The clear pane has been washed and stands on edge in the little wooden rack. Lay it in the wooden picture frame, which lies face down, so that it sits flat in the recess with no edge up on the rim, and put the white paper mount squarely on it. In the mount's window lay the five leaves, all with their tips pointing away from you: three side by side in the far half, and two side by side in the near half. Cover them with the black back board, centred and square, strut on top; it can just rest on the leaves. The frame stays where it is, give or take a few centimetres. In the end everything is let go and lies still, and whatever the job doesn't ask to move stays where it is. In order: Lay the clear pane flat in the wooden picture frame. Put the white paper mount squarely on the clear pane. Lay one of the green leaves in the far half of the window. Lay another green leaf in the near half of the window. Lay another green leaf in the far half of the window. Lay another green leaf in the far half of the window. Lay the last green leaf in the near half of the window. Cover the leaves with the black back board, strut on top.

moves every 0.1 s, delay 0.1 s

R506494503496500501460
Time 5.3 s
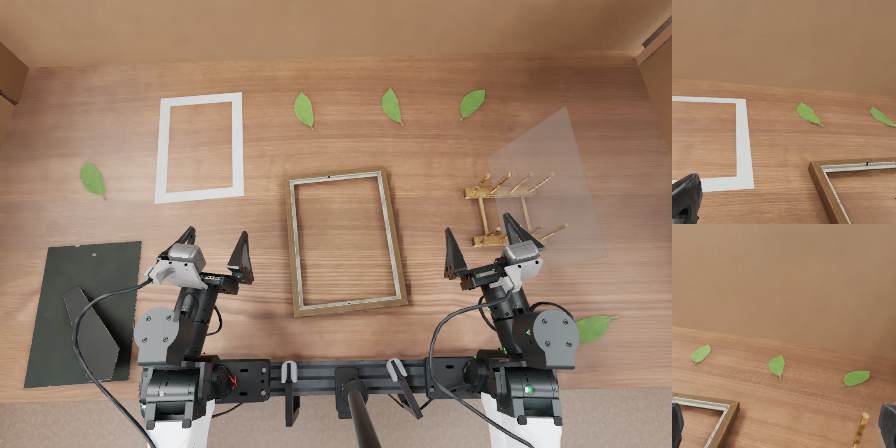C572 R559642300476498597597492524094 L451650298515510598598484486095

R512488505492500501460
R524470511484499503472
R529449514481497504491
R537441519476494505495
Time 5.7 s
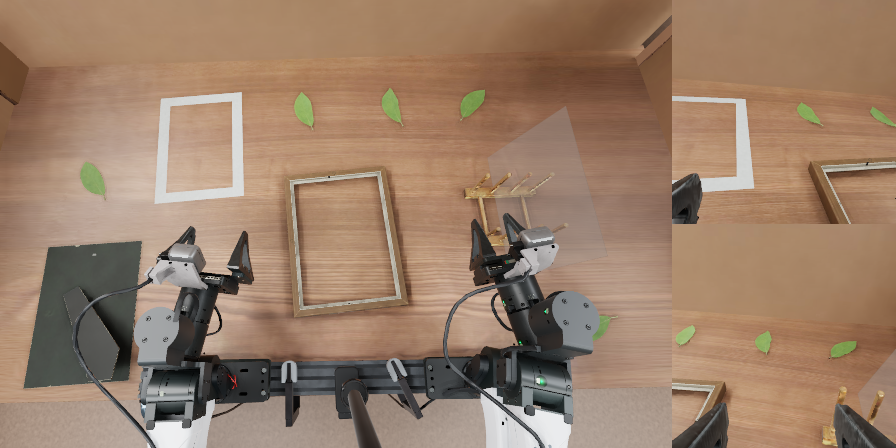C572 R567642303482516597598500518049 L451650298515510598598484486095

R541442523474490505500
R549452528476489504500
R556461533478489501500
R559472533481490498500
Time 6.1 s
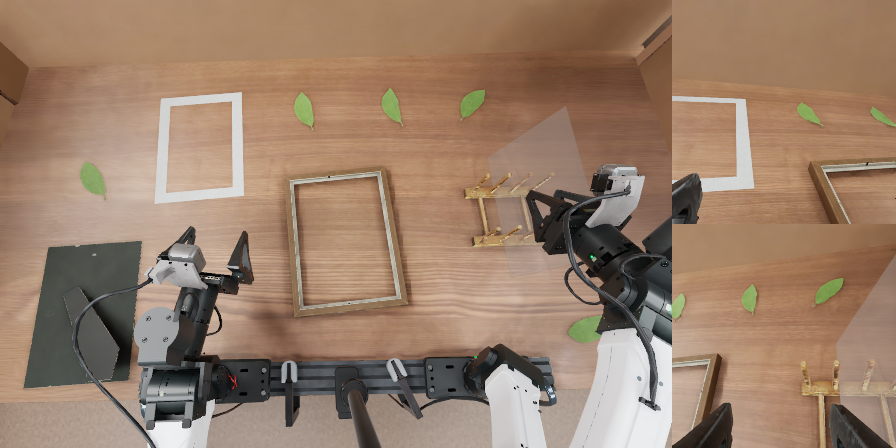C572 R586631310474557578596526513046 L451650298515510598598484486095

R562478533483491496500
R554486527485493495500
R548493523485495494500
R534508515482496495500
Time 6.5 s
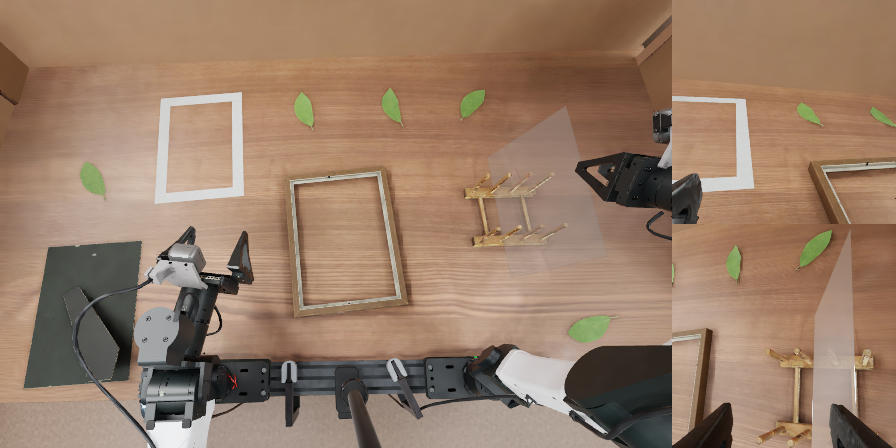C572 R603629319465573558593535511046 L451650298515510598598484486095

R527520510478497496500
R518523506480498497500
R513521506484498496500
R508510505492499496500
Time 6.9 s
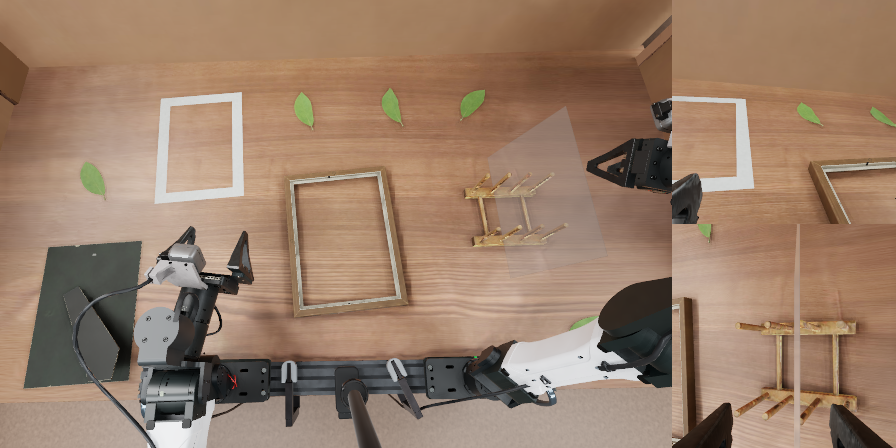C572 R608636320463584540592538504046 L451650298515510598598484486095

R506501504497499496500
R504497504
R503496505
R502497505
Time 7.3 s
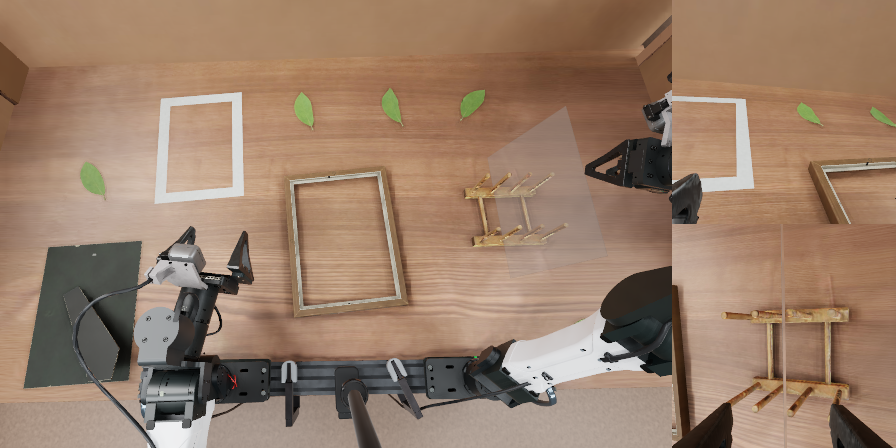C572 R609638320465587535593536503046 L451650298515510598598484486095

R502497505
R501498504
R501499502
hold
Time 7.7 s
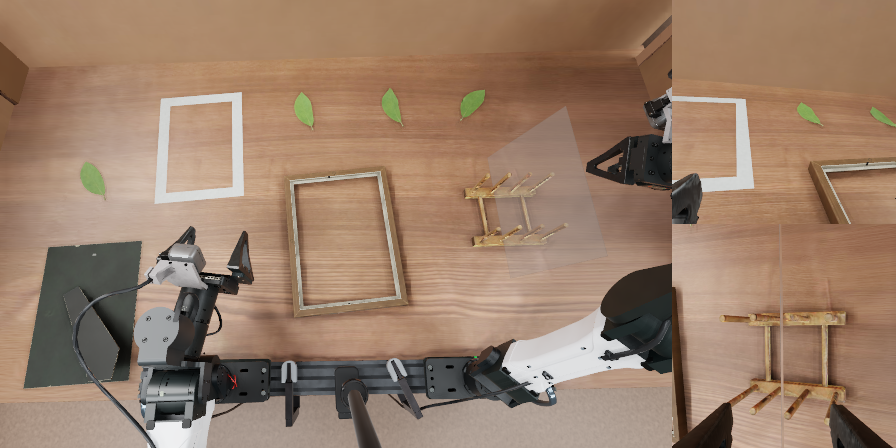C572 R610637321466587536594535504046 L451650298515510598598484486095

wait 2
R496507501
R493514501
R489520499500500501490
R487519496500500501490
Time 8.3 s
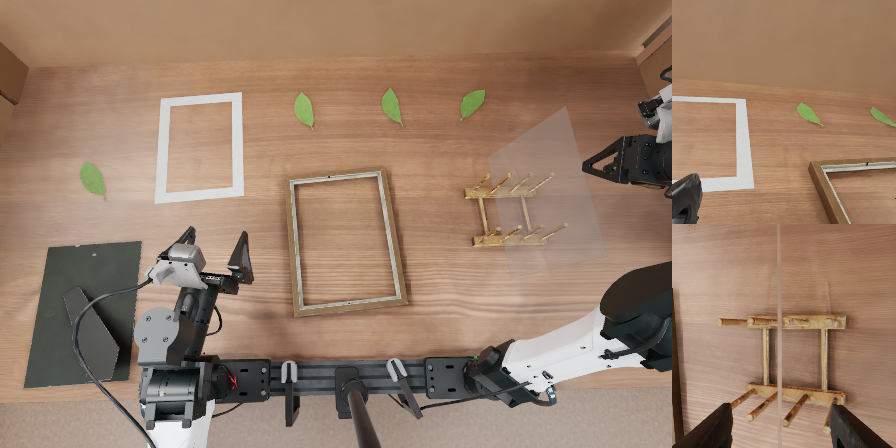C572 R609641322465587535593535505044 L451650298515510598598484486095

R489512495501500500486
R491507495502500499490
R494505496502501499486
R495504496501501500490
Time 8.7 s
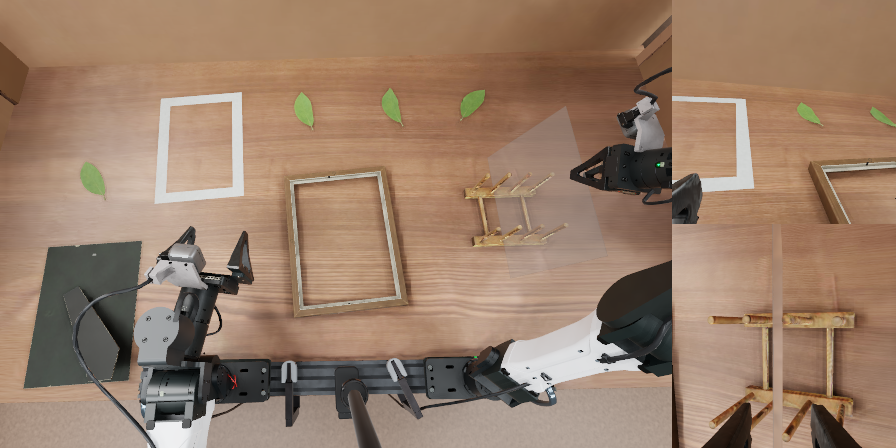C572 R607647322465587534593536505026 L451650298515510598598484486095

R495501496501501500486
R496499496501501499490
R496498496502500499486
R497498496502500499491
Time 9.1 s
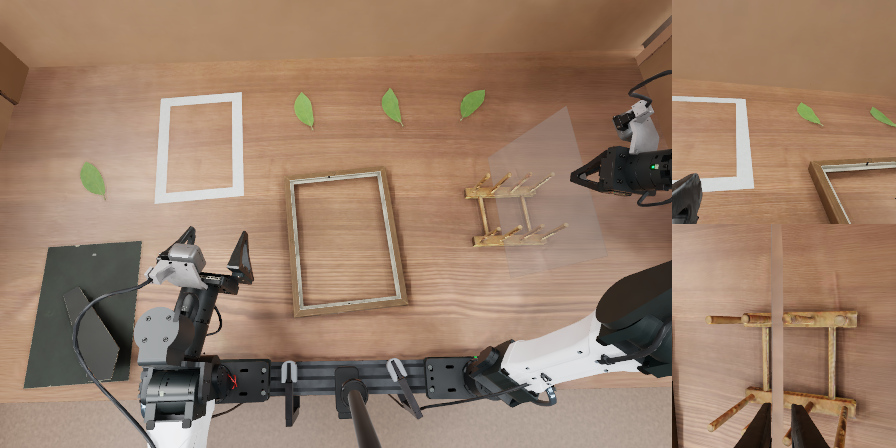C572 R607648322464587534593536504006 L451650298515510598598484486095

R497498495
R497498495
R498498496
R499498498
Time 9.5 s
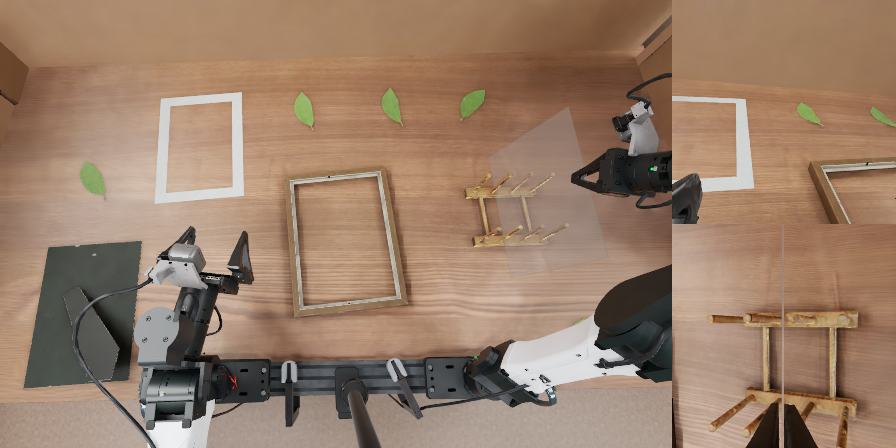C572 R606648321465587535593535505002 L451650298515510598598484486095

R499498499
hold
hold
hold
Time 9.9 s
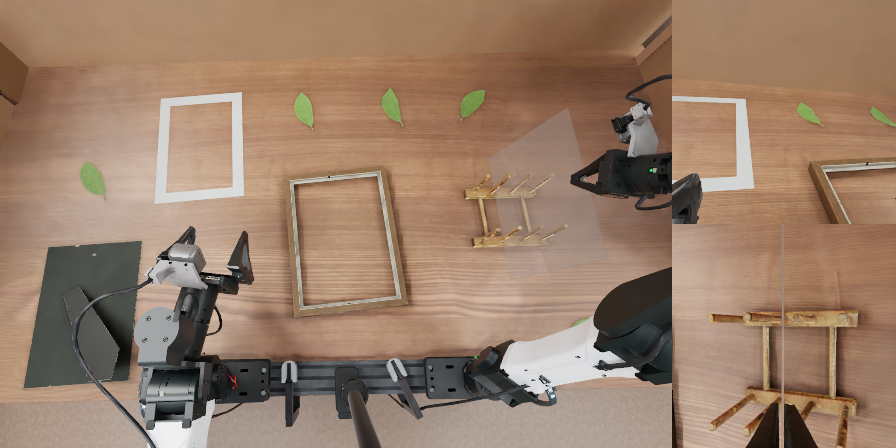C572 R606648321465587535593535505002 L451650298515510598598484486095

hold
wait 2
R501490497503501499498 L494503508496498501460
R502482493505502497498 L488506515492496502460
R498462485510503493498 L474513531483493504480
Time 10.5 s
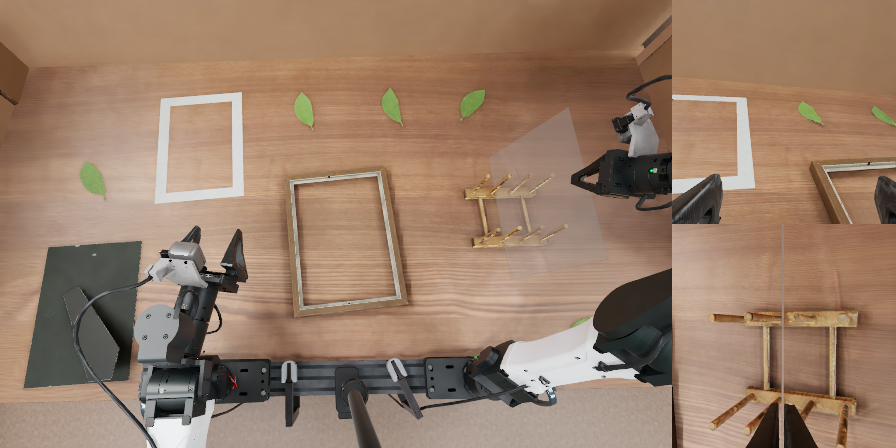C572 R606647321466587536594534505002 L450652300514513598598483488065

R495448478514504489498 L464509543479492506500
R488439474518503487498 L457503556476493507500
R484438473518502486498 L455499563477496507500
R482451479515501489498 L452498568477498507500
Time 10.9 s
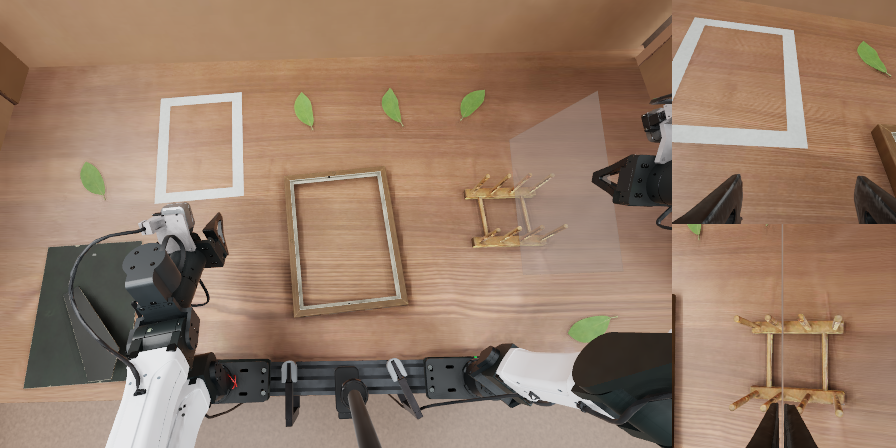C572 R602628313479583551598520507002 L437664312502548588598484506054

R482464484511500492498 L451498570477500507500
R475483497504499501498 L449499572477502507500
R467495507500499508498 L446499573477503508500
R450505518495497516498 L444501573478504508500
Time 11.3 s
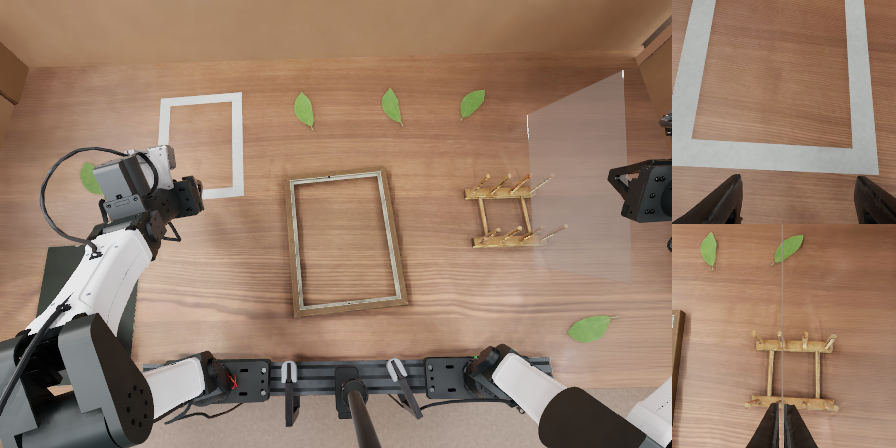C572 R593615309485576563599510512002 L422673334502581558598488513054

R438509523492498522498 L442502572478504508500
R431517523491498526498 L447501565481504508500
R430527521489499529498 L451499559485504508500
R433543511486500530498 L461496546491504508500
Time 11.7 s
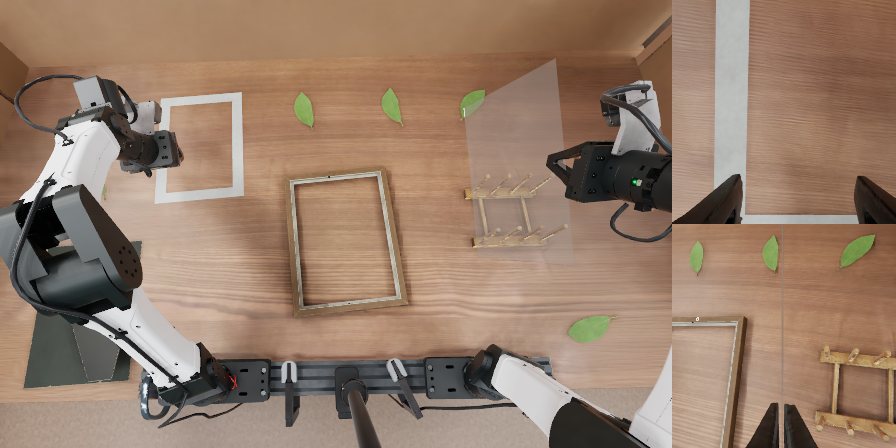C572 R574617315467575558594527519002 L409678350503595532599493512054

R435550503486499530498 L467495537496503507500
R439555495486499530498 L477492522499502506500
R440554491487498529498 L483491514502501505500
R440554489486497529498 L488490508503501504500
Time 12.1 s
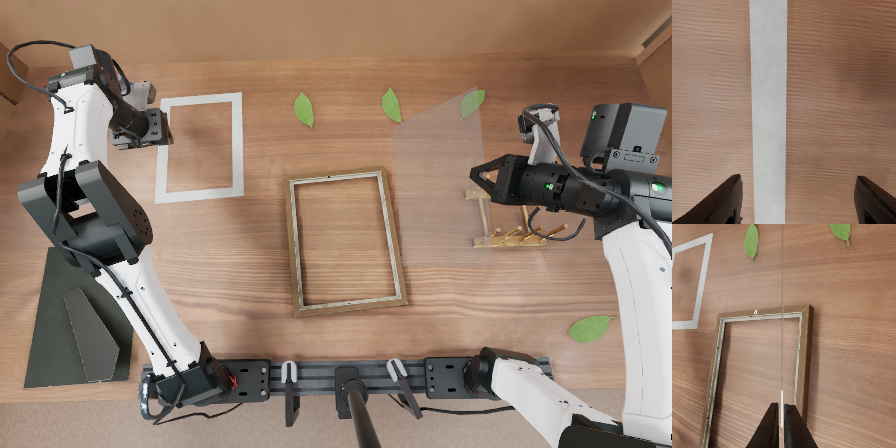C572 R551638317443566548581556519002 L402680360500597522599498510054

R439554487485496529498 L490490507503501503500
R444551487484496527498 L490491506503501503500
R450548486483496525498 L490491507503500503500
R461543488482496524498 L492494504
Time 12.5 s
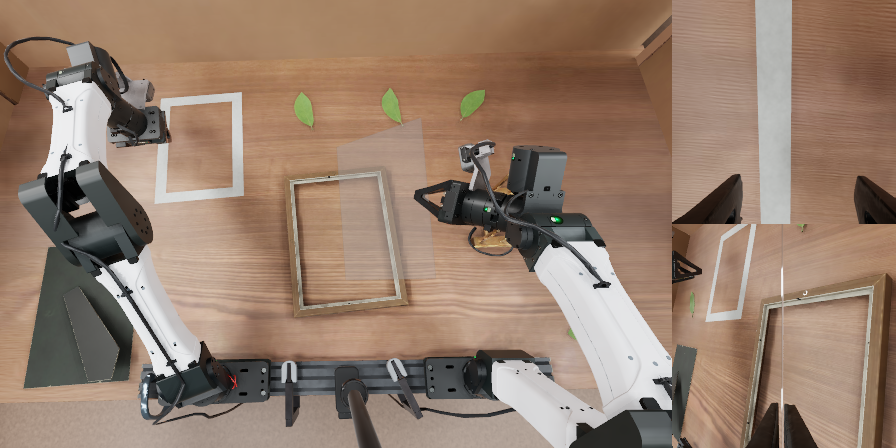C572 R532654315425551542563575522002 L401678361499597523600499509054

R470540489481496523498 L495497503
R479532491482496521498
R483527491483495520498
R488517491486496514498
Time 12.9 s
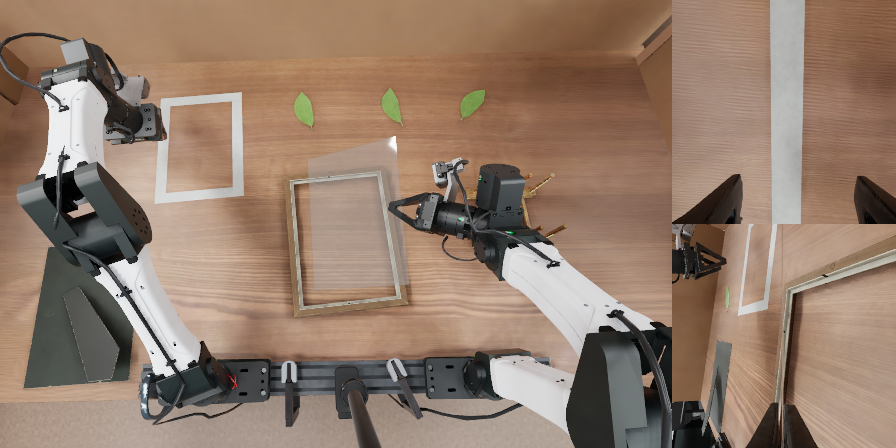C572 R525664314414537535545588516002 L400678362498597524600500510054

R492511491488497508498
R495505494492498505498
R496504497495498503498
R497505498496498502498
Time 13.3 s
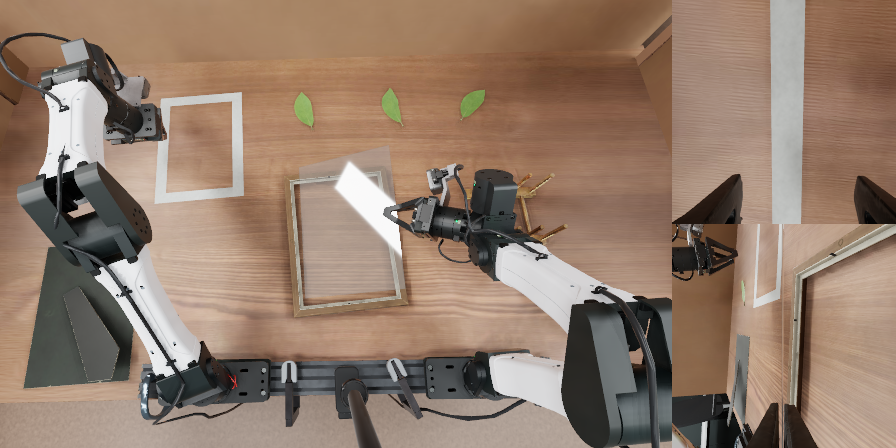C572 R524665312411534531539592510002 L400678362497597524600500510054

R497506498496499501498
R498505499
R498503500
hold
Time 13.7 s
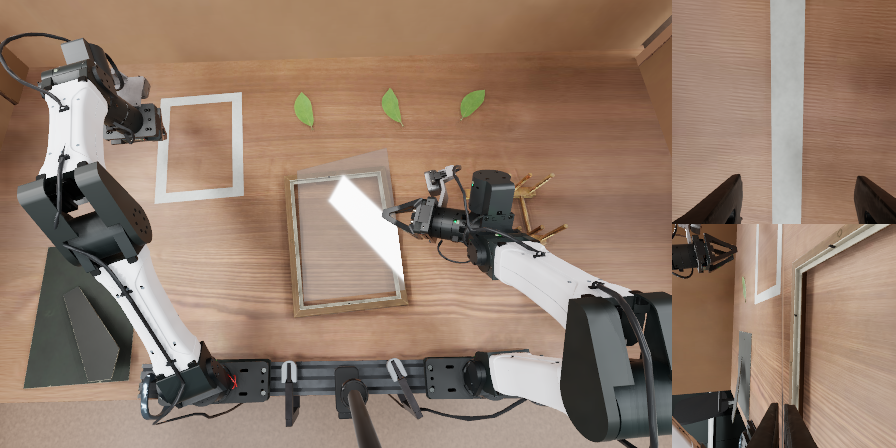C572 R523666312411534530538592508002 L400678362497597524600500510054

hold
hold
hold
R500502501501499500498
R499505501501498500498
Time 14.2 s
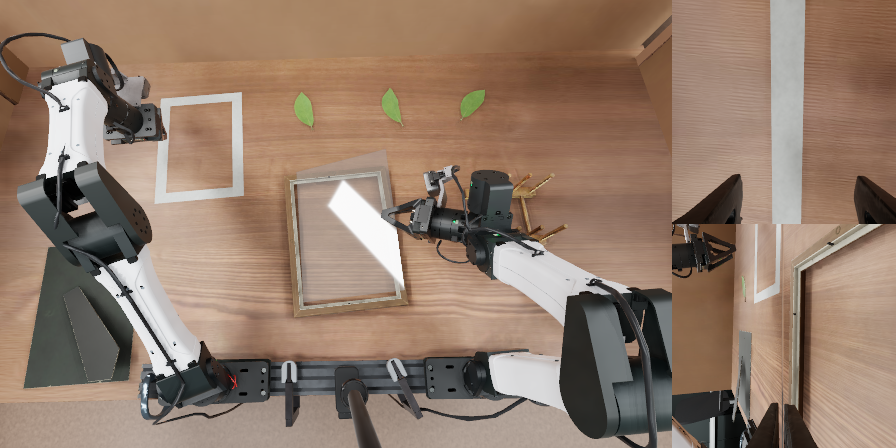C572 R523667312411534529537592507002 L400678362497597524600500510054

R498506500
R498506500502497500498
R499505500502497500498
R499505500
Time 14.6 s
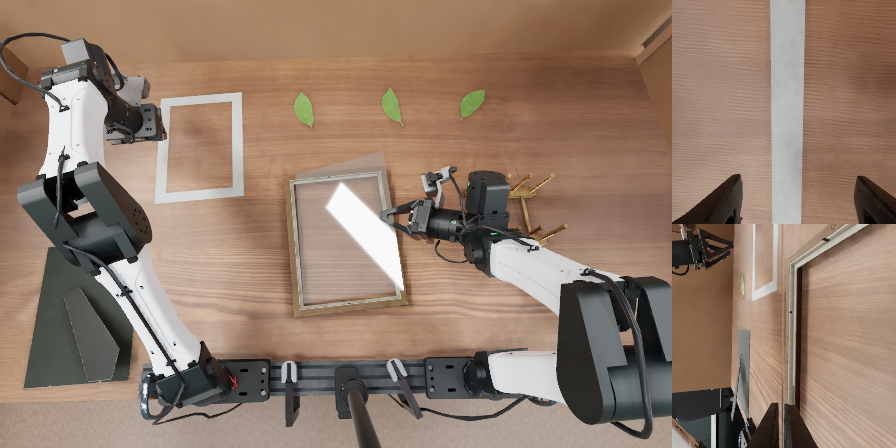C572 R522670312410534527537593506002 L400678362497597524600500510054

R500502501
R500501501
hold
hold
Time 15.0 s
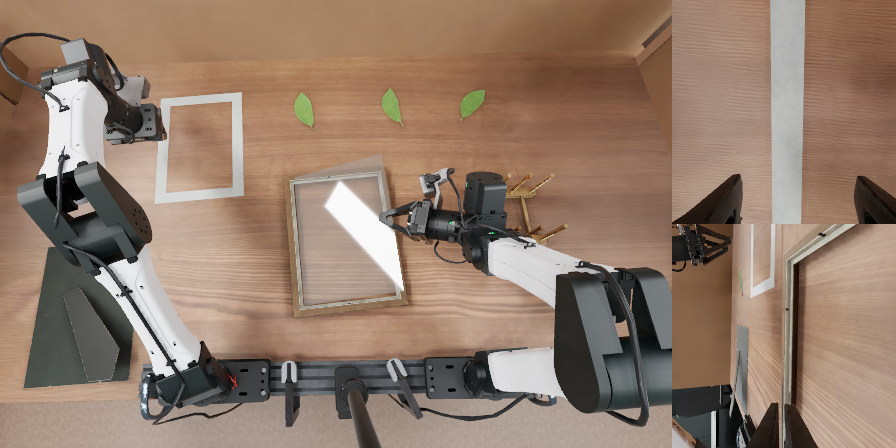C572 R522670312410534527537593507002 L400678362497597524600500510054

hold
hold
R498501500 L499507500500500500494
R497502499 L497515501501500500494
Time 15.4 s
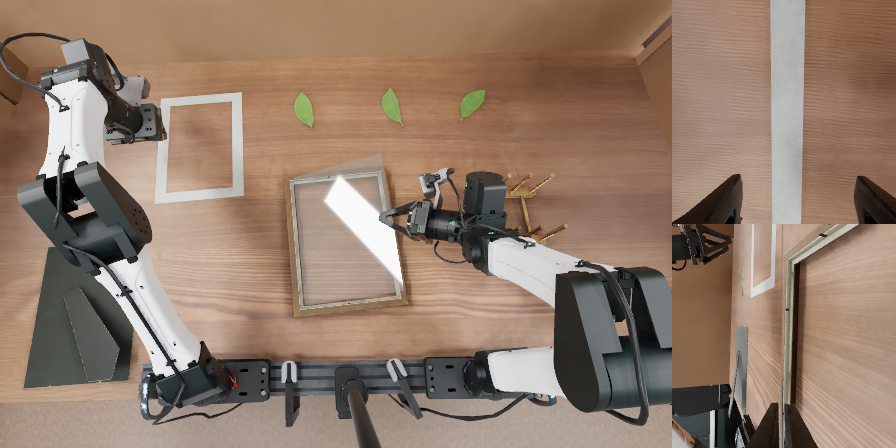C572 R522670312410533526537593509002 L400678362497597524600500510053

R496503498 L496523502
R497505496 L497533497
R498506496497501499498 L497539495496500498500
R500506496497502499498 L498542494496500498500
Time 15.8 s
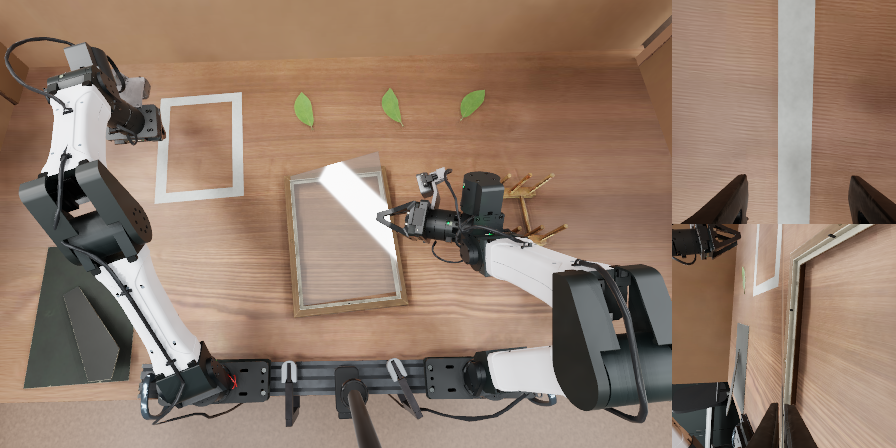C572 R521670312409532526536592512002 L398682364496596528599501510049

R501505496497502499498 L500535494497501499500
R501505497497502499498 L502527494497501499500
R501505498497502499498 L502519494
R501505499496502499498 L502516495
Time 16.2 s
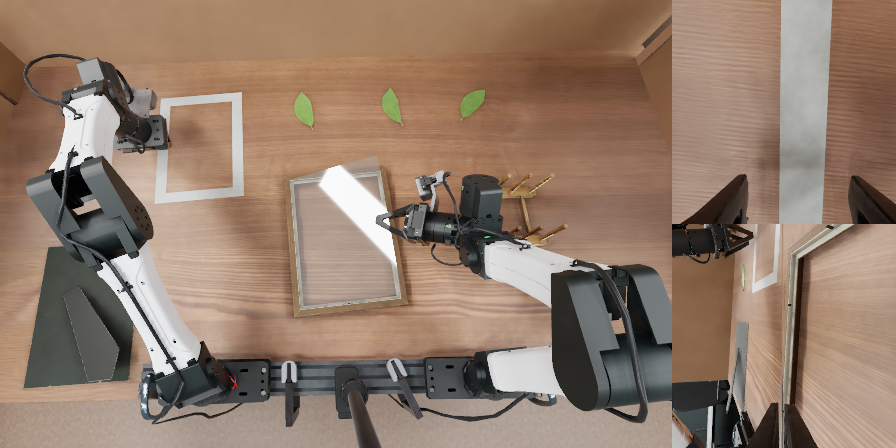C572 R521671310409533525536593511002 L397690364496596526599501511049

R501506500496502498498 L502515494
R501507500495502498498 L502515493
R501507501495502498498 L502514493498501499493
R501506503496502499498 L502513493498501499493
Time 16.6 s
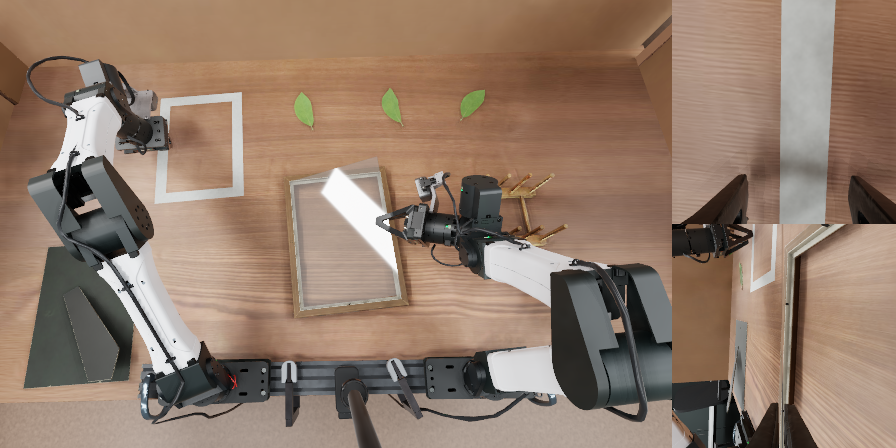C572 R521672310409533525537593509002 L397692365496596527599501511045

R501504504497502499498 L503511493498501499488
R500503505 L502510494498501499491
R500501506500502498514 L502509494498501499493
R500500506500501497508 L502507495
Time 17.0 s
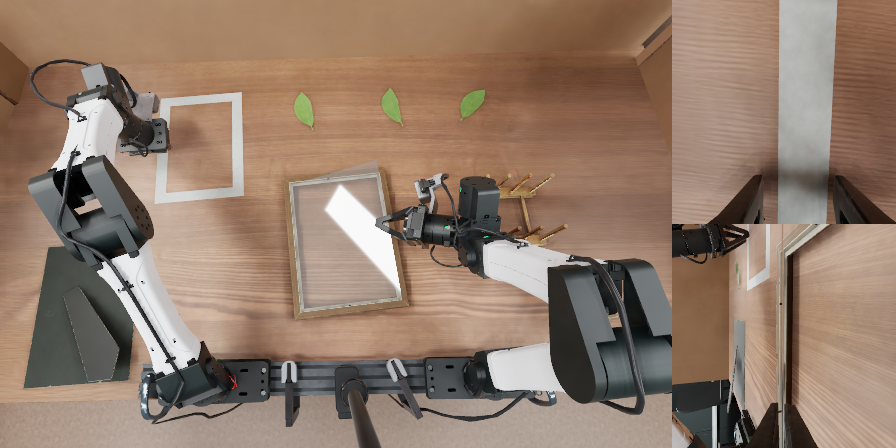C572 R521673310409534524537593506003 L397693364497596526599501510033

R501502507501501492513 L501506495498501499495
R501504508502502487506 L501506495
R502506511507502481512 L501506495
R503507513510502478508 L501506495
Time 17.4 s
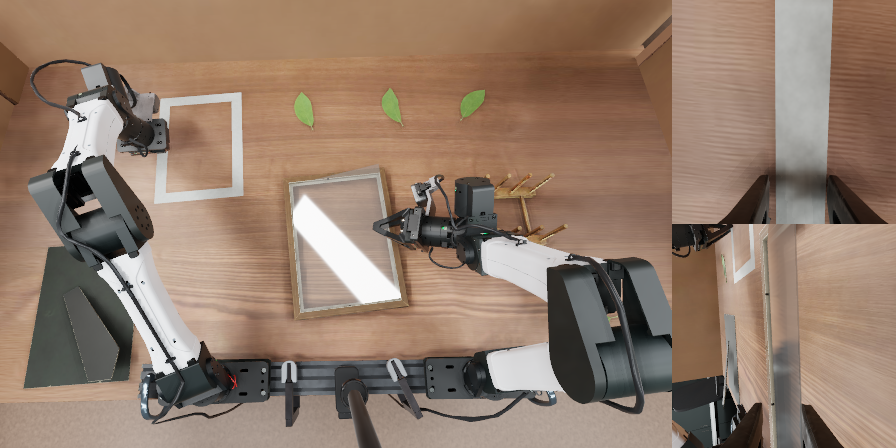C572 R520676308411541521542591501019 L397693364497596527600501510028

R505509515511502475510 L501506495498500500495
R506512515511502474507 L501506495498500500495
R506513516511503472508 L502507495498500499495
R507513516511503471505 L502507495
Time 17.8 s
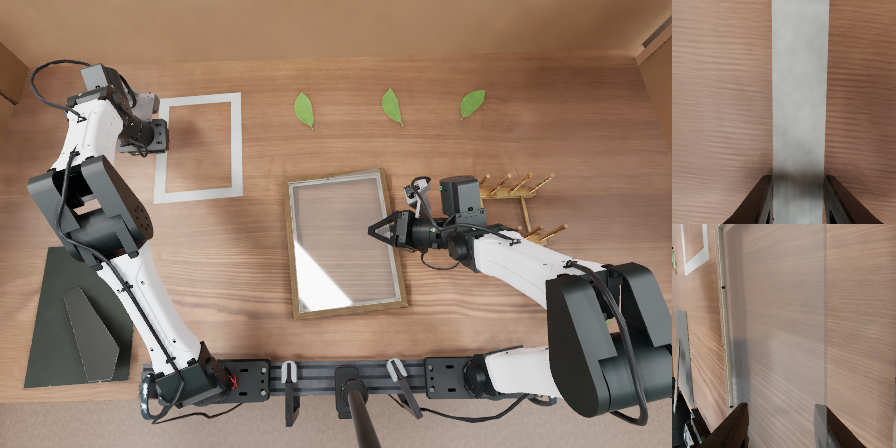C572 R520682307421558520560580506032 L397693364497596527600501509025

R507510517511503472505 L502507495
R509508518510503474500 L502507495498500499506
R511502518509504479500 L502507495
R513497517509504482500 L502507495
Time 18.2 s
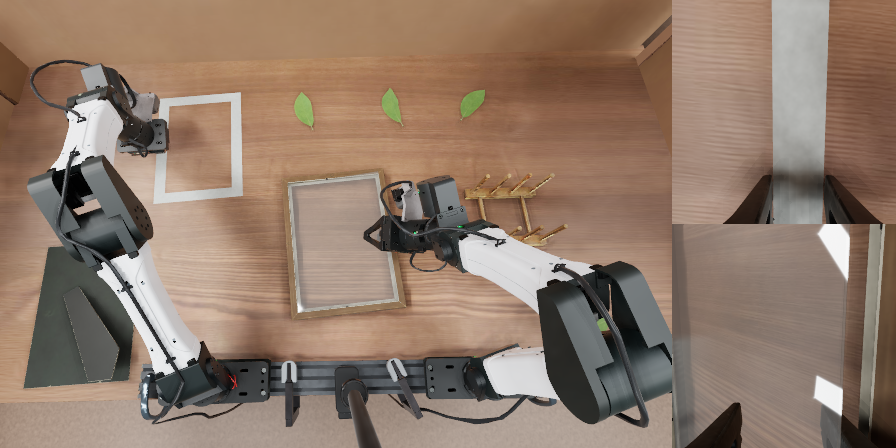C572 R520687307437575521577562510037 L397693364497596527600501509025

R513492516508504485500 L502507496
R512487516508503487500 L502507495
R513481516508503489500 L502507495
R513477516508503489500 L502507495
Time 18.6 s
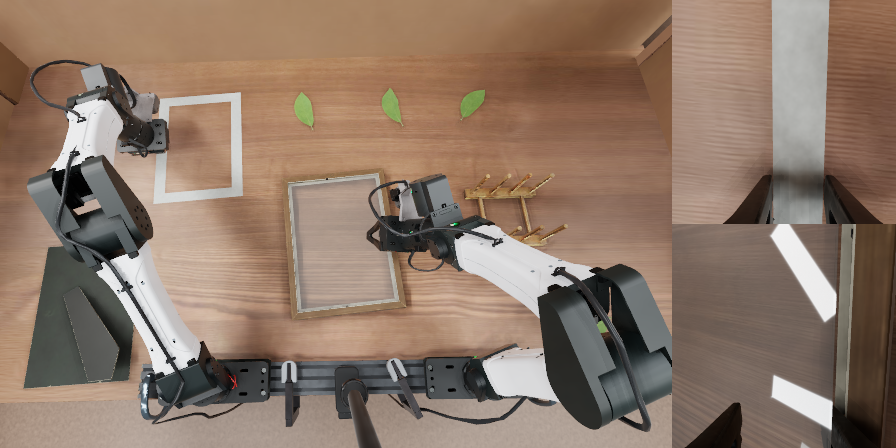C572 R522688307447582522585552511037 L397693364497596527600501509025

R514469516508502489500 L502507495
R514462516508502488500 L502507495
R513458517509502489500 L502507495
R512458517510502490500 L502507495
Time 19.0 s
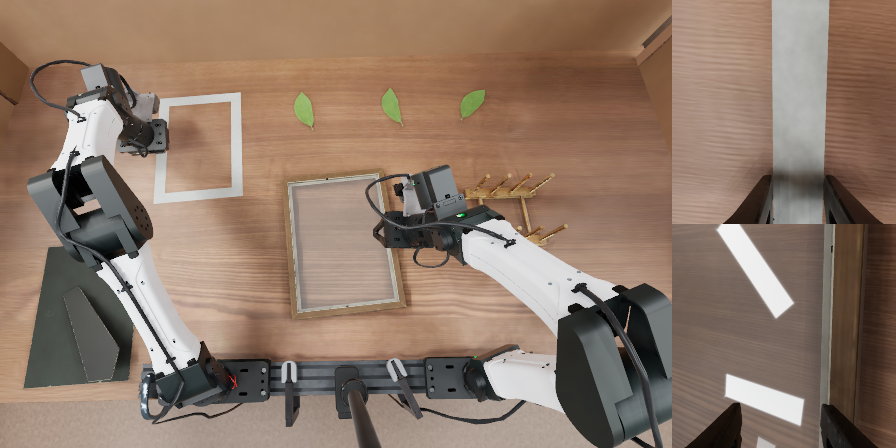C572 R525680308454586522589544511037 L397693364497596527600501509025

R510471514509502492500 L502507495
R508481512507502494500 L502507495
R507488510505502495500 L502507495
R507490509505502495500 L502507495
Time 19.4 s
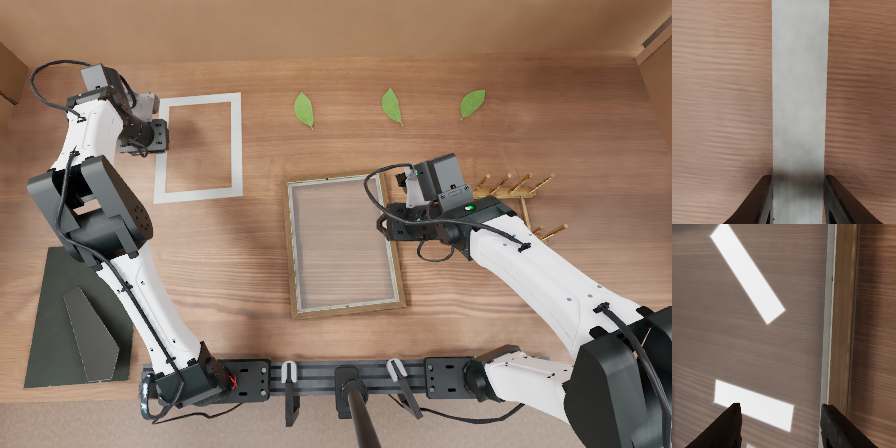C572 R526675309457587525590541513037 L397693364497596527600501509025

R506490509505503496500 L502507495
R507490509505503496500 L502507495
R505491507504502497500 L502507495
R503493505503502498500 L502507495
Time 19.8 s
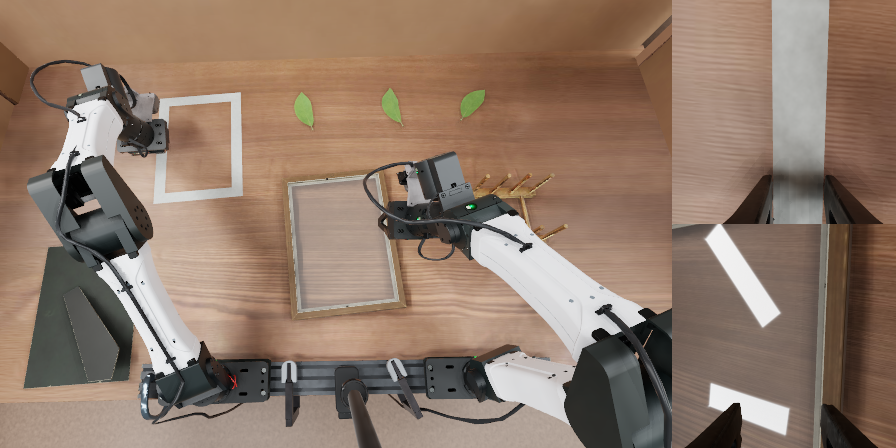C572 R527674311459587527591539513037 L397693364497596527600501509025

R502497502 L502507495
L502507495
L502507495
L502507495
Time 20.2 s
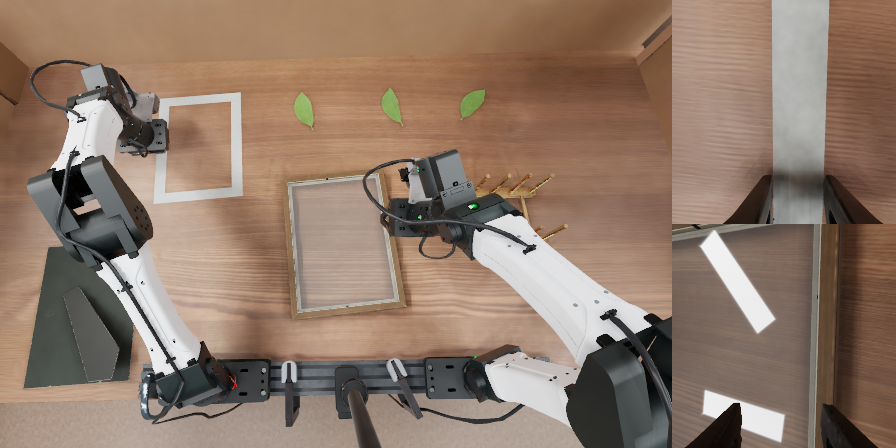C572 R528673312461587530592537513037 L397693364497596527600501509025

L502507495
R500501509501501499530 L504497494498499499500
R501502518501501498530 L506487492
R504506538503503495515 L511464489498497500500
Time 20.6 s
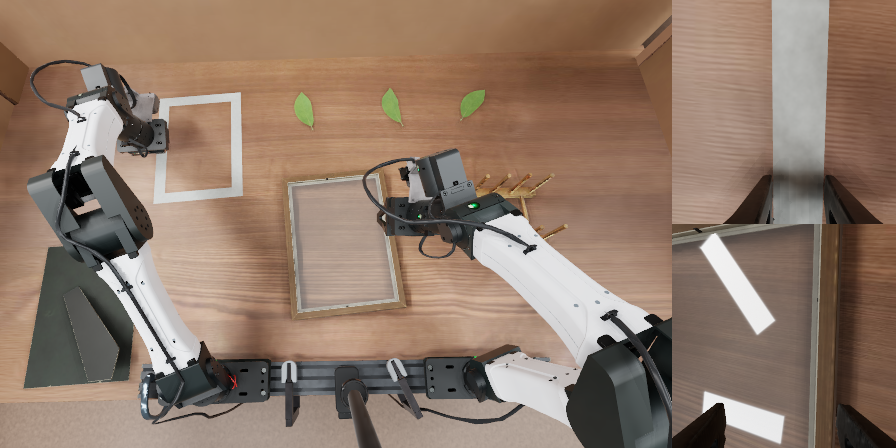C572 R528671314461587532592536513067 L397693364497596527600501509025

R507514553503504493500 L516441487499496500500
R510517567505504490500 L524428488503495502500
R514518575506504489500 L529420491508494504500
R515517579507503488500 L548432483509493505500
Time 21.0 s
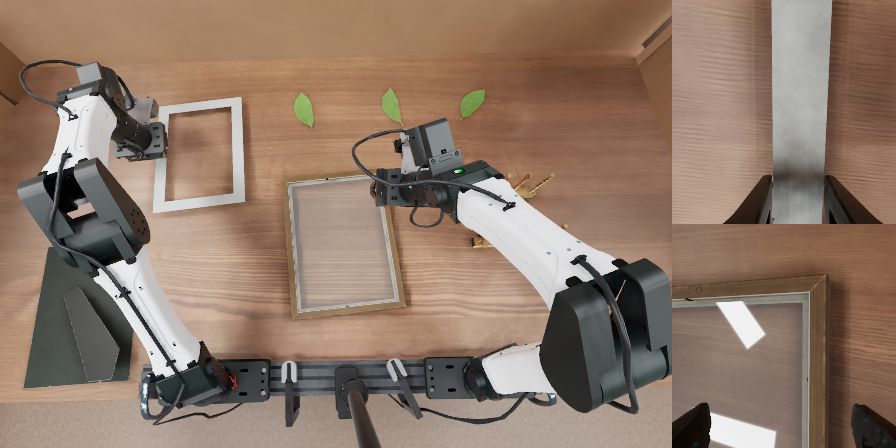C572 R527673330467587536594531512067 L401686356499598519599499513025

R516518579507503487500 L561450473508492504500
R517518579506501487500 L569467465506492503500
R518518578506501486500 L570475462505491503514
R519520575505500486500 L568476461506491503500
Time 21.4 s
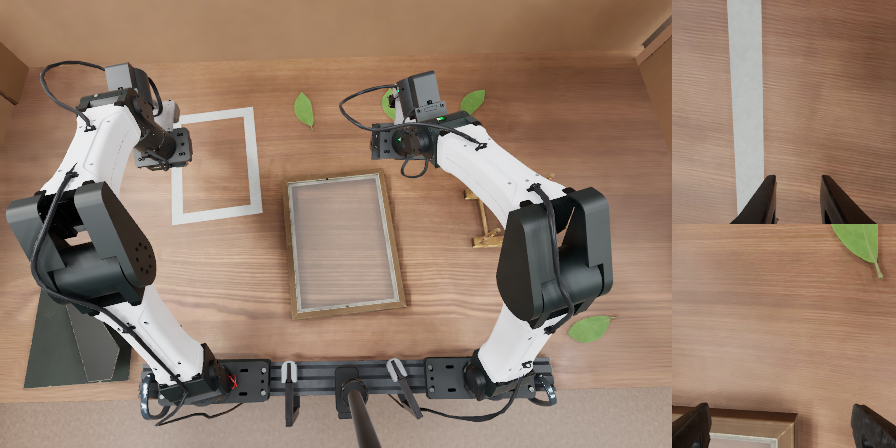C572 R529675361478586546598518512067 L424676341496598519599501516028

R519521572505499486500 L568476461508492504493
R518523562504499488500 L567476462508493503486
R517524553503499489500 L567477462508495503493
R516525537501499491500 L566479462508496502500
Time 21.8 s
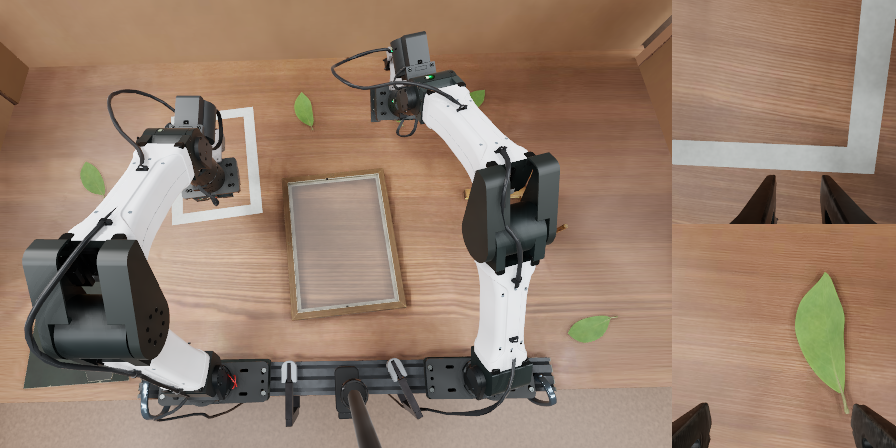C572 R531676382486584552599508513067 L445675327493598518599504516021

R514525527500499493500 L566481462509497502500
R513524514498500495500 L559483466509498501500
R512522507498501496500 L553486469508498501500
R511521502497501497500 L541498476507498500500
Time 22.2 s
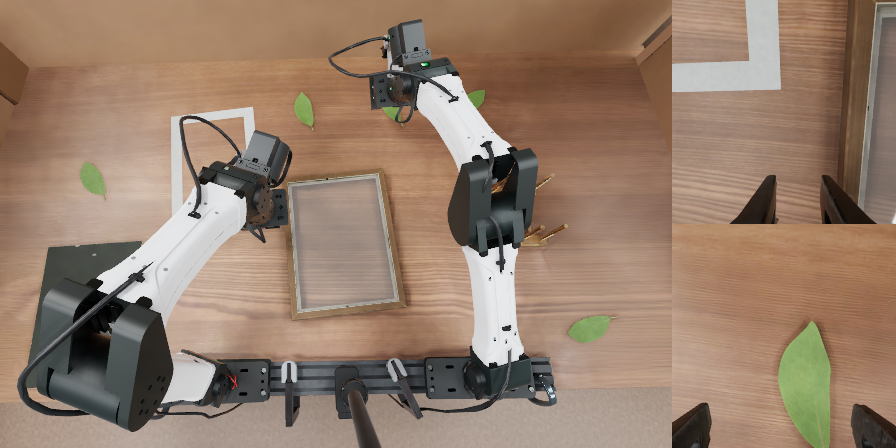C572 R532678390490583554599503515067 L467674312492597521599506511021

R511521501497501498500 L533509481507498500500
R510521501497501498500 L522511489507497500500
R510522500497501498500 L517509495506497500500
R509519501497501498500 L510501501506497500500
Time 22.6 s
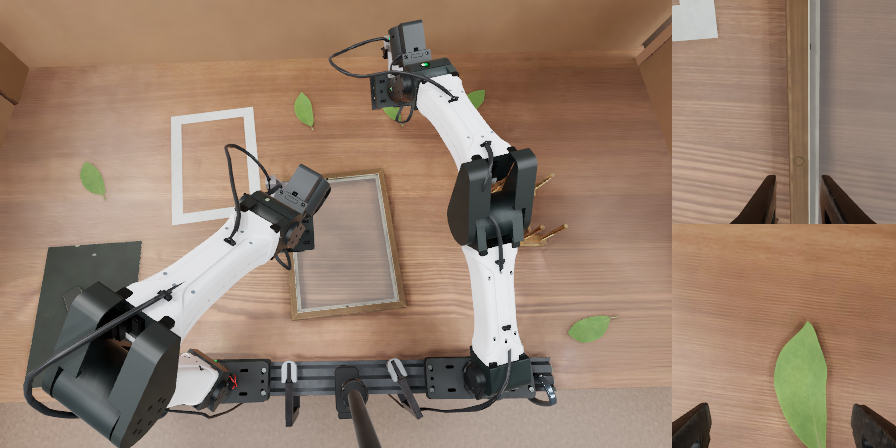C572 R533679390491584554599502515067 L477680304491597523599507509021

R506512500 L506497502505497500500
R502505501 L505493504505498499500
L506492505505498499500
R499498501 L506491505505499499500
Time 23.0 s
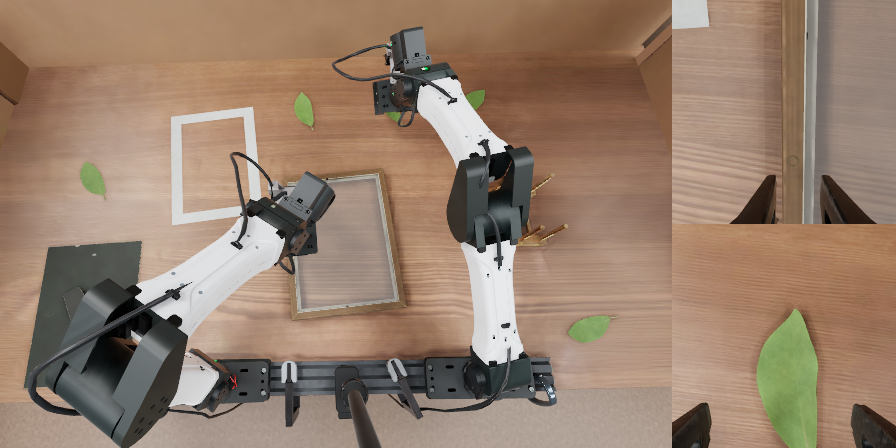C572 R535684390492585552599500514067 L477682303490597523599507510021

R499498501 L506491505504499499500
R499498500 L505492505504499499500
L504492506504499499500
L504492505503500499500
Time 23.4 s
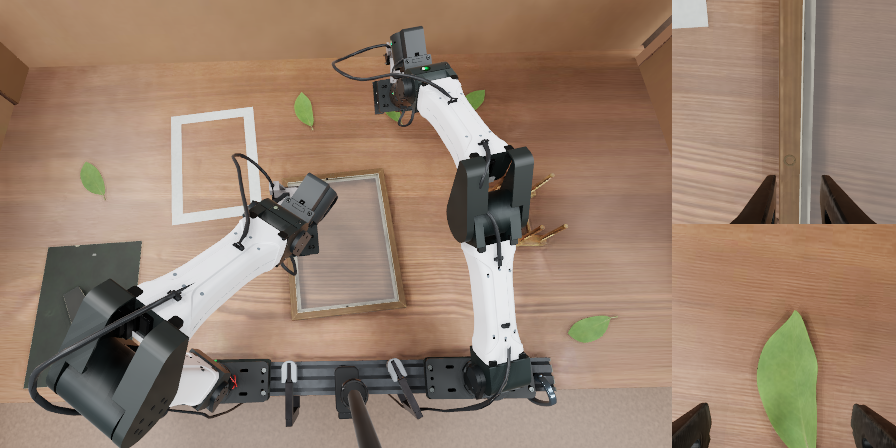C572 R535683390492585552599500514067 L478682303490596524599508511021

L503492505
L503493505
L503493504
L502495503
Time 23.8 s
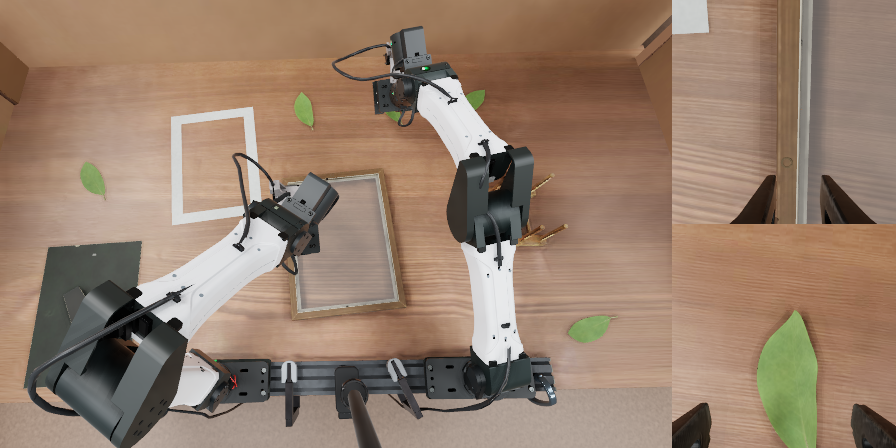C572 R535683390492585552599500514067 L478680304490596526599507512021

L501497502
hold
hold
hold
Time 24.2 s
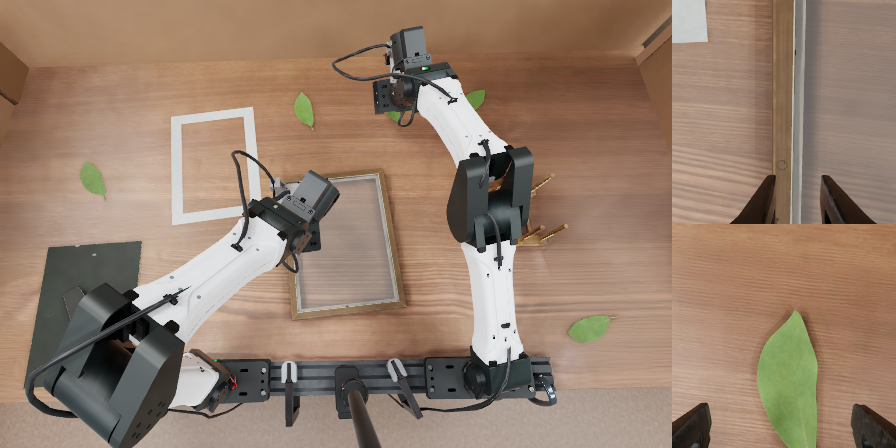C572 R535683390492585552599500514067 L479679305491596527599506512021

hold
L491501504500499500533
L483500510500498500533
L465499520499496500516
L450499530499495499500
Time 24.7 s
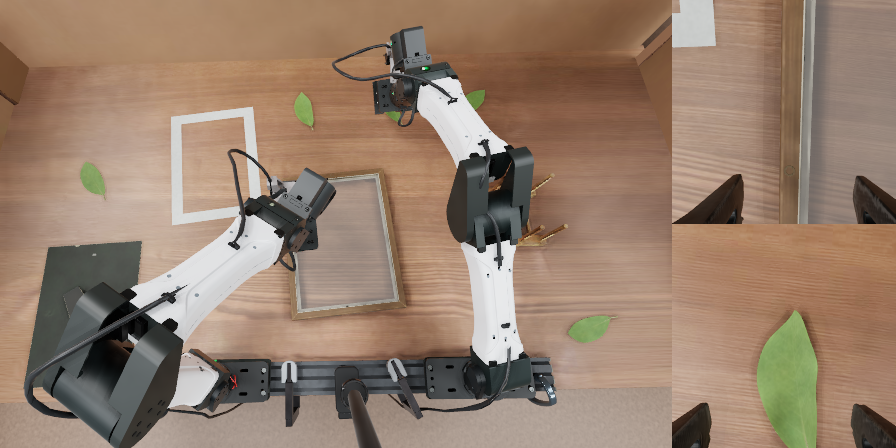C572 R535683390492585552599500514067 L474679307489596527599507515054

L440498538499496498500
L438500540499498497500
L437503541498501497500
L437507540496504497500
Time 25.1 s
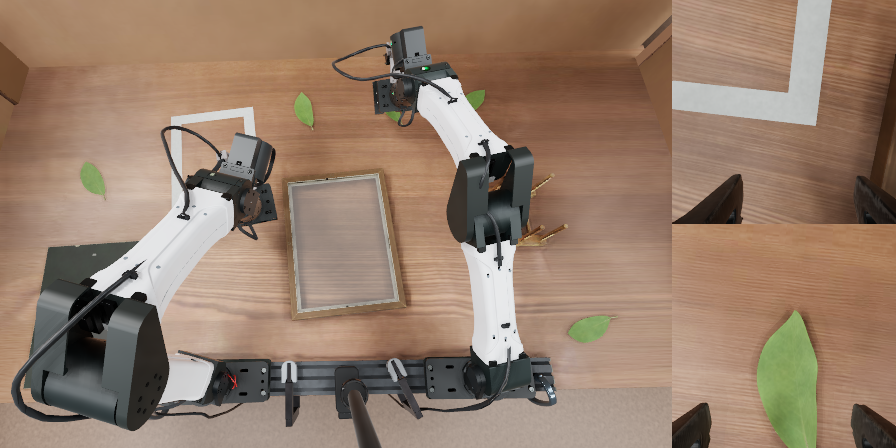C572 R535683390492585552599500514067 L455676319487595528597505525054

L437508540496506497500
L438508540497508497500
L439508537496510496500
L441509536496511496500
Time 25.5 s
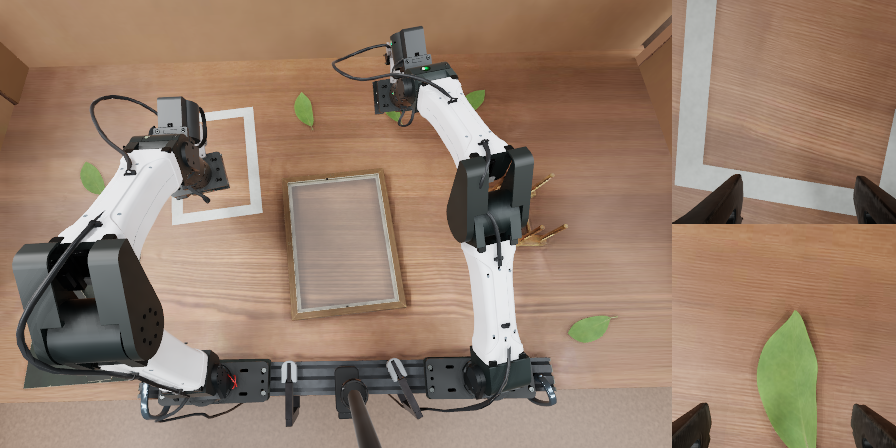C572 R535683390492585552599500514067 L431675334487595527596505527054

L449509533497511496500
L457511529497511495500
L470511520498510495500
L479513515498508495500
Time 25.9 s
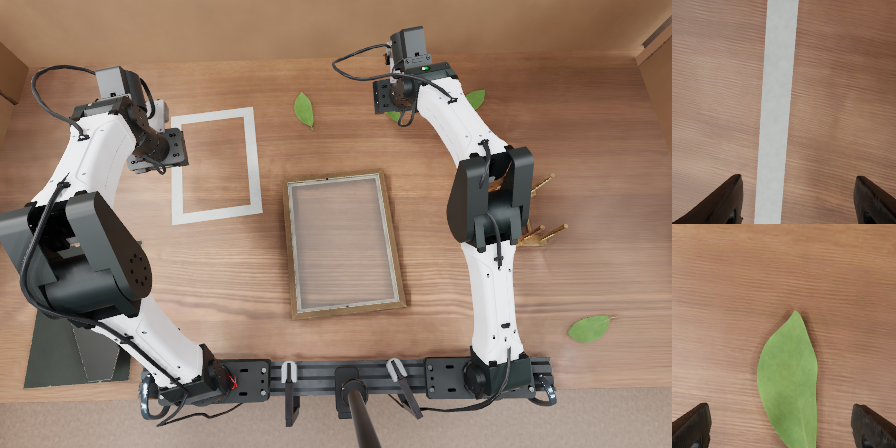C572 R535683390492585552599500514067 L413674346490596526598504521054

L491513507498506496500
L498514502498504496500
L501514499498503496500
L500514498498502496500
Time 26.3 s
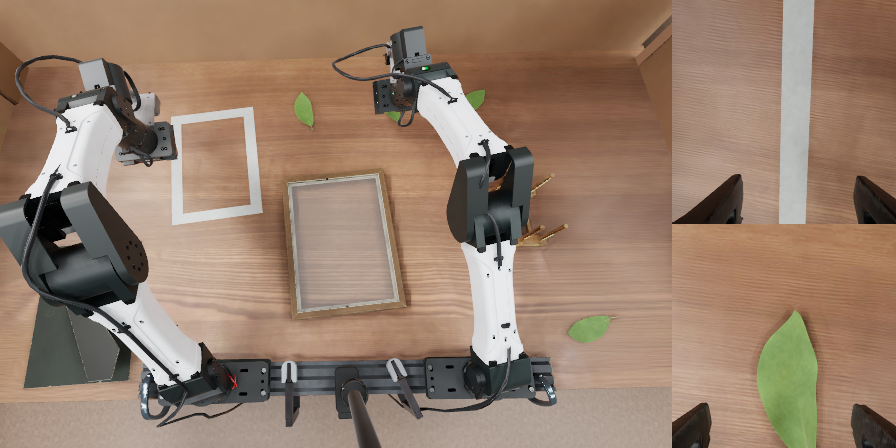C572 R535683390492585552599500514067 L409674349492596527599504516054

L500514498498501496500
L500514498498501496500
L500513498498501496500
L500509499498500497500
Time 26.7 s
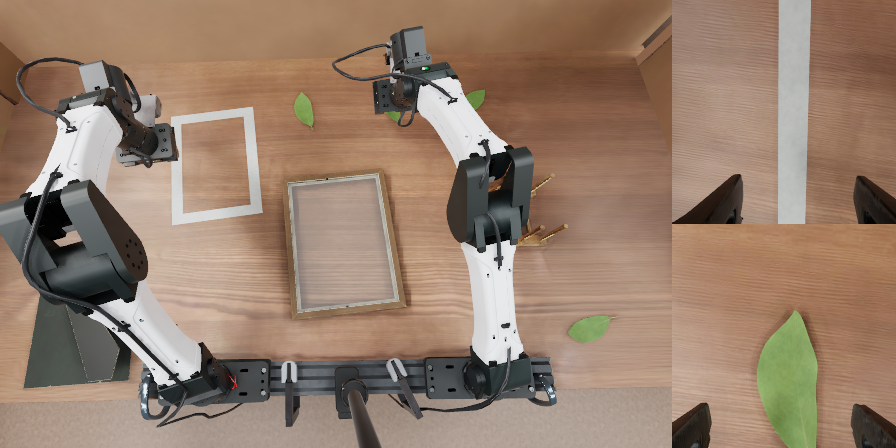C572 R535683390492585552599500514067 L409676349494596526599502515054

L500504500
hold
hold
hold
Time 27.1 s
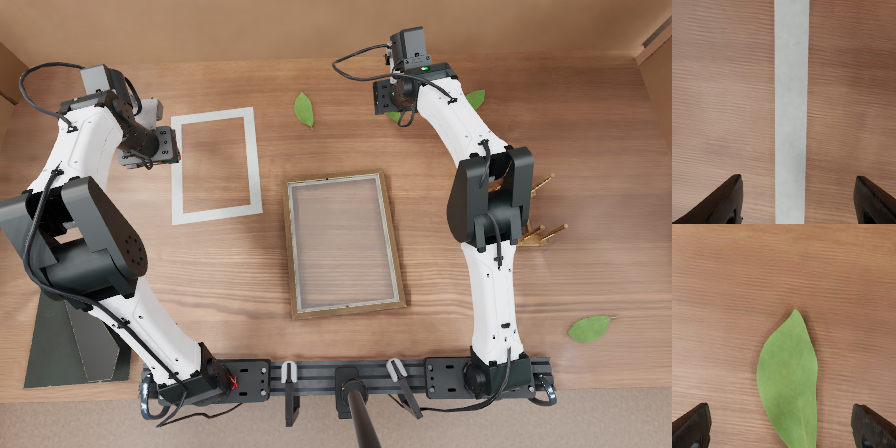C572 R535684390492585552599500514067 L409678349496597525599500515054

hold
hold
hold
hold
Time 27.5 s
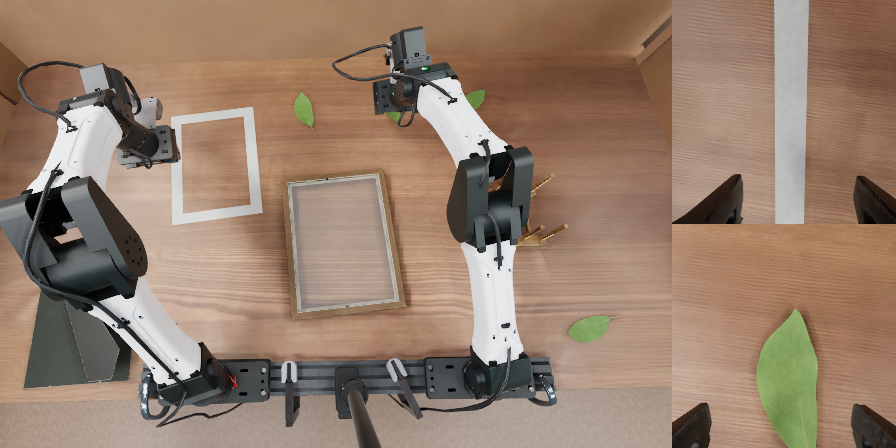C572 R535684390492585552599500514067 L409677349496597525599500515054

L498508500500500500494
L498515501500500500494
L497524501
L498530498
L500537495
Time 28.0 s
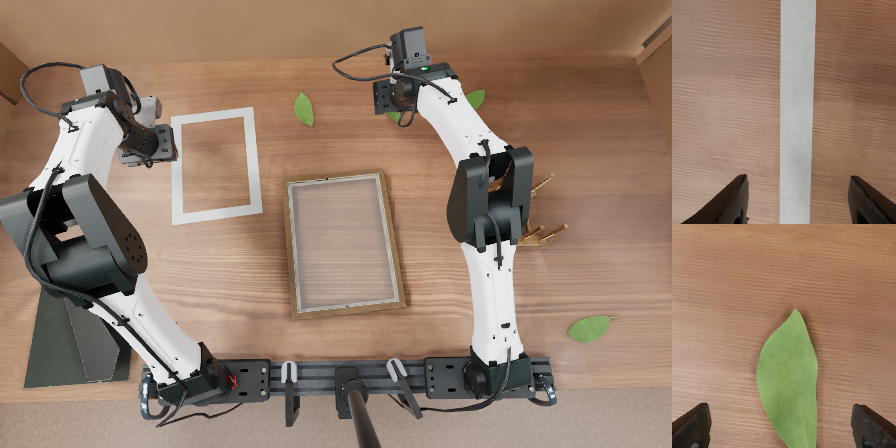C572 R535684390492585552599500514067 L407680351495596527599501515048

L501542493497501499500
L502536493497501499500
L503528491496501499500
L503520492497501499500
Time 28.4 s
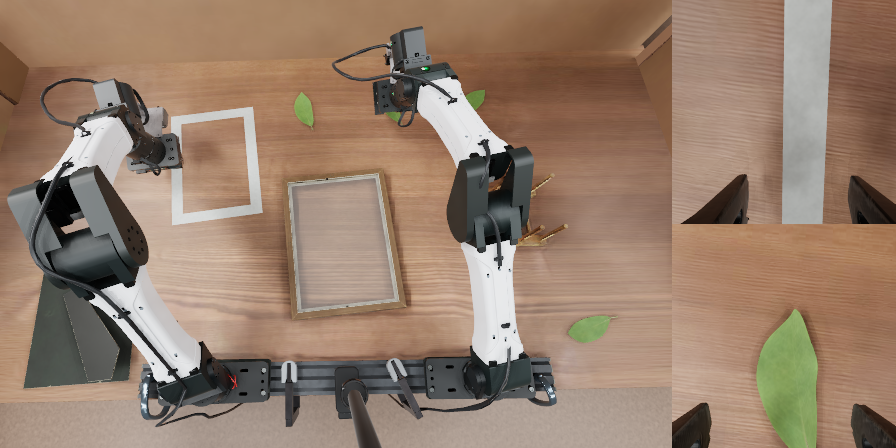C572 R535684390492585552599500514067 L407689352495596527599501515048

L503516493
L503516492
L504515492
L504514491497501499494
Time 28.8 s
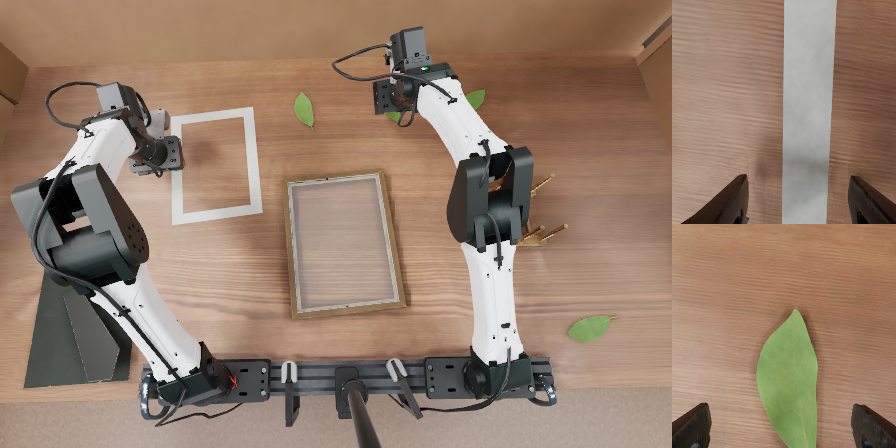C572 R535684390492585552599500514067 L407691352495596527599501515048

L504513492498501500494
L503512492498501500488
L504511491497501499490
L504510492497501499492
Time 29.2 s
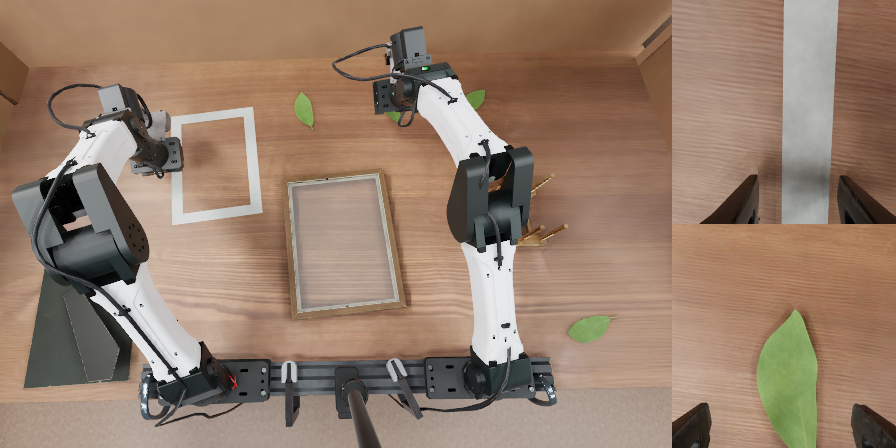C572 R535684390492585552599500514067 L407692352495596527599501515036

L503510492
L503509493498501500495
L502507495
L502507494
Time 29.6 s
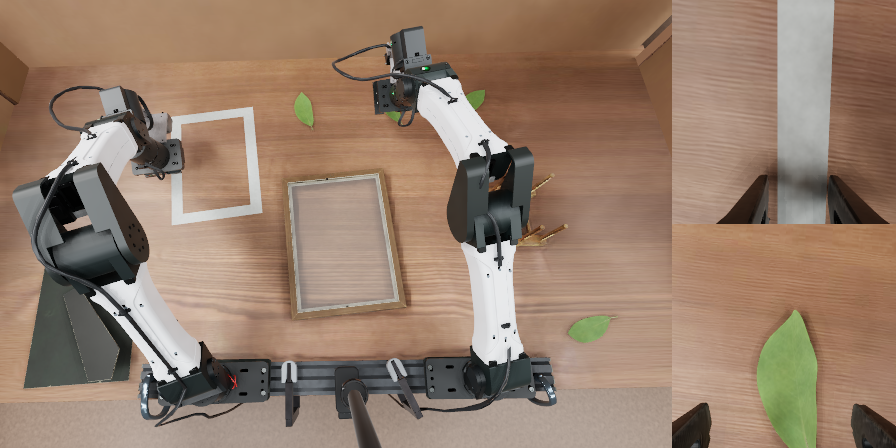C572 R535683390492585552599500514067 L407693351496596527599500515027

L501507494
L501507494
L501507494
L501507494497500500494
L501507494497500500494
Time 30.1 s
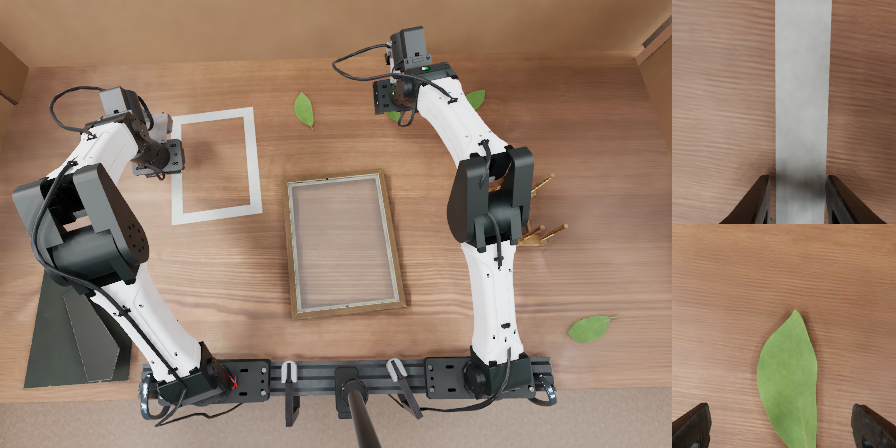C572 R535683390492585552599500514067 L407693351496596527599500514026

L500506495
L500506495
L501506495
L501506495498500500507
L500506495
L501506495
L501506495
L500506495
L503496494
L505487493498499500500
L510465491499498501500
L516444488499497501500
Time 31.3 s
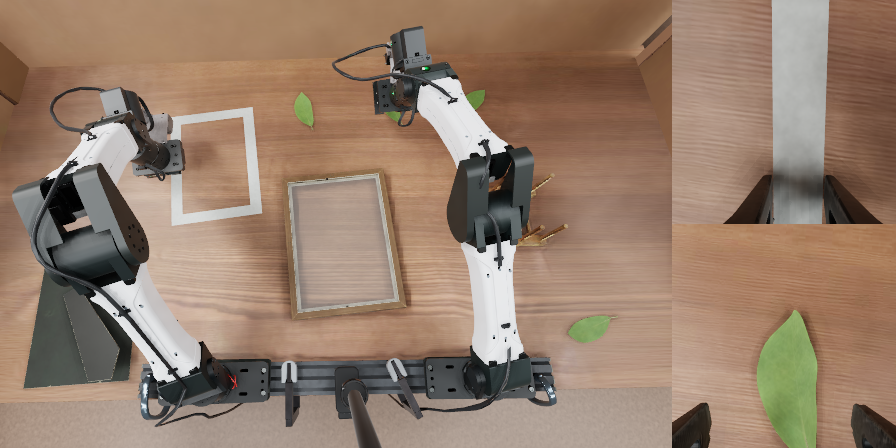C572 R535683390492585552599500514067 L408693349497597525599499514025

L523433489503495502500
L531427496509495504500
L546438490511494504500
L557454478509493503500
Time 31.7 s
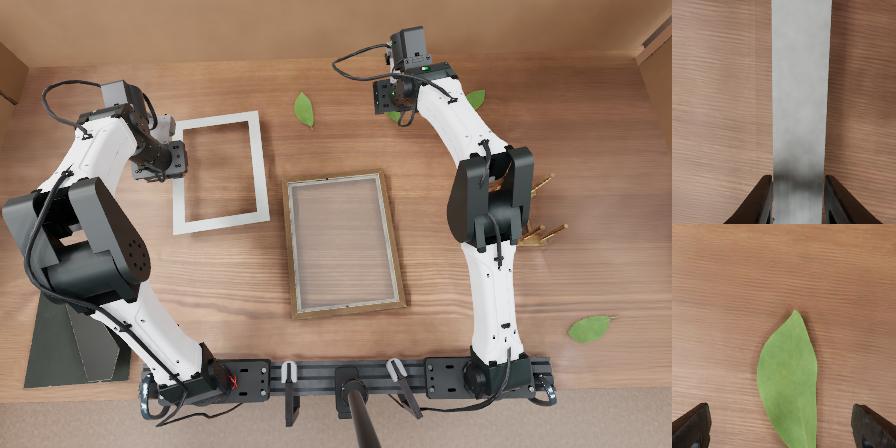C572 R535683390492585552599500514067 L416682341496598518599501516025

L565469469507493502500
L566473470509493502500
L567474470510494502500
L567474470510494502500
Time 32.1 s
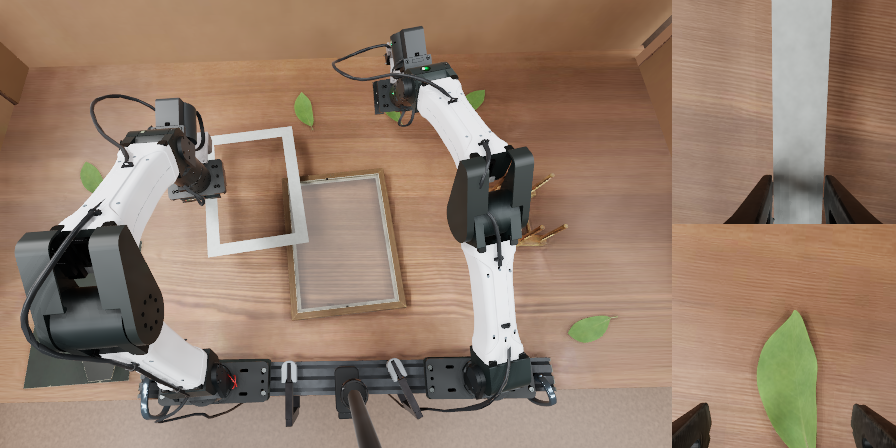C572 R535683390492585552599500514067 L441678325493598517599504516025

L567475470510496501500
L566477470510497501500
L561478472510497500500
L556480474509497499500
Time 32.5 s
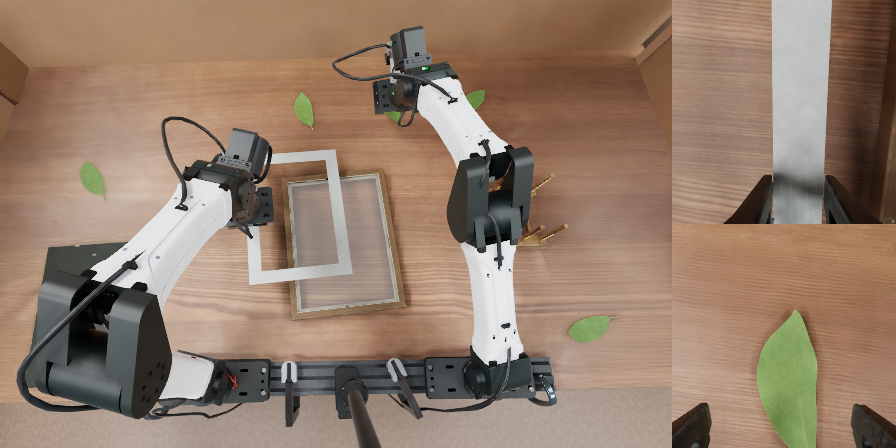C572 R535683390492585552599500514067 L461677314491598520599507511025

L544491480508497499500
L537501485508497498500
L525504491507496498500
L520503498507496497500
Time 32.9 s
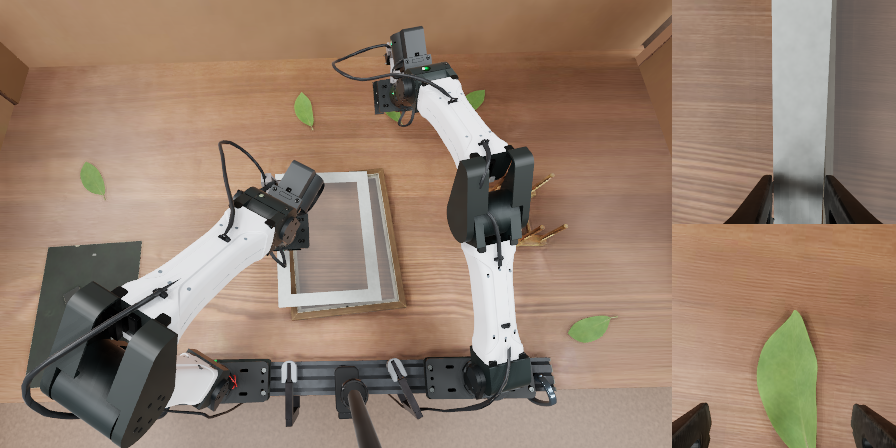C572 R535683390492585552599500514067 L475679304490597521599508508025

L513498503507496498500
L509494504506497498500
L507490506505497498500
L507488508505498498500
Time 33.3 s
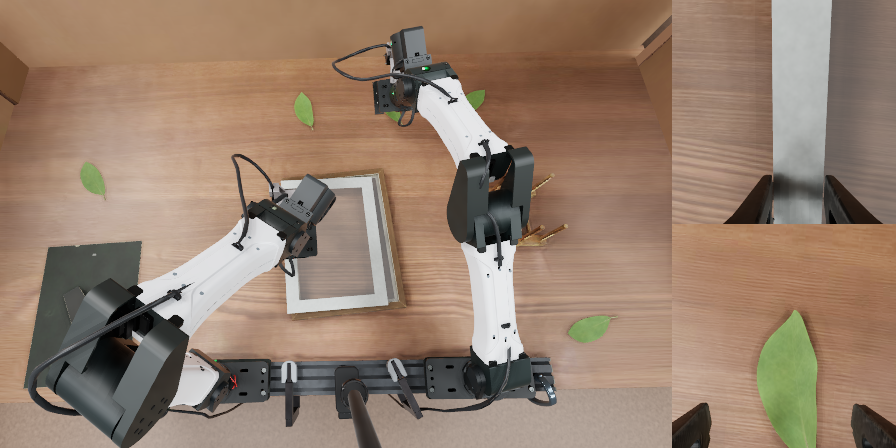C572 R535683390492585552599500514067 L477682302490597522599508509025

L507488508506498498500
L507488508506499498500
L507488508505499497500
L506489508505499497500
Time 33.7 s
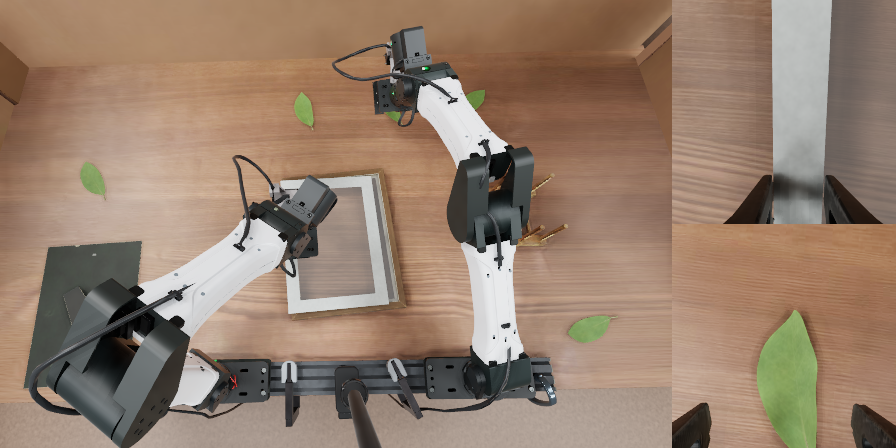C572 R535683390492585552599500514067 L477682302489597523599509510025

L505489508504499497500
L505489507504500498500
L504492505503500498500
L502495503
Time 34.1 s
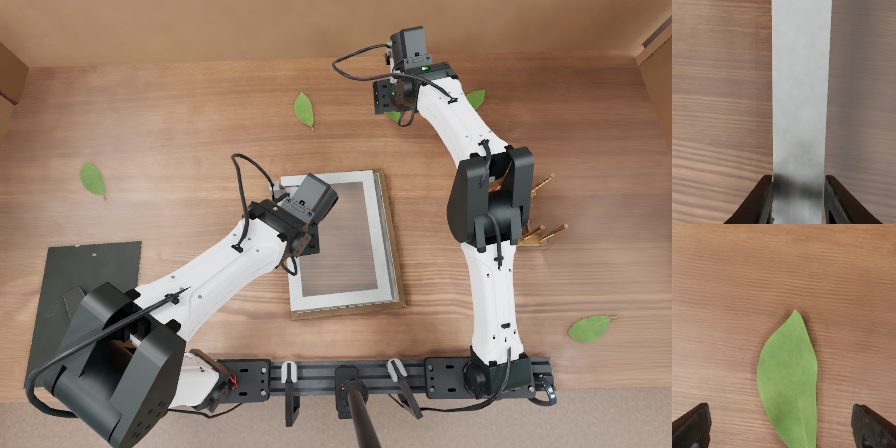C572 R535683390492585552599500514067 L478680304490596526599507512025

L501498501
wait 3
L501502500
L502505500
L503507500
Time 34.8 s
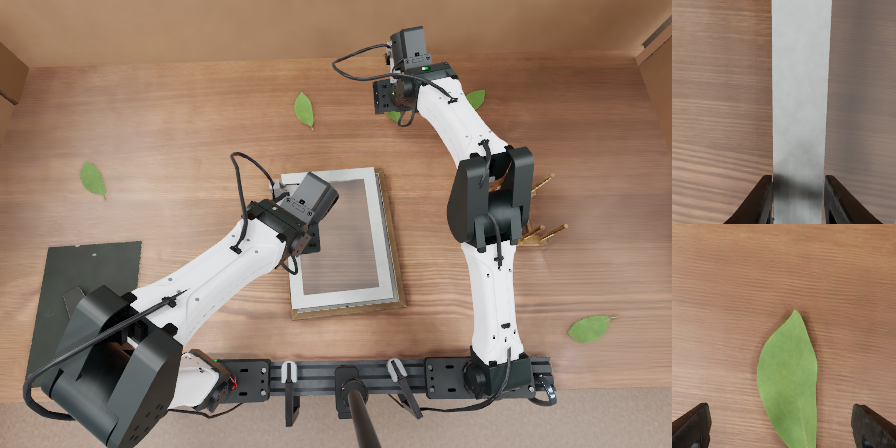C572 R535683390492585552599500514067 L479680304491596527599506512025

L503509498498500500500
L501511496497500501500
L501513496496500501500
L500514496496500501500
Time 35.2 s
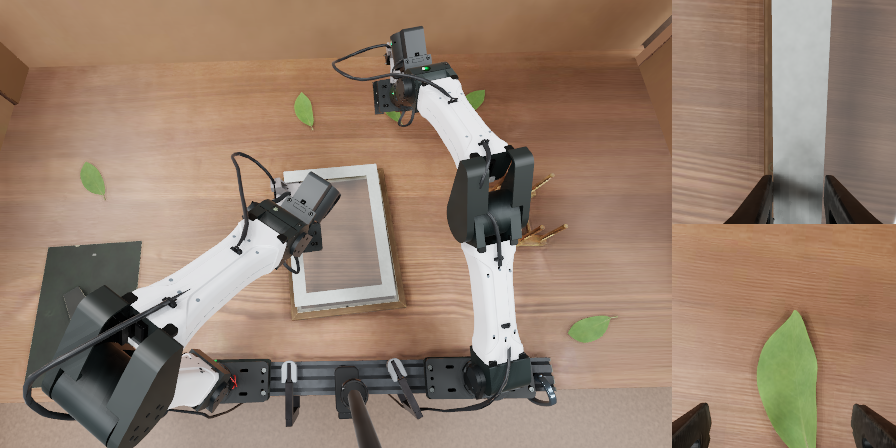C572 R535683390492585552599500514067 L480679305493595529599504512025

L500515495496500501500
L499515495496500501500
L498515493496500502500
L498515492495500502500
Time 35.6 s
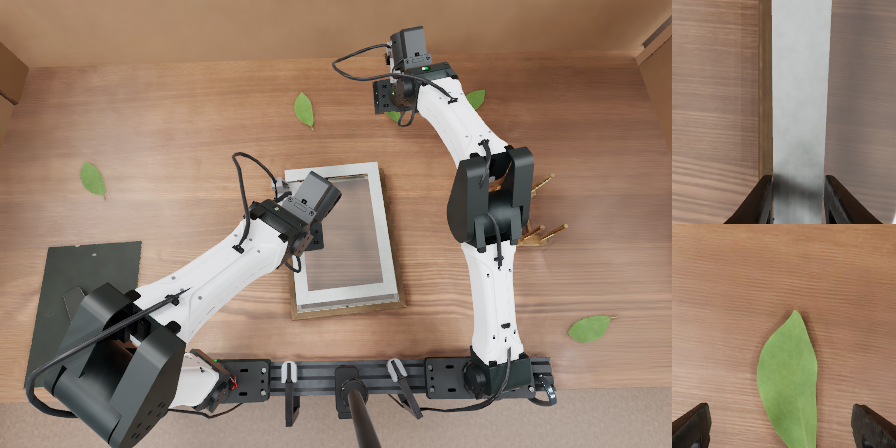C572 R535683390492585552599500514067 L481680306493595530599503512025

L497515492495500502500
L497515492495500502500
L497515492495500502500
L497512492496501502500
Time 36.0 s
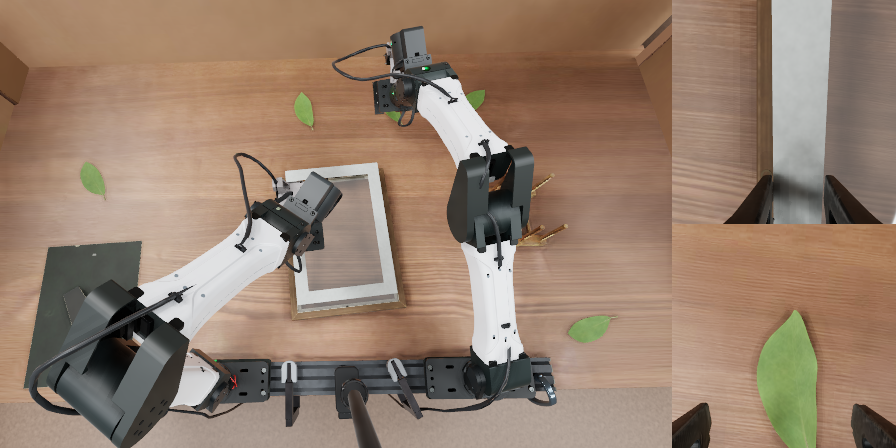C572 R535683390492585552599500514067 L481681306493595529599504512025

L497509493497501501500
L498506494
L499504496
L500502498
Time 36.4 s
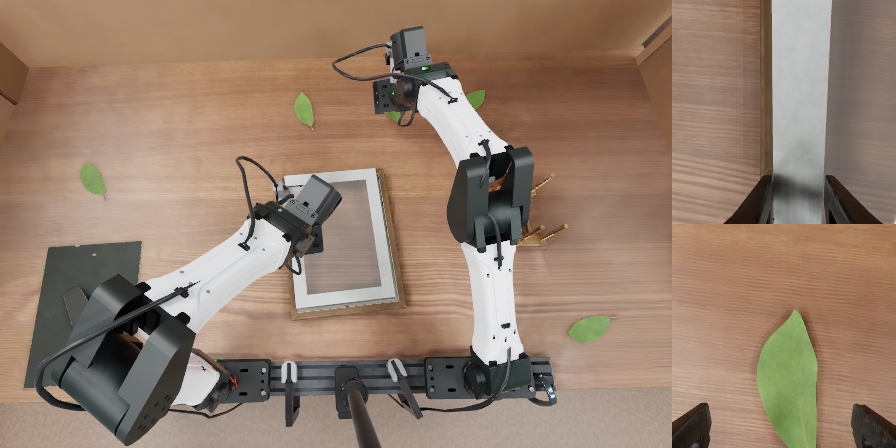C572 R535683390492585552599500514067 L480683305492596527599505512025

hold
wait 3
L501501499
L502501498
L503502498
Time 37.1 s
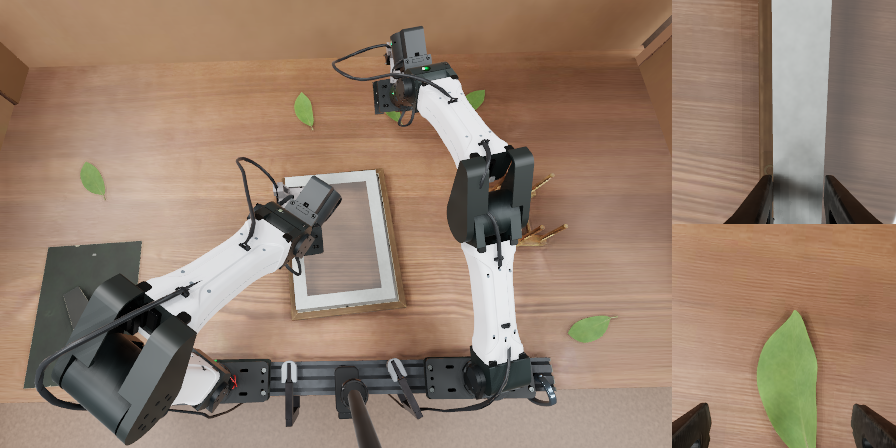C572 R535683390492585552599500514067 L480683304492596526599505512025

L503502498
L503502498
L503501498
L503500498
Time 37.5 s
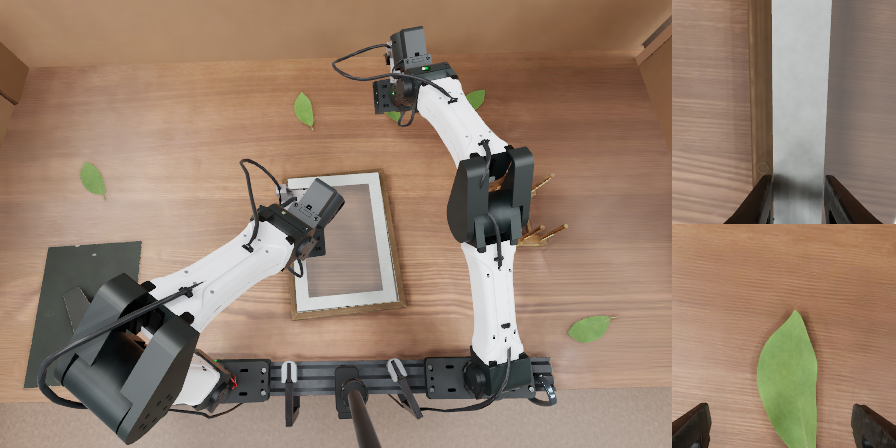C572 R535683390492585552599500514067 L481684303492596526599505511025

L503500498
L502500498
L502500498
hold
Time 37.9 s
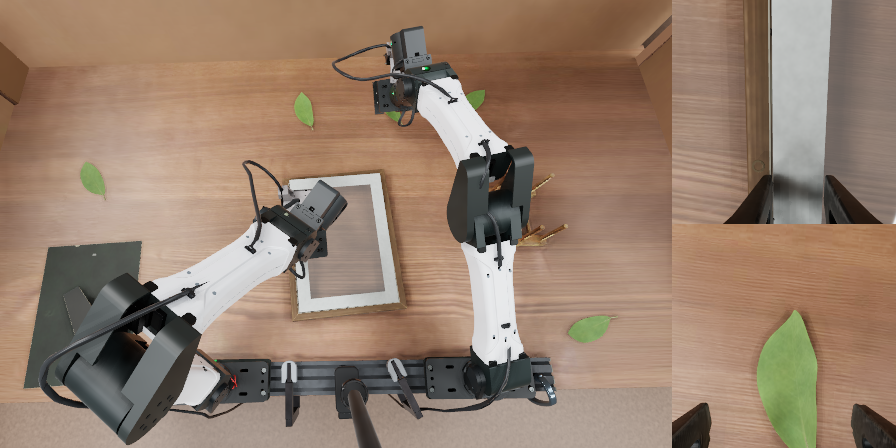C572 R535683390492585552599500514067 L482684303493596526599505511025

hold
hold
hold
hold
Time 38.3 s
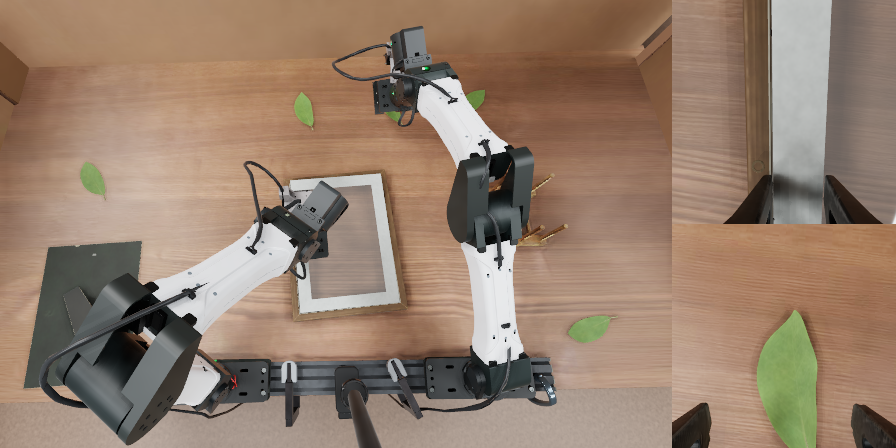C572 R535683390492585552599500514067 L483684303493596526599505511025

hold
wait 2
R500505502 L499501500
R500510504 L500501500
R500515507 L500503500
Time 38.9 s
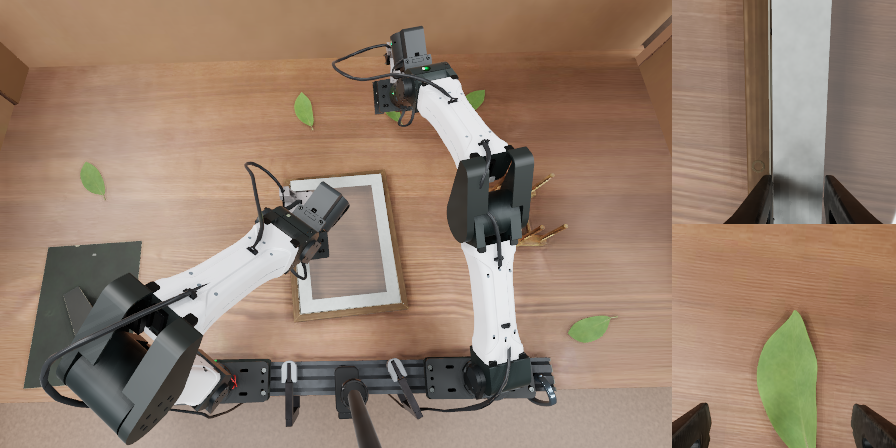C572 R535683390492585552599500514067 L483684303492596526599505511025

R500521508 L500503500
R500526509 L500504500
R500531509 L500504500
R501533508 L500504500
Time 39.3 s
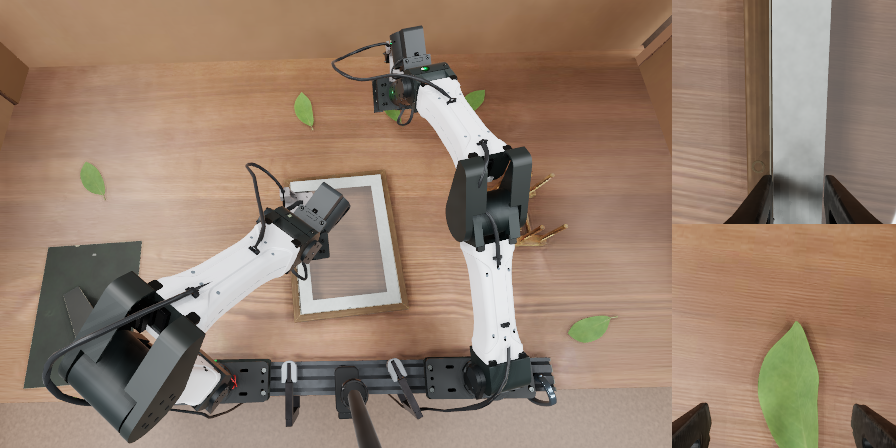C572 R535684392492584554599501514067 L483685302492596526599505512025

R501530508 L500504500
R501527507 L500503500501500500514
R501526505 L499503500501501500510
R502524504 L499500501501500500512
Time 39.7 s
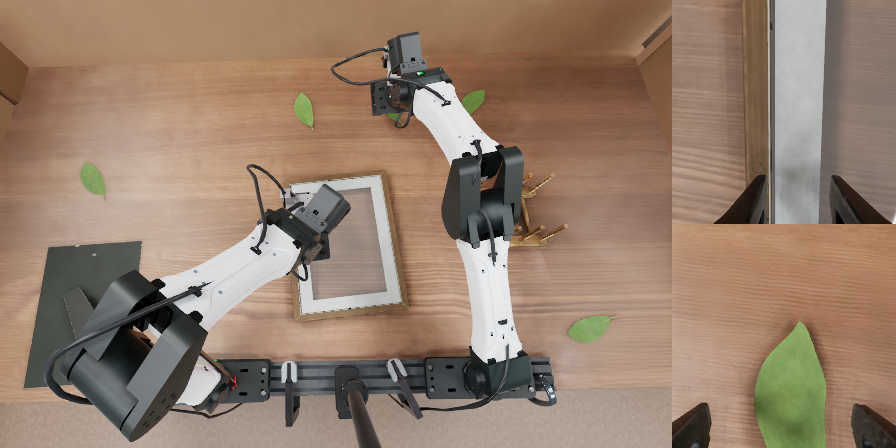C572 R535689393492584553599501514067 L483686302492596526599505512033

R502525501 L499498502501500500506
R503526500497499500492 L498491502
R503526499497499500492 L497485502
R503528497496499499488 L493472504
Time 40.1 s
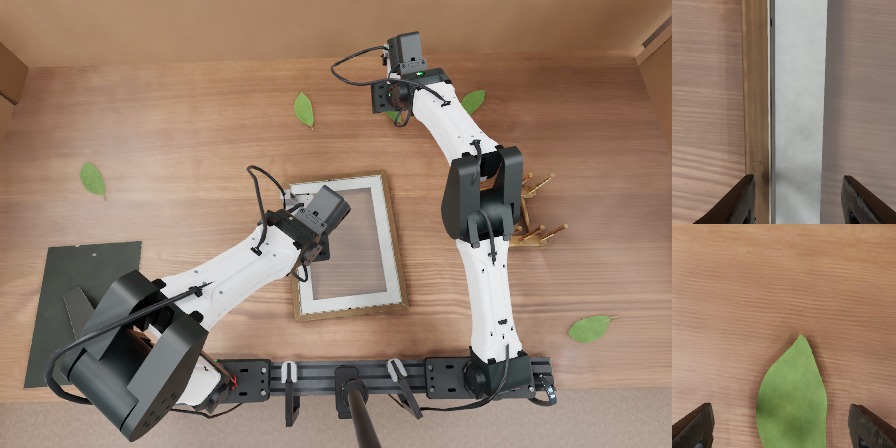C572 R534688395491582556599501514060 L482686301491597524599507511042

R504529496495500499492 L492459508503500498500
R504529495495500499490 L494452513506501496500
R503526496495500499494 L492454516507501495500
R502517497497500500494 L494468513506501496500
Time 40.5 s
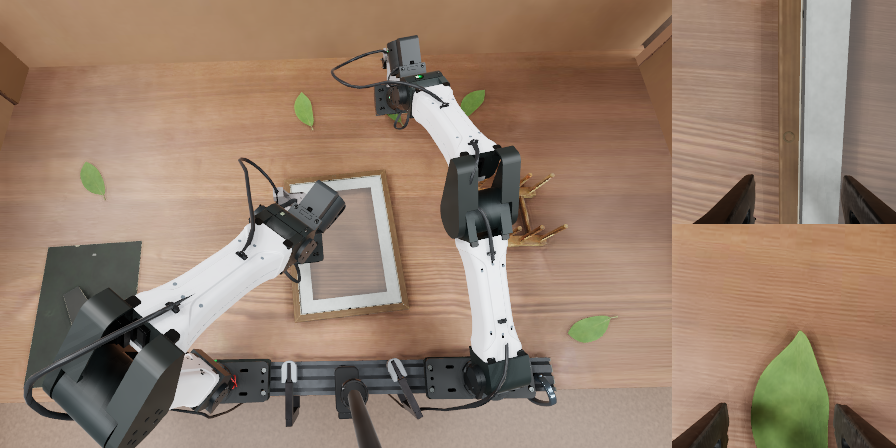C572 R535692395492584554599500514049 L479679299489597523599508511042

R501507499 L498478511505501497500
R501506499499500500494 L501484510504501497500
R501505499 L501485510504500497500
R501505499 L502484510504500497500
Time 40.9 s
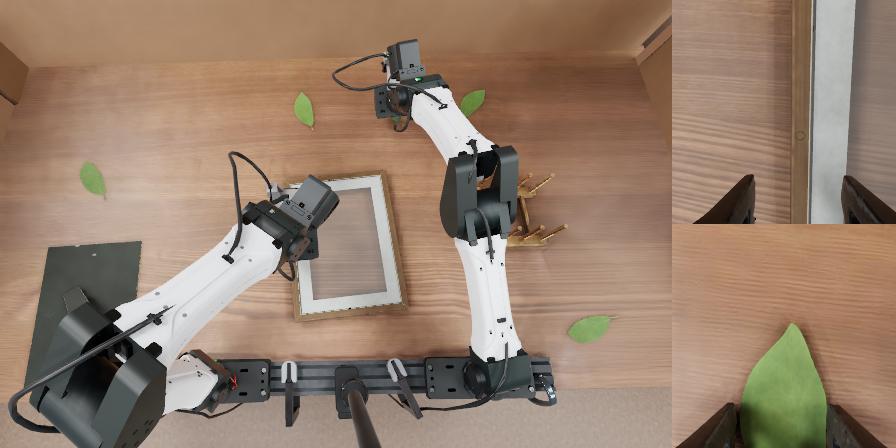C572 R535693394492584553599501514042 L478676300490597524599508511042

R501506499 L502484510504500497500
R501505499 L501487509503500497500
R501505499 L500492505
R501505499499500500494 L500497501
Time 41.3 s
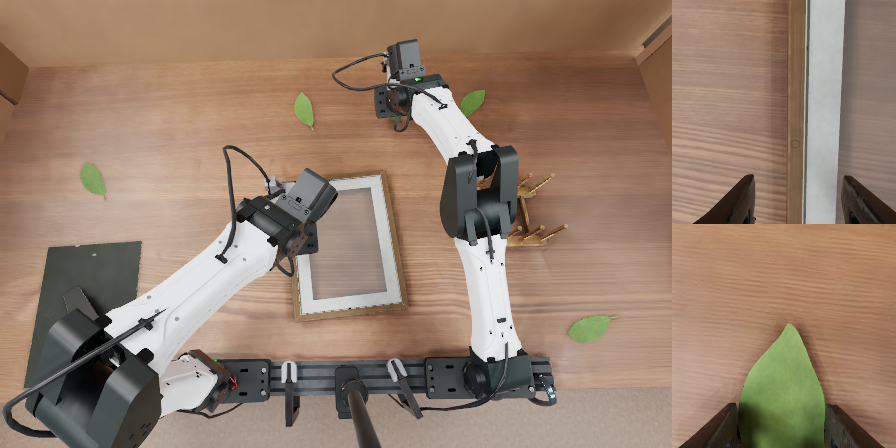C572 R535693394492584554599501514041 L478672303492596527599505512042

R501505499499500500494
R501505499499500500494
R501505499499500499505
R500505499
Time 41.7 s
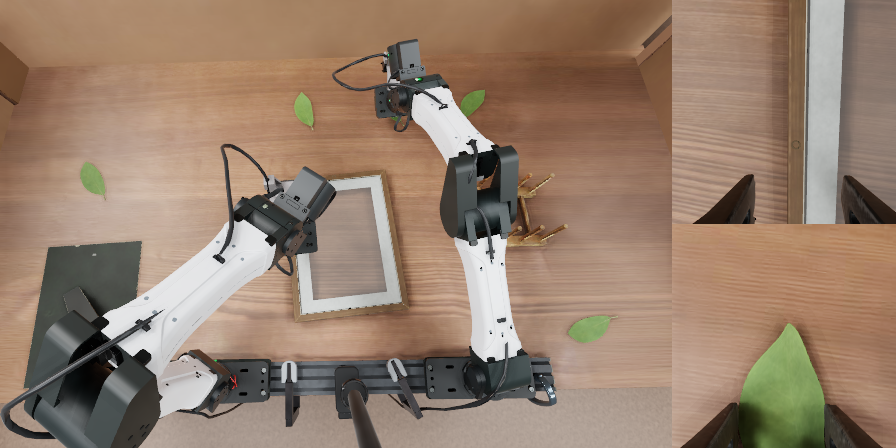C572 R535693395492584554599501514040 L478672302492596527599505511042

R500505499
R500505498
R500505498
R500505498
R500505498
R499496496498500500509 L491501504501498500526
R498487494 L482502507501496500526
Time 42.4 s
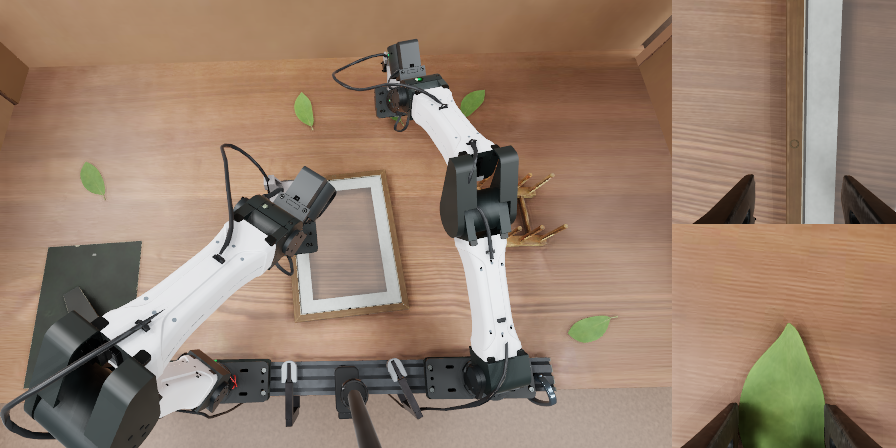C572 R535693395492584554599501514040 L478672303492596527599504512055

R495465489499501500500 L461504511500491500513
R492444485 L446508514500488500500
R486432477502502501500 L433512517499485501500
R481419475507504502500 L428516515498486501500
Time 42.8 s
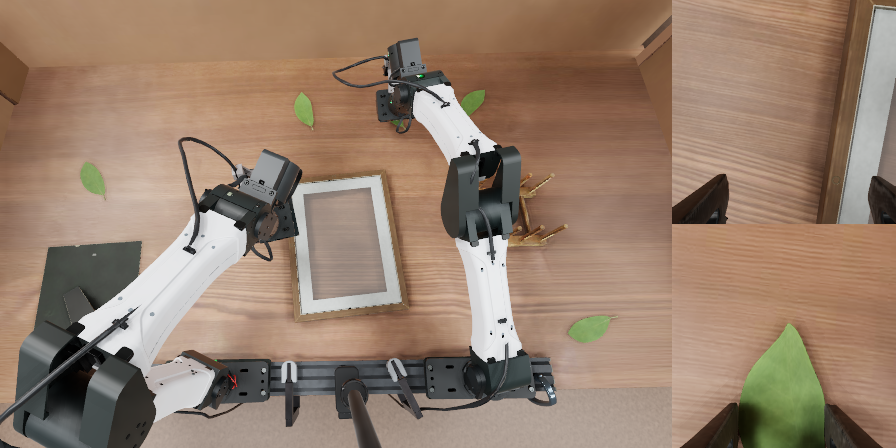C572 R536693388494589545599500513040 L461670310489595528596502529068

R470420462510504502500 L426518515497487501500
R464427451511504502500 L427521514496488500500
R461440441511505502500 L429524515495491500500
R462452435509506502500 L430519520497492499500
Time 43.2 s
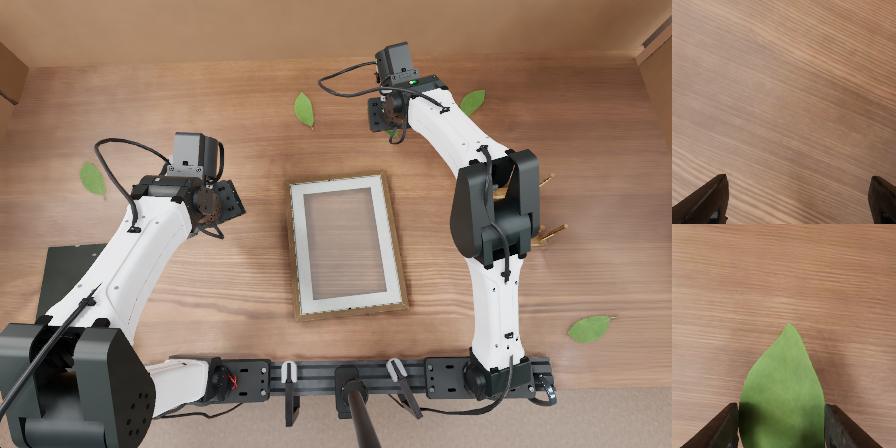C572 R529683374495589546599500512040 L438673316484595527589502546068

R464459433509506502500 L430513525499494499500
R465460434510506503500 L430512527499496499500
R466459436510505504500 L431513527499498499500
R467459437510505504500 L431514527499499499500
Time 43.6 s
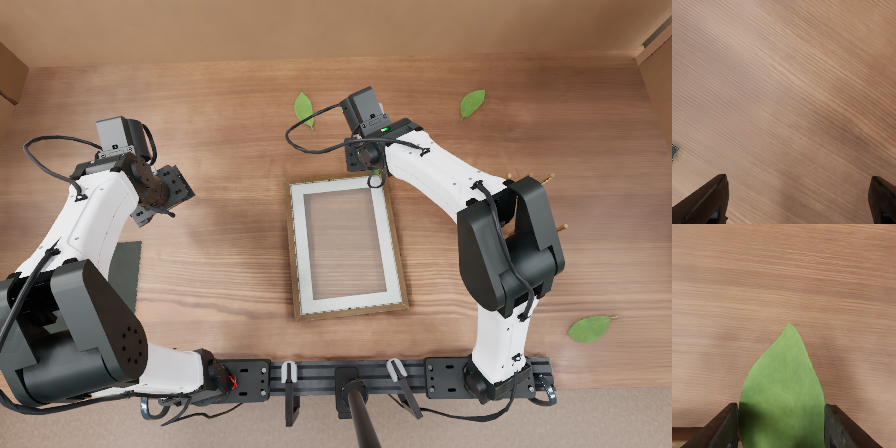C572 R517681349497589545599498512040 L412675323481595524582502558068

R471464447511504505500 L431514527499500499500
R475469455511504505500 L430514526499501499500
R482478468510504505500 L433516524499503498500
R487485477509504505500 L434517524499504498500
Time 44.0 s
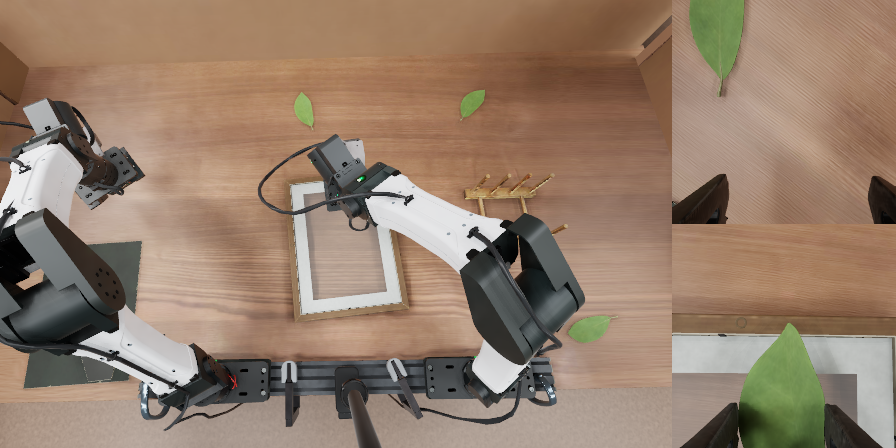C572 R508680330496589546599497513040 L386675333479595525578501562068

R490490485509504505500 L444520521499505497500
R491493488508503505500 L453522519499505497500
R491492492508502505500 L469524514498505497500
R491494493507502504500 L479525511499505498500
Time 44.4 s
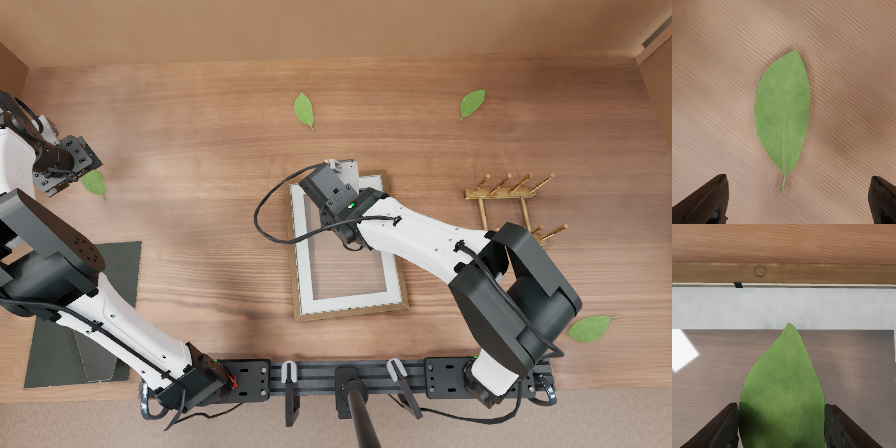C572 R505687323496588548599498512040 L363677340480594526579500562068

R493489496507502504500 L492523506498504497500
R494486498506502503500 L499520503498503497500
R496484500506502503500 L503518501498502497500
R495483501506501503500 L503518501498502497500
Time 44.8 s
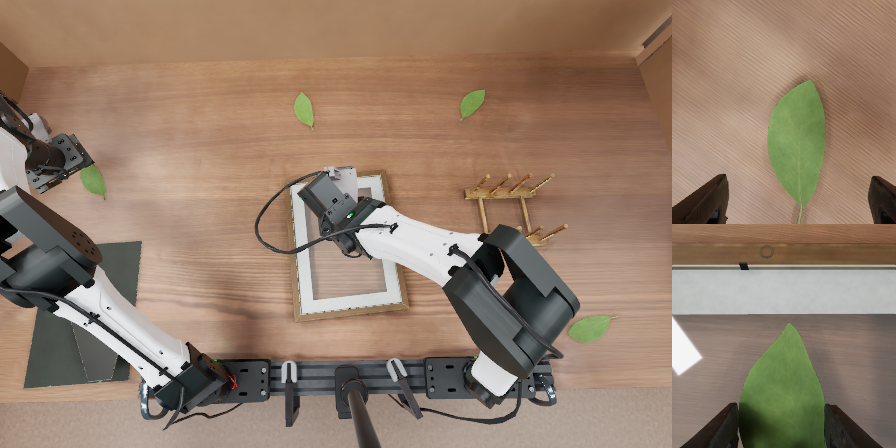C572 R505688322495587549599499512040 L361678341480594527580500560068

R495483501506501502500 L503518501498501497500
R495482501505501502500 L503518501498501497500
R495483501505501503500 L503516499498501498500
R497484502504501503500 L502510500
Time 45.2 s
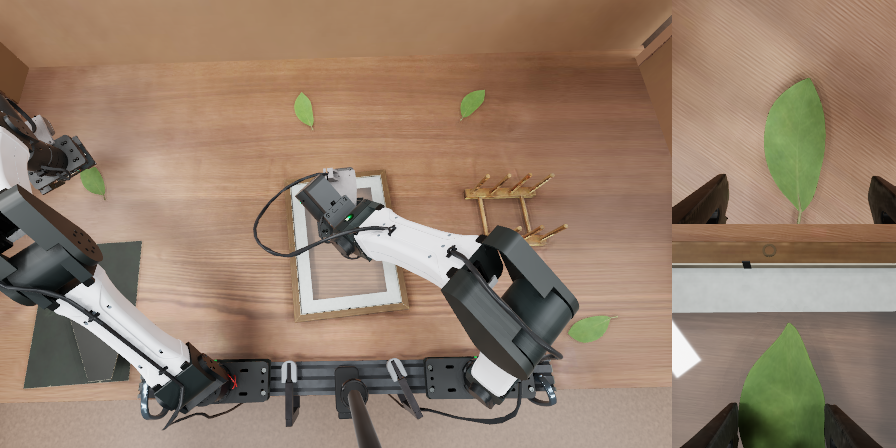C572 R504687322496586551599499511040 L361682341482595525581499559068

R498486502503501503500 L501504500
R499491501 L501503500
R499497500 L501504500
L502504500
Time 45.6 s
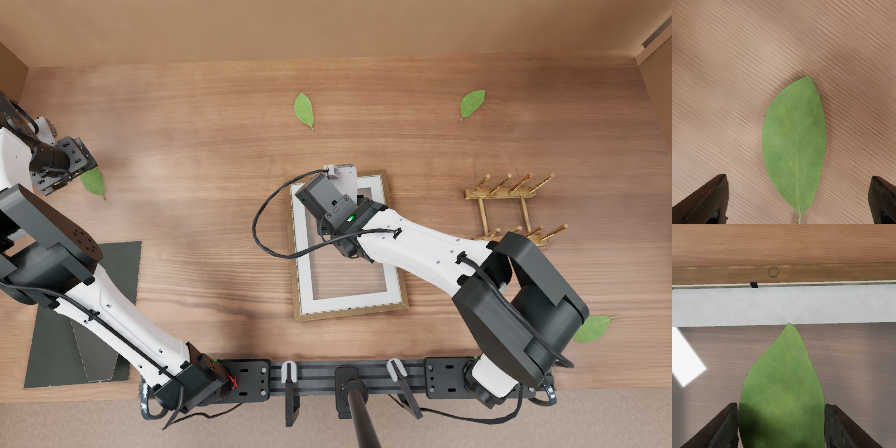C572 R504684322494584553600501510040 L361682342482595526581499559068

L502504499
L503504498
L502504498
L502503498
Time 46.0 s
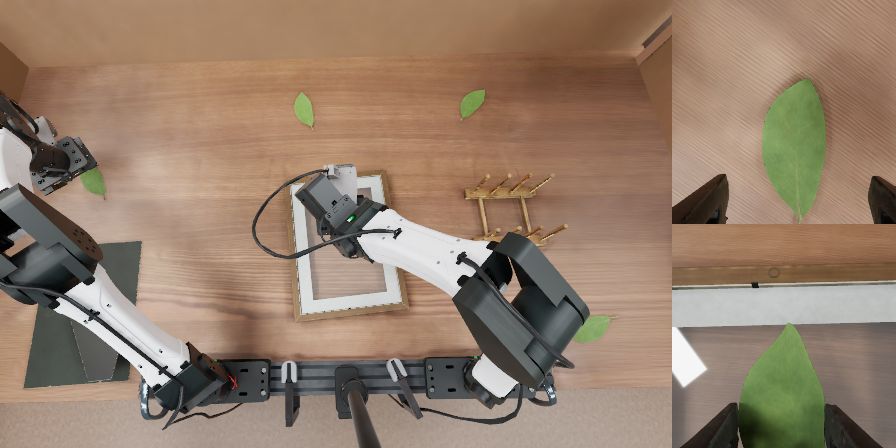C572 R504684322494584553600501510040 L361682342482595526581499559068

L501501499
hold
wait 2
R500502500 L500505501
R500503500 L500510502
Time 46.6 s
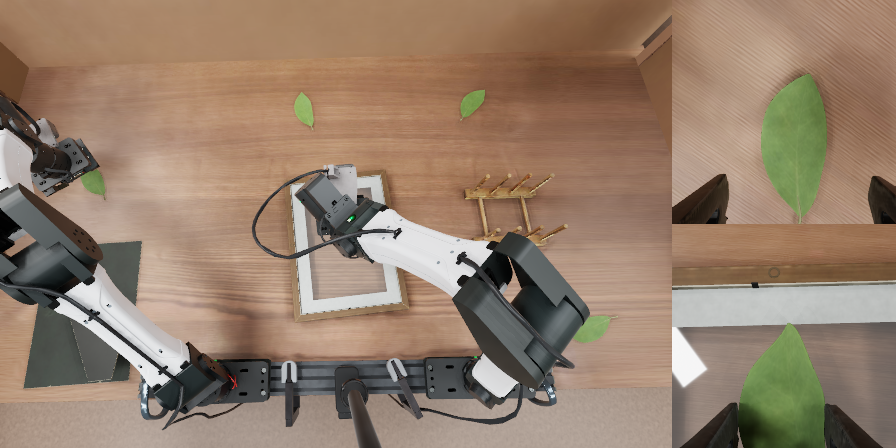C572 R504684322494584553600501510040 L361683341483595525581499559068

R500505500500501499500 L499515502
R500506500 L500518501
R501507500501502499500 L499518502
R502508501 L499517502
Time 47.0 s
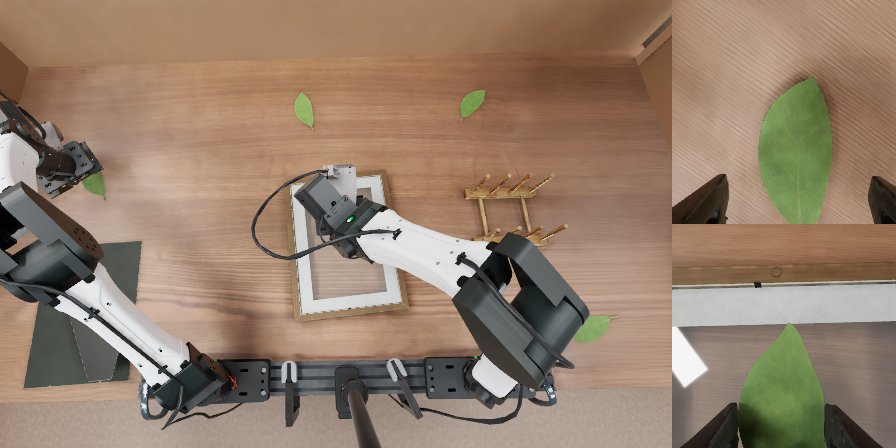C572 R503684322494584554600501510040 L361687342483595526581499559068

R503510501 L499514502
R503511500 L500512501
R503512500 L500510501
R504513499 L501510501
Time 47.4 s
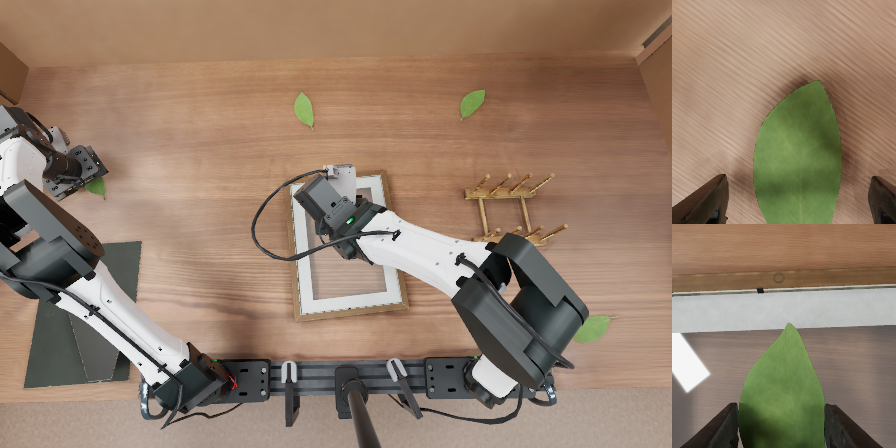C572 R503684323493583555600502509040 L360692343483595526581499559068

R504513499499501497500 L501509501
R504513499498501497500 L501507500
R503512499498501497500 L501507499499501499495
R503513499498501498500 L502507498499501499495
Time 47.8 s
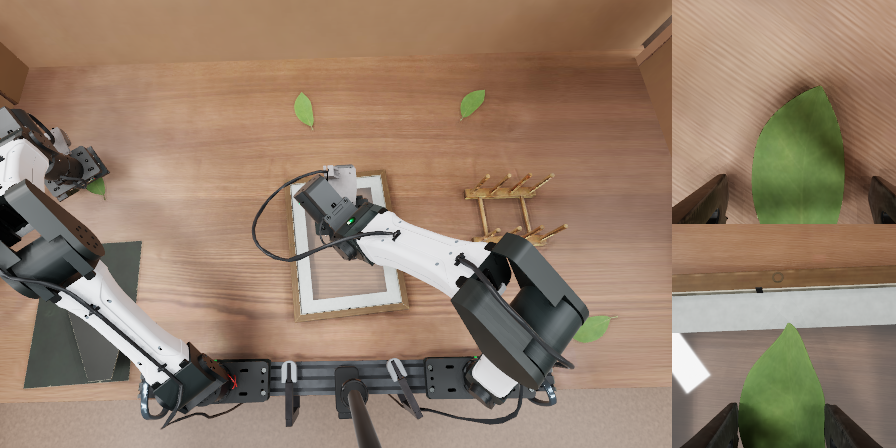C572 R503684323493583555600502509040 L360693343482595526581499559067

R503513499498501497500 L502507499499501499495
R503510500 L503507499499500498495
R502506500 L503507499499500498495
L503508499499500498495
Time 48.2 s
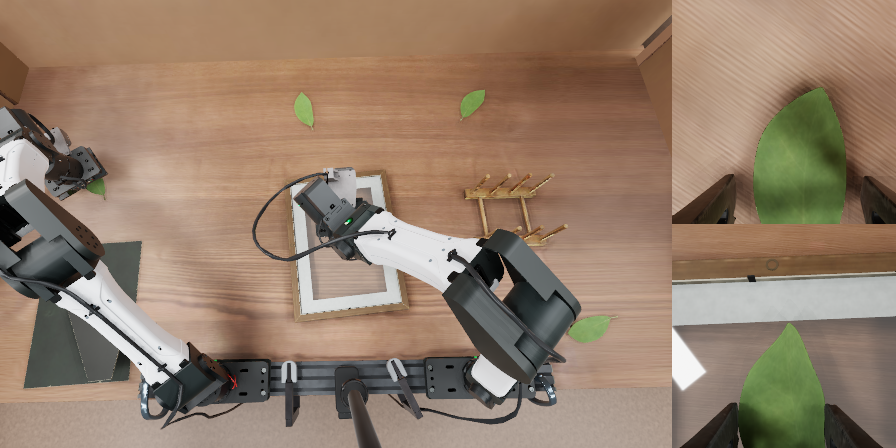C572 R504687322495584554600500508040 L360693343481595526581500558059

L503507499499500498495
L504507500499500498495
L504507500499500498495
L504507500500500498495
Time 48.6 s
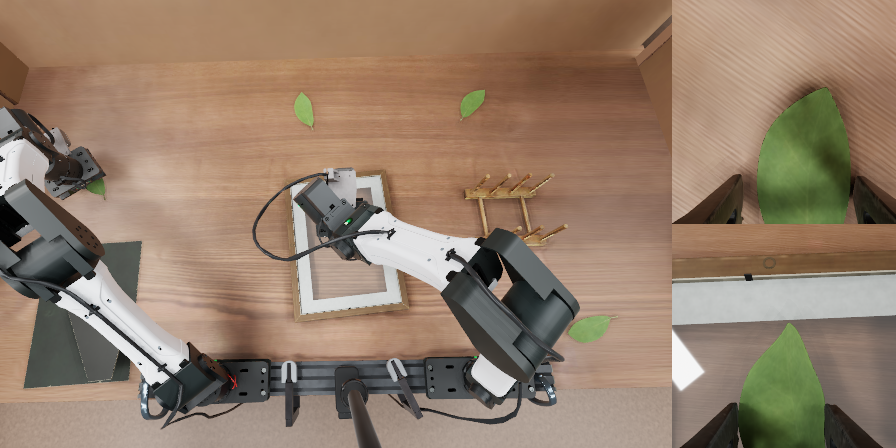C572 R504687322496584554600500508040 L359693343481595526581501558052

L503507499500500498495
L503507499499500497495
L504507499499500497495
L504507499499500497495
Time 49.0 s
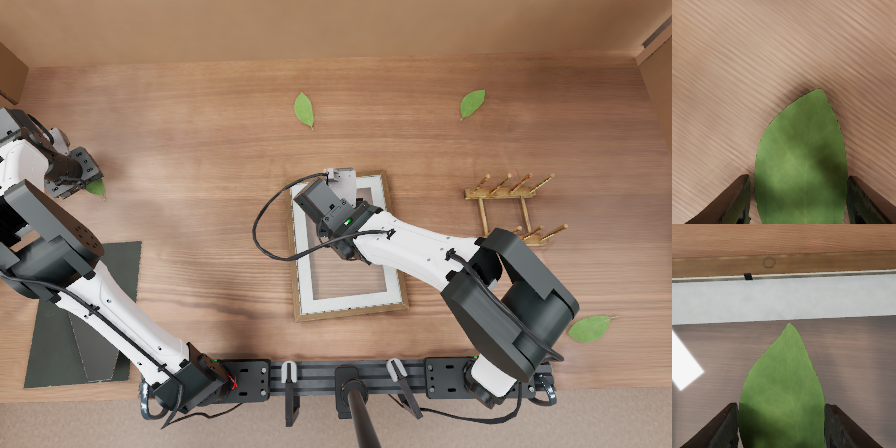C572 R504687322496584554600500508040 L359693343481595526581501559045

L503507500500500498495
L504506500500500498495
L505507499
R499499501500500501514 L507497498499500497509
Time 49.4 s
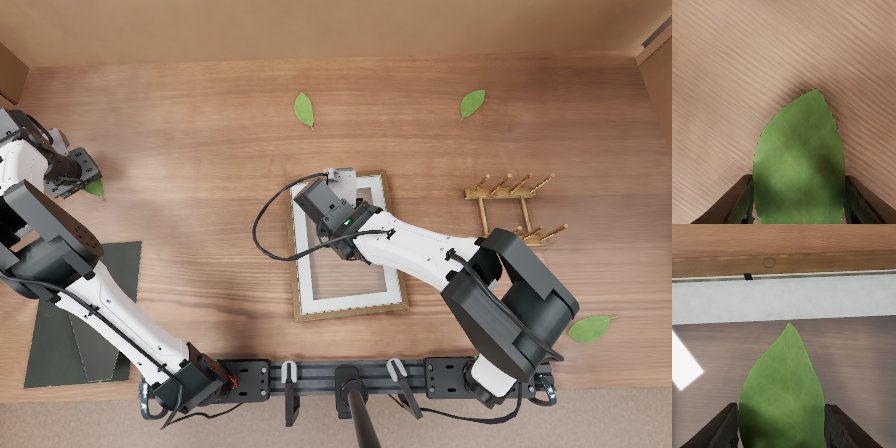C572 R504687322496584554600500508040 L359693343480595526581501559043

R499499501500500501511 L510487498
R499498501501500501521 L516464497500499498500
R499498501501500501516 L521442496
R500494501500500501509 L530431497503497501500
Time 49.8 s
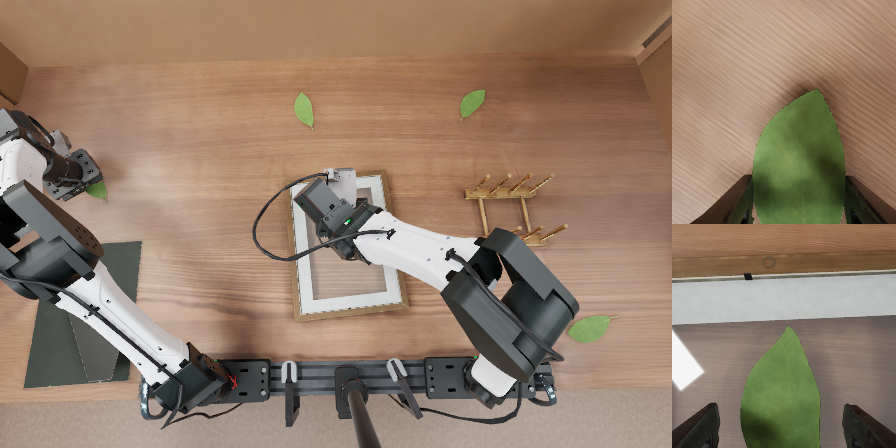C572 R504687322496584554600500508067 L364693338488597519581499559043

R500490500 L533421501507497506500
R504482505501502501500 L547429495509496508500
R507472512502503502500 L560445487507495507500
R515464523504508503500 L569461481505495506500
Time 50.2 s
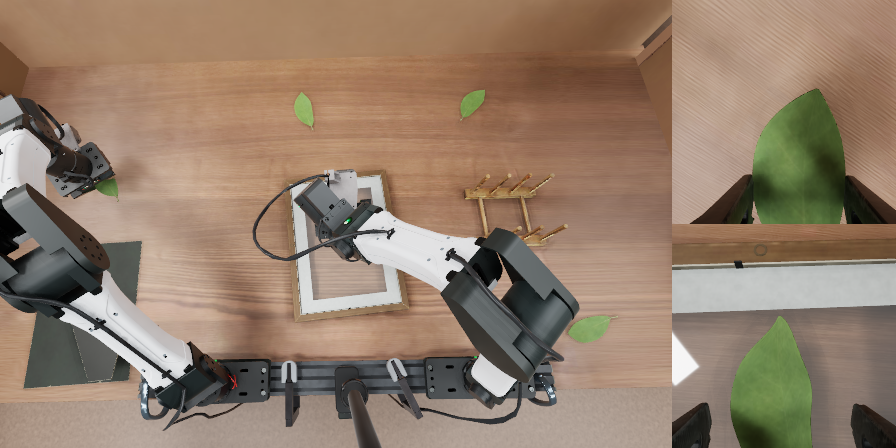C572 R505687321499586551600497508067 L381680335489597521581497558043

R525458533506512504500 L570468480505495507500
R540465545507517504500 L570470479506496507500
R550474553508520503500 L568469479506497508500
R560482558508523501500 L567471479507498507500
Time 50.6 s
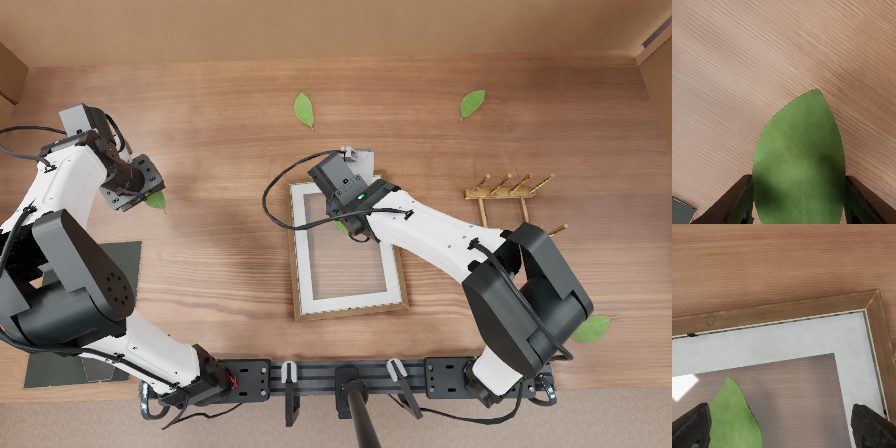C572 R514680331504584554600499494067 L406679328490597520583498556043

R564488559507523500500 L567473480508499507500
R565495559505523499500 L567475480508501507500
R566498558504522498500 L567475482508502506500
R565497558504521498500 L567477482508504505500
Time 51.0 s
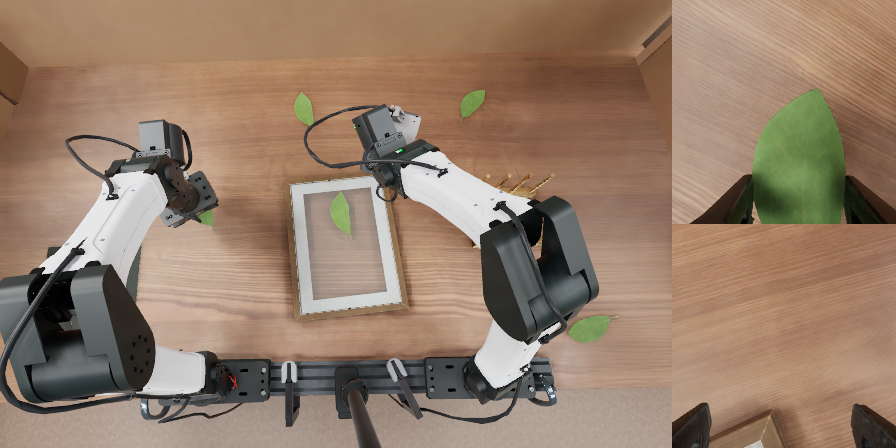C572 R535677351518581556595500469067 L433677319490597520587499549043

R566496557504520498500 L567478480508505505500
R567497557504519498500 L568480479508506504500
R567497557504518497500 L568480480509507503500
R565497554504516497500 L568481480509507503500
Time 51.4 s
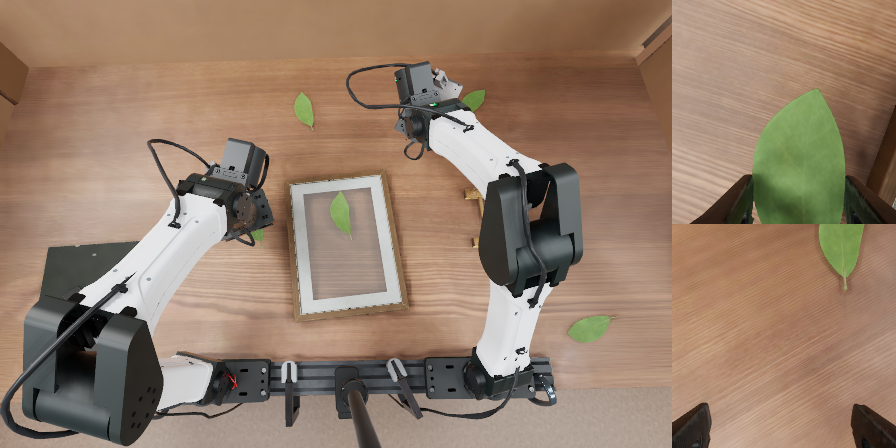C572 R557677371532579553585500448067 L460676311492597523594500534043

R562498552504515497500 L568481480509508502500
R552504543503512497500 L569480483509507501500
R544511537503510497500 L572480488510506500500
R532516524502507498500 L569480493510504499500
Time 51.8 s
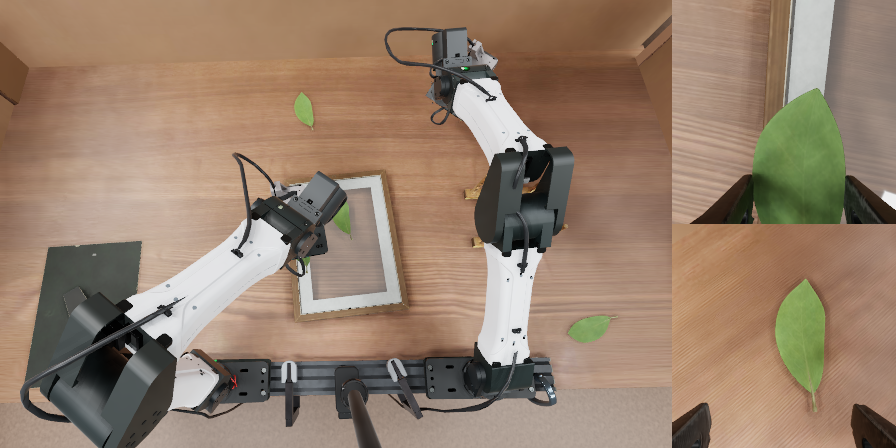C572 R575678387542576550576500435067 L485676300494597523599502517043

R523517516501505498500 L564480495510503498500
R515509508501503499500 L549487500510500498500
R510502505 L539493503510499498500
R507497503 L527500506509497498500
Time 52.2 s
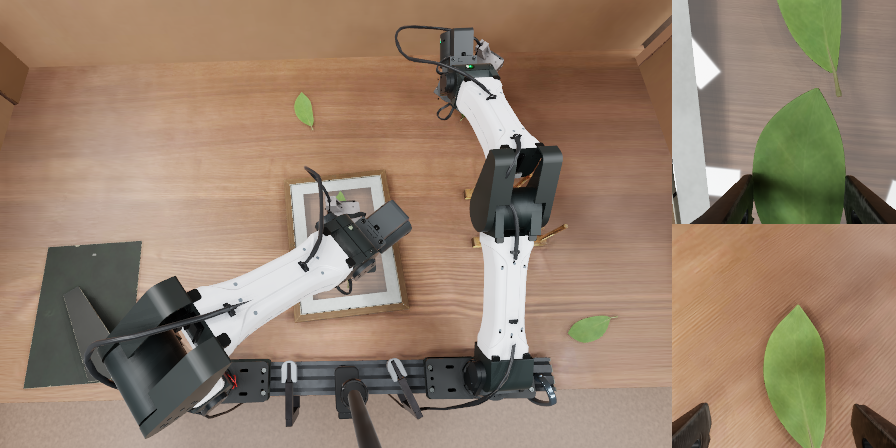C572 R581684392545575548573500432067 L506679293494597524600505507043

R507497503 L524502509510497496500
R507498502 L521501511510498496500
R507499501 L516501509509498497500
R506499501 L509496508508498499500
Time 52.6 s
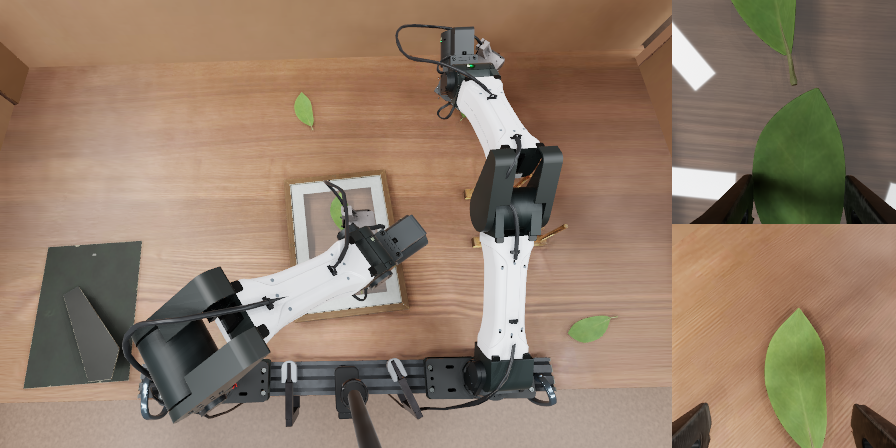C572 R581683393545575548573500432067 L512686293496597526600502507043

R505499501 L505490508508498499500
R502500501 L503486509508498499500
L503486510508498499500
L503486510508498499500
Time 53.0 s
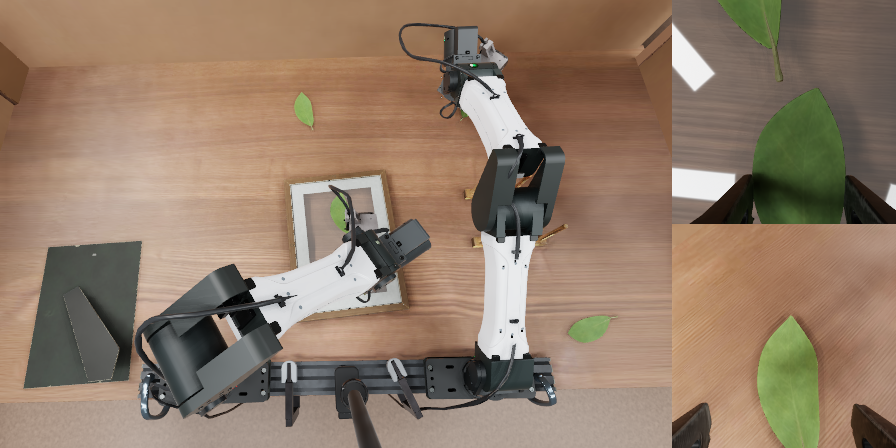C572 R583683393546575548572500431067 L512687292495597526600503508043

L503486510508498499500
L503486509507499498500
L503487507505499498500
L503488505503499498500
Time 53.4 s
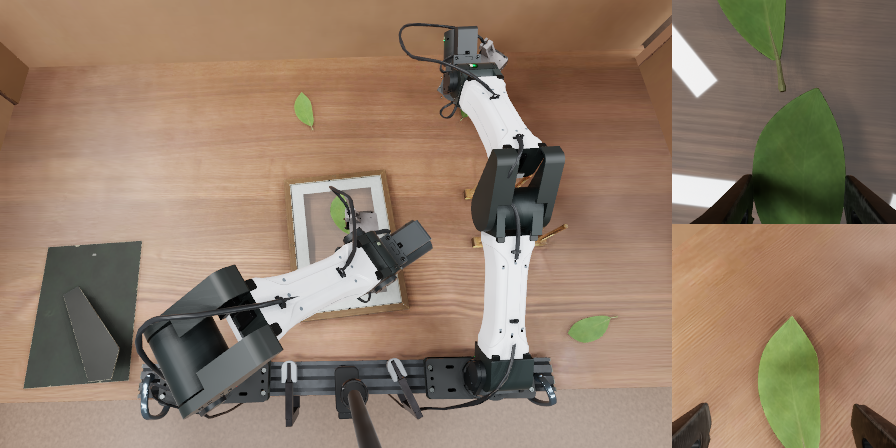C572 R583683393546574549572501431067 L512686294494595530600504509043

L504489504502500497500
L504490502502500497500
L504493502
L503497501
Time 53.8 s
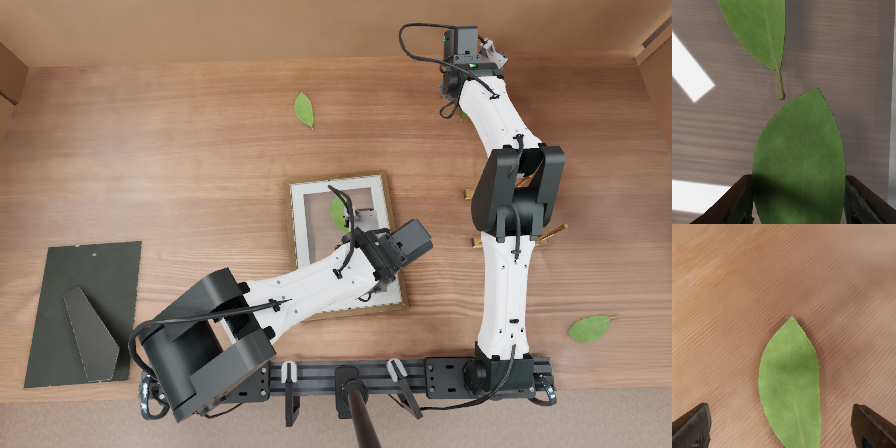C572 R583683393546574549572501431067 L513684295496595532600501510043

L502499500
hold
hold
R502505501 L502502500
R504510502 L502503500500501499500
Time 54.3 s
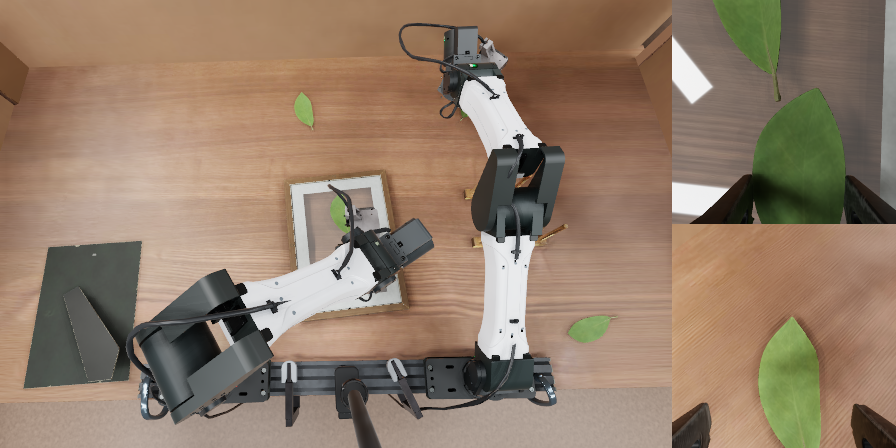C572 R583683393546574549572501431067 L513683295496594532600501509043

R507515503499501500500 L502505500500502499500
R509518503 L501507499
R509515505 L499508497498503501500
R509510507 L497510496498503502500
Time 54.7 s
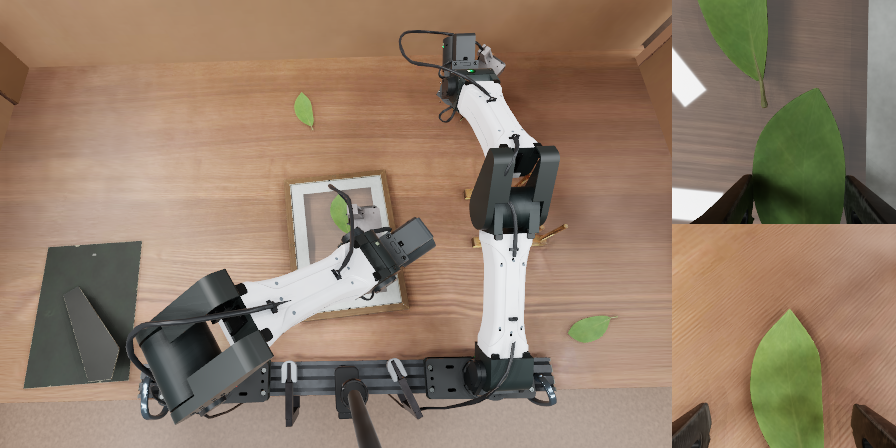C572 R584689393546575547572499430067 L515683296498594534600498509043

R507505508 L497511496498504502500
R506504508 L496512495498503502500
R504505506 L494514494497503503500
R502505505 L493515493497503503500
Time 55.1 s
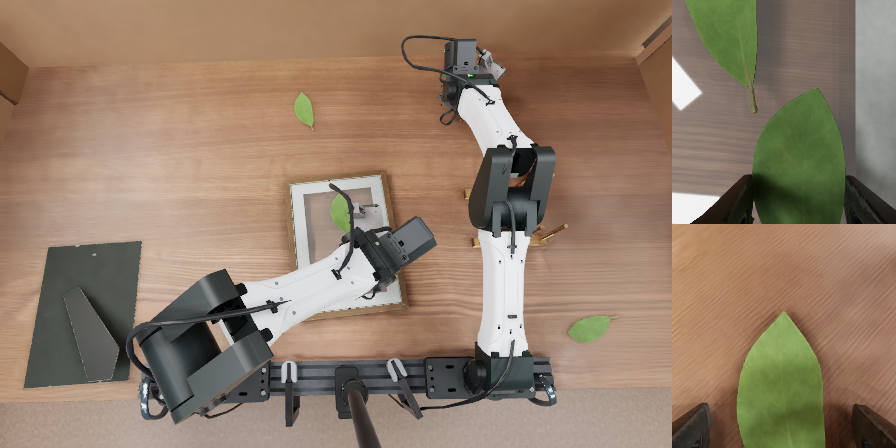C572 R586693395547575547571500430067 L516683297500594535600496508043

R501505503 L492515493496503504500
R501506501 L491516492496502504500
R501506500499500500495 L491516492496502504500
R501507499498500500495 L490516491496502504500
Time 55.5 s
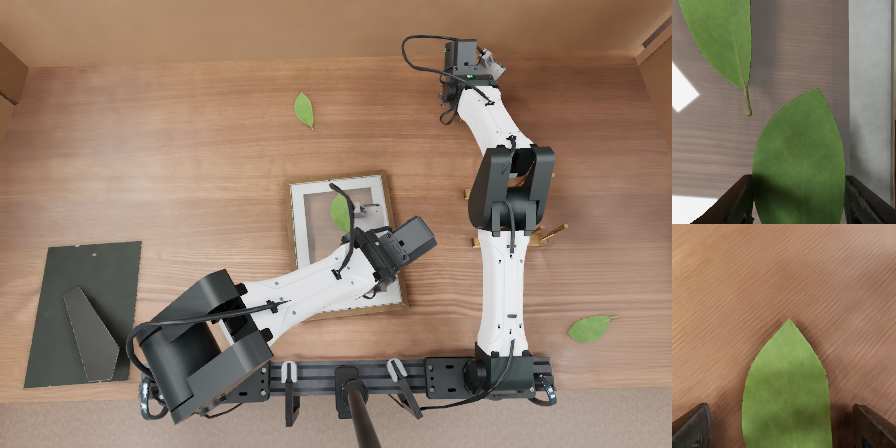C572 R587693396547574548571501430067 L516683297501593536600496508043

R501506499498500501495 L490516491496502504500
R500507499498500501495 L493513493496502504500
R500507498498499501495 L496509496497502502500
R500507497498499501495 L498507497498501502500
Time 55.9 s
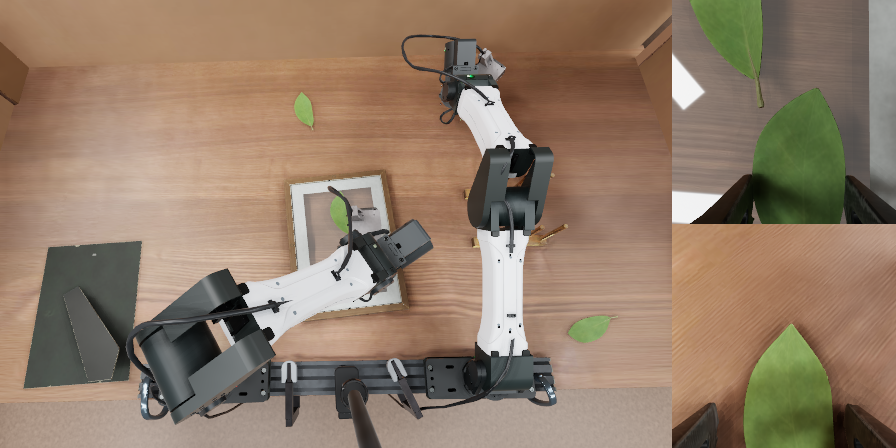C572 R587693397548573549571501429059 L515685295500594534600498506043

R500507497498499501495 L498506498
R499507497498499501495 L498504499
R499507497498499501495
R499507497498499501495
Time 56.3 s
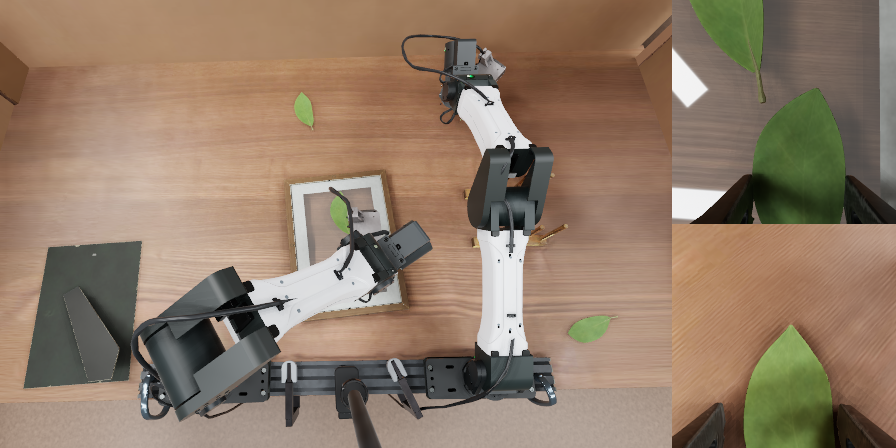C572 R587693397548573549571501429053 L514686295499595533600499506043

R499507497498499501495
R499507497498499501495
R499507497498500501495
R500507497498500501495
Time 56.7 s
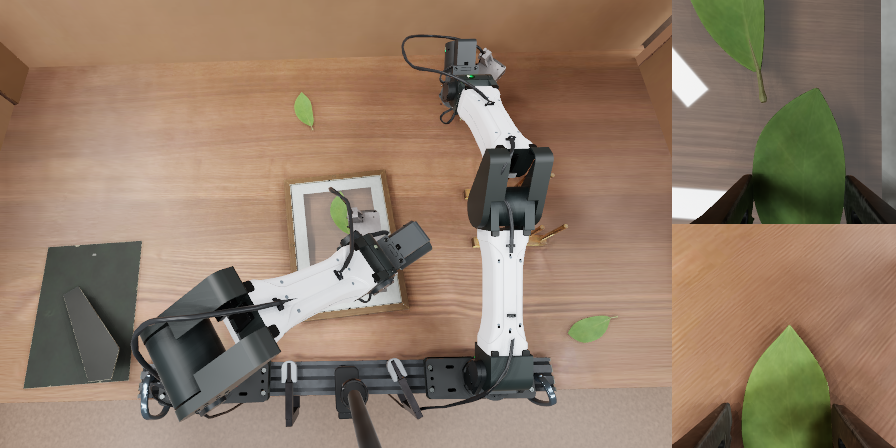C572 R587693397548573549571501430046 L514686295498595533600500506043

R500506497498500501495
R500506497498500501495
R500506498499500501495
R500506498499500500495
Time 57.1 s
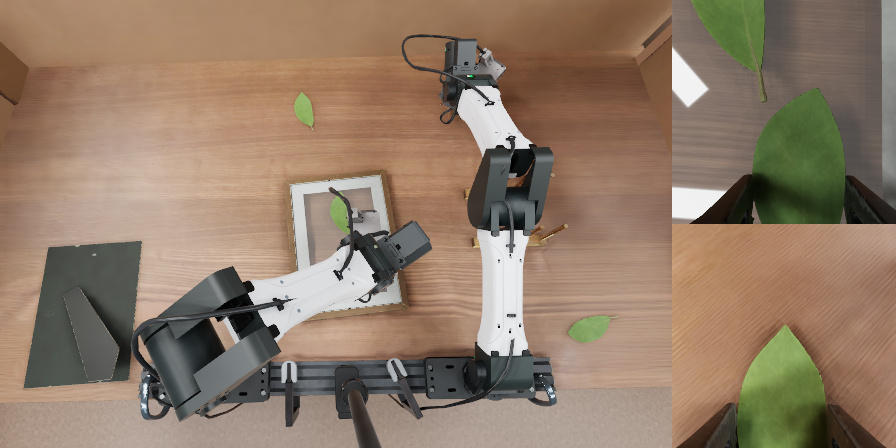C572 R587693397548573549571501430042 L514686295498595532600500506043

R500506497498500500495
R500506497498500500509 L500500500500500500514
R500506497 L500500500500500500509
R499506497
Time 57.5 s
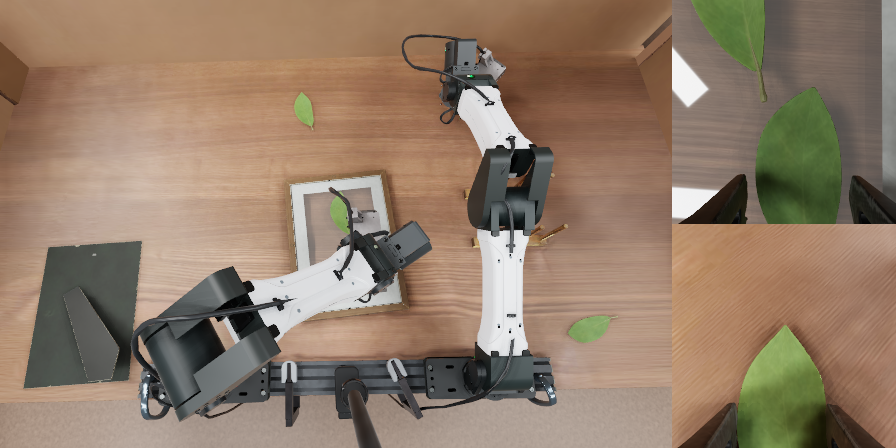C572 R587693397548573549571501430042 L514686295498595532600500506055

R499507497
R499507497
R499506497
R500506497
R498496495 L500499500500500500515
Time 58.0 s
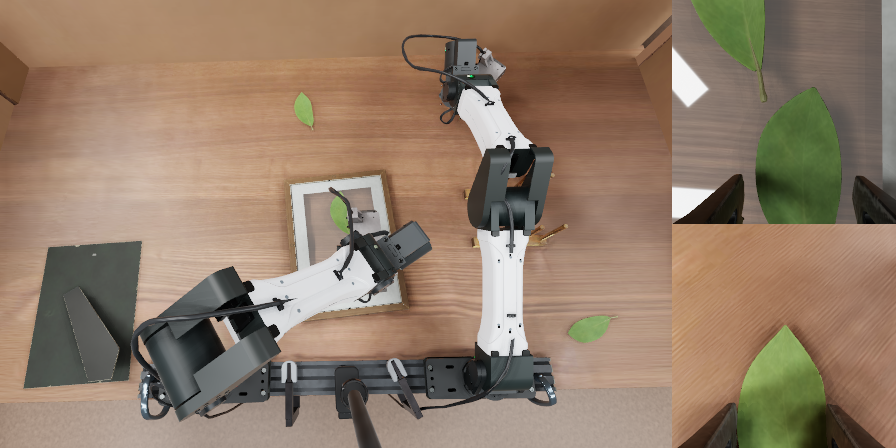C572 R587693397548573549571501430042 L514686295498595532600500506053

R497486493498499501500 L500499500500500500515
R493462488499498501500 L500495500500500500508
R489440484500497500500 L500491500
R480428480503494500500 L498482506501499499500
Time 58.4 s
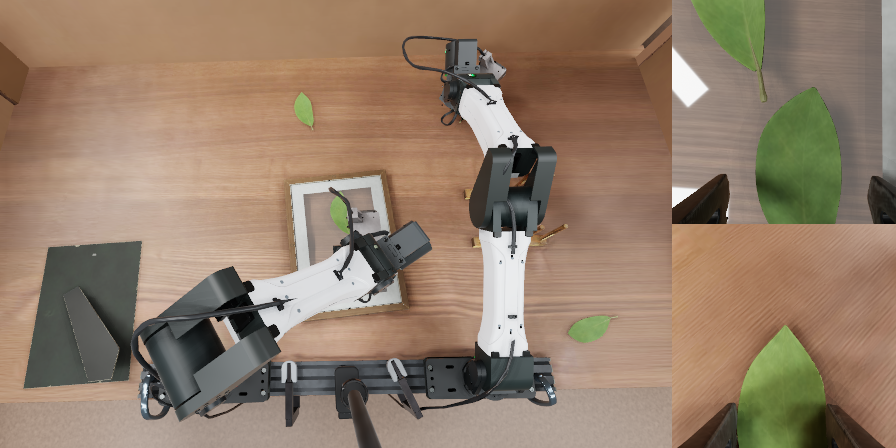C572 R587693392546577544572497430042 L514686295498595532600500506068

R473417479508493500500 L497474512502498498500
R460421469511489500500 L493465526505496497500
R449432461514486500500 L489456539507494495500
R441448450511484500500 L478461555510492495500
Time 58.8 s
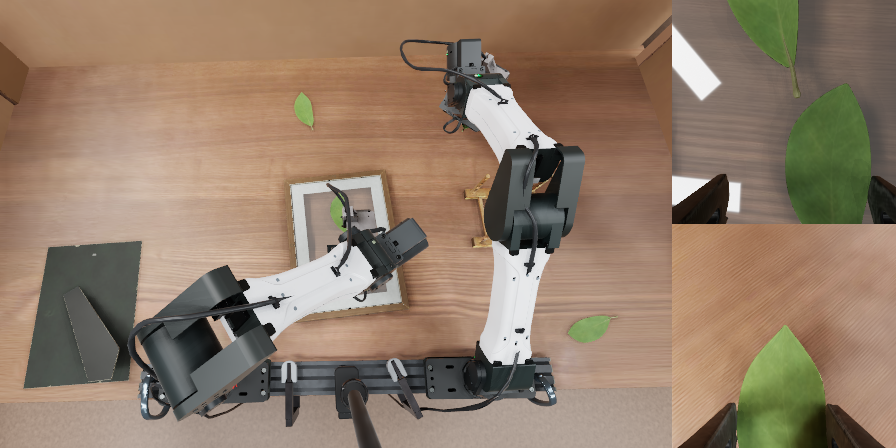C572 R580682379542579545576495436042 L510684296493595530600505508068

R440460444509482499500 L469470564512491496500
R438464446509481500500 L459478571512490499500
R436464448509479500500 L456480575513491500500
R433463453510477501500 L457481580513493501500
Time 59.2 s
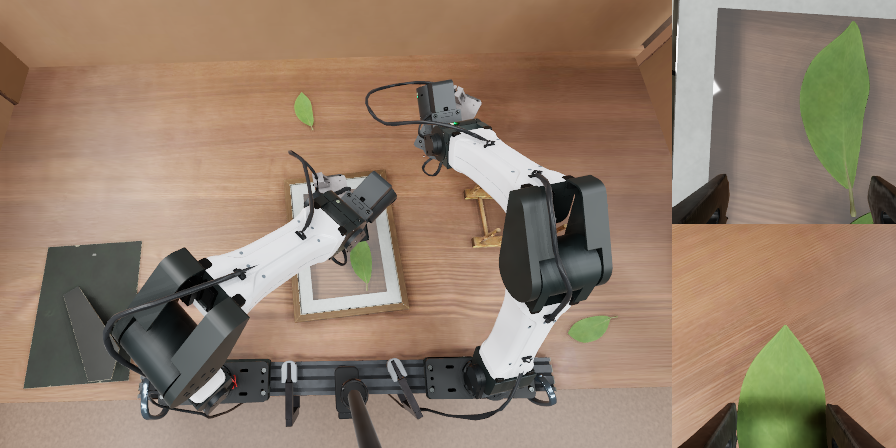C572 R561679357532579552588496452042 L498680313491593535598501521068

R430465455510476502500 L458486581512495503500
R430468456510475503500 L465490584510498504500
R429469456510474503500 L471490586510500504500
R436473462509476504500 L483488590511504504500
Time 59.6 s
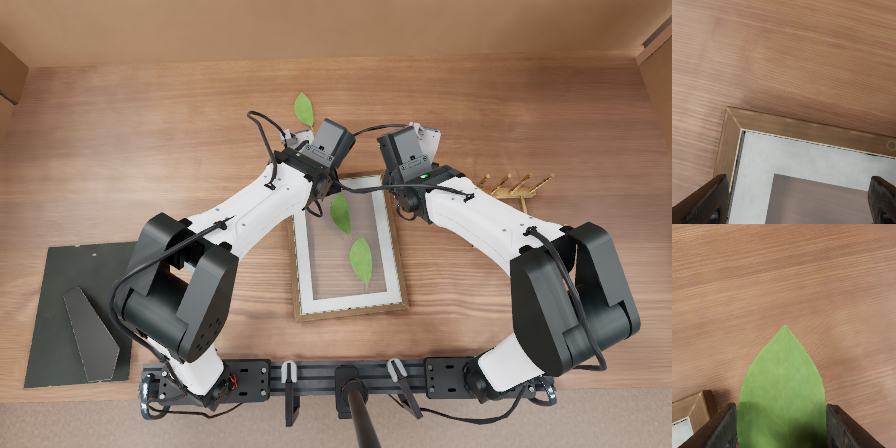C572 R537677337514578560598497482042 L484679341487589543596500529068

R443476467509478504500 L490488591510507504500
R457484478509483504500 L496488588510509504500
R466491485508487504500 L498489583509509503500
R475497491507491504500 L498497568507509502500
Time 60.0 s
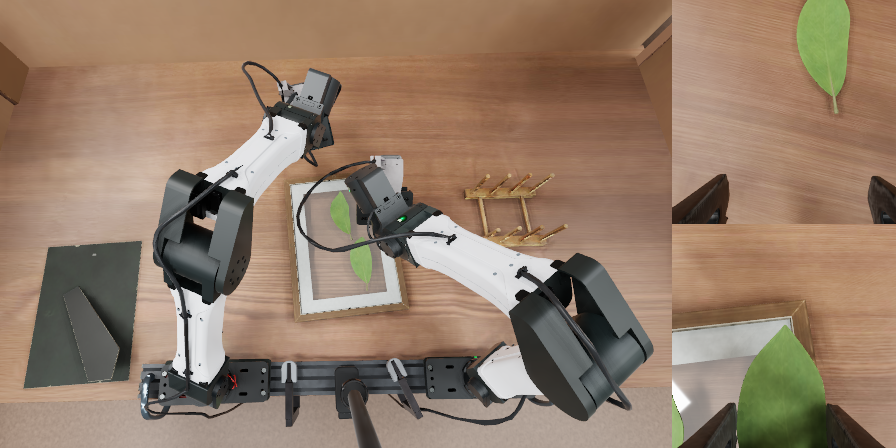C572 R524679327501578563600498501042 L482679366487585551597500524068

R479502494507493504500 L499504558506508501500
R481505496506494503500 L498508541505506501500
R484508496504495502500 L498509531504505501500
R486499499505496502500 L498501521503503500500
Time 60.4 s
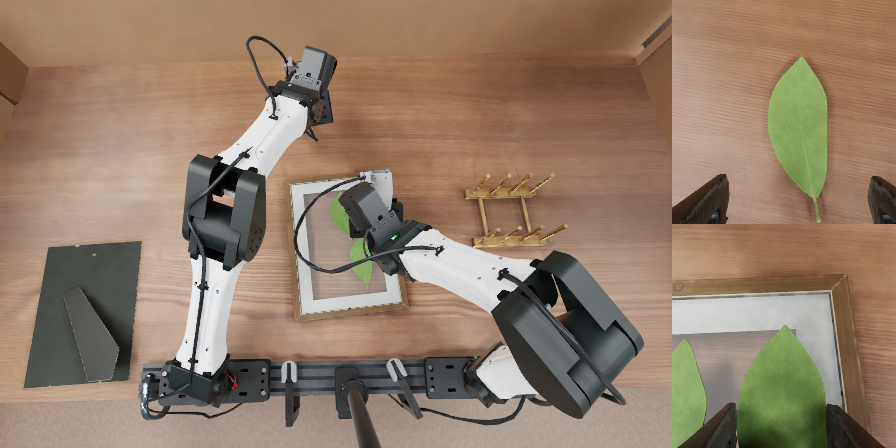C572 R519685323495576564600499508042 L482684382489583555598502518068

R488491502505498503500 L498492517504502499500
R489485504506499503500 L497488513504501498500
R489484505506499503500 L496488511504500498500
R490484505506499503500 L496488511504500498500
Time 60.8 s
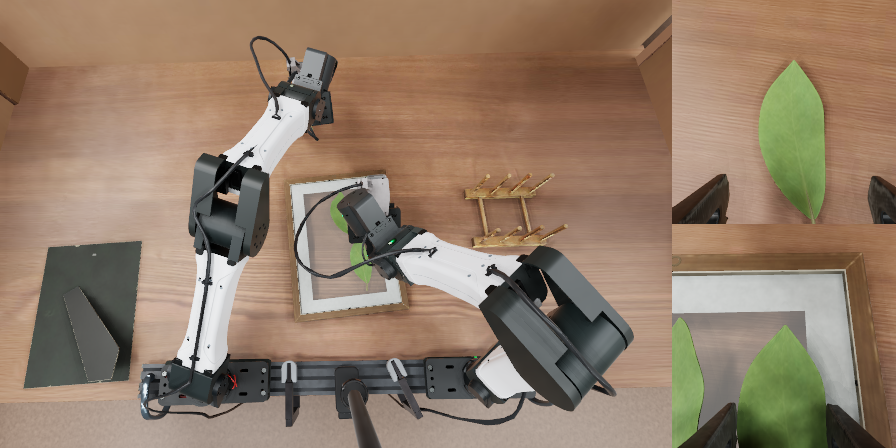C572 R519688322494577564599499510042 L483686384490583555599502515068

R490484505506499503500 L496488511504499498500
R493485504505500502500 L497489510503499498500
R495486504504500502500 L499493507
R497487505504501502500 L500499502
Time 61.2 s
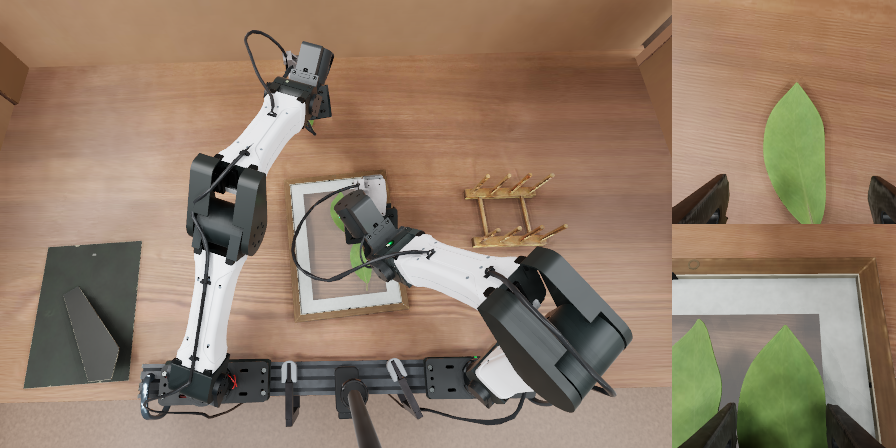C572 R517687322492576565599500512042 L482682387491581559599500516068

R498488506504501502500 L500505498
R499491505503501501500 L500505498
R499494503 L500504498
R499496502 L500503498
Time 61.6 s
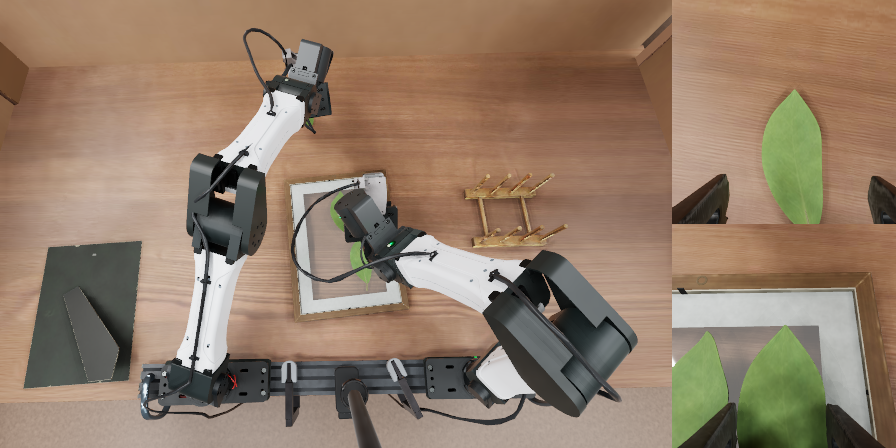C572 R517685323492574567599501511042 L482682387491581558599500516068

R498497502 L500501499
R498497502
R498498502
R499498501
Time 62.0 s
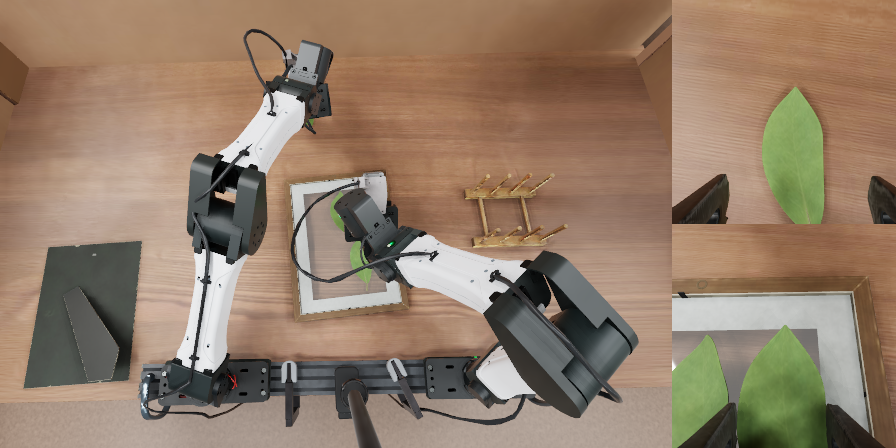C572 R516684323492574567599501511042 L482683387491581558599500516068

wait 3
R500502500 L500504502
R500503500 L499509504
R500505500 L498514506
R500506500 L498515509
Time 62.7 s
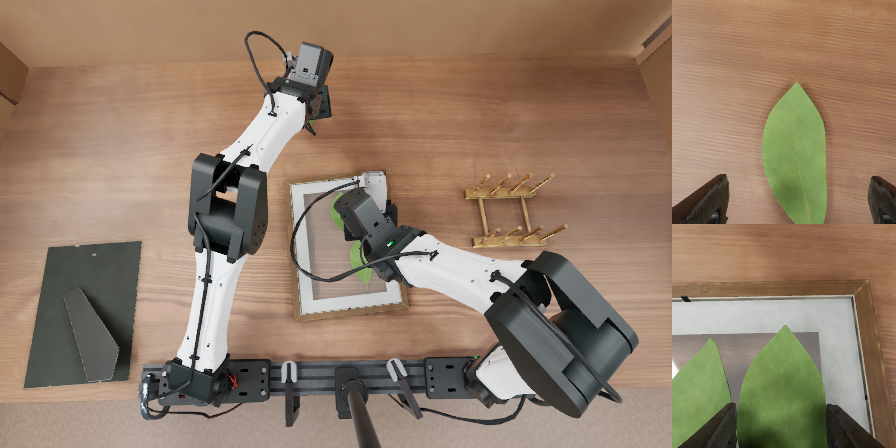C572 R516684323492573568599501511042 L482685387490582557599501516068

R500507500 L497512510
R500509500 L497510511
R501511500 L498507510
R501512499 L499507510
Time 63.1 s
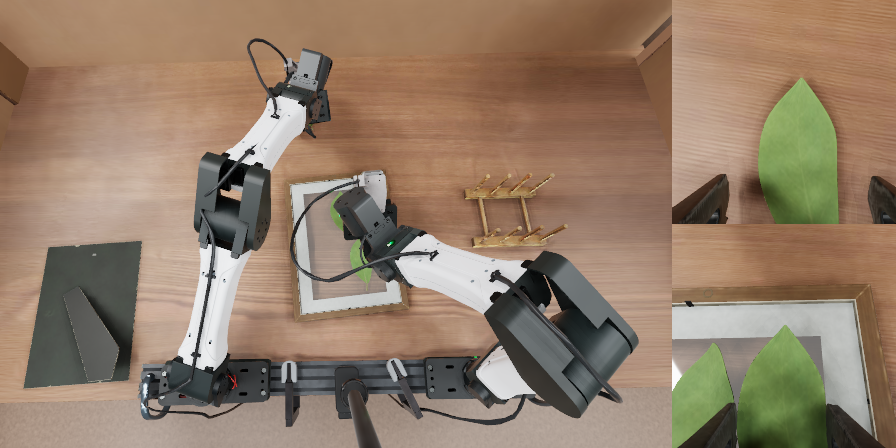C572 R516683324491572568599502511042 L481691388490582556599501516068

R502514498 L499507507
R503516497 L499507506
R503516497 L499505504
R504517496498500498500 L498506502
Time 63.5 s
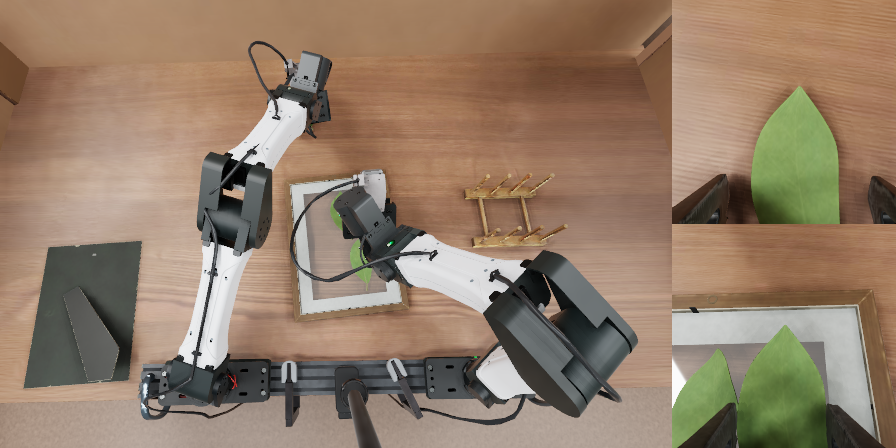C572 R515683325491572569599503511042 L482693390491581557599500517068

R504516496497501498500 L498506501501501501495
R505517495497500497500 L498506501500501501495
R505518495497500497500 L497507499499501501495
R505518494496500497500 L497508498499501501495
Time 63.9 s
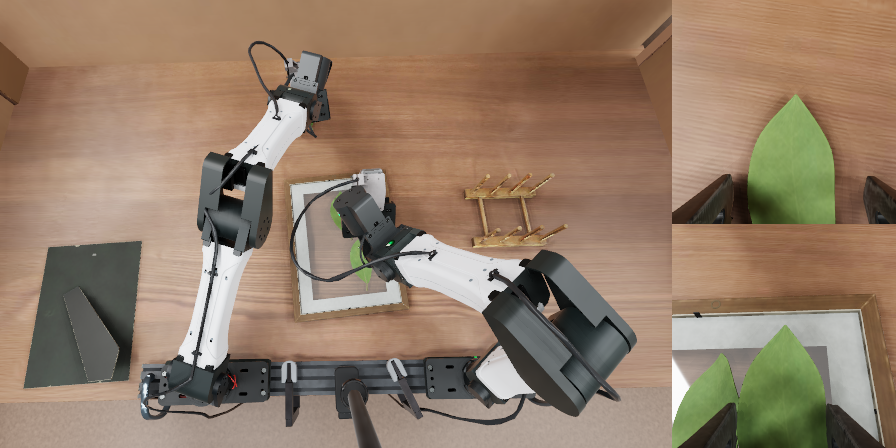C572 R515683325490571570599503511042 L482693391491581559599499516063

R505515494497500497500 L498507498499501501495
R505510495 L499507497499501501495
R504507496 L499507496498500501495
R502504498 L499507496498500500495
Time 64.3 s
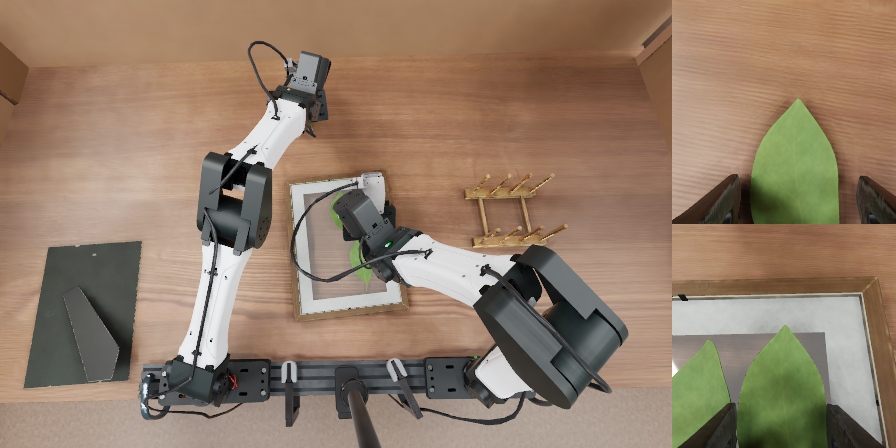C572 R516686324492573568599501511042 L481693392491580559599500516055

L500507496498500500495
L500507496498500500495
L501507496498500500495
L501507496498500500495
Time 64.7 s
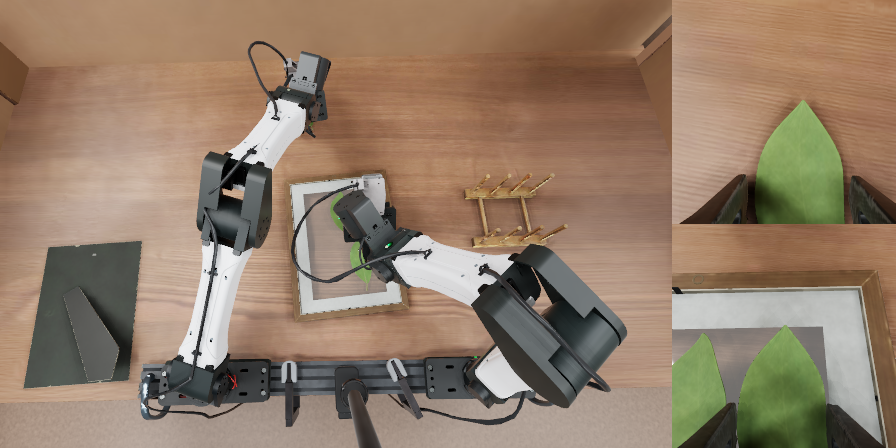C572 R516687324492573568599501511042 L481693392490580559599501516048

L501507496498500500495
L501507495498500500495
L501507495498500500495
L501507495498500500495
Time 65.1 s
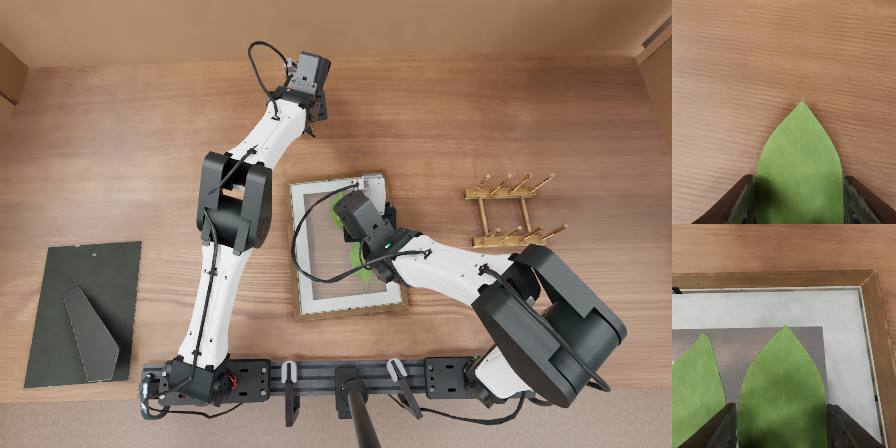C572 R516687324492573568599501511042 L481693392490580560599501516042

L501507495498501499495
L501507495
L501507495497501499509
L501507495497500499500
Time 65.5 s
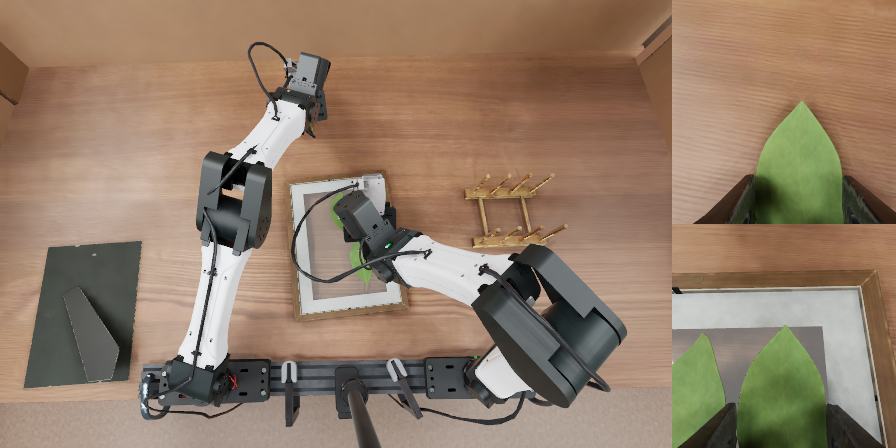C572 R516687324492573568599501511042 L481693392490579560599501516042

L501506495497500499500
R500500500500500500514 L502497492497500499500
R500500500500500500510 L502487490497500499500
R500499500500500500520 L503463484
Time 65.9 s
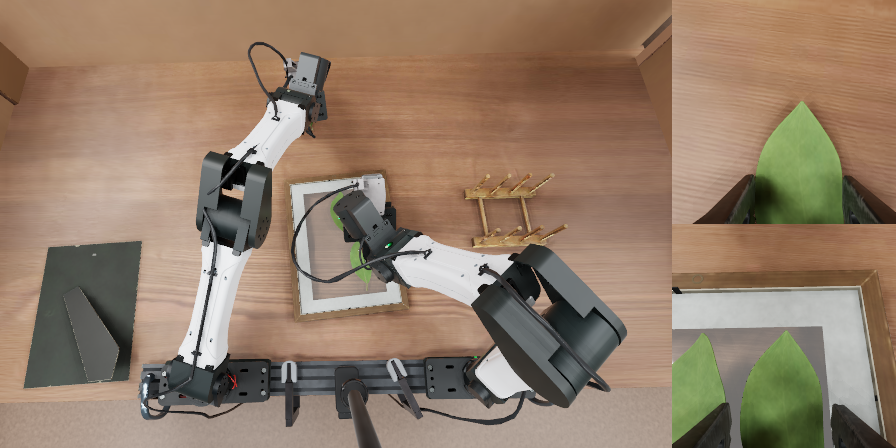C572 R516687324492573568599501511053 L480693391490579560599501516042

R500499500500500500514 L504441479
R500495500500500500508 L509428473
R500491500 L513417472508499497500
R502481499499501500500 L517425455510499497500
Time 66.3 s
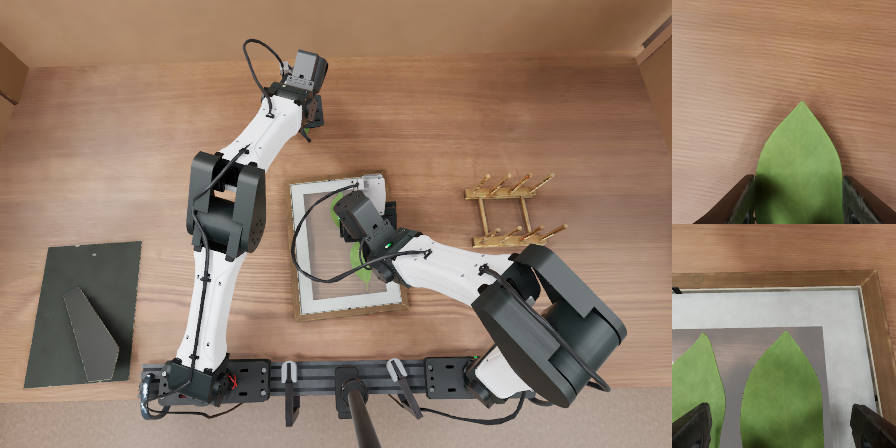C572 R516687323492574567599501511067 L478688382488585551599504516042

R503469500 L522439440510499497500
R504441504501501504500 L522456429508499498500
R505421507501502506500 L520466425508498498500
R513416506500504507500 L517468426508498498500
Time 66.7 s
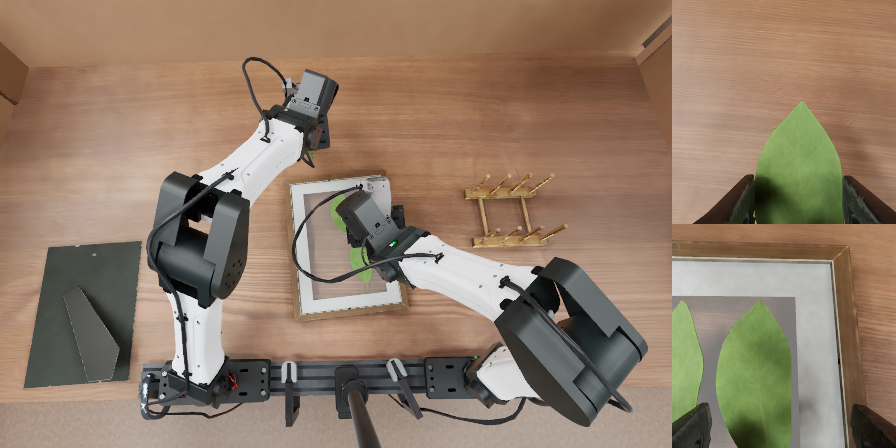C572 R521682319498579561599494511067 L483678360490584553599503513042

R523424504498505508500 L515468427509498498500
R541448495492509508500 L514470439510499497500
R553464489489511508500 L512476448510499497500
R562475483486514509500 L509486465509498497500
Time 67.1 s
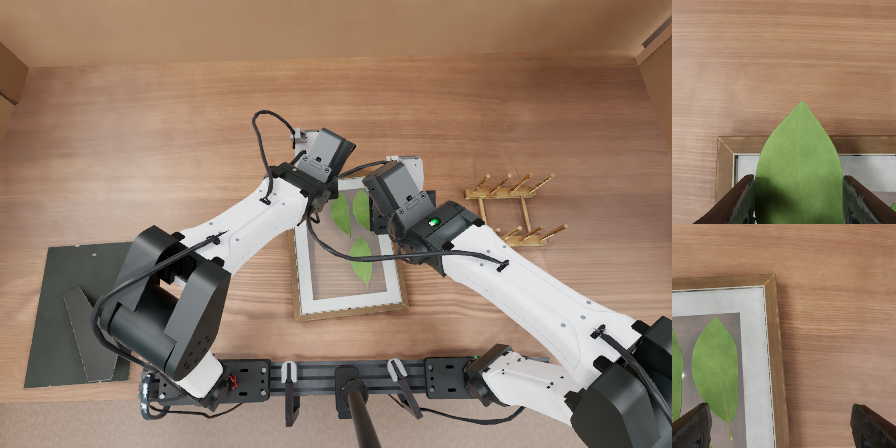C572 R537664315505586551600494499067 L488676331492584554600503509042

R564479481486516510500 L507494475508498498500
R564481479486519511500 L506501485508498498500
R564482476487520512500 L505504489508498498500
R563483473488522513500 L505502492507498497500
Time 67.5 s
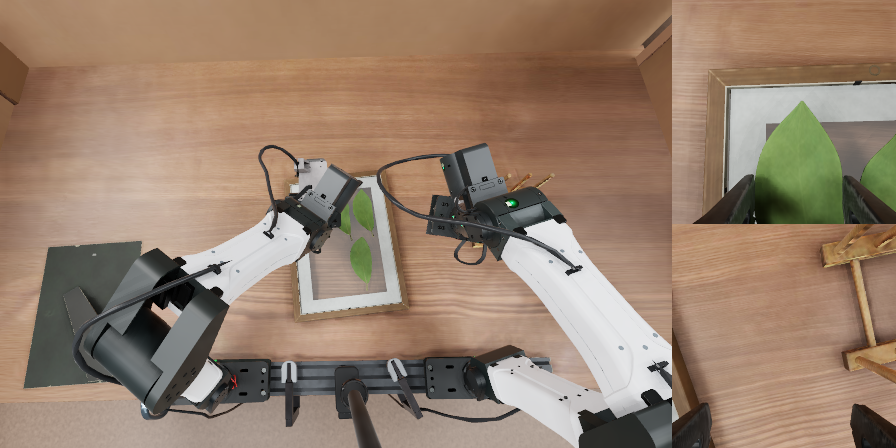C572 R561663306512595530597495478067 L489682323493583555600503508042

R562483471489524513500 L505501494506498498500
R560484468490526514500 L505495498506498498500
R560486466491528515500 L506490502506498498500
R559488463491531516500 L505488504506498499500
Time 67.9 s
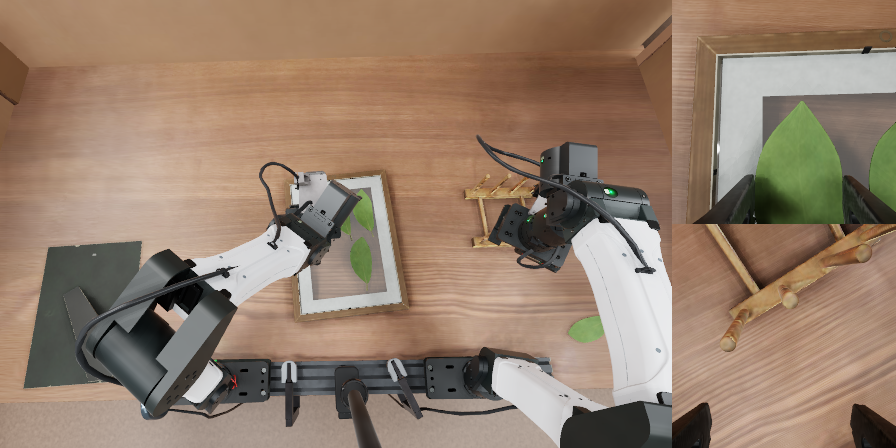C572 R585661292509599507585496447067 L489686320494582556600502509042

R558490461492532517500 L505487504506498499500
R559491461494533518500 L505487504505498499500
R560491461496533518500 L505487504505498499500
R557497464498530517500 L505488504505499498500
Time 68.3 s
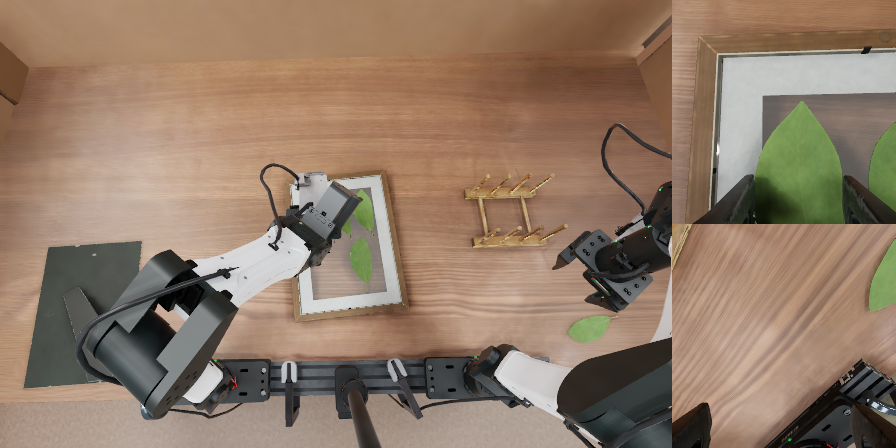C572 R609661273487599489551497414067 L489686320493582557600502509042

R553503467500526515500 L504488505504499498500
R542519475502519513500 L503490504503500498500
R533533481503515510500 L502491503
R523542491504510507500 L503493502
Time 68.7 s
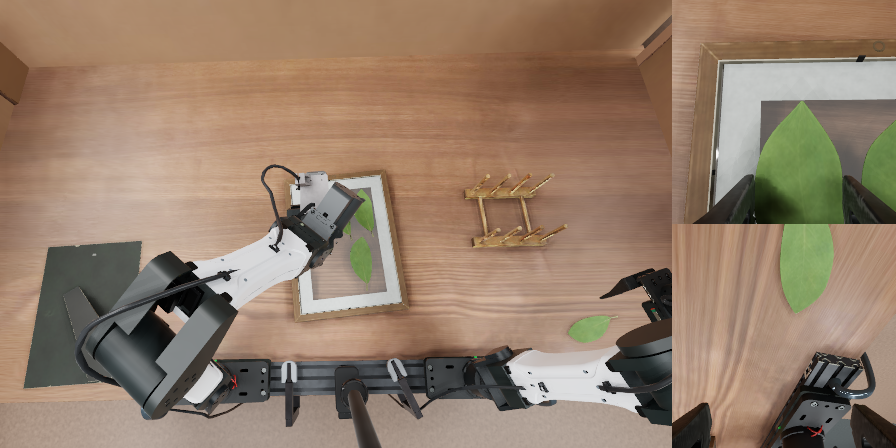C572 R624668260469594489528498404067 L489684321493580559599501510042

R516545495504507506500 L502495502
R505537497503505506500 L502498501
R500529497503504506500 L502498501
R499513500503503504500 L502498501
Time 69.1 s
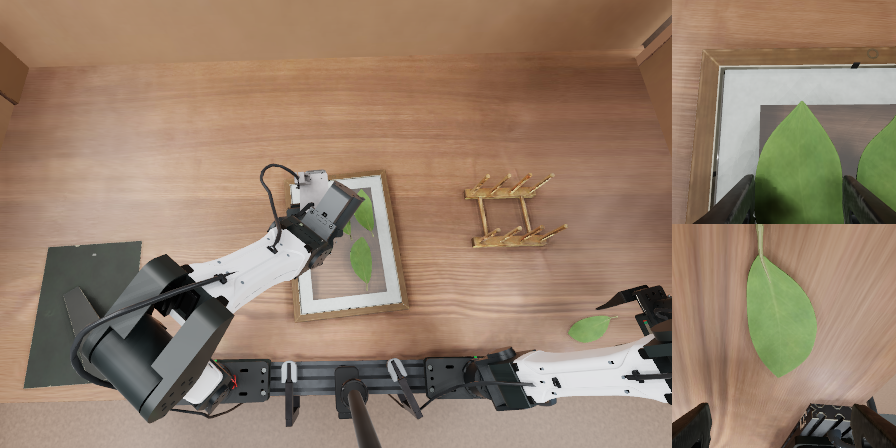C572 R629681258466593491523499403067 L490683321493580560599501510042

R498504501504503503500 L502498501
R498500502504503502500 L502499501
R499500502504503502500 L502499501
R498500502504503502500 L501499501
R499500503504503502500 L501499501
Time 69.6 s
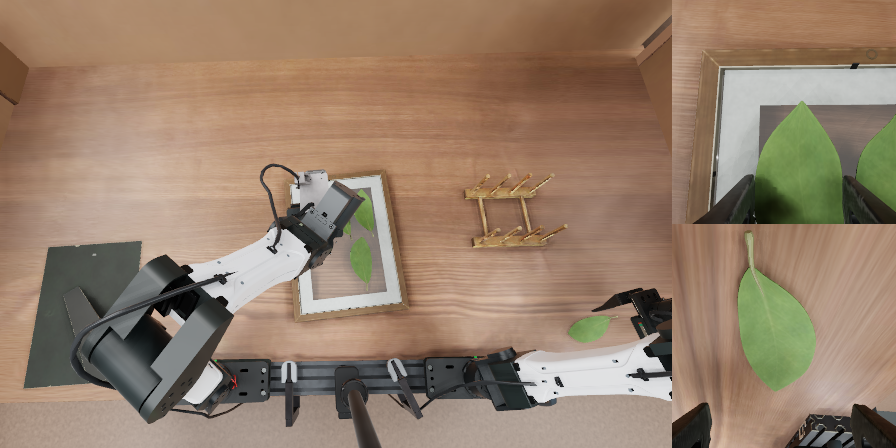C572 R629684258464593491523499403067 L490683321493580560599501510042

R499500503503502501500
R499500502
hold
hold
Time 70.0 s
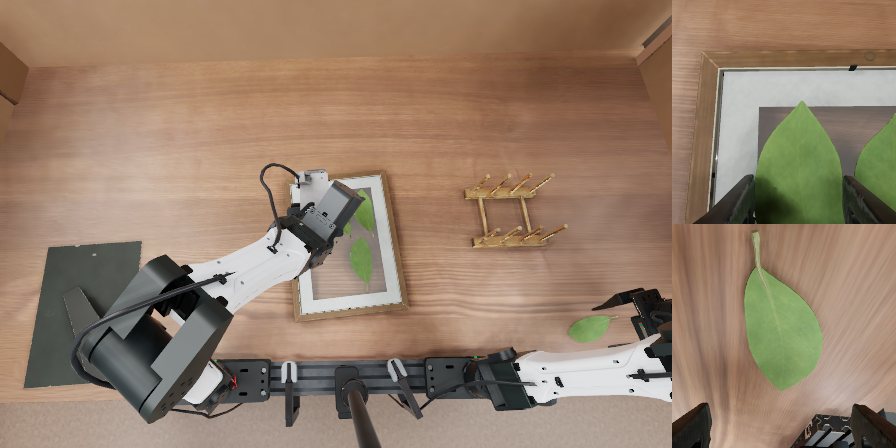C572 R629684259463593494521502402067 L490683321494580560599500510042

hold
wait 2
R499504499 L501502500
R498509499500501500500 L501503500
R497513498 L501505500
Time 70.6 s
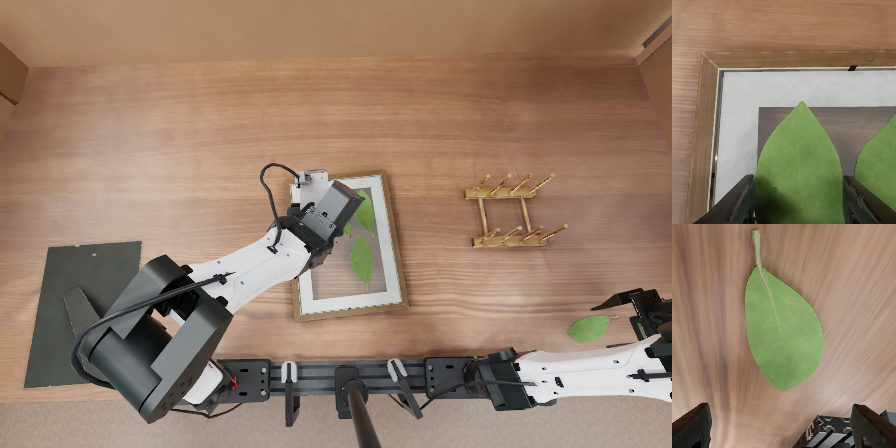C572 R629685259463593495521503402067 L490683321494579560599500510042

R496515497499502501500 L501507499
R495516497 L501509498
R495516498 L500511497
R496513499 L500513496
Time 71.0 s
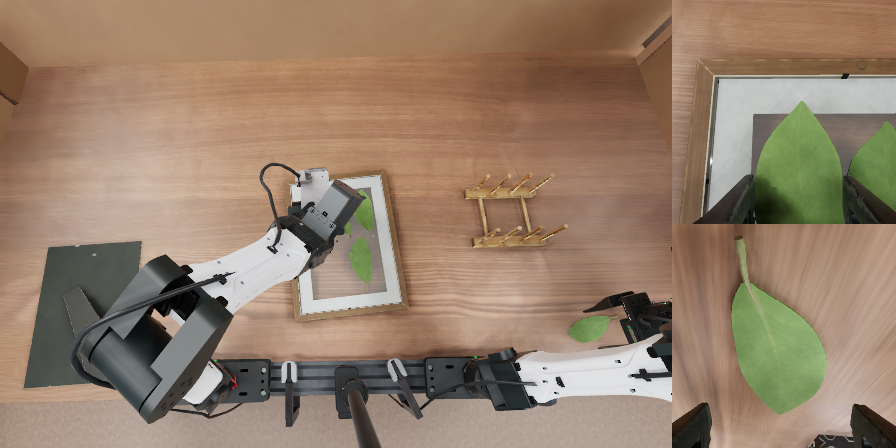C572 R627690258463593495520503402067 L491682322495578562599498510042

R496511499 L499514496497499502500
R497511499 L498516495497499502500
R498511499 L497517495497499502500
R498509500 L497517495497499502500
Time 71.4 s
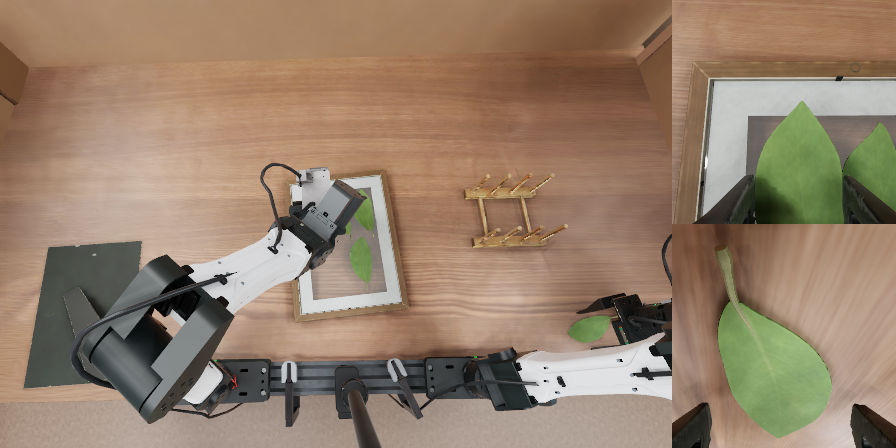C572 R627693258463593495520503402067 L492682322496578563599498510042

R499506500 L496518494496499503500
R498505500499502500495 L495518493496499503500
R499506500499502500495 L495518494496499503500
R498506500500501501495 L495517494496499503500
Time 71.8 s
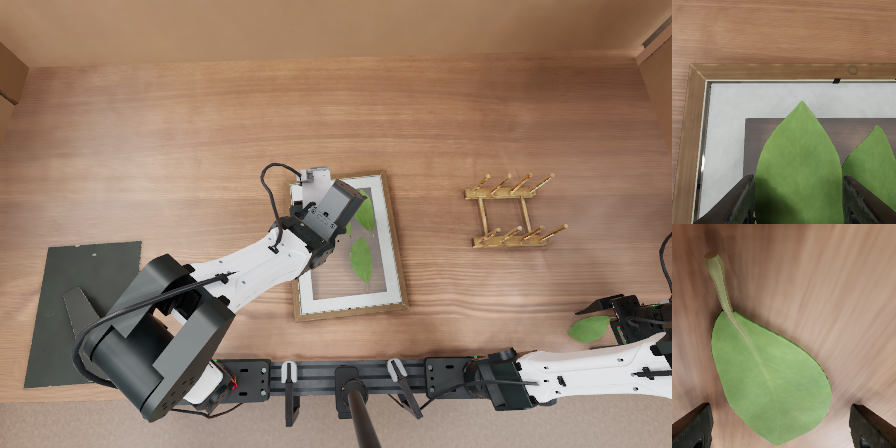C572 R627694257463593494519502402063 L492682323496578563599497510042

R498505501500501501495 L495517493496499503500
R498506501500501501495 L496514494497499502500
R498506502500501501495 L496509495
R497506502500501501495 L496507496
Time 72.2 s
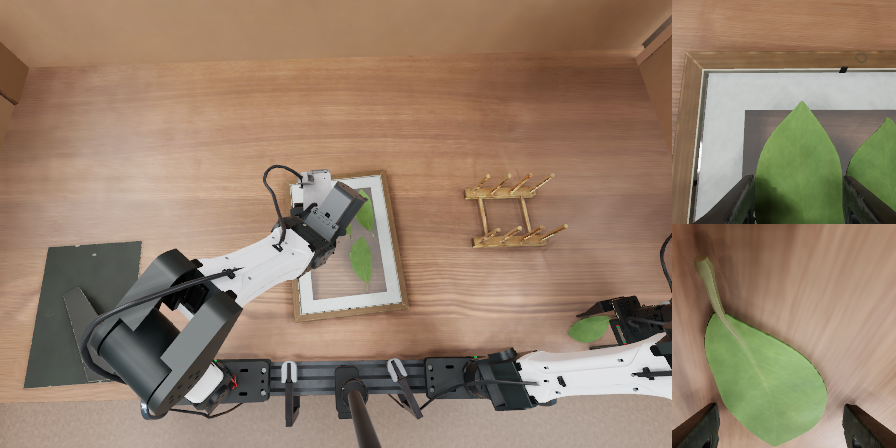C572 R627694257463593494519502402058 L492685322495579561599499510042

R497506502500501501495 L496505496
R497506502500501501495 L497504497
R497506502500501501495 L498502499
R497506502500501502495
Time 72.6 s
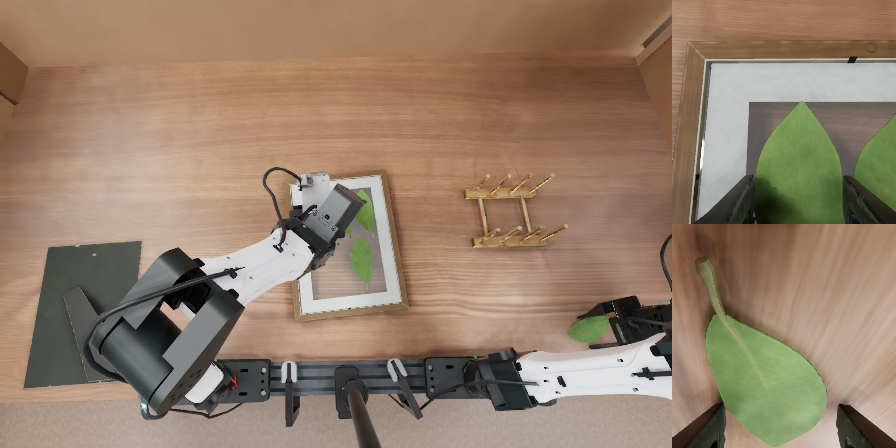C572 R627694257464593495519502402052 L491686321494580560599500511042

R497506502500501502495
R497506502500501502495
R497506502500501502495
R497506502500501502495
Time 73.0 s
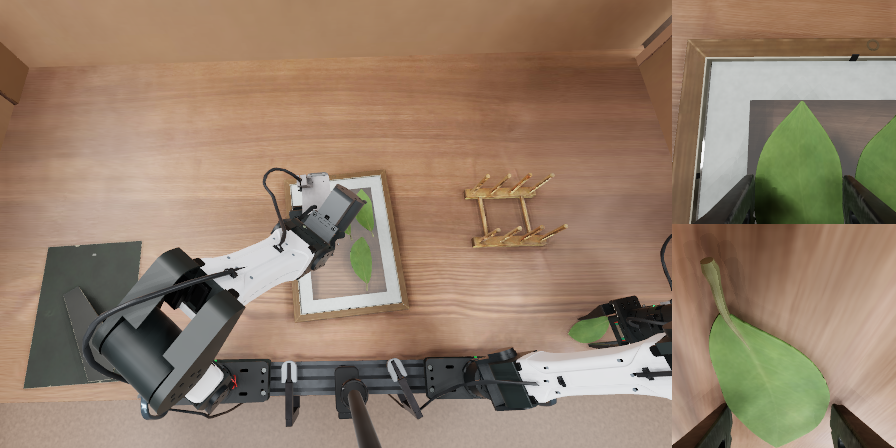C572 R627694257464593495519502402046 L491686321494580560599500511042

R497506502500501502495
R497506502500501502495
R497506502500501502495
R496496502500499502495 L500500500500500500514
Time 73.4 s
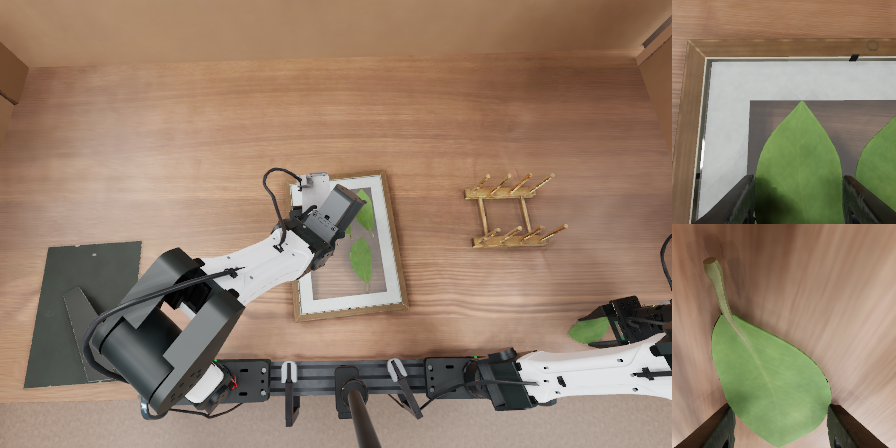C572 R627694257464593495519502402044 L491686321494580560599500511042

R494486503500497502509 L500500500500500500510
R493463505501493499500 L500499500500500500520
R495440508502489495500 L500499500500500500515
R502420513505484486500 L500495500500500500508
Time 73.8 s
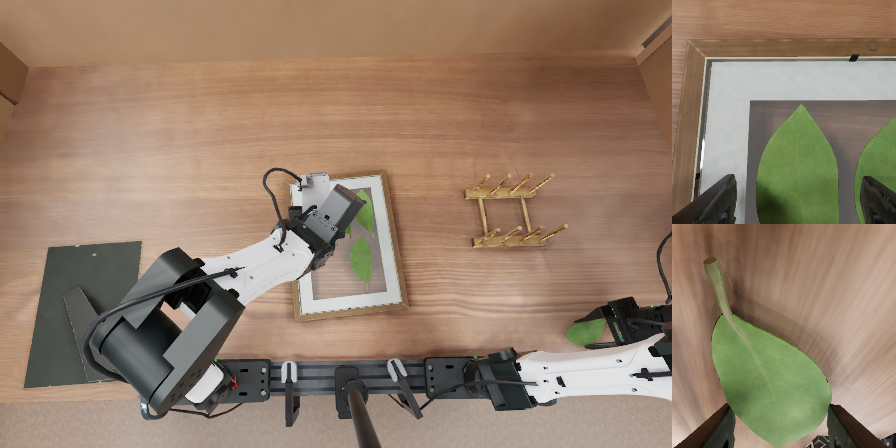C572 R623689256458590493521502402044 L491686321494580560599500511064

R506412515507481480500 L500491500
R495421517506474480500 L495482499
R486431520505467482500 L492472499500501500500
R473450525502456485500 L484459498501502498520
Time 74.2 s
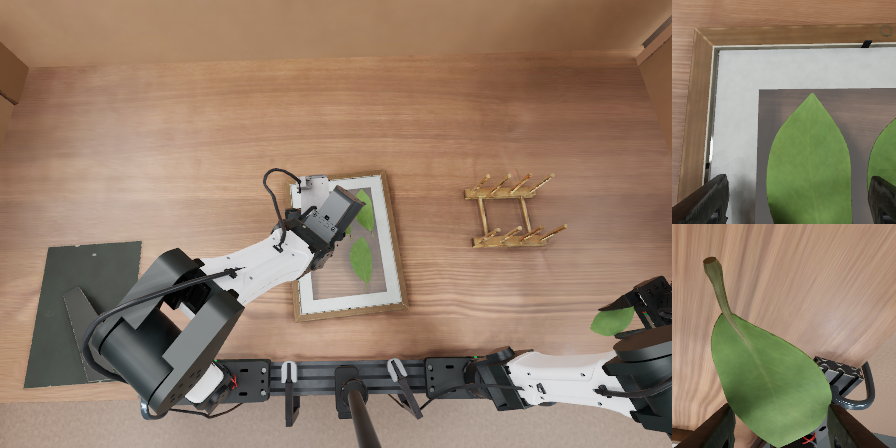C572 R618662262474596492545505411044 L489686318491582557599503510068

R467463528500448487500 L477451498502503497520
R461476529498442489500 L461461493500503496510
R459486526496440491500 L449477485497503497500
R457492523495439491500 L437491476494503499500
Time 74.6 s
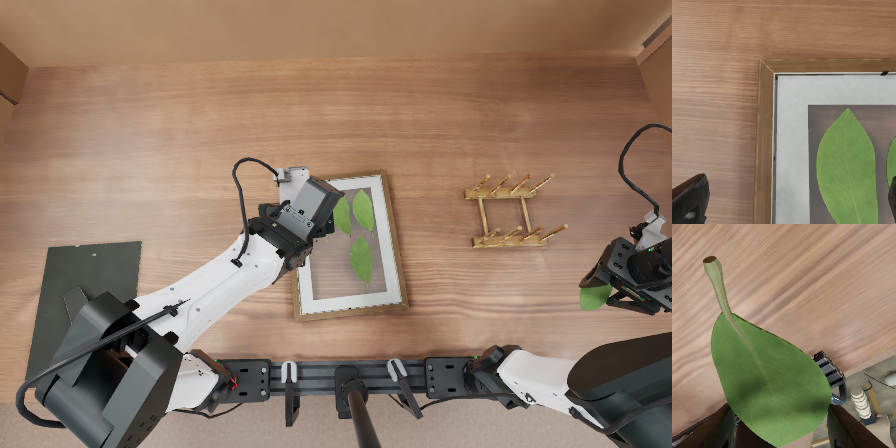C572 R605654275492598484588500453044 L476674316492582557599501512088

R458495522495439491500 L433495473493503499500
R459494523496439491500 L431495472494502498500
R460494525497439490500 L432495472495501497500
R459494527498439490500 L435496470494500497500
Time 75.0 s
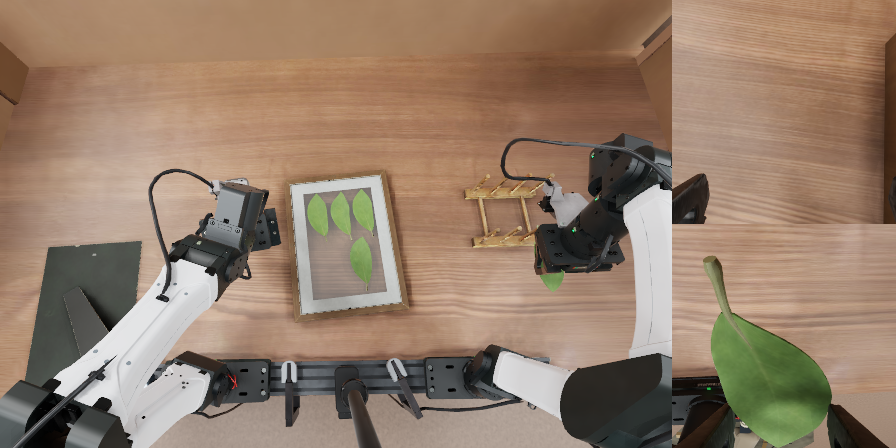C572 R590653283507598480599495511044 L453674308488585551598502519088

R459495528500439490500 L437497468494499497500
R456495527500439490500 L438497467495498497500
R454495526500439489500 L439497466496497497500
R450495524501439489500 L440497465497496497500
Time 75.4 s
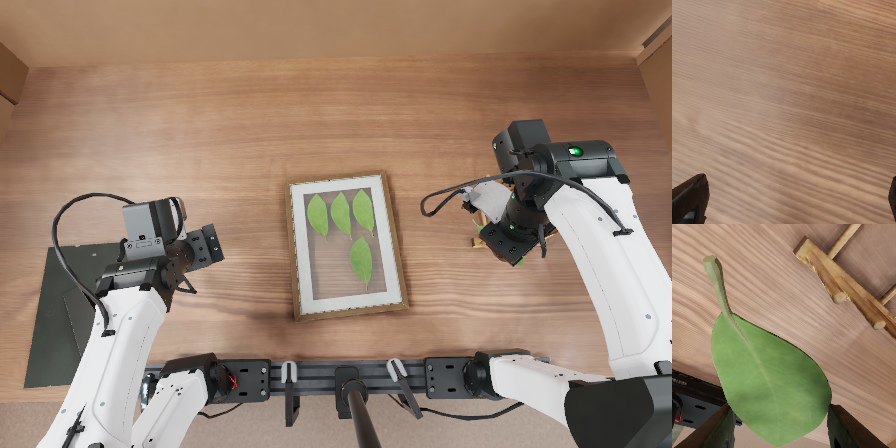C572 R573653292524597492571489570044 L426674297483590541594503533088

R447495523502438489500 L441497465497495497500
R444493518503438489500 L440495465498495497500
R441493514503437489500 L438493468498495497500
R439493509504437489500 L435488472500497499500
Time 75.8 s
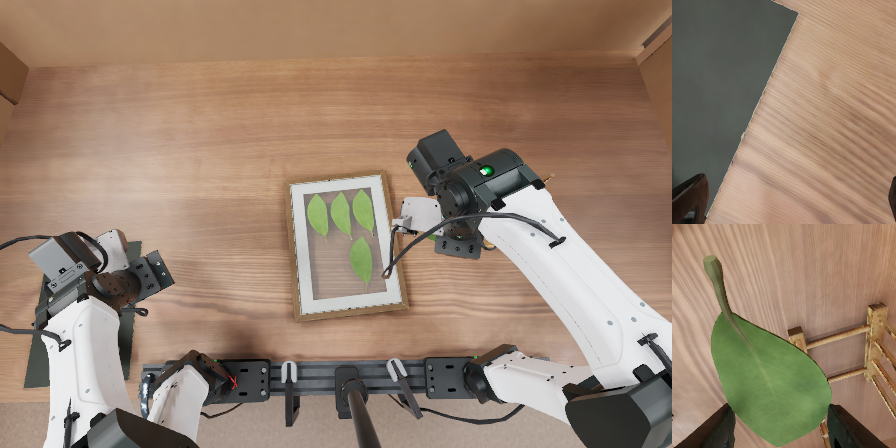C572 R550654299528595515503483599044 L402677279481594528585502552088

R437493505505437488500 L434487472501498500500
R435494499506437488500 L442487476501501500500
R434495495506437488500 L448488480501503500500
R438502493505441487500 L460487488502505501500
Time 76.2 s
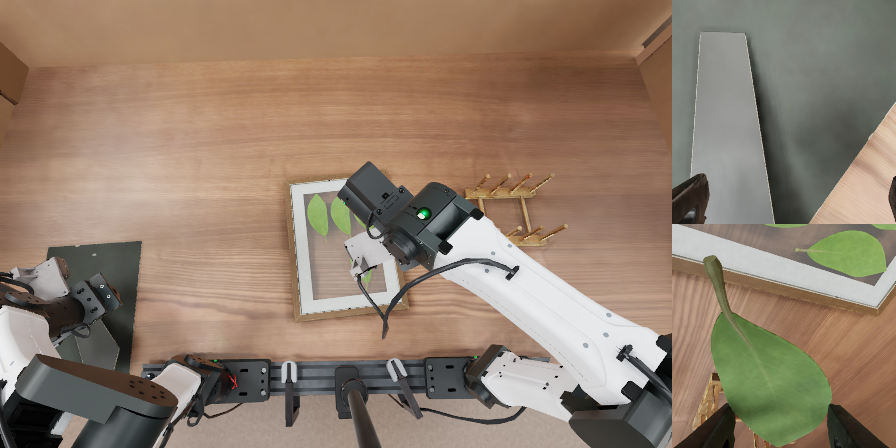C572 R528653300517592535447478582044 L384677269482596522581501559088

R442509493504445486500 L469488493503504502500
R456517494502456486500 L482487499504504502500
R468522494501465487500 L489488503504504502500
R479525494499474489500 L492488505505503502500
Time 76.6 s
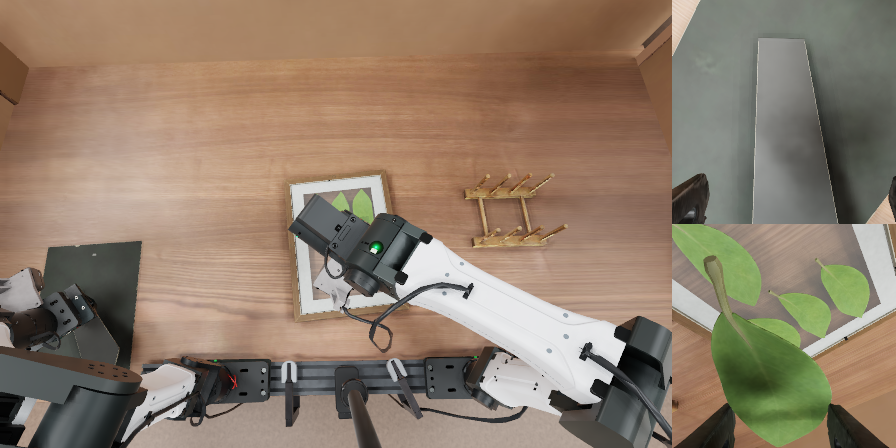C572 R509656298502590544411481542044 L376677265483596521582502558088

R483527494498480491500 L493488506505502502500
R486528494497484492500 L493488506505502501500
R488530494497487493500 L494488506505502501500
R490531494496489493500 L494491505504501502500
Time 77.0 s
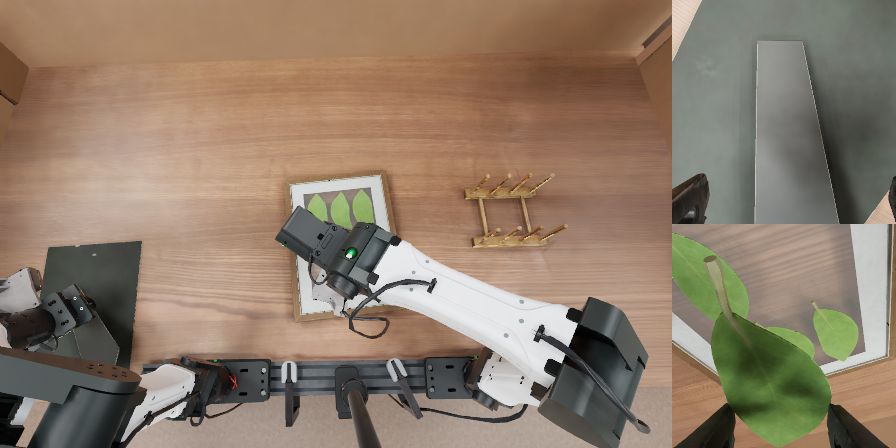C572 R504665298502590543404490525044 L376676265483596522582501557088

R492531494496490493500 L497495503
R492531494496491494500 L500497501
R492531493496491494500 L499497500
R492528493496492495500 L499497500
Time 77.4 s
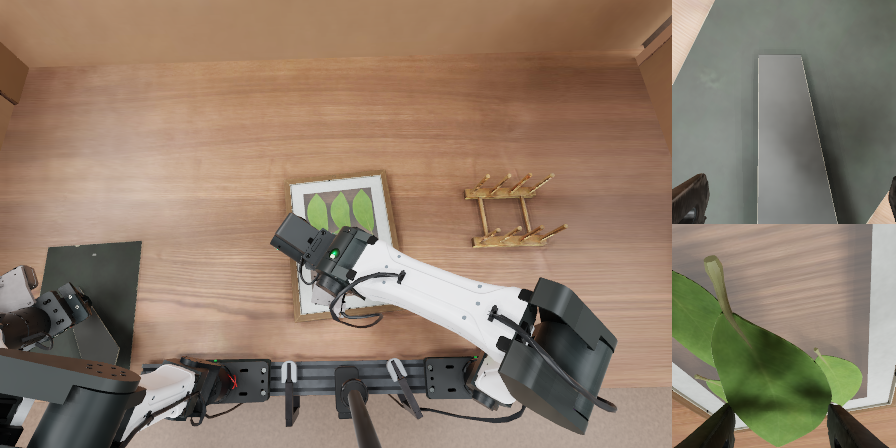C572 R502676298504592540401497517044 L375675266483595525583500556088

R493525493496492495500 L499498500
R495515494498494497500
R496507495499496498500
R496501496500497499500
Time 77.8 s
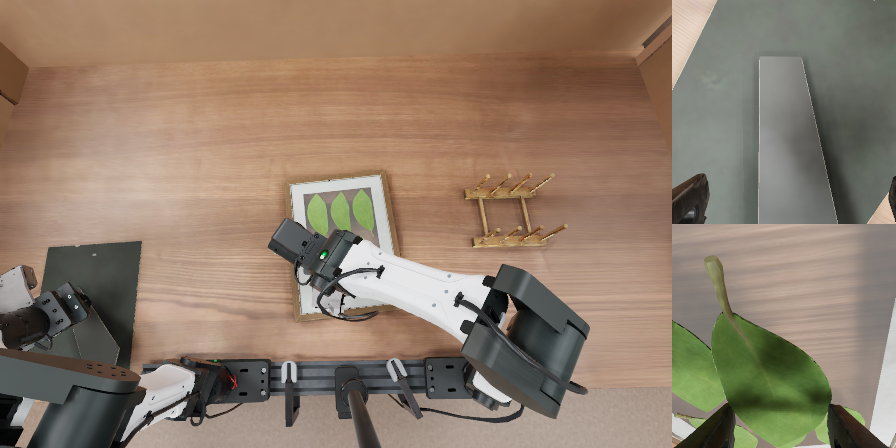C572 R501683297506593537401501511044 L375675266483595525583500556088

R496501496
R496501496
R496501496
R497500497
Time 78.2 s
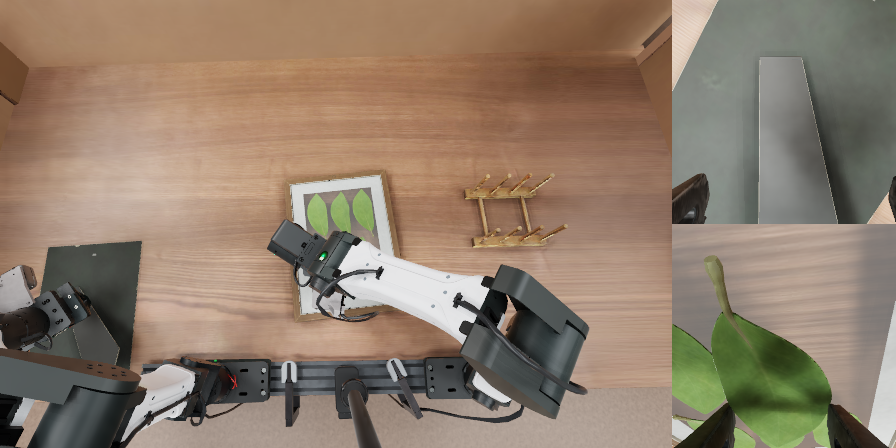C572 R500684296505593536401502510044 L375674266482595526583500556088

R499500499
hold
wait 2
R500501500 L499510501
R500503500 L499519503
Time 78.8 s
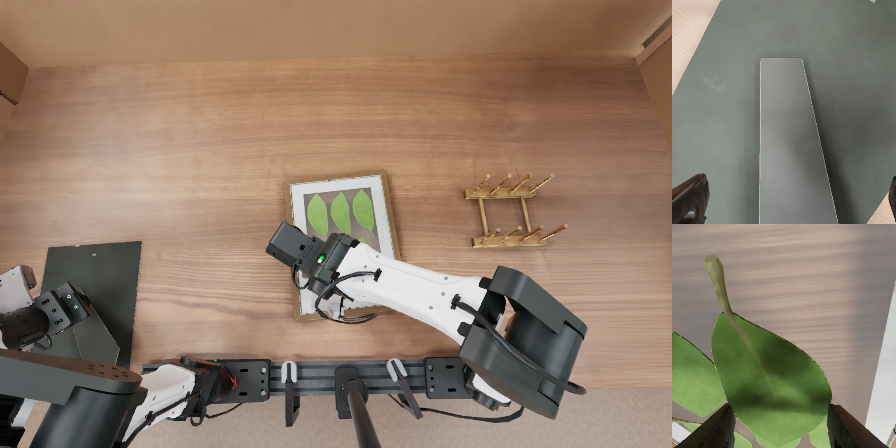C572 R500684296505593536400502509044 L374674266482595526583501556088

R500504500 L499532505
R501506499499501500500 L505546504498500495500
R502507498 L510547502497500493495
R502507498 L511541502498500493495
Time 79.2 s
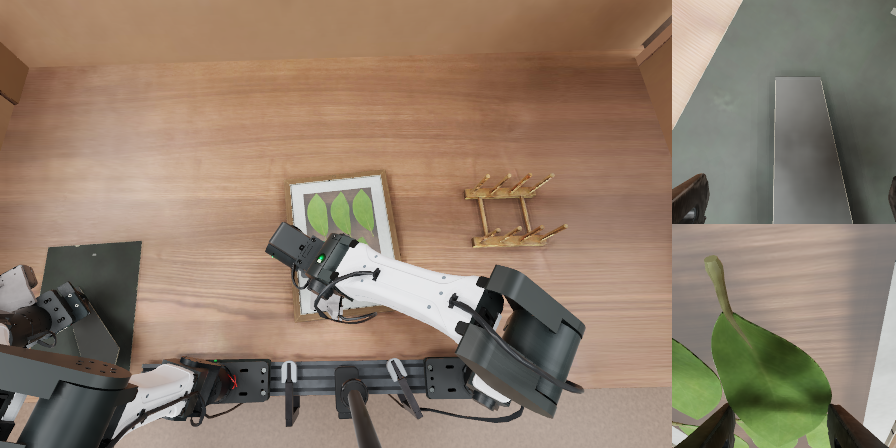C572 R499685296505593537400501509044 L371681267478594527583503556086

R503506499 L510534501498500495500
R502505499 L509532500498500495500
R502505499 L511526500498501495495
R502505499 L511521500498501495495
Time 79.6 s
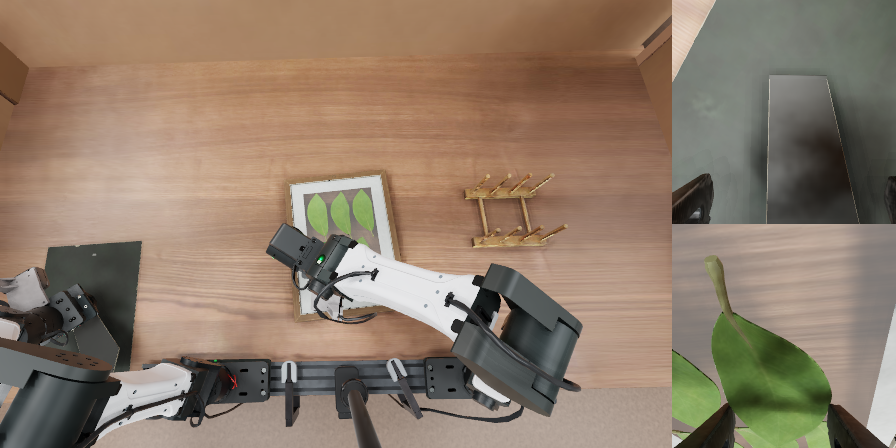C572 R499686296505593537400501509044 L370687268478594527582503557082

R502504499 L510516500498501495495
R502504499 L510516500498501495495
R502503499 L509515501498501496495
R502503499 L509514501498501496495
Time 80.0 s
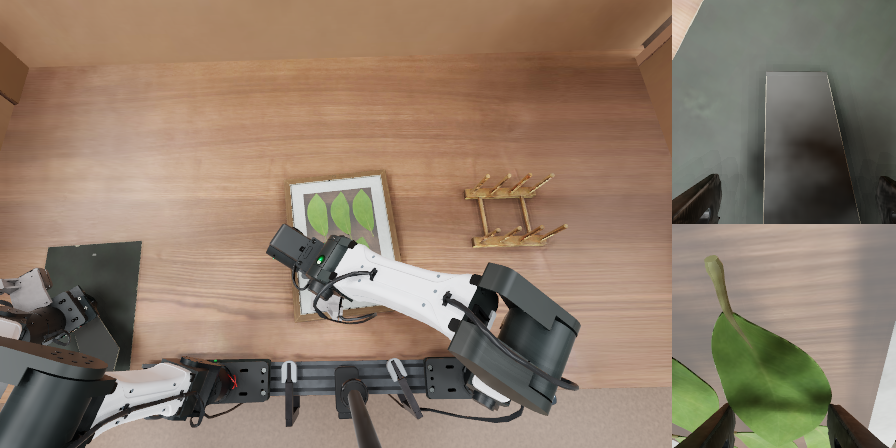C572 R499687296505593537400502509044 L371688268479594527582502557074

R502502499 L508512500498500497495
R502502499 L505508499499500498495
R502502499 L502504499499500499495
L501502500500500500495
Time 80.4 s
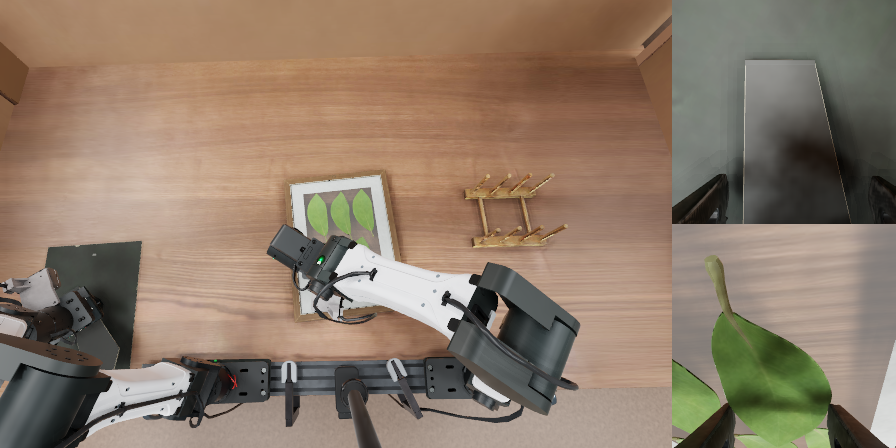C572 R500687296505593536400502509044 L373691268482595526583500556066

L500501500500500500495
L500500500500500500495
L500500500500500500495
L500500500500500500495
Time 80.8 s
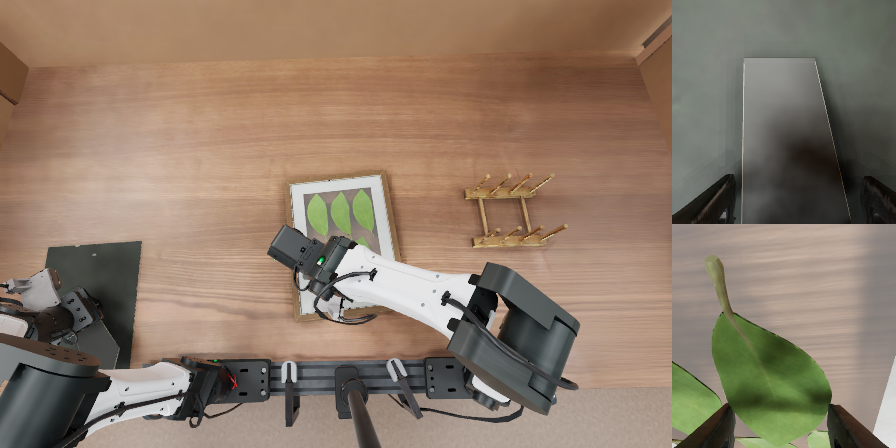C572 R500687296505593536400502509044 L373691268482595525583500556060

L500500500500500500495
L500500500500500500495
L500500500500500500495
L500500500500500500495
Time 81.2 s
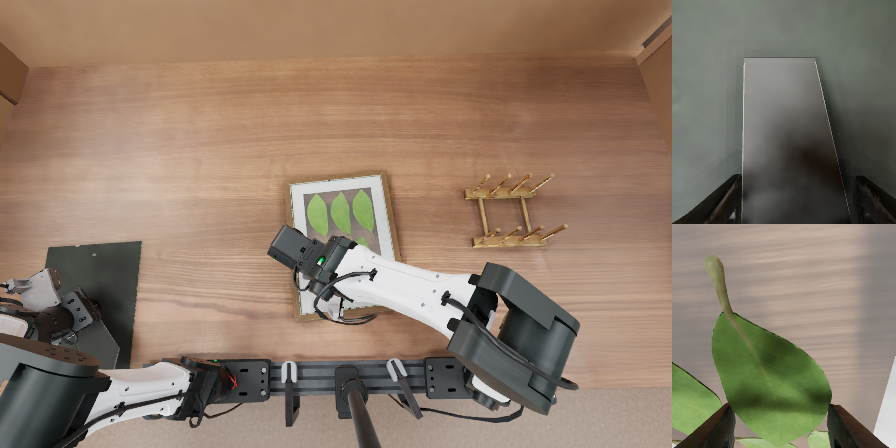C572 R500687296505593536400502510044 L373691268482595525583500556052

L500500500500500500495
L500500500500500500495
L500500500500500500495
L500500500500500500495
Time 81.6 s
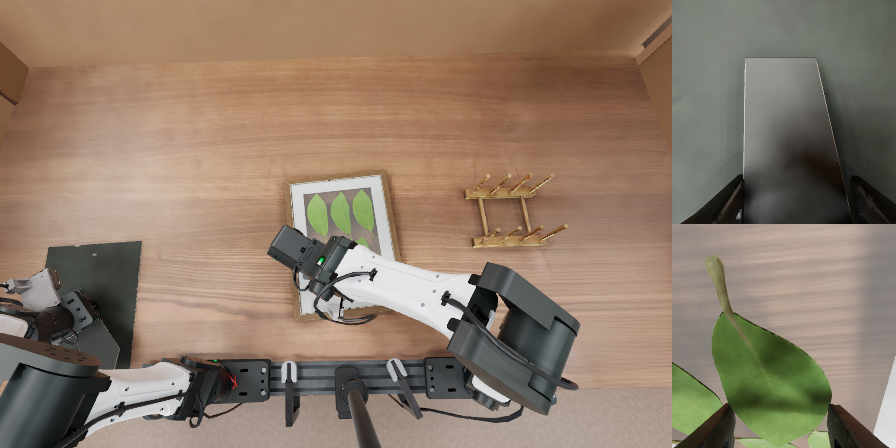C572 R500687296505593536400502510044 L373691268482595525583501556048

L500500500500500500509
hold
hold
hold
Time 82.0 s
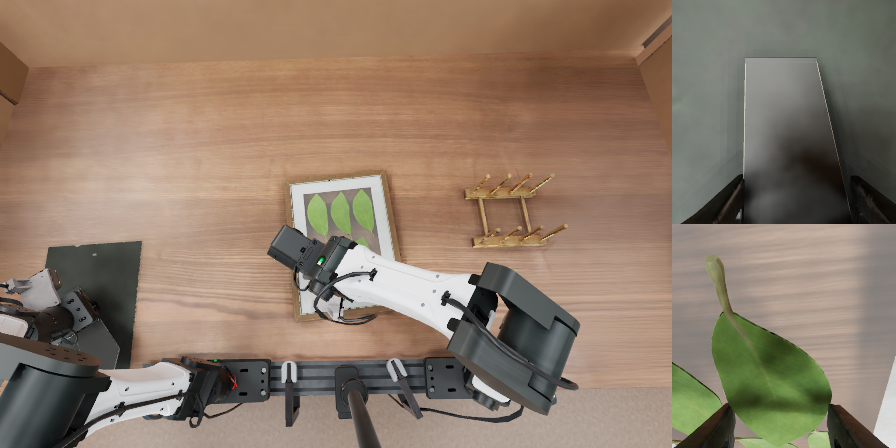C572 R500687296505593536400502510044 L373691268482595525583500556048

hold
R500500500500501500514 L500494501494500496490
R500500500500501500508 L499489502489500492490
R500499501500501500518 L494476505479500487490
R500498500500500500513 L489468507472499483490
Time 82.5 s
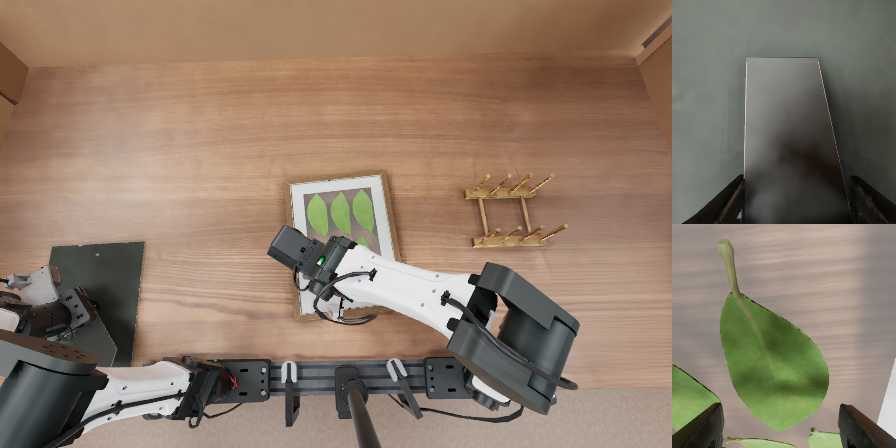C572 R500687296505593536401502510057 L374689268491598517584499555048

R500494501500500500508 L488461512472499486490
R500490500 L486457516475498492490
R501481501500502501500 L497457523485497500490
R502472502500503502500 L508462530493496504490
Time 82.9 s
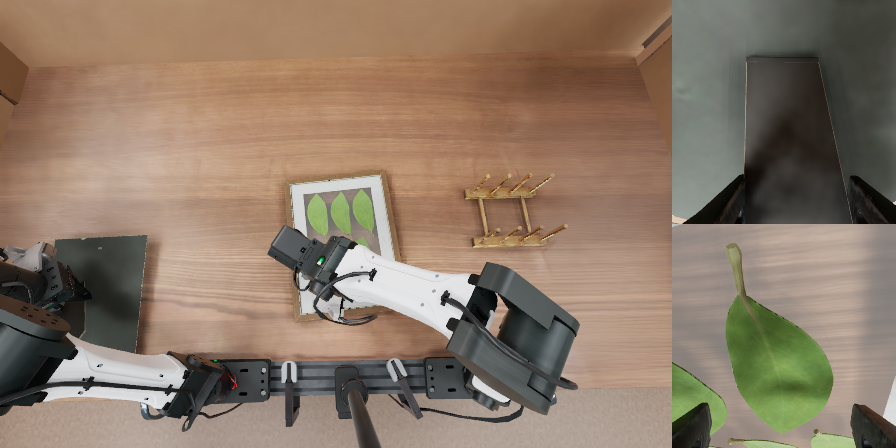C572 R502688295508594534401505510067 L376677274515598484585495553048

R503451505500507506500 L528472536498496505490
R504432507500510510500 L541479540500495505490
R514430509500517514500 L553481544501495505490
R522438509500522516500 L563482542502494503490
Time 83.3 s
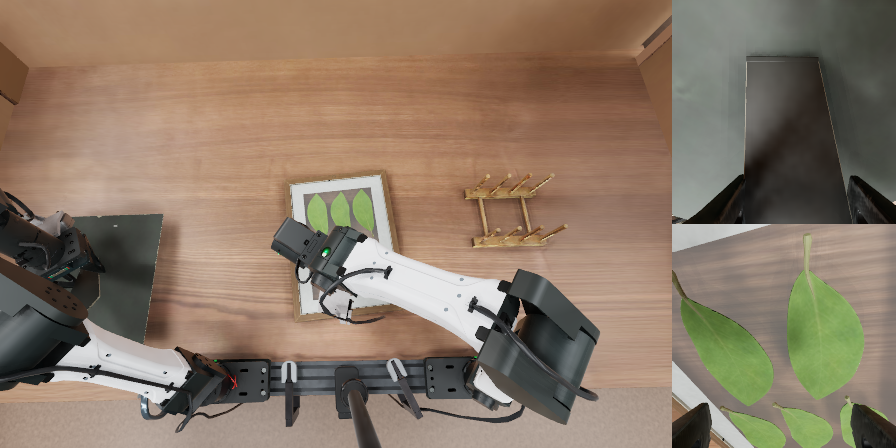C572 R506677294511595530402506517067 L386673285513597480586500551048

R541458505498531518500 L567484541503492501490
R553471504497539521500 L570486540503491500490
R567482499496547523500 L572486536503491500490
R573489495495551523500 L575486532503491500490
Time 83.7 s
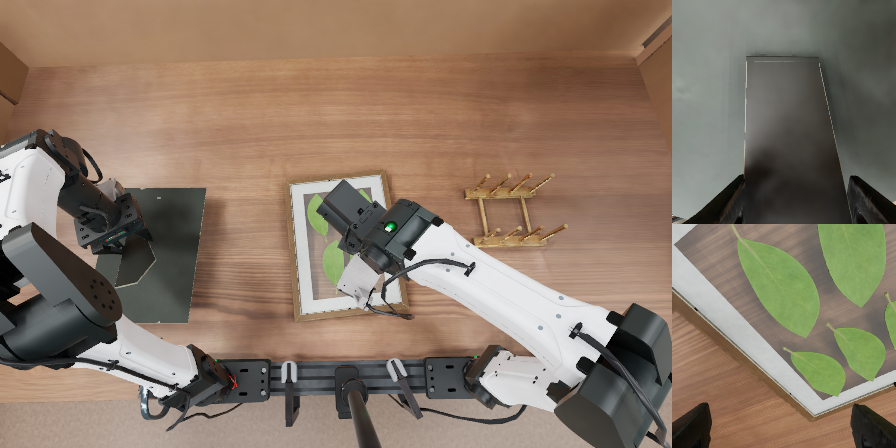C572 R522665297504596526414491550067 L408672300510597479587502550048

R570488493498553524500 L577486525503490499490
R567486493501554524500 L579486519503490499490
R562485494505553522500 L580486513503490499490
R559485494507552520500 L581487508503490499490
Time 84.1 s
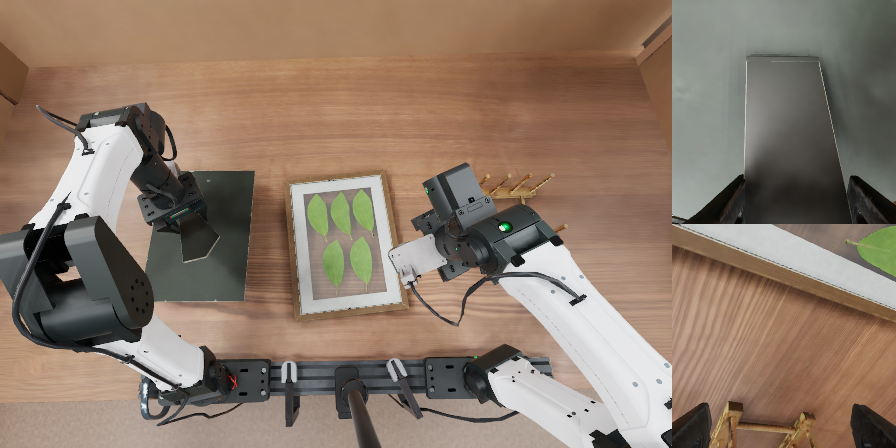C572 R548661297497596526461475588067 L434671309509597478586503551048

R549487494507545517500 L581488502503490498490
R542488495507540514500 L581489497503490498490
R528492496506529510500 L581489494503490498490
R520493498505522508500 L581489493503490497490
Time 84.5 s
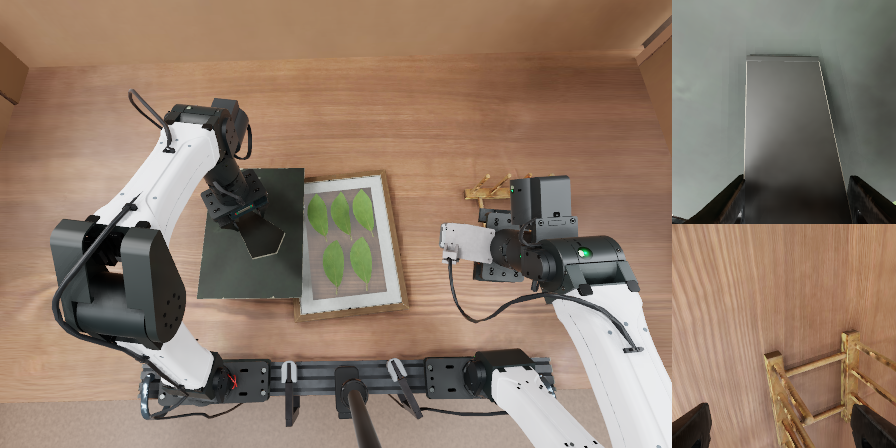C572 R568658295499593536516465592067 L465671309508597479586504551048

R510495499504513505500 L579489494503490497490
R504495500504507504500 L578489497503490497490
R500496500503503503500 L570493503502491497490
R500496500503502502500 L561499504501491497490
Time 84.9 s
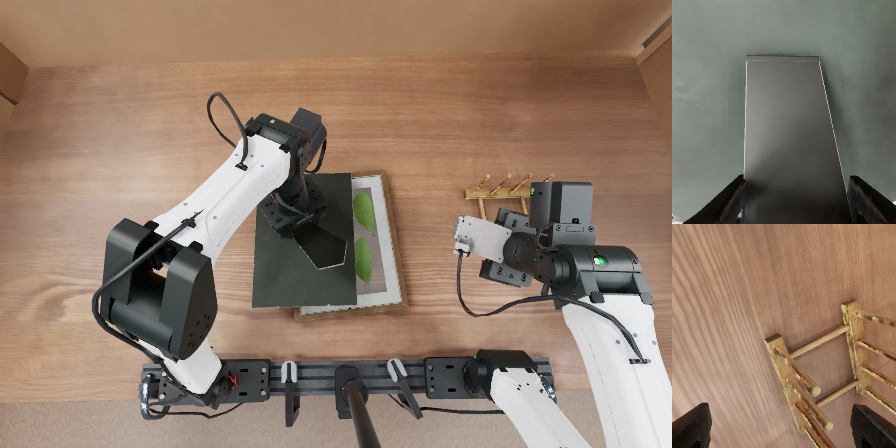C572 R570657295500593537526464590067 L487670305508598481585504553048

R500496500503501501500 L544501506501492497490
R500496500 L533500506501493497490
R500496500 L520496507502495497490
L513493507502496497490
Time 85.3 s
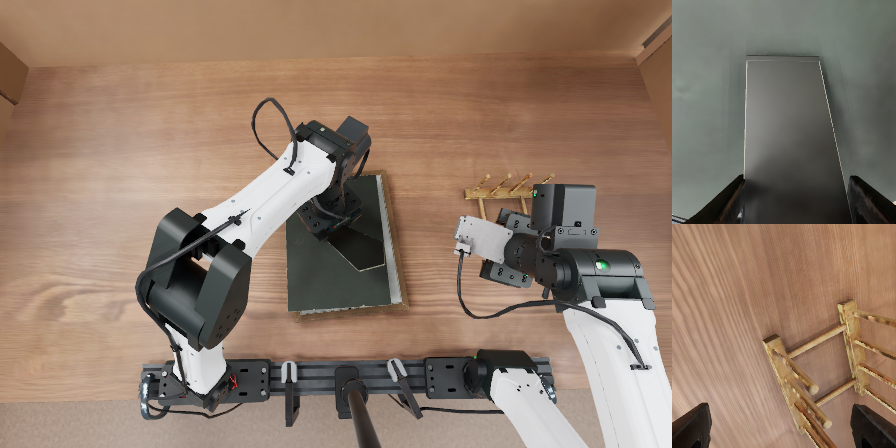C572 R570657295499592539527462589067 L501674305508598481582504557048

L508491507502497496490
L508491508502498496490
L507491507502499496490
L507491507502499496490
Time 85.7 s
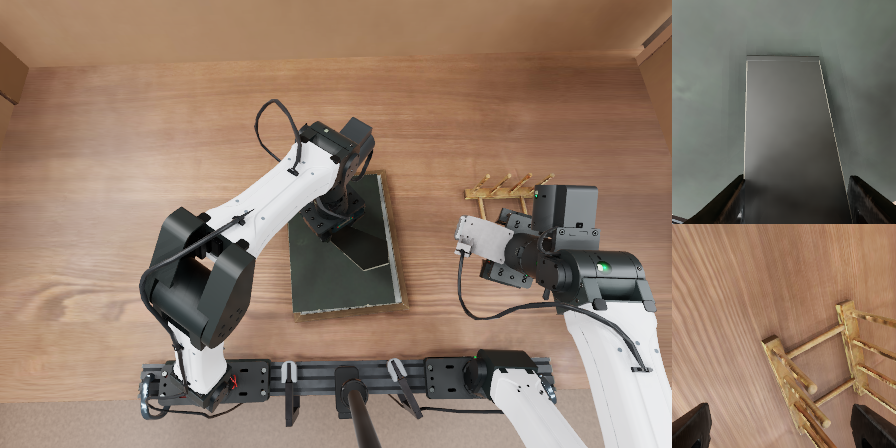C572 R570656295499592540527462588067 L502673305509598482581504558048

L505493505501499497490
L503495503
L501497502
hold
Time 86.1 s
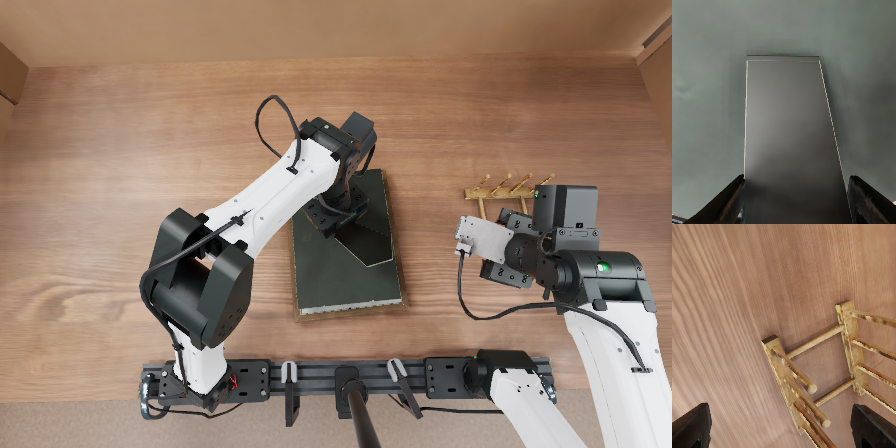C572 R570656295499592540527462588067 L503672306511598483581501559048

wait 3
L500502499
L501505498501499501490
L500507496
L498509494
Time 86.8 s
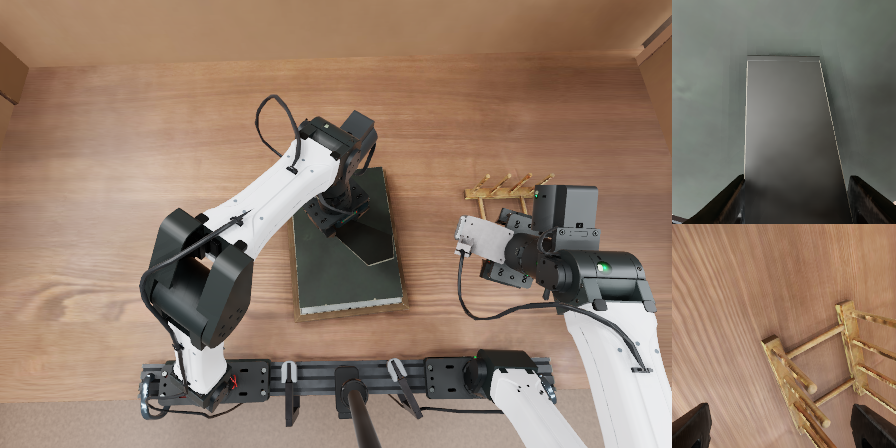C572 R570656295499592540527462588067 L504672307513598484580499560048

L496510491499499503490
L495511489499500503490
L495510490499500503490
L495509491499500503490
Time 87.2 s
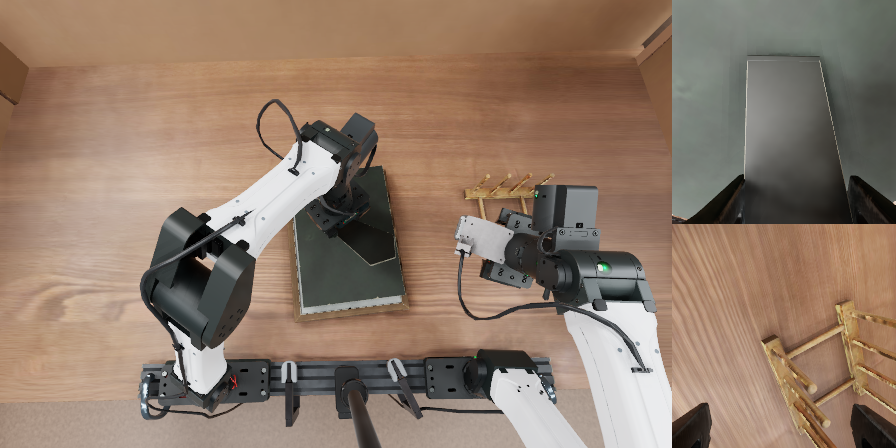C572 R570656295499592540527462588067 L505674307513598485579499561048

L495506492499500503490
L495506492499501503490
L495506492499501503490
L495506492499501503490
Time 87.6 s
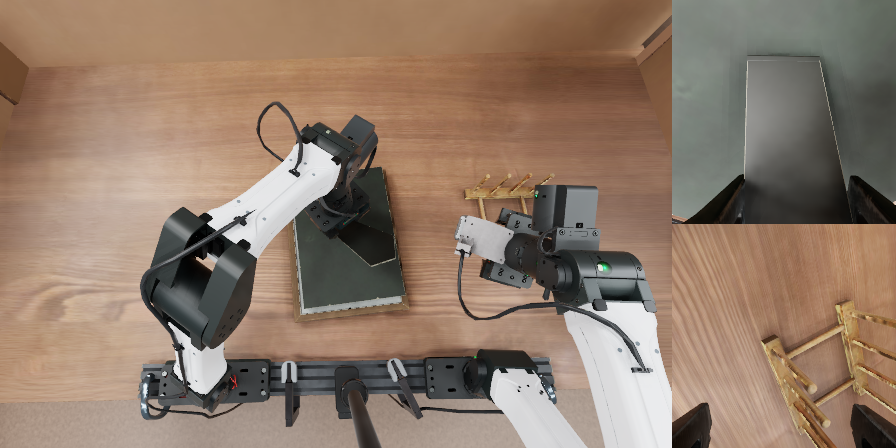C572 R570656295499592540527462588067 L505674307513598485579499561048

L495506492499501503490
L494506492499501503490
L495504494
L497501497
L498498500
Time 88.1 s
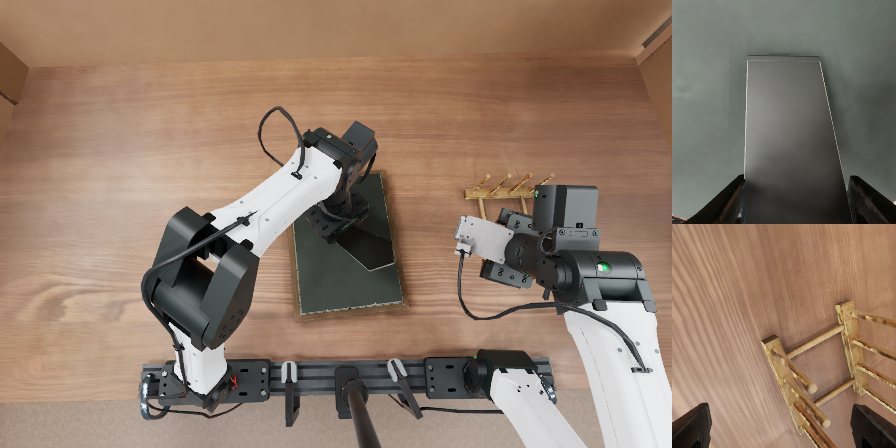C572 R570656295499592540527462588067 L504676305511598483579502561048

L499497500
L500497501
L500497500
L500497500
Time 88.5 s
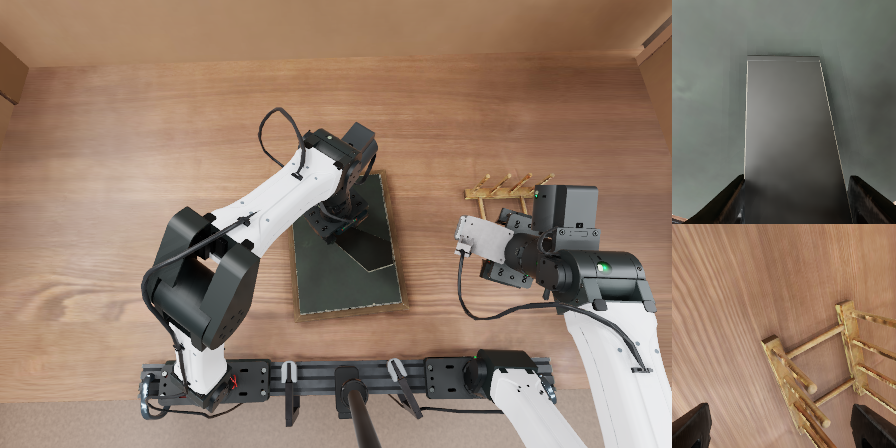C572 R570656295499592540527462588067 L503677305510598483580502561048

L500497500
L501497501
hold
hold
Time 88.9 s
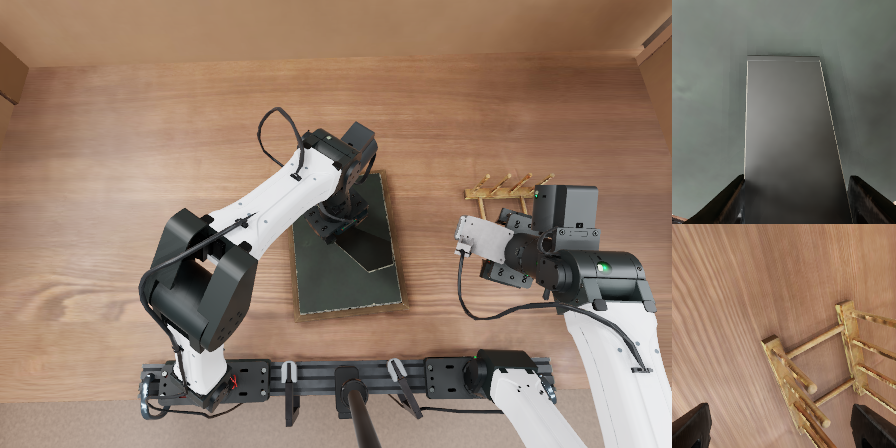C572 R570656295499592540527462588067 L503676305511598484580501561048

hold
L501501501
L501502501
L501503501
L501504500501500500490
L500505500
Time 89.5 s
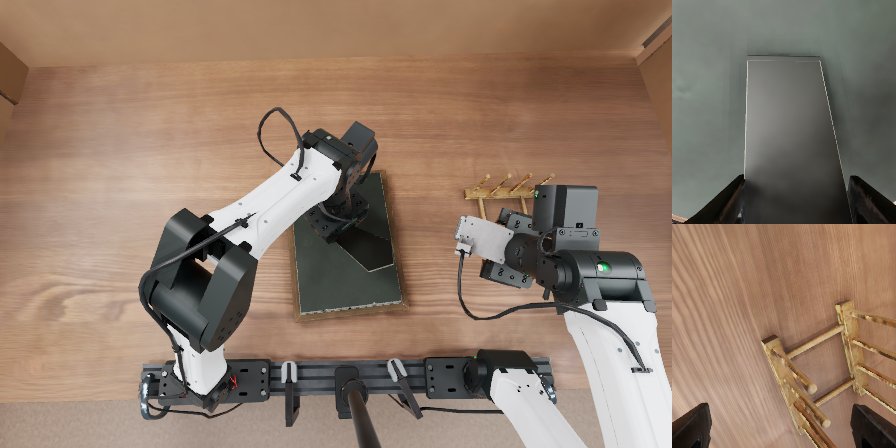C572 R570656295499592540527462588067 L504676306511598484580500561048

L499505498
L499503499
L499503499
L499502499
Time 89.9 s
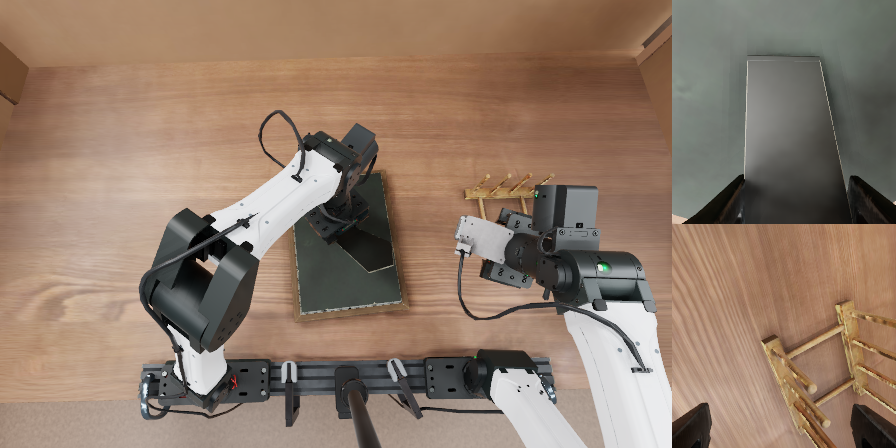C572 R570656295499592540527462588067 L504677305511598485580500560048

L499502499
L499502499499500500514
L499502499499500500509
L499502499499500500521
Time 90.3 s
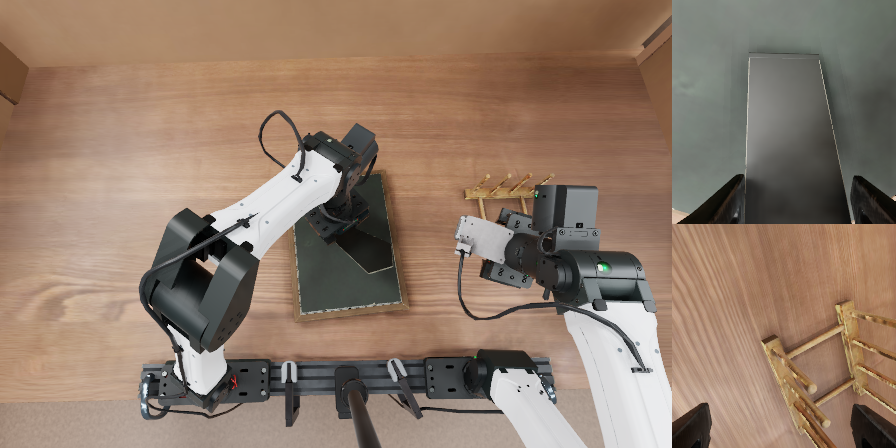C572 R570656295499592540527462588067 L504677305511598485580500560054

L499502499499500500514
L499501499499500500524
L499500499499500500517
L498490501501501501508
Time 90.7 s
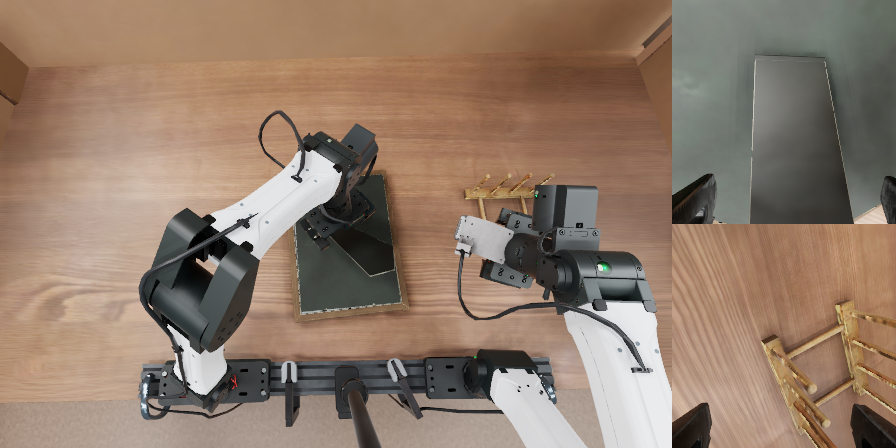C572 R570656295499592540527462588067 L504677305511598485580500560084

L497480503503501502500
L493462507507503504500
L492445514512505505500
L482445515515506506500
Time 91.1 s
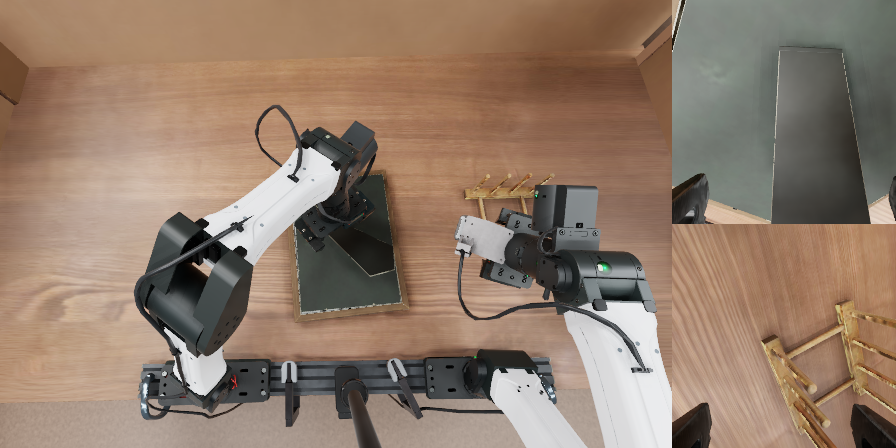C572 R570656295499592540527462588067 L502671304508599485580503560088

L472453513516507507500
L450469506516508509500
L434479502516508510500
L418487499515508512500
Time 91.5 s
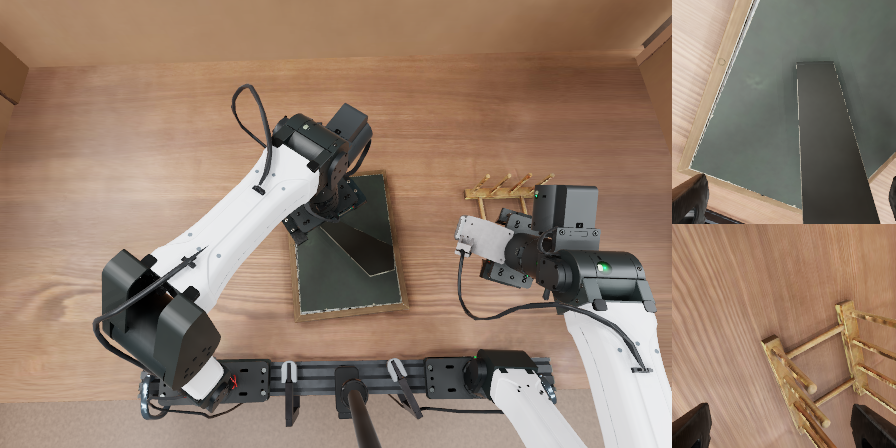C572 R570656295499592540527462588067 L493657305503600499583498555088

L416491499514508514500
L425494498512509514500
L434495498510509513500
L450497500507508511500
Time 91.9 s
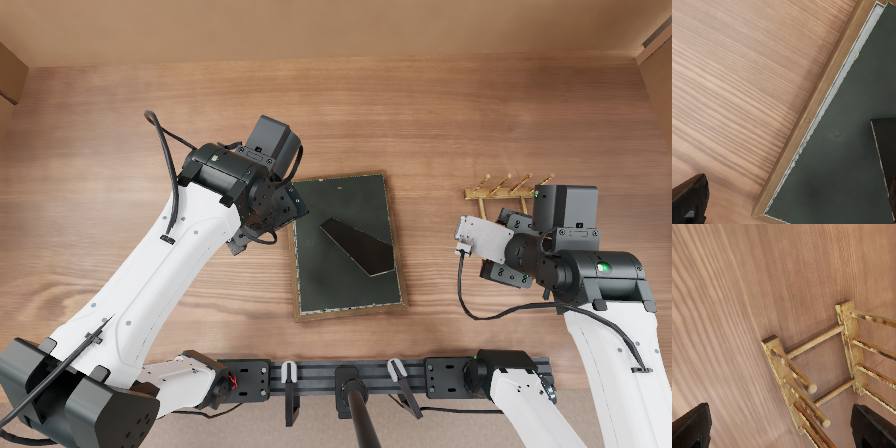C572 R570656295499592540527462588067 L469653302495599515586497551088

L462499500504507509500
L477501502501506507500
L486502502500504505500
L492502503499503504500
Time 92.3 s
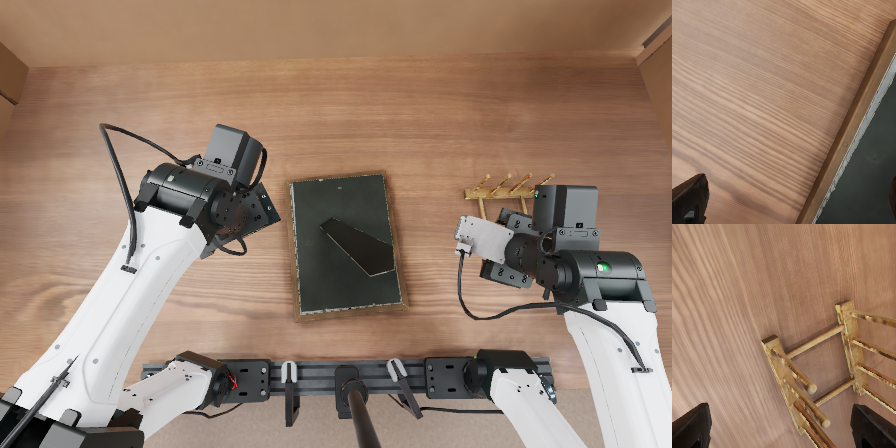C572 R570656295499592540527462588067 L459652302490597521588499547088

L493502502500501503500
L493502503500500503500
L493502503500500503500
L494501502
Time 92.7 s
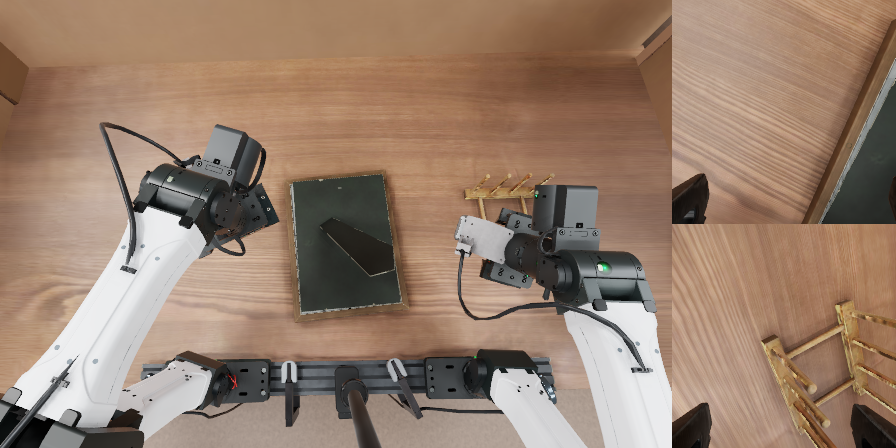C572 R570656295499592540527462588067 L458652302489597522589500545088

L496502501
L498502501
L499502501
hold
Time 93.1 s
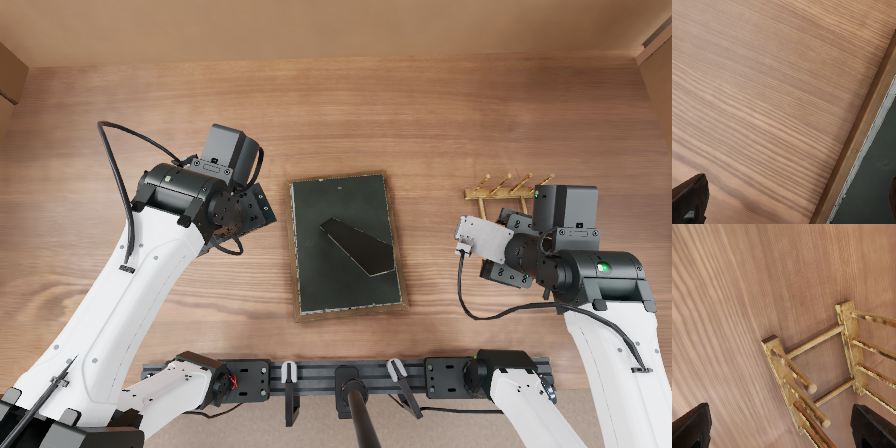C572 R570656295499592540527462588067 L457652302488597522589501545088

hold
hold
hold
hold
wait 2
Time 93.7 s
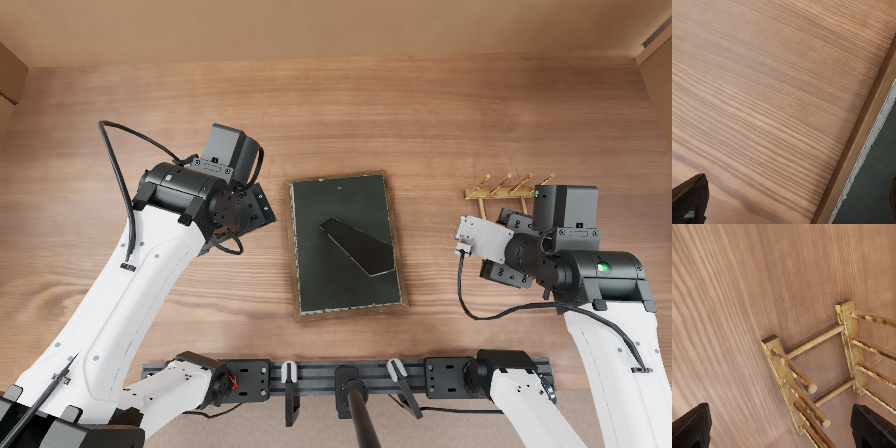C572 R570656295499592540527462588067 L457652302487597522589502545088

hold
hold
hold
hold
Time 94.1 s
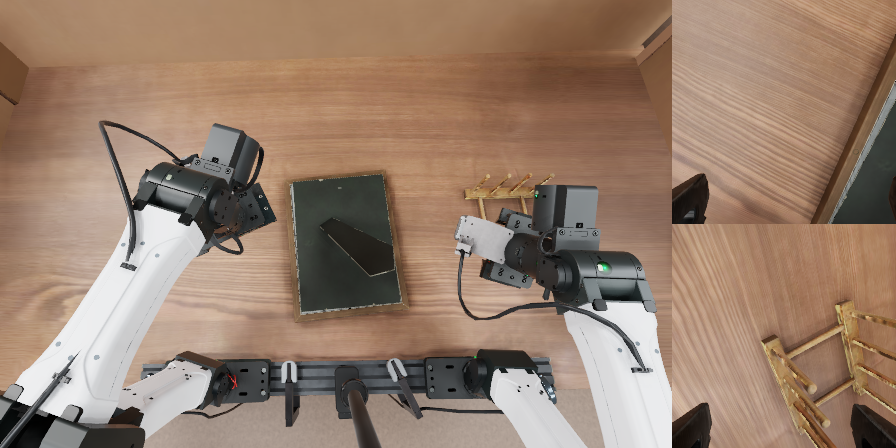C572 R570656295499592540527462588067 L457652302487597521589502545088

hold
hold
hold
hold
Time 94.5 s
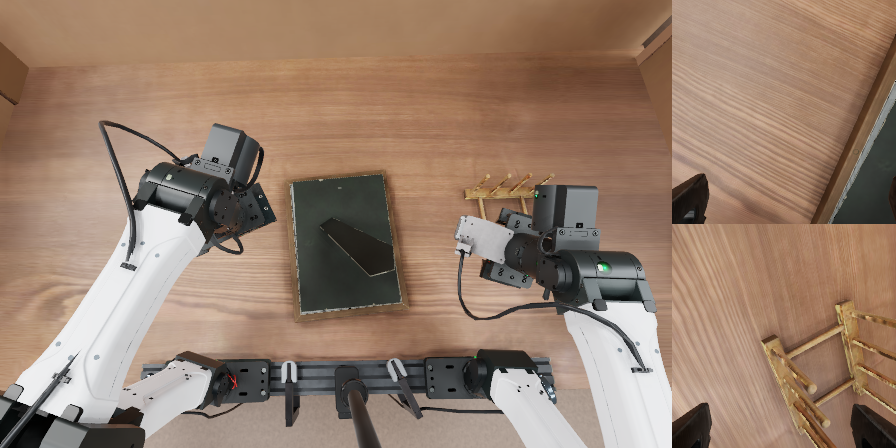C572 R570656295499592540527462588067 L457652302487597521589502545088

hold
hold
hold
hold
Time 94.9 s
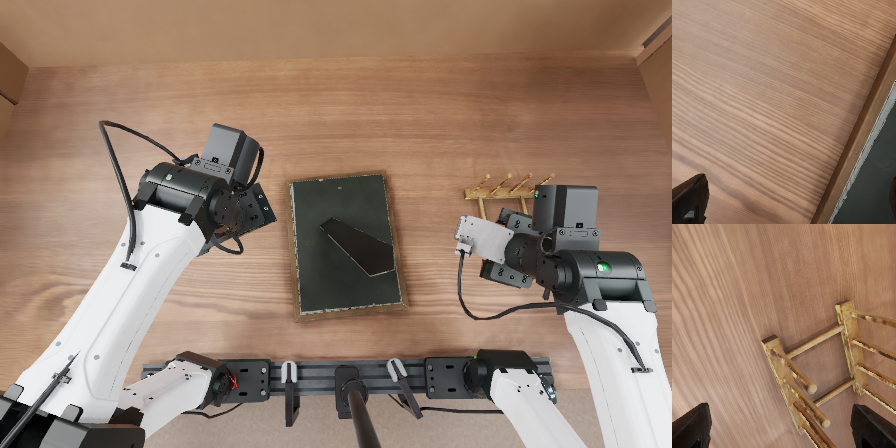C572 R570656295499592540527462588067 L457652302487597521589502545088

done
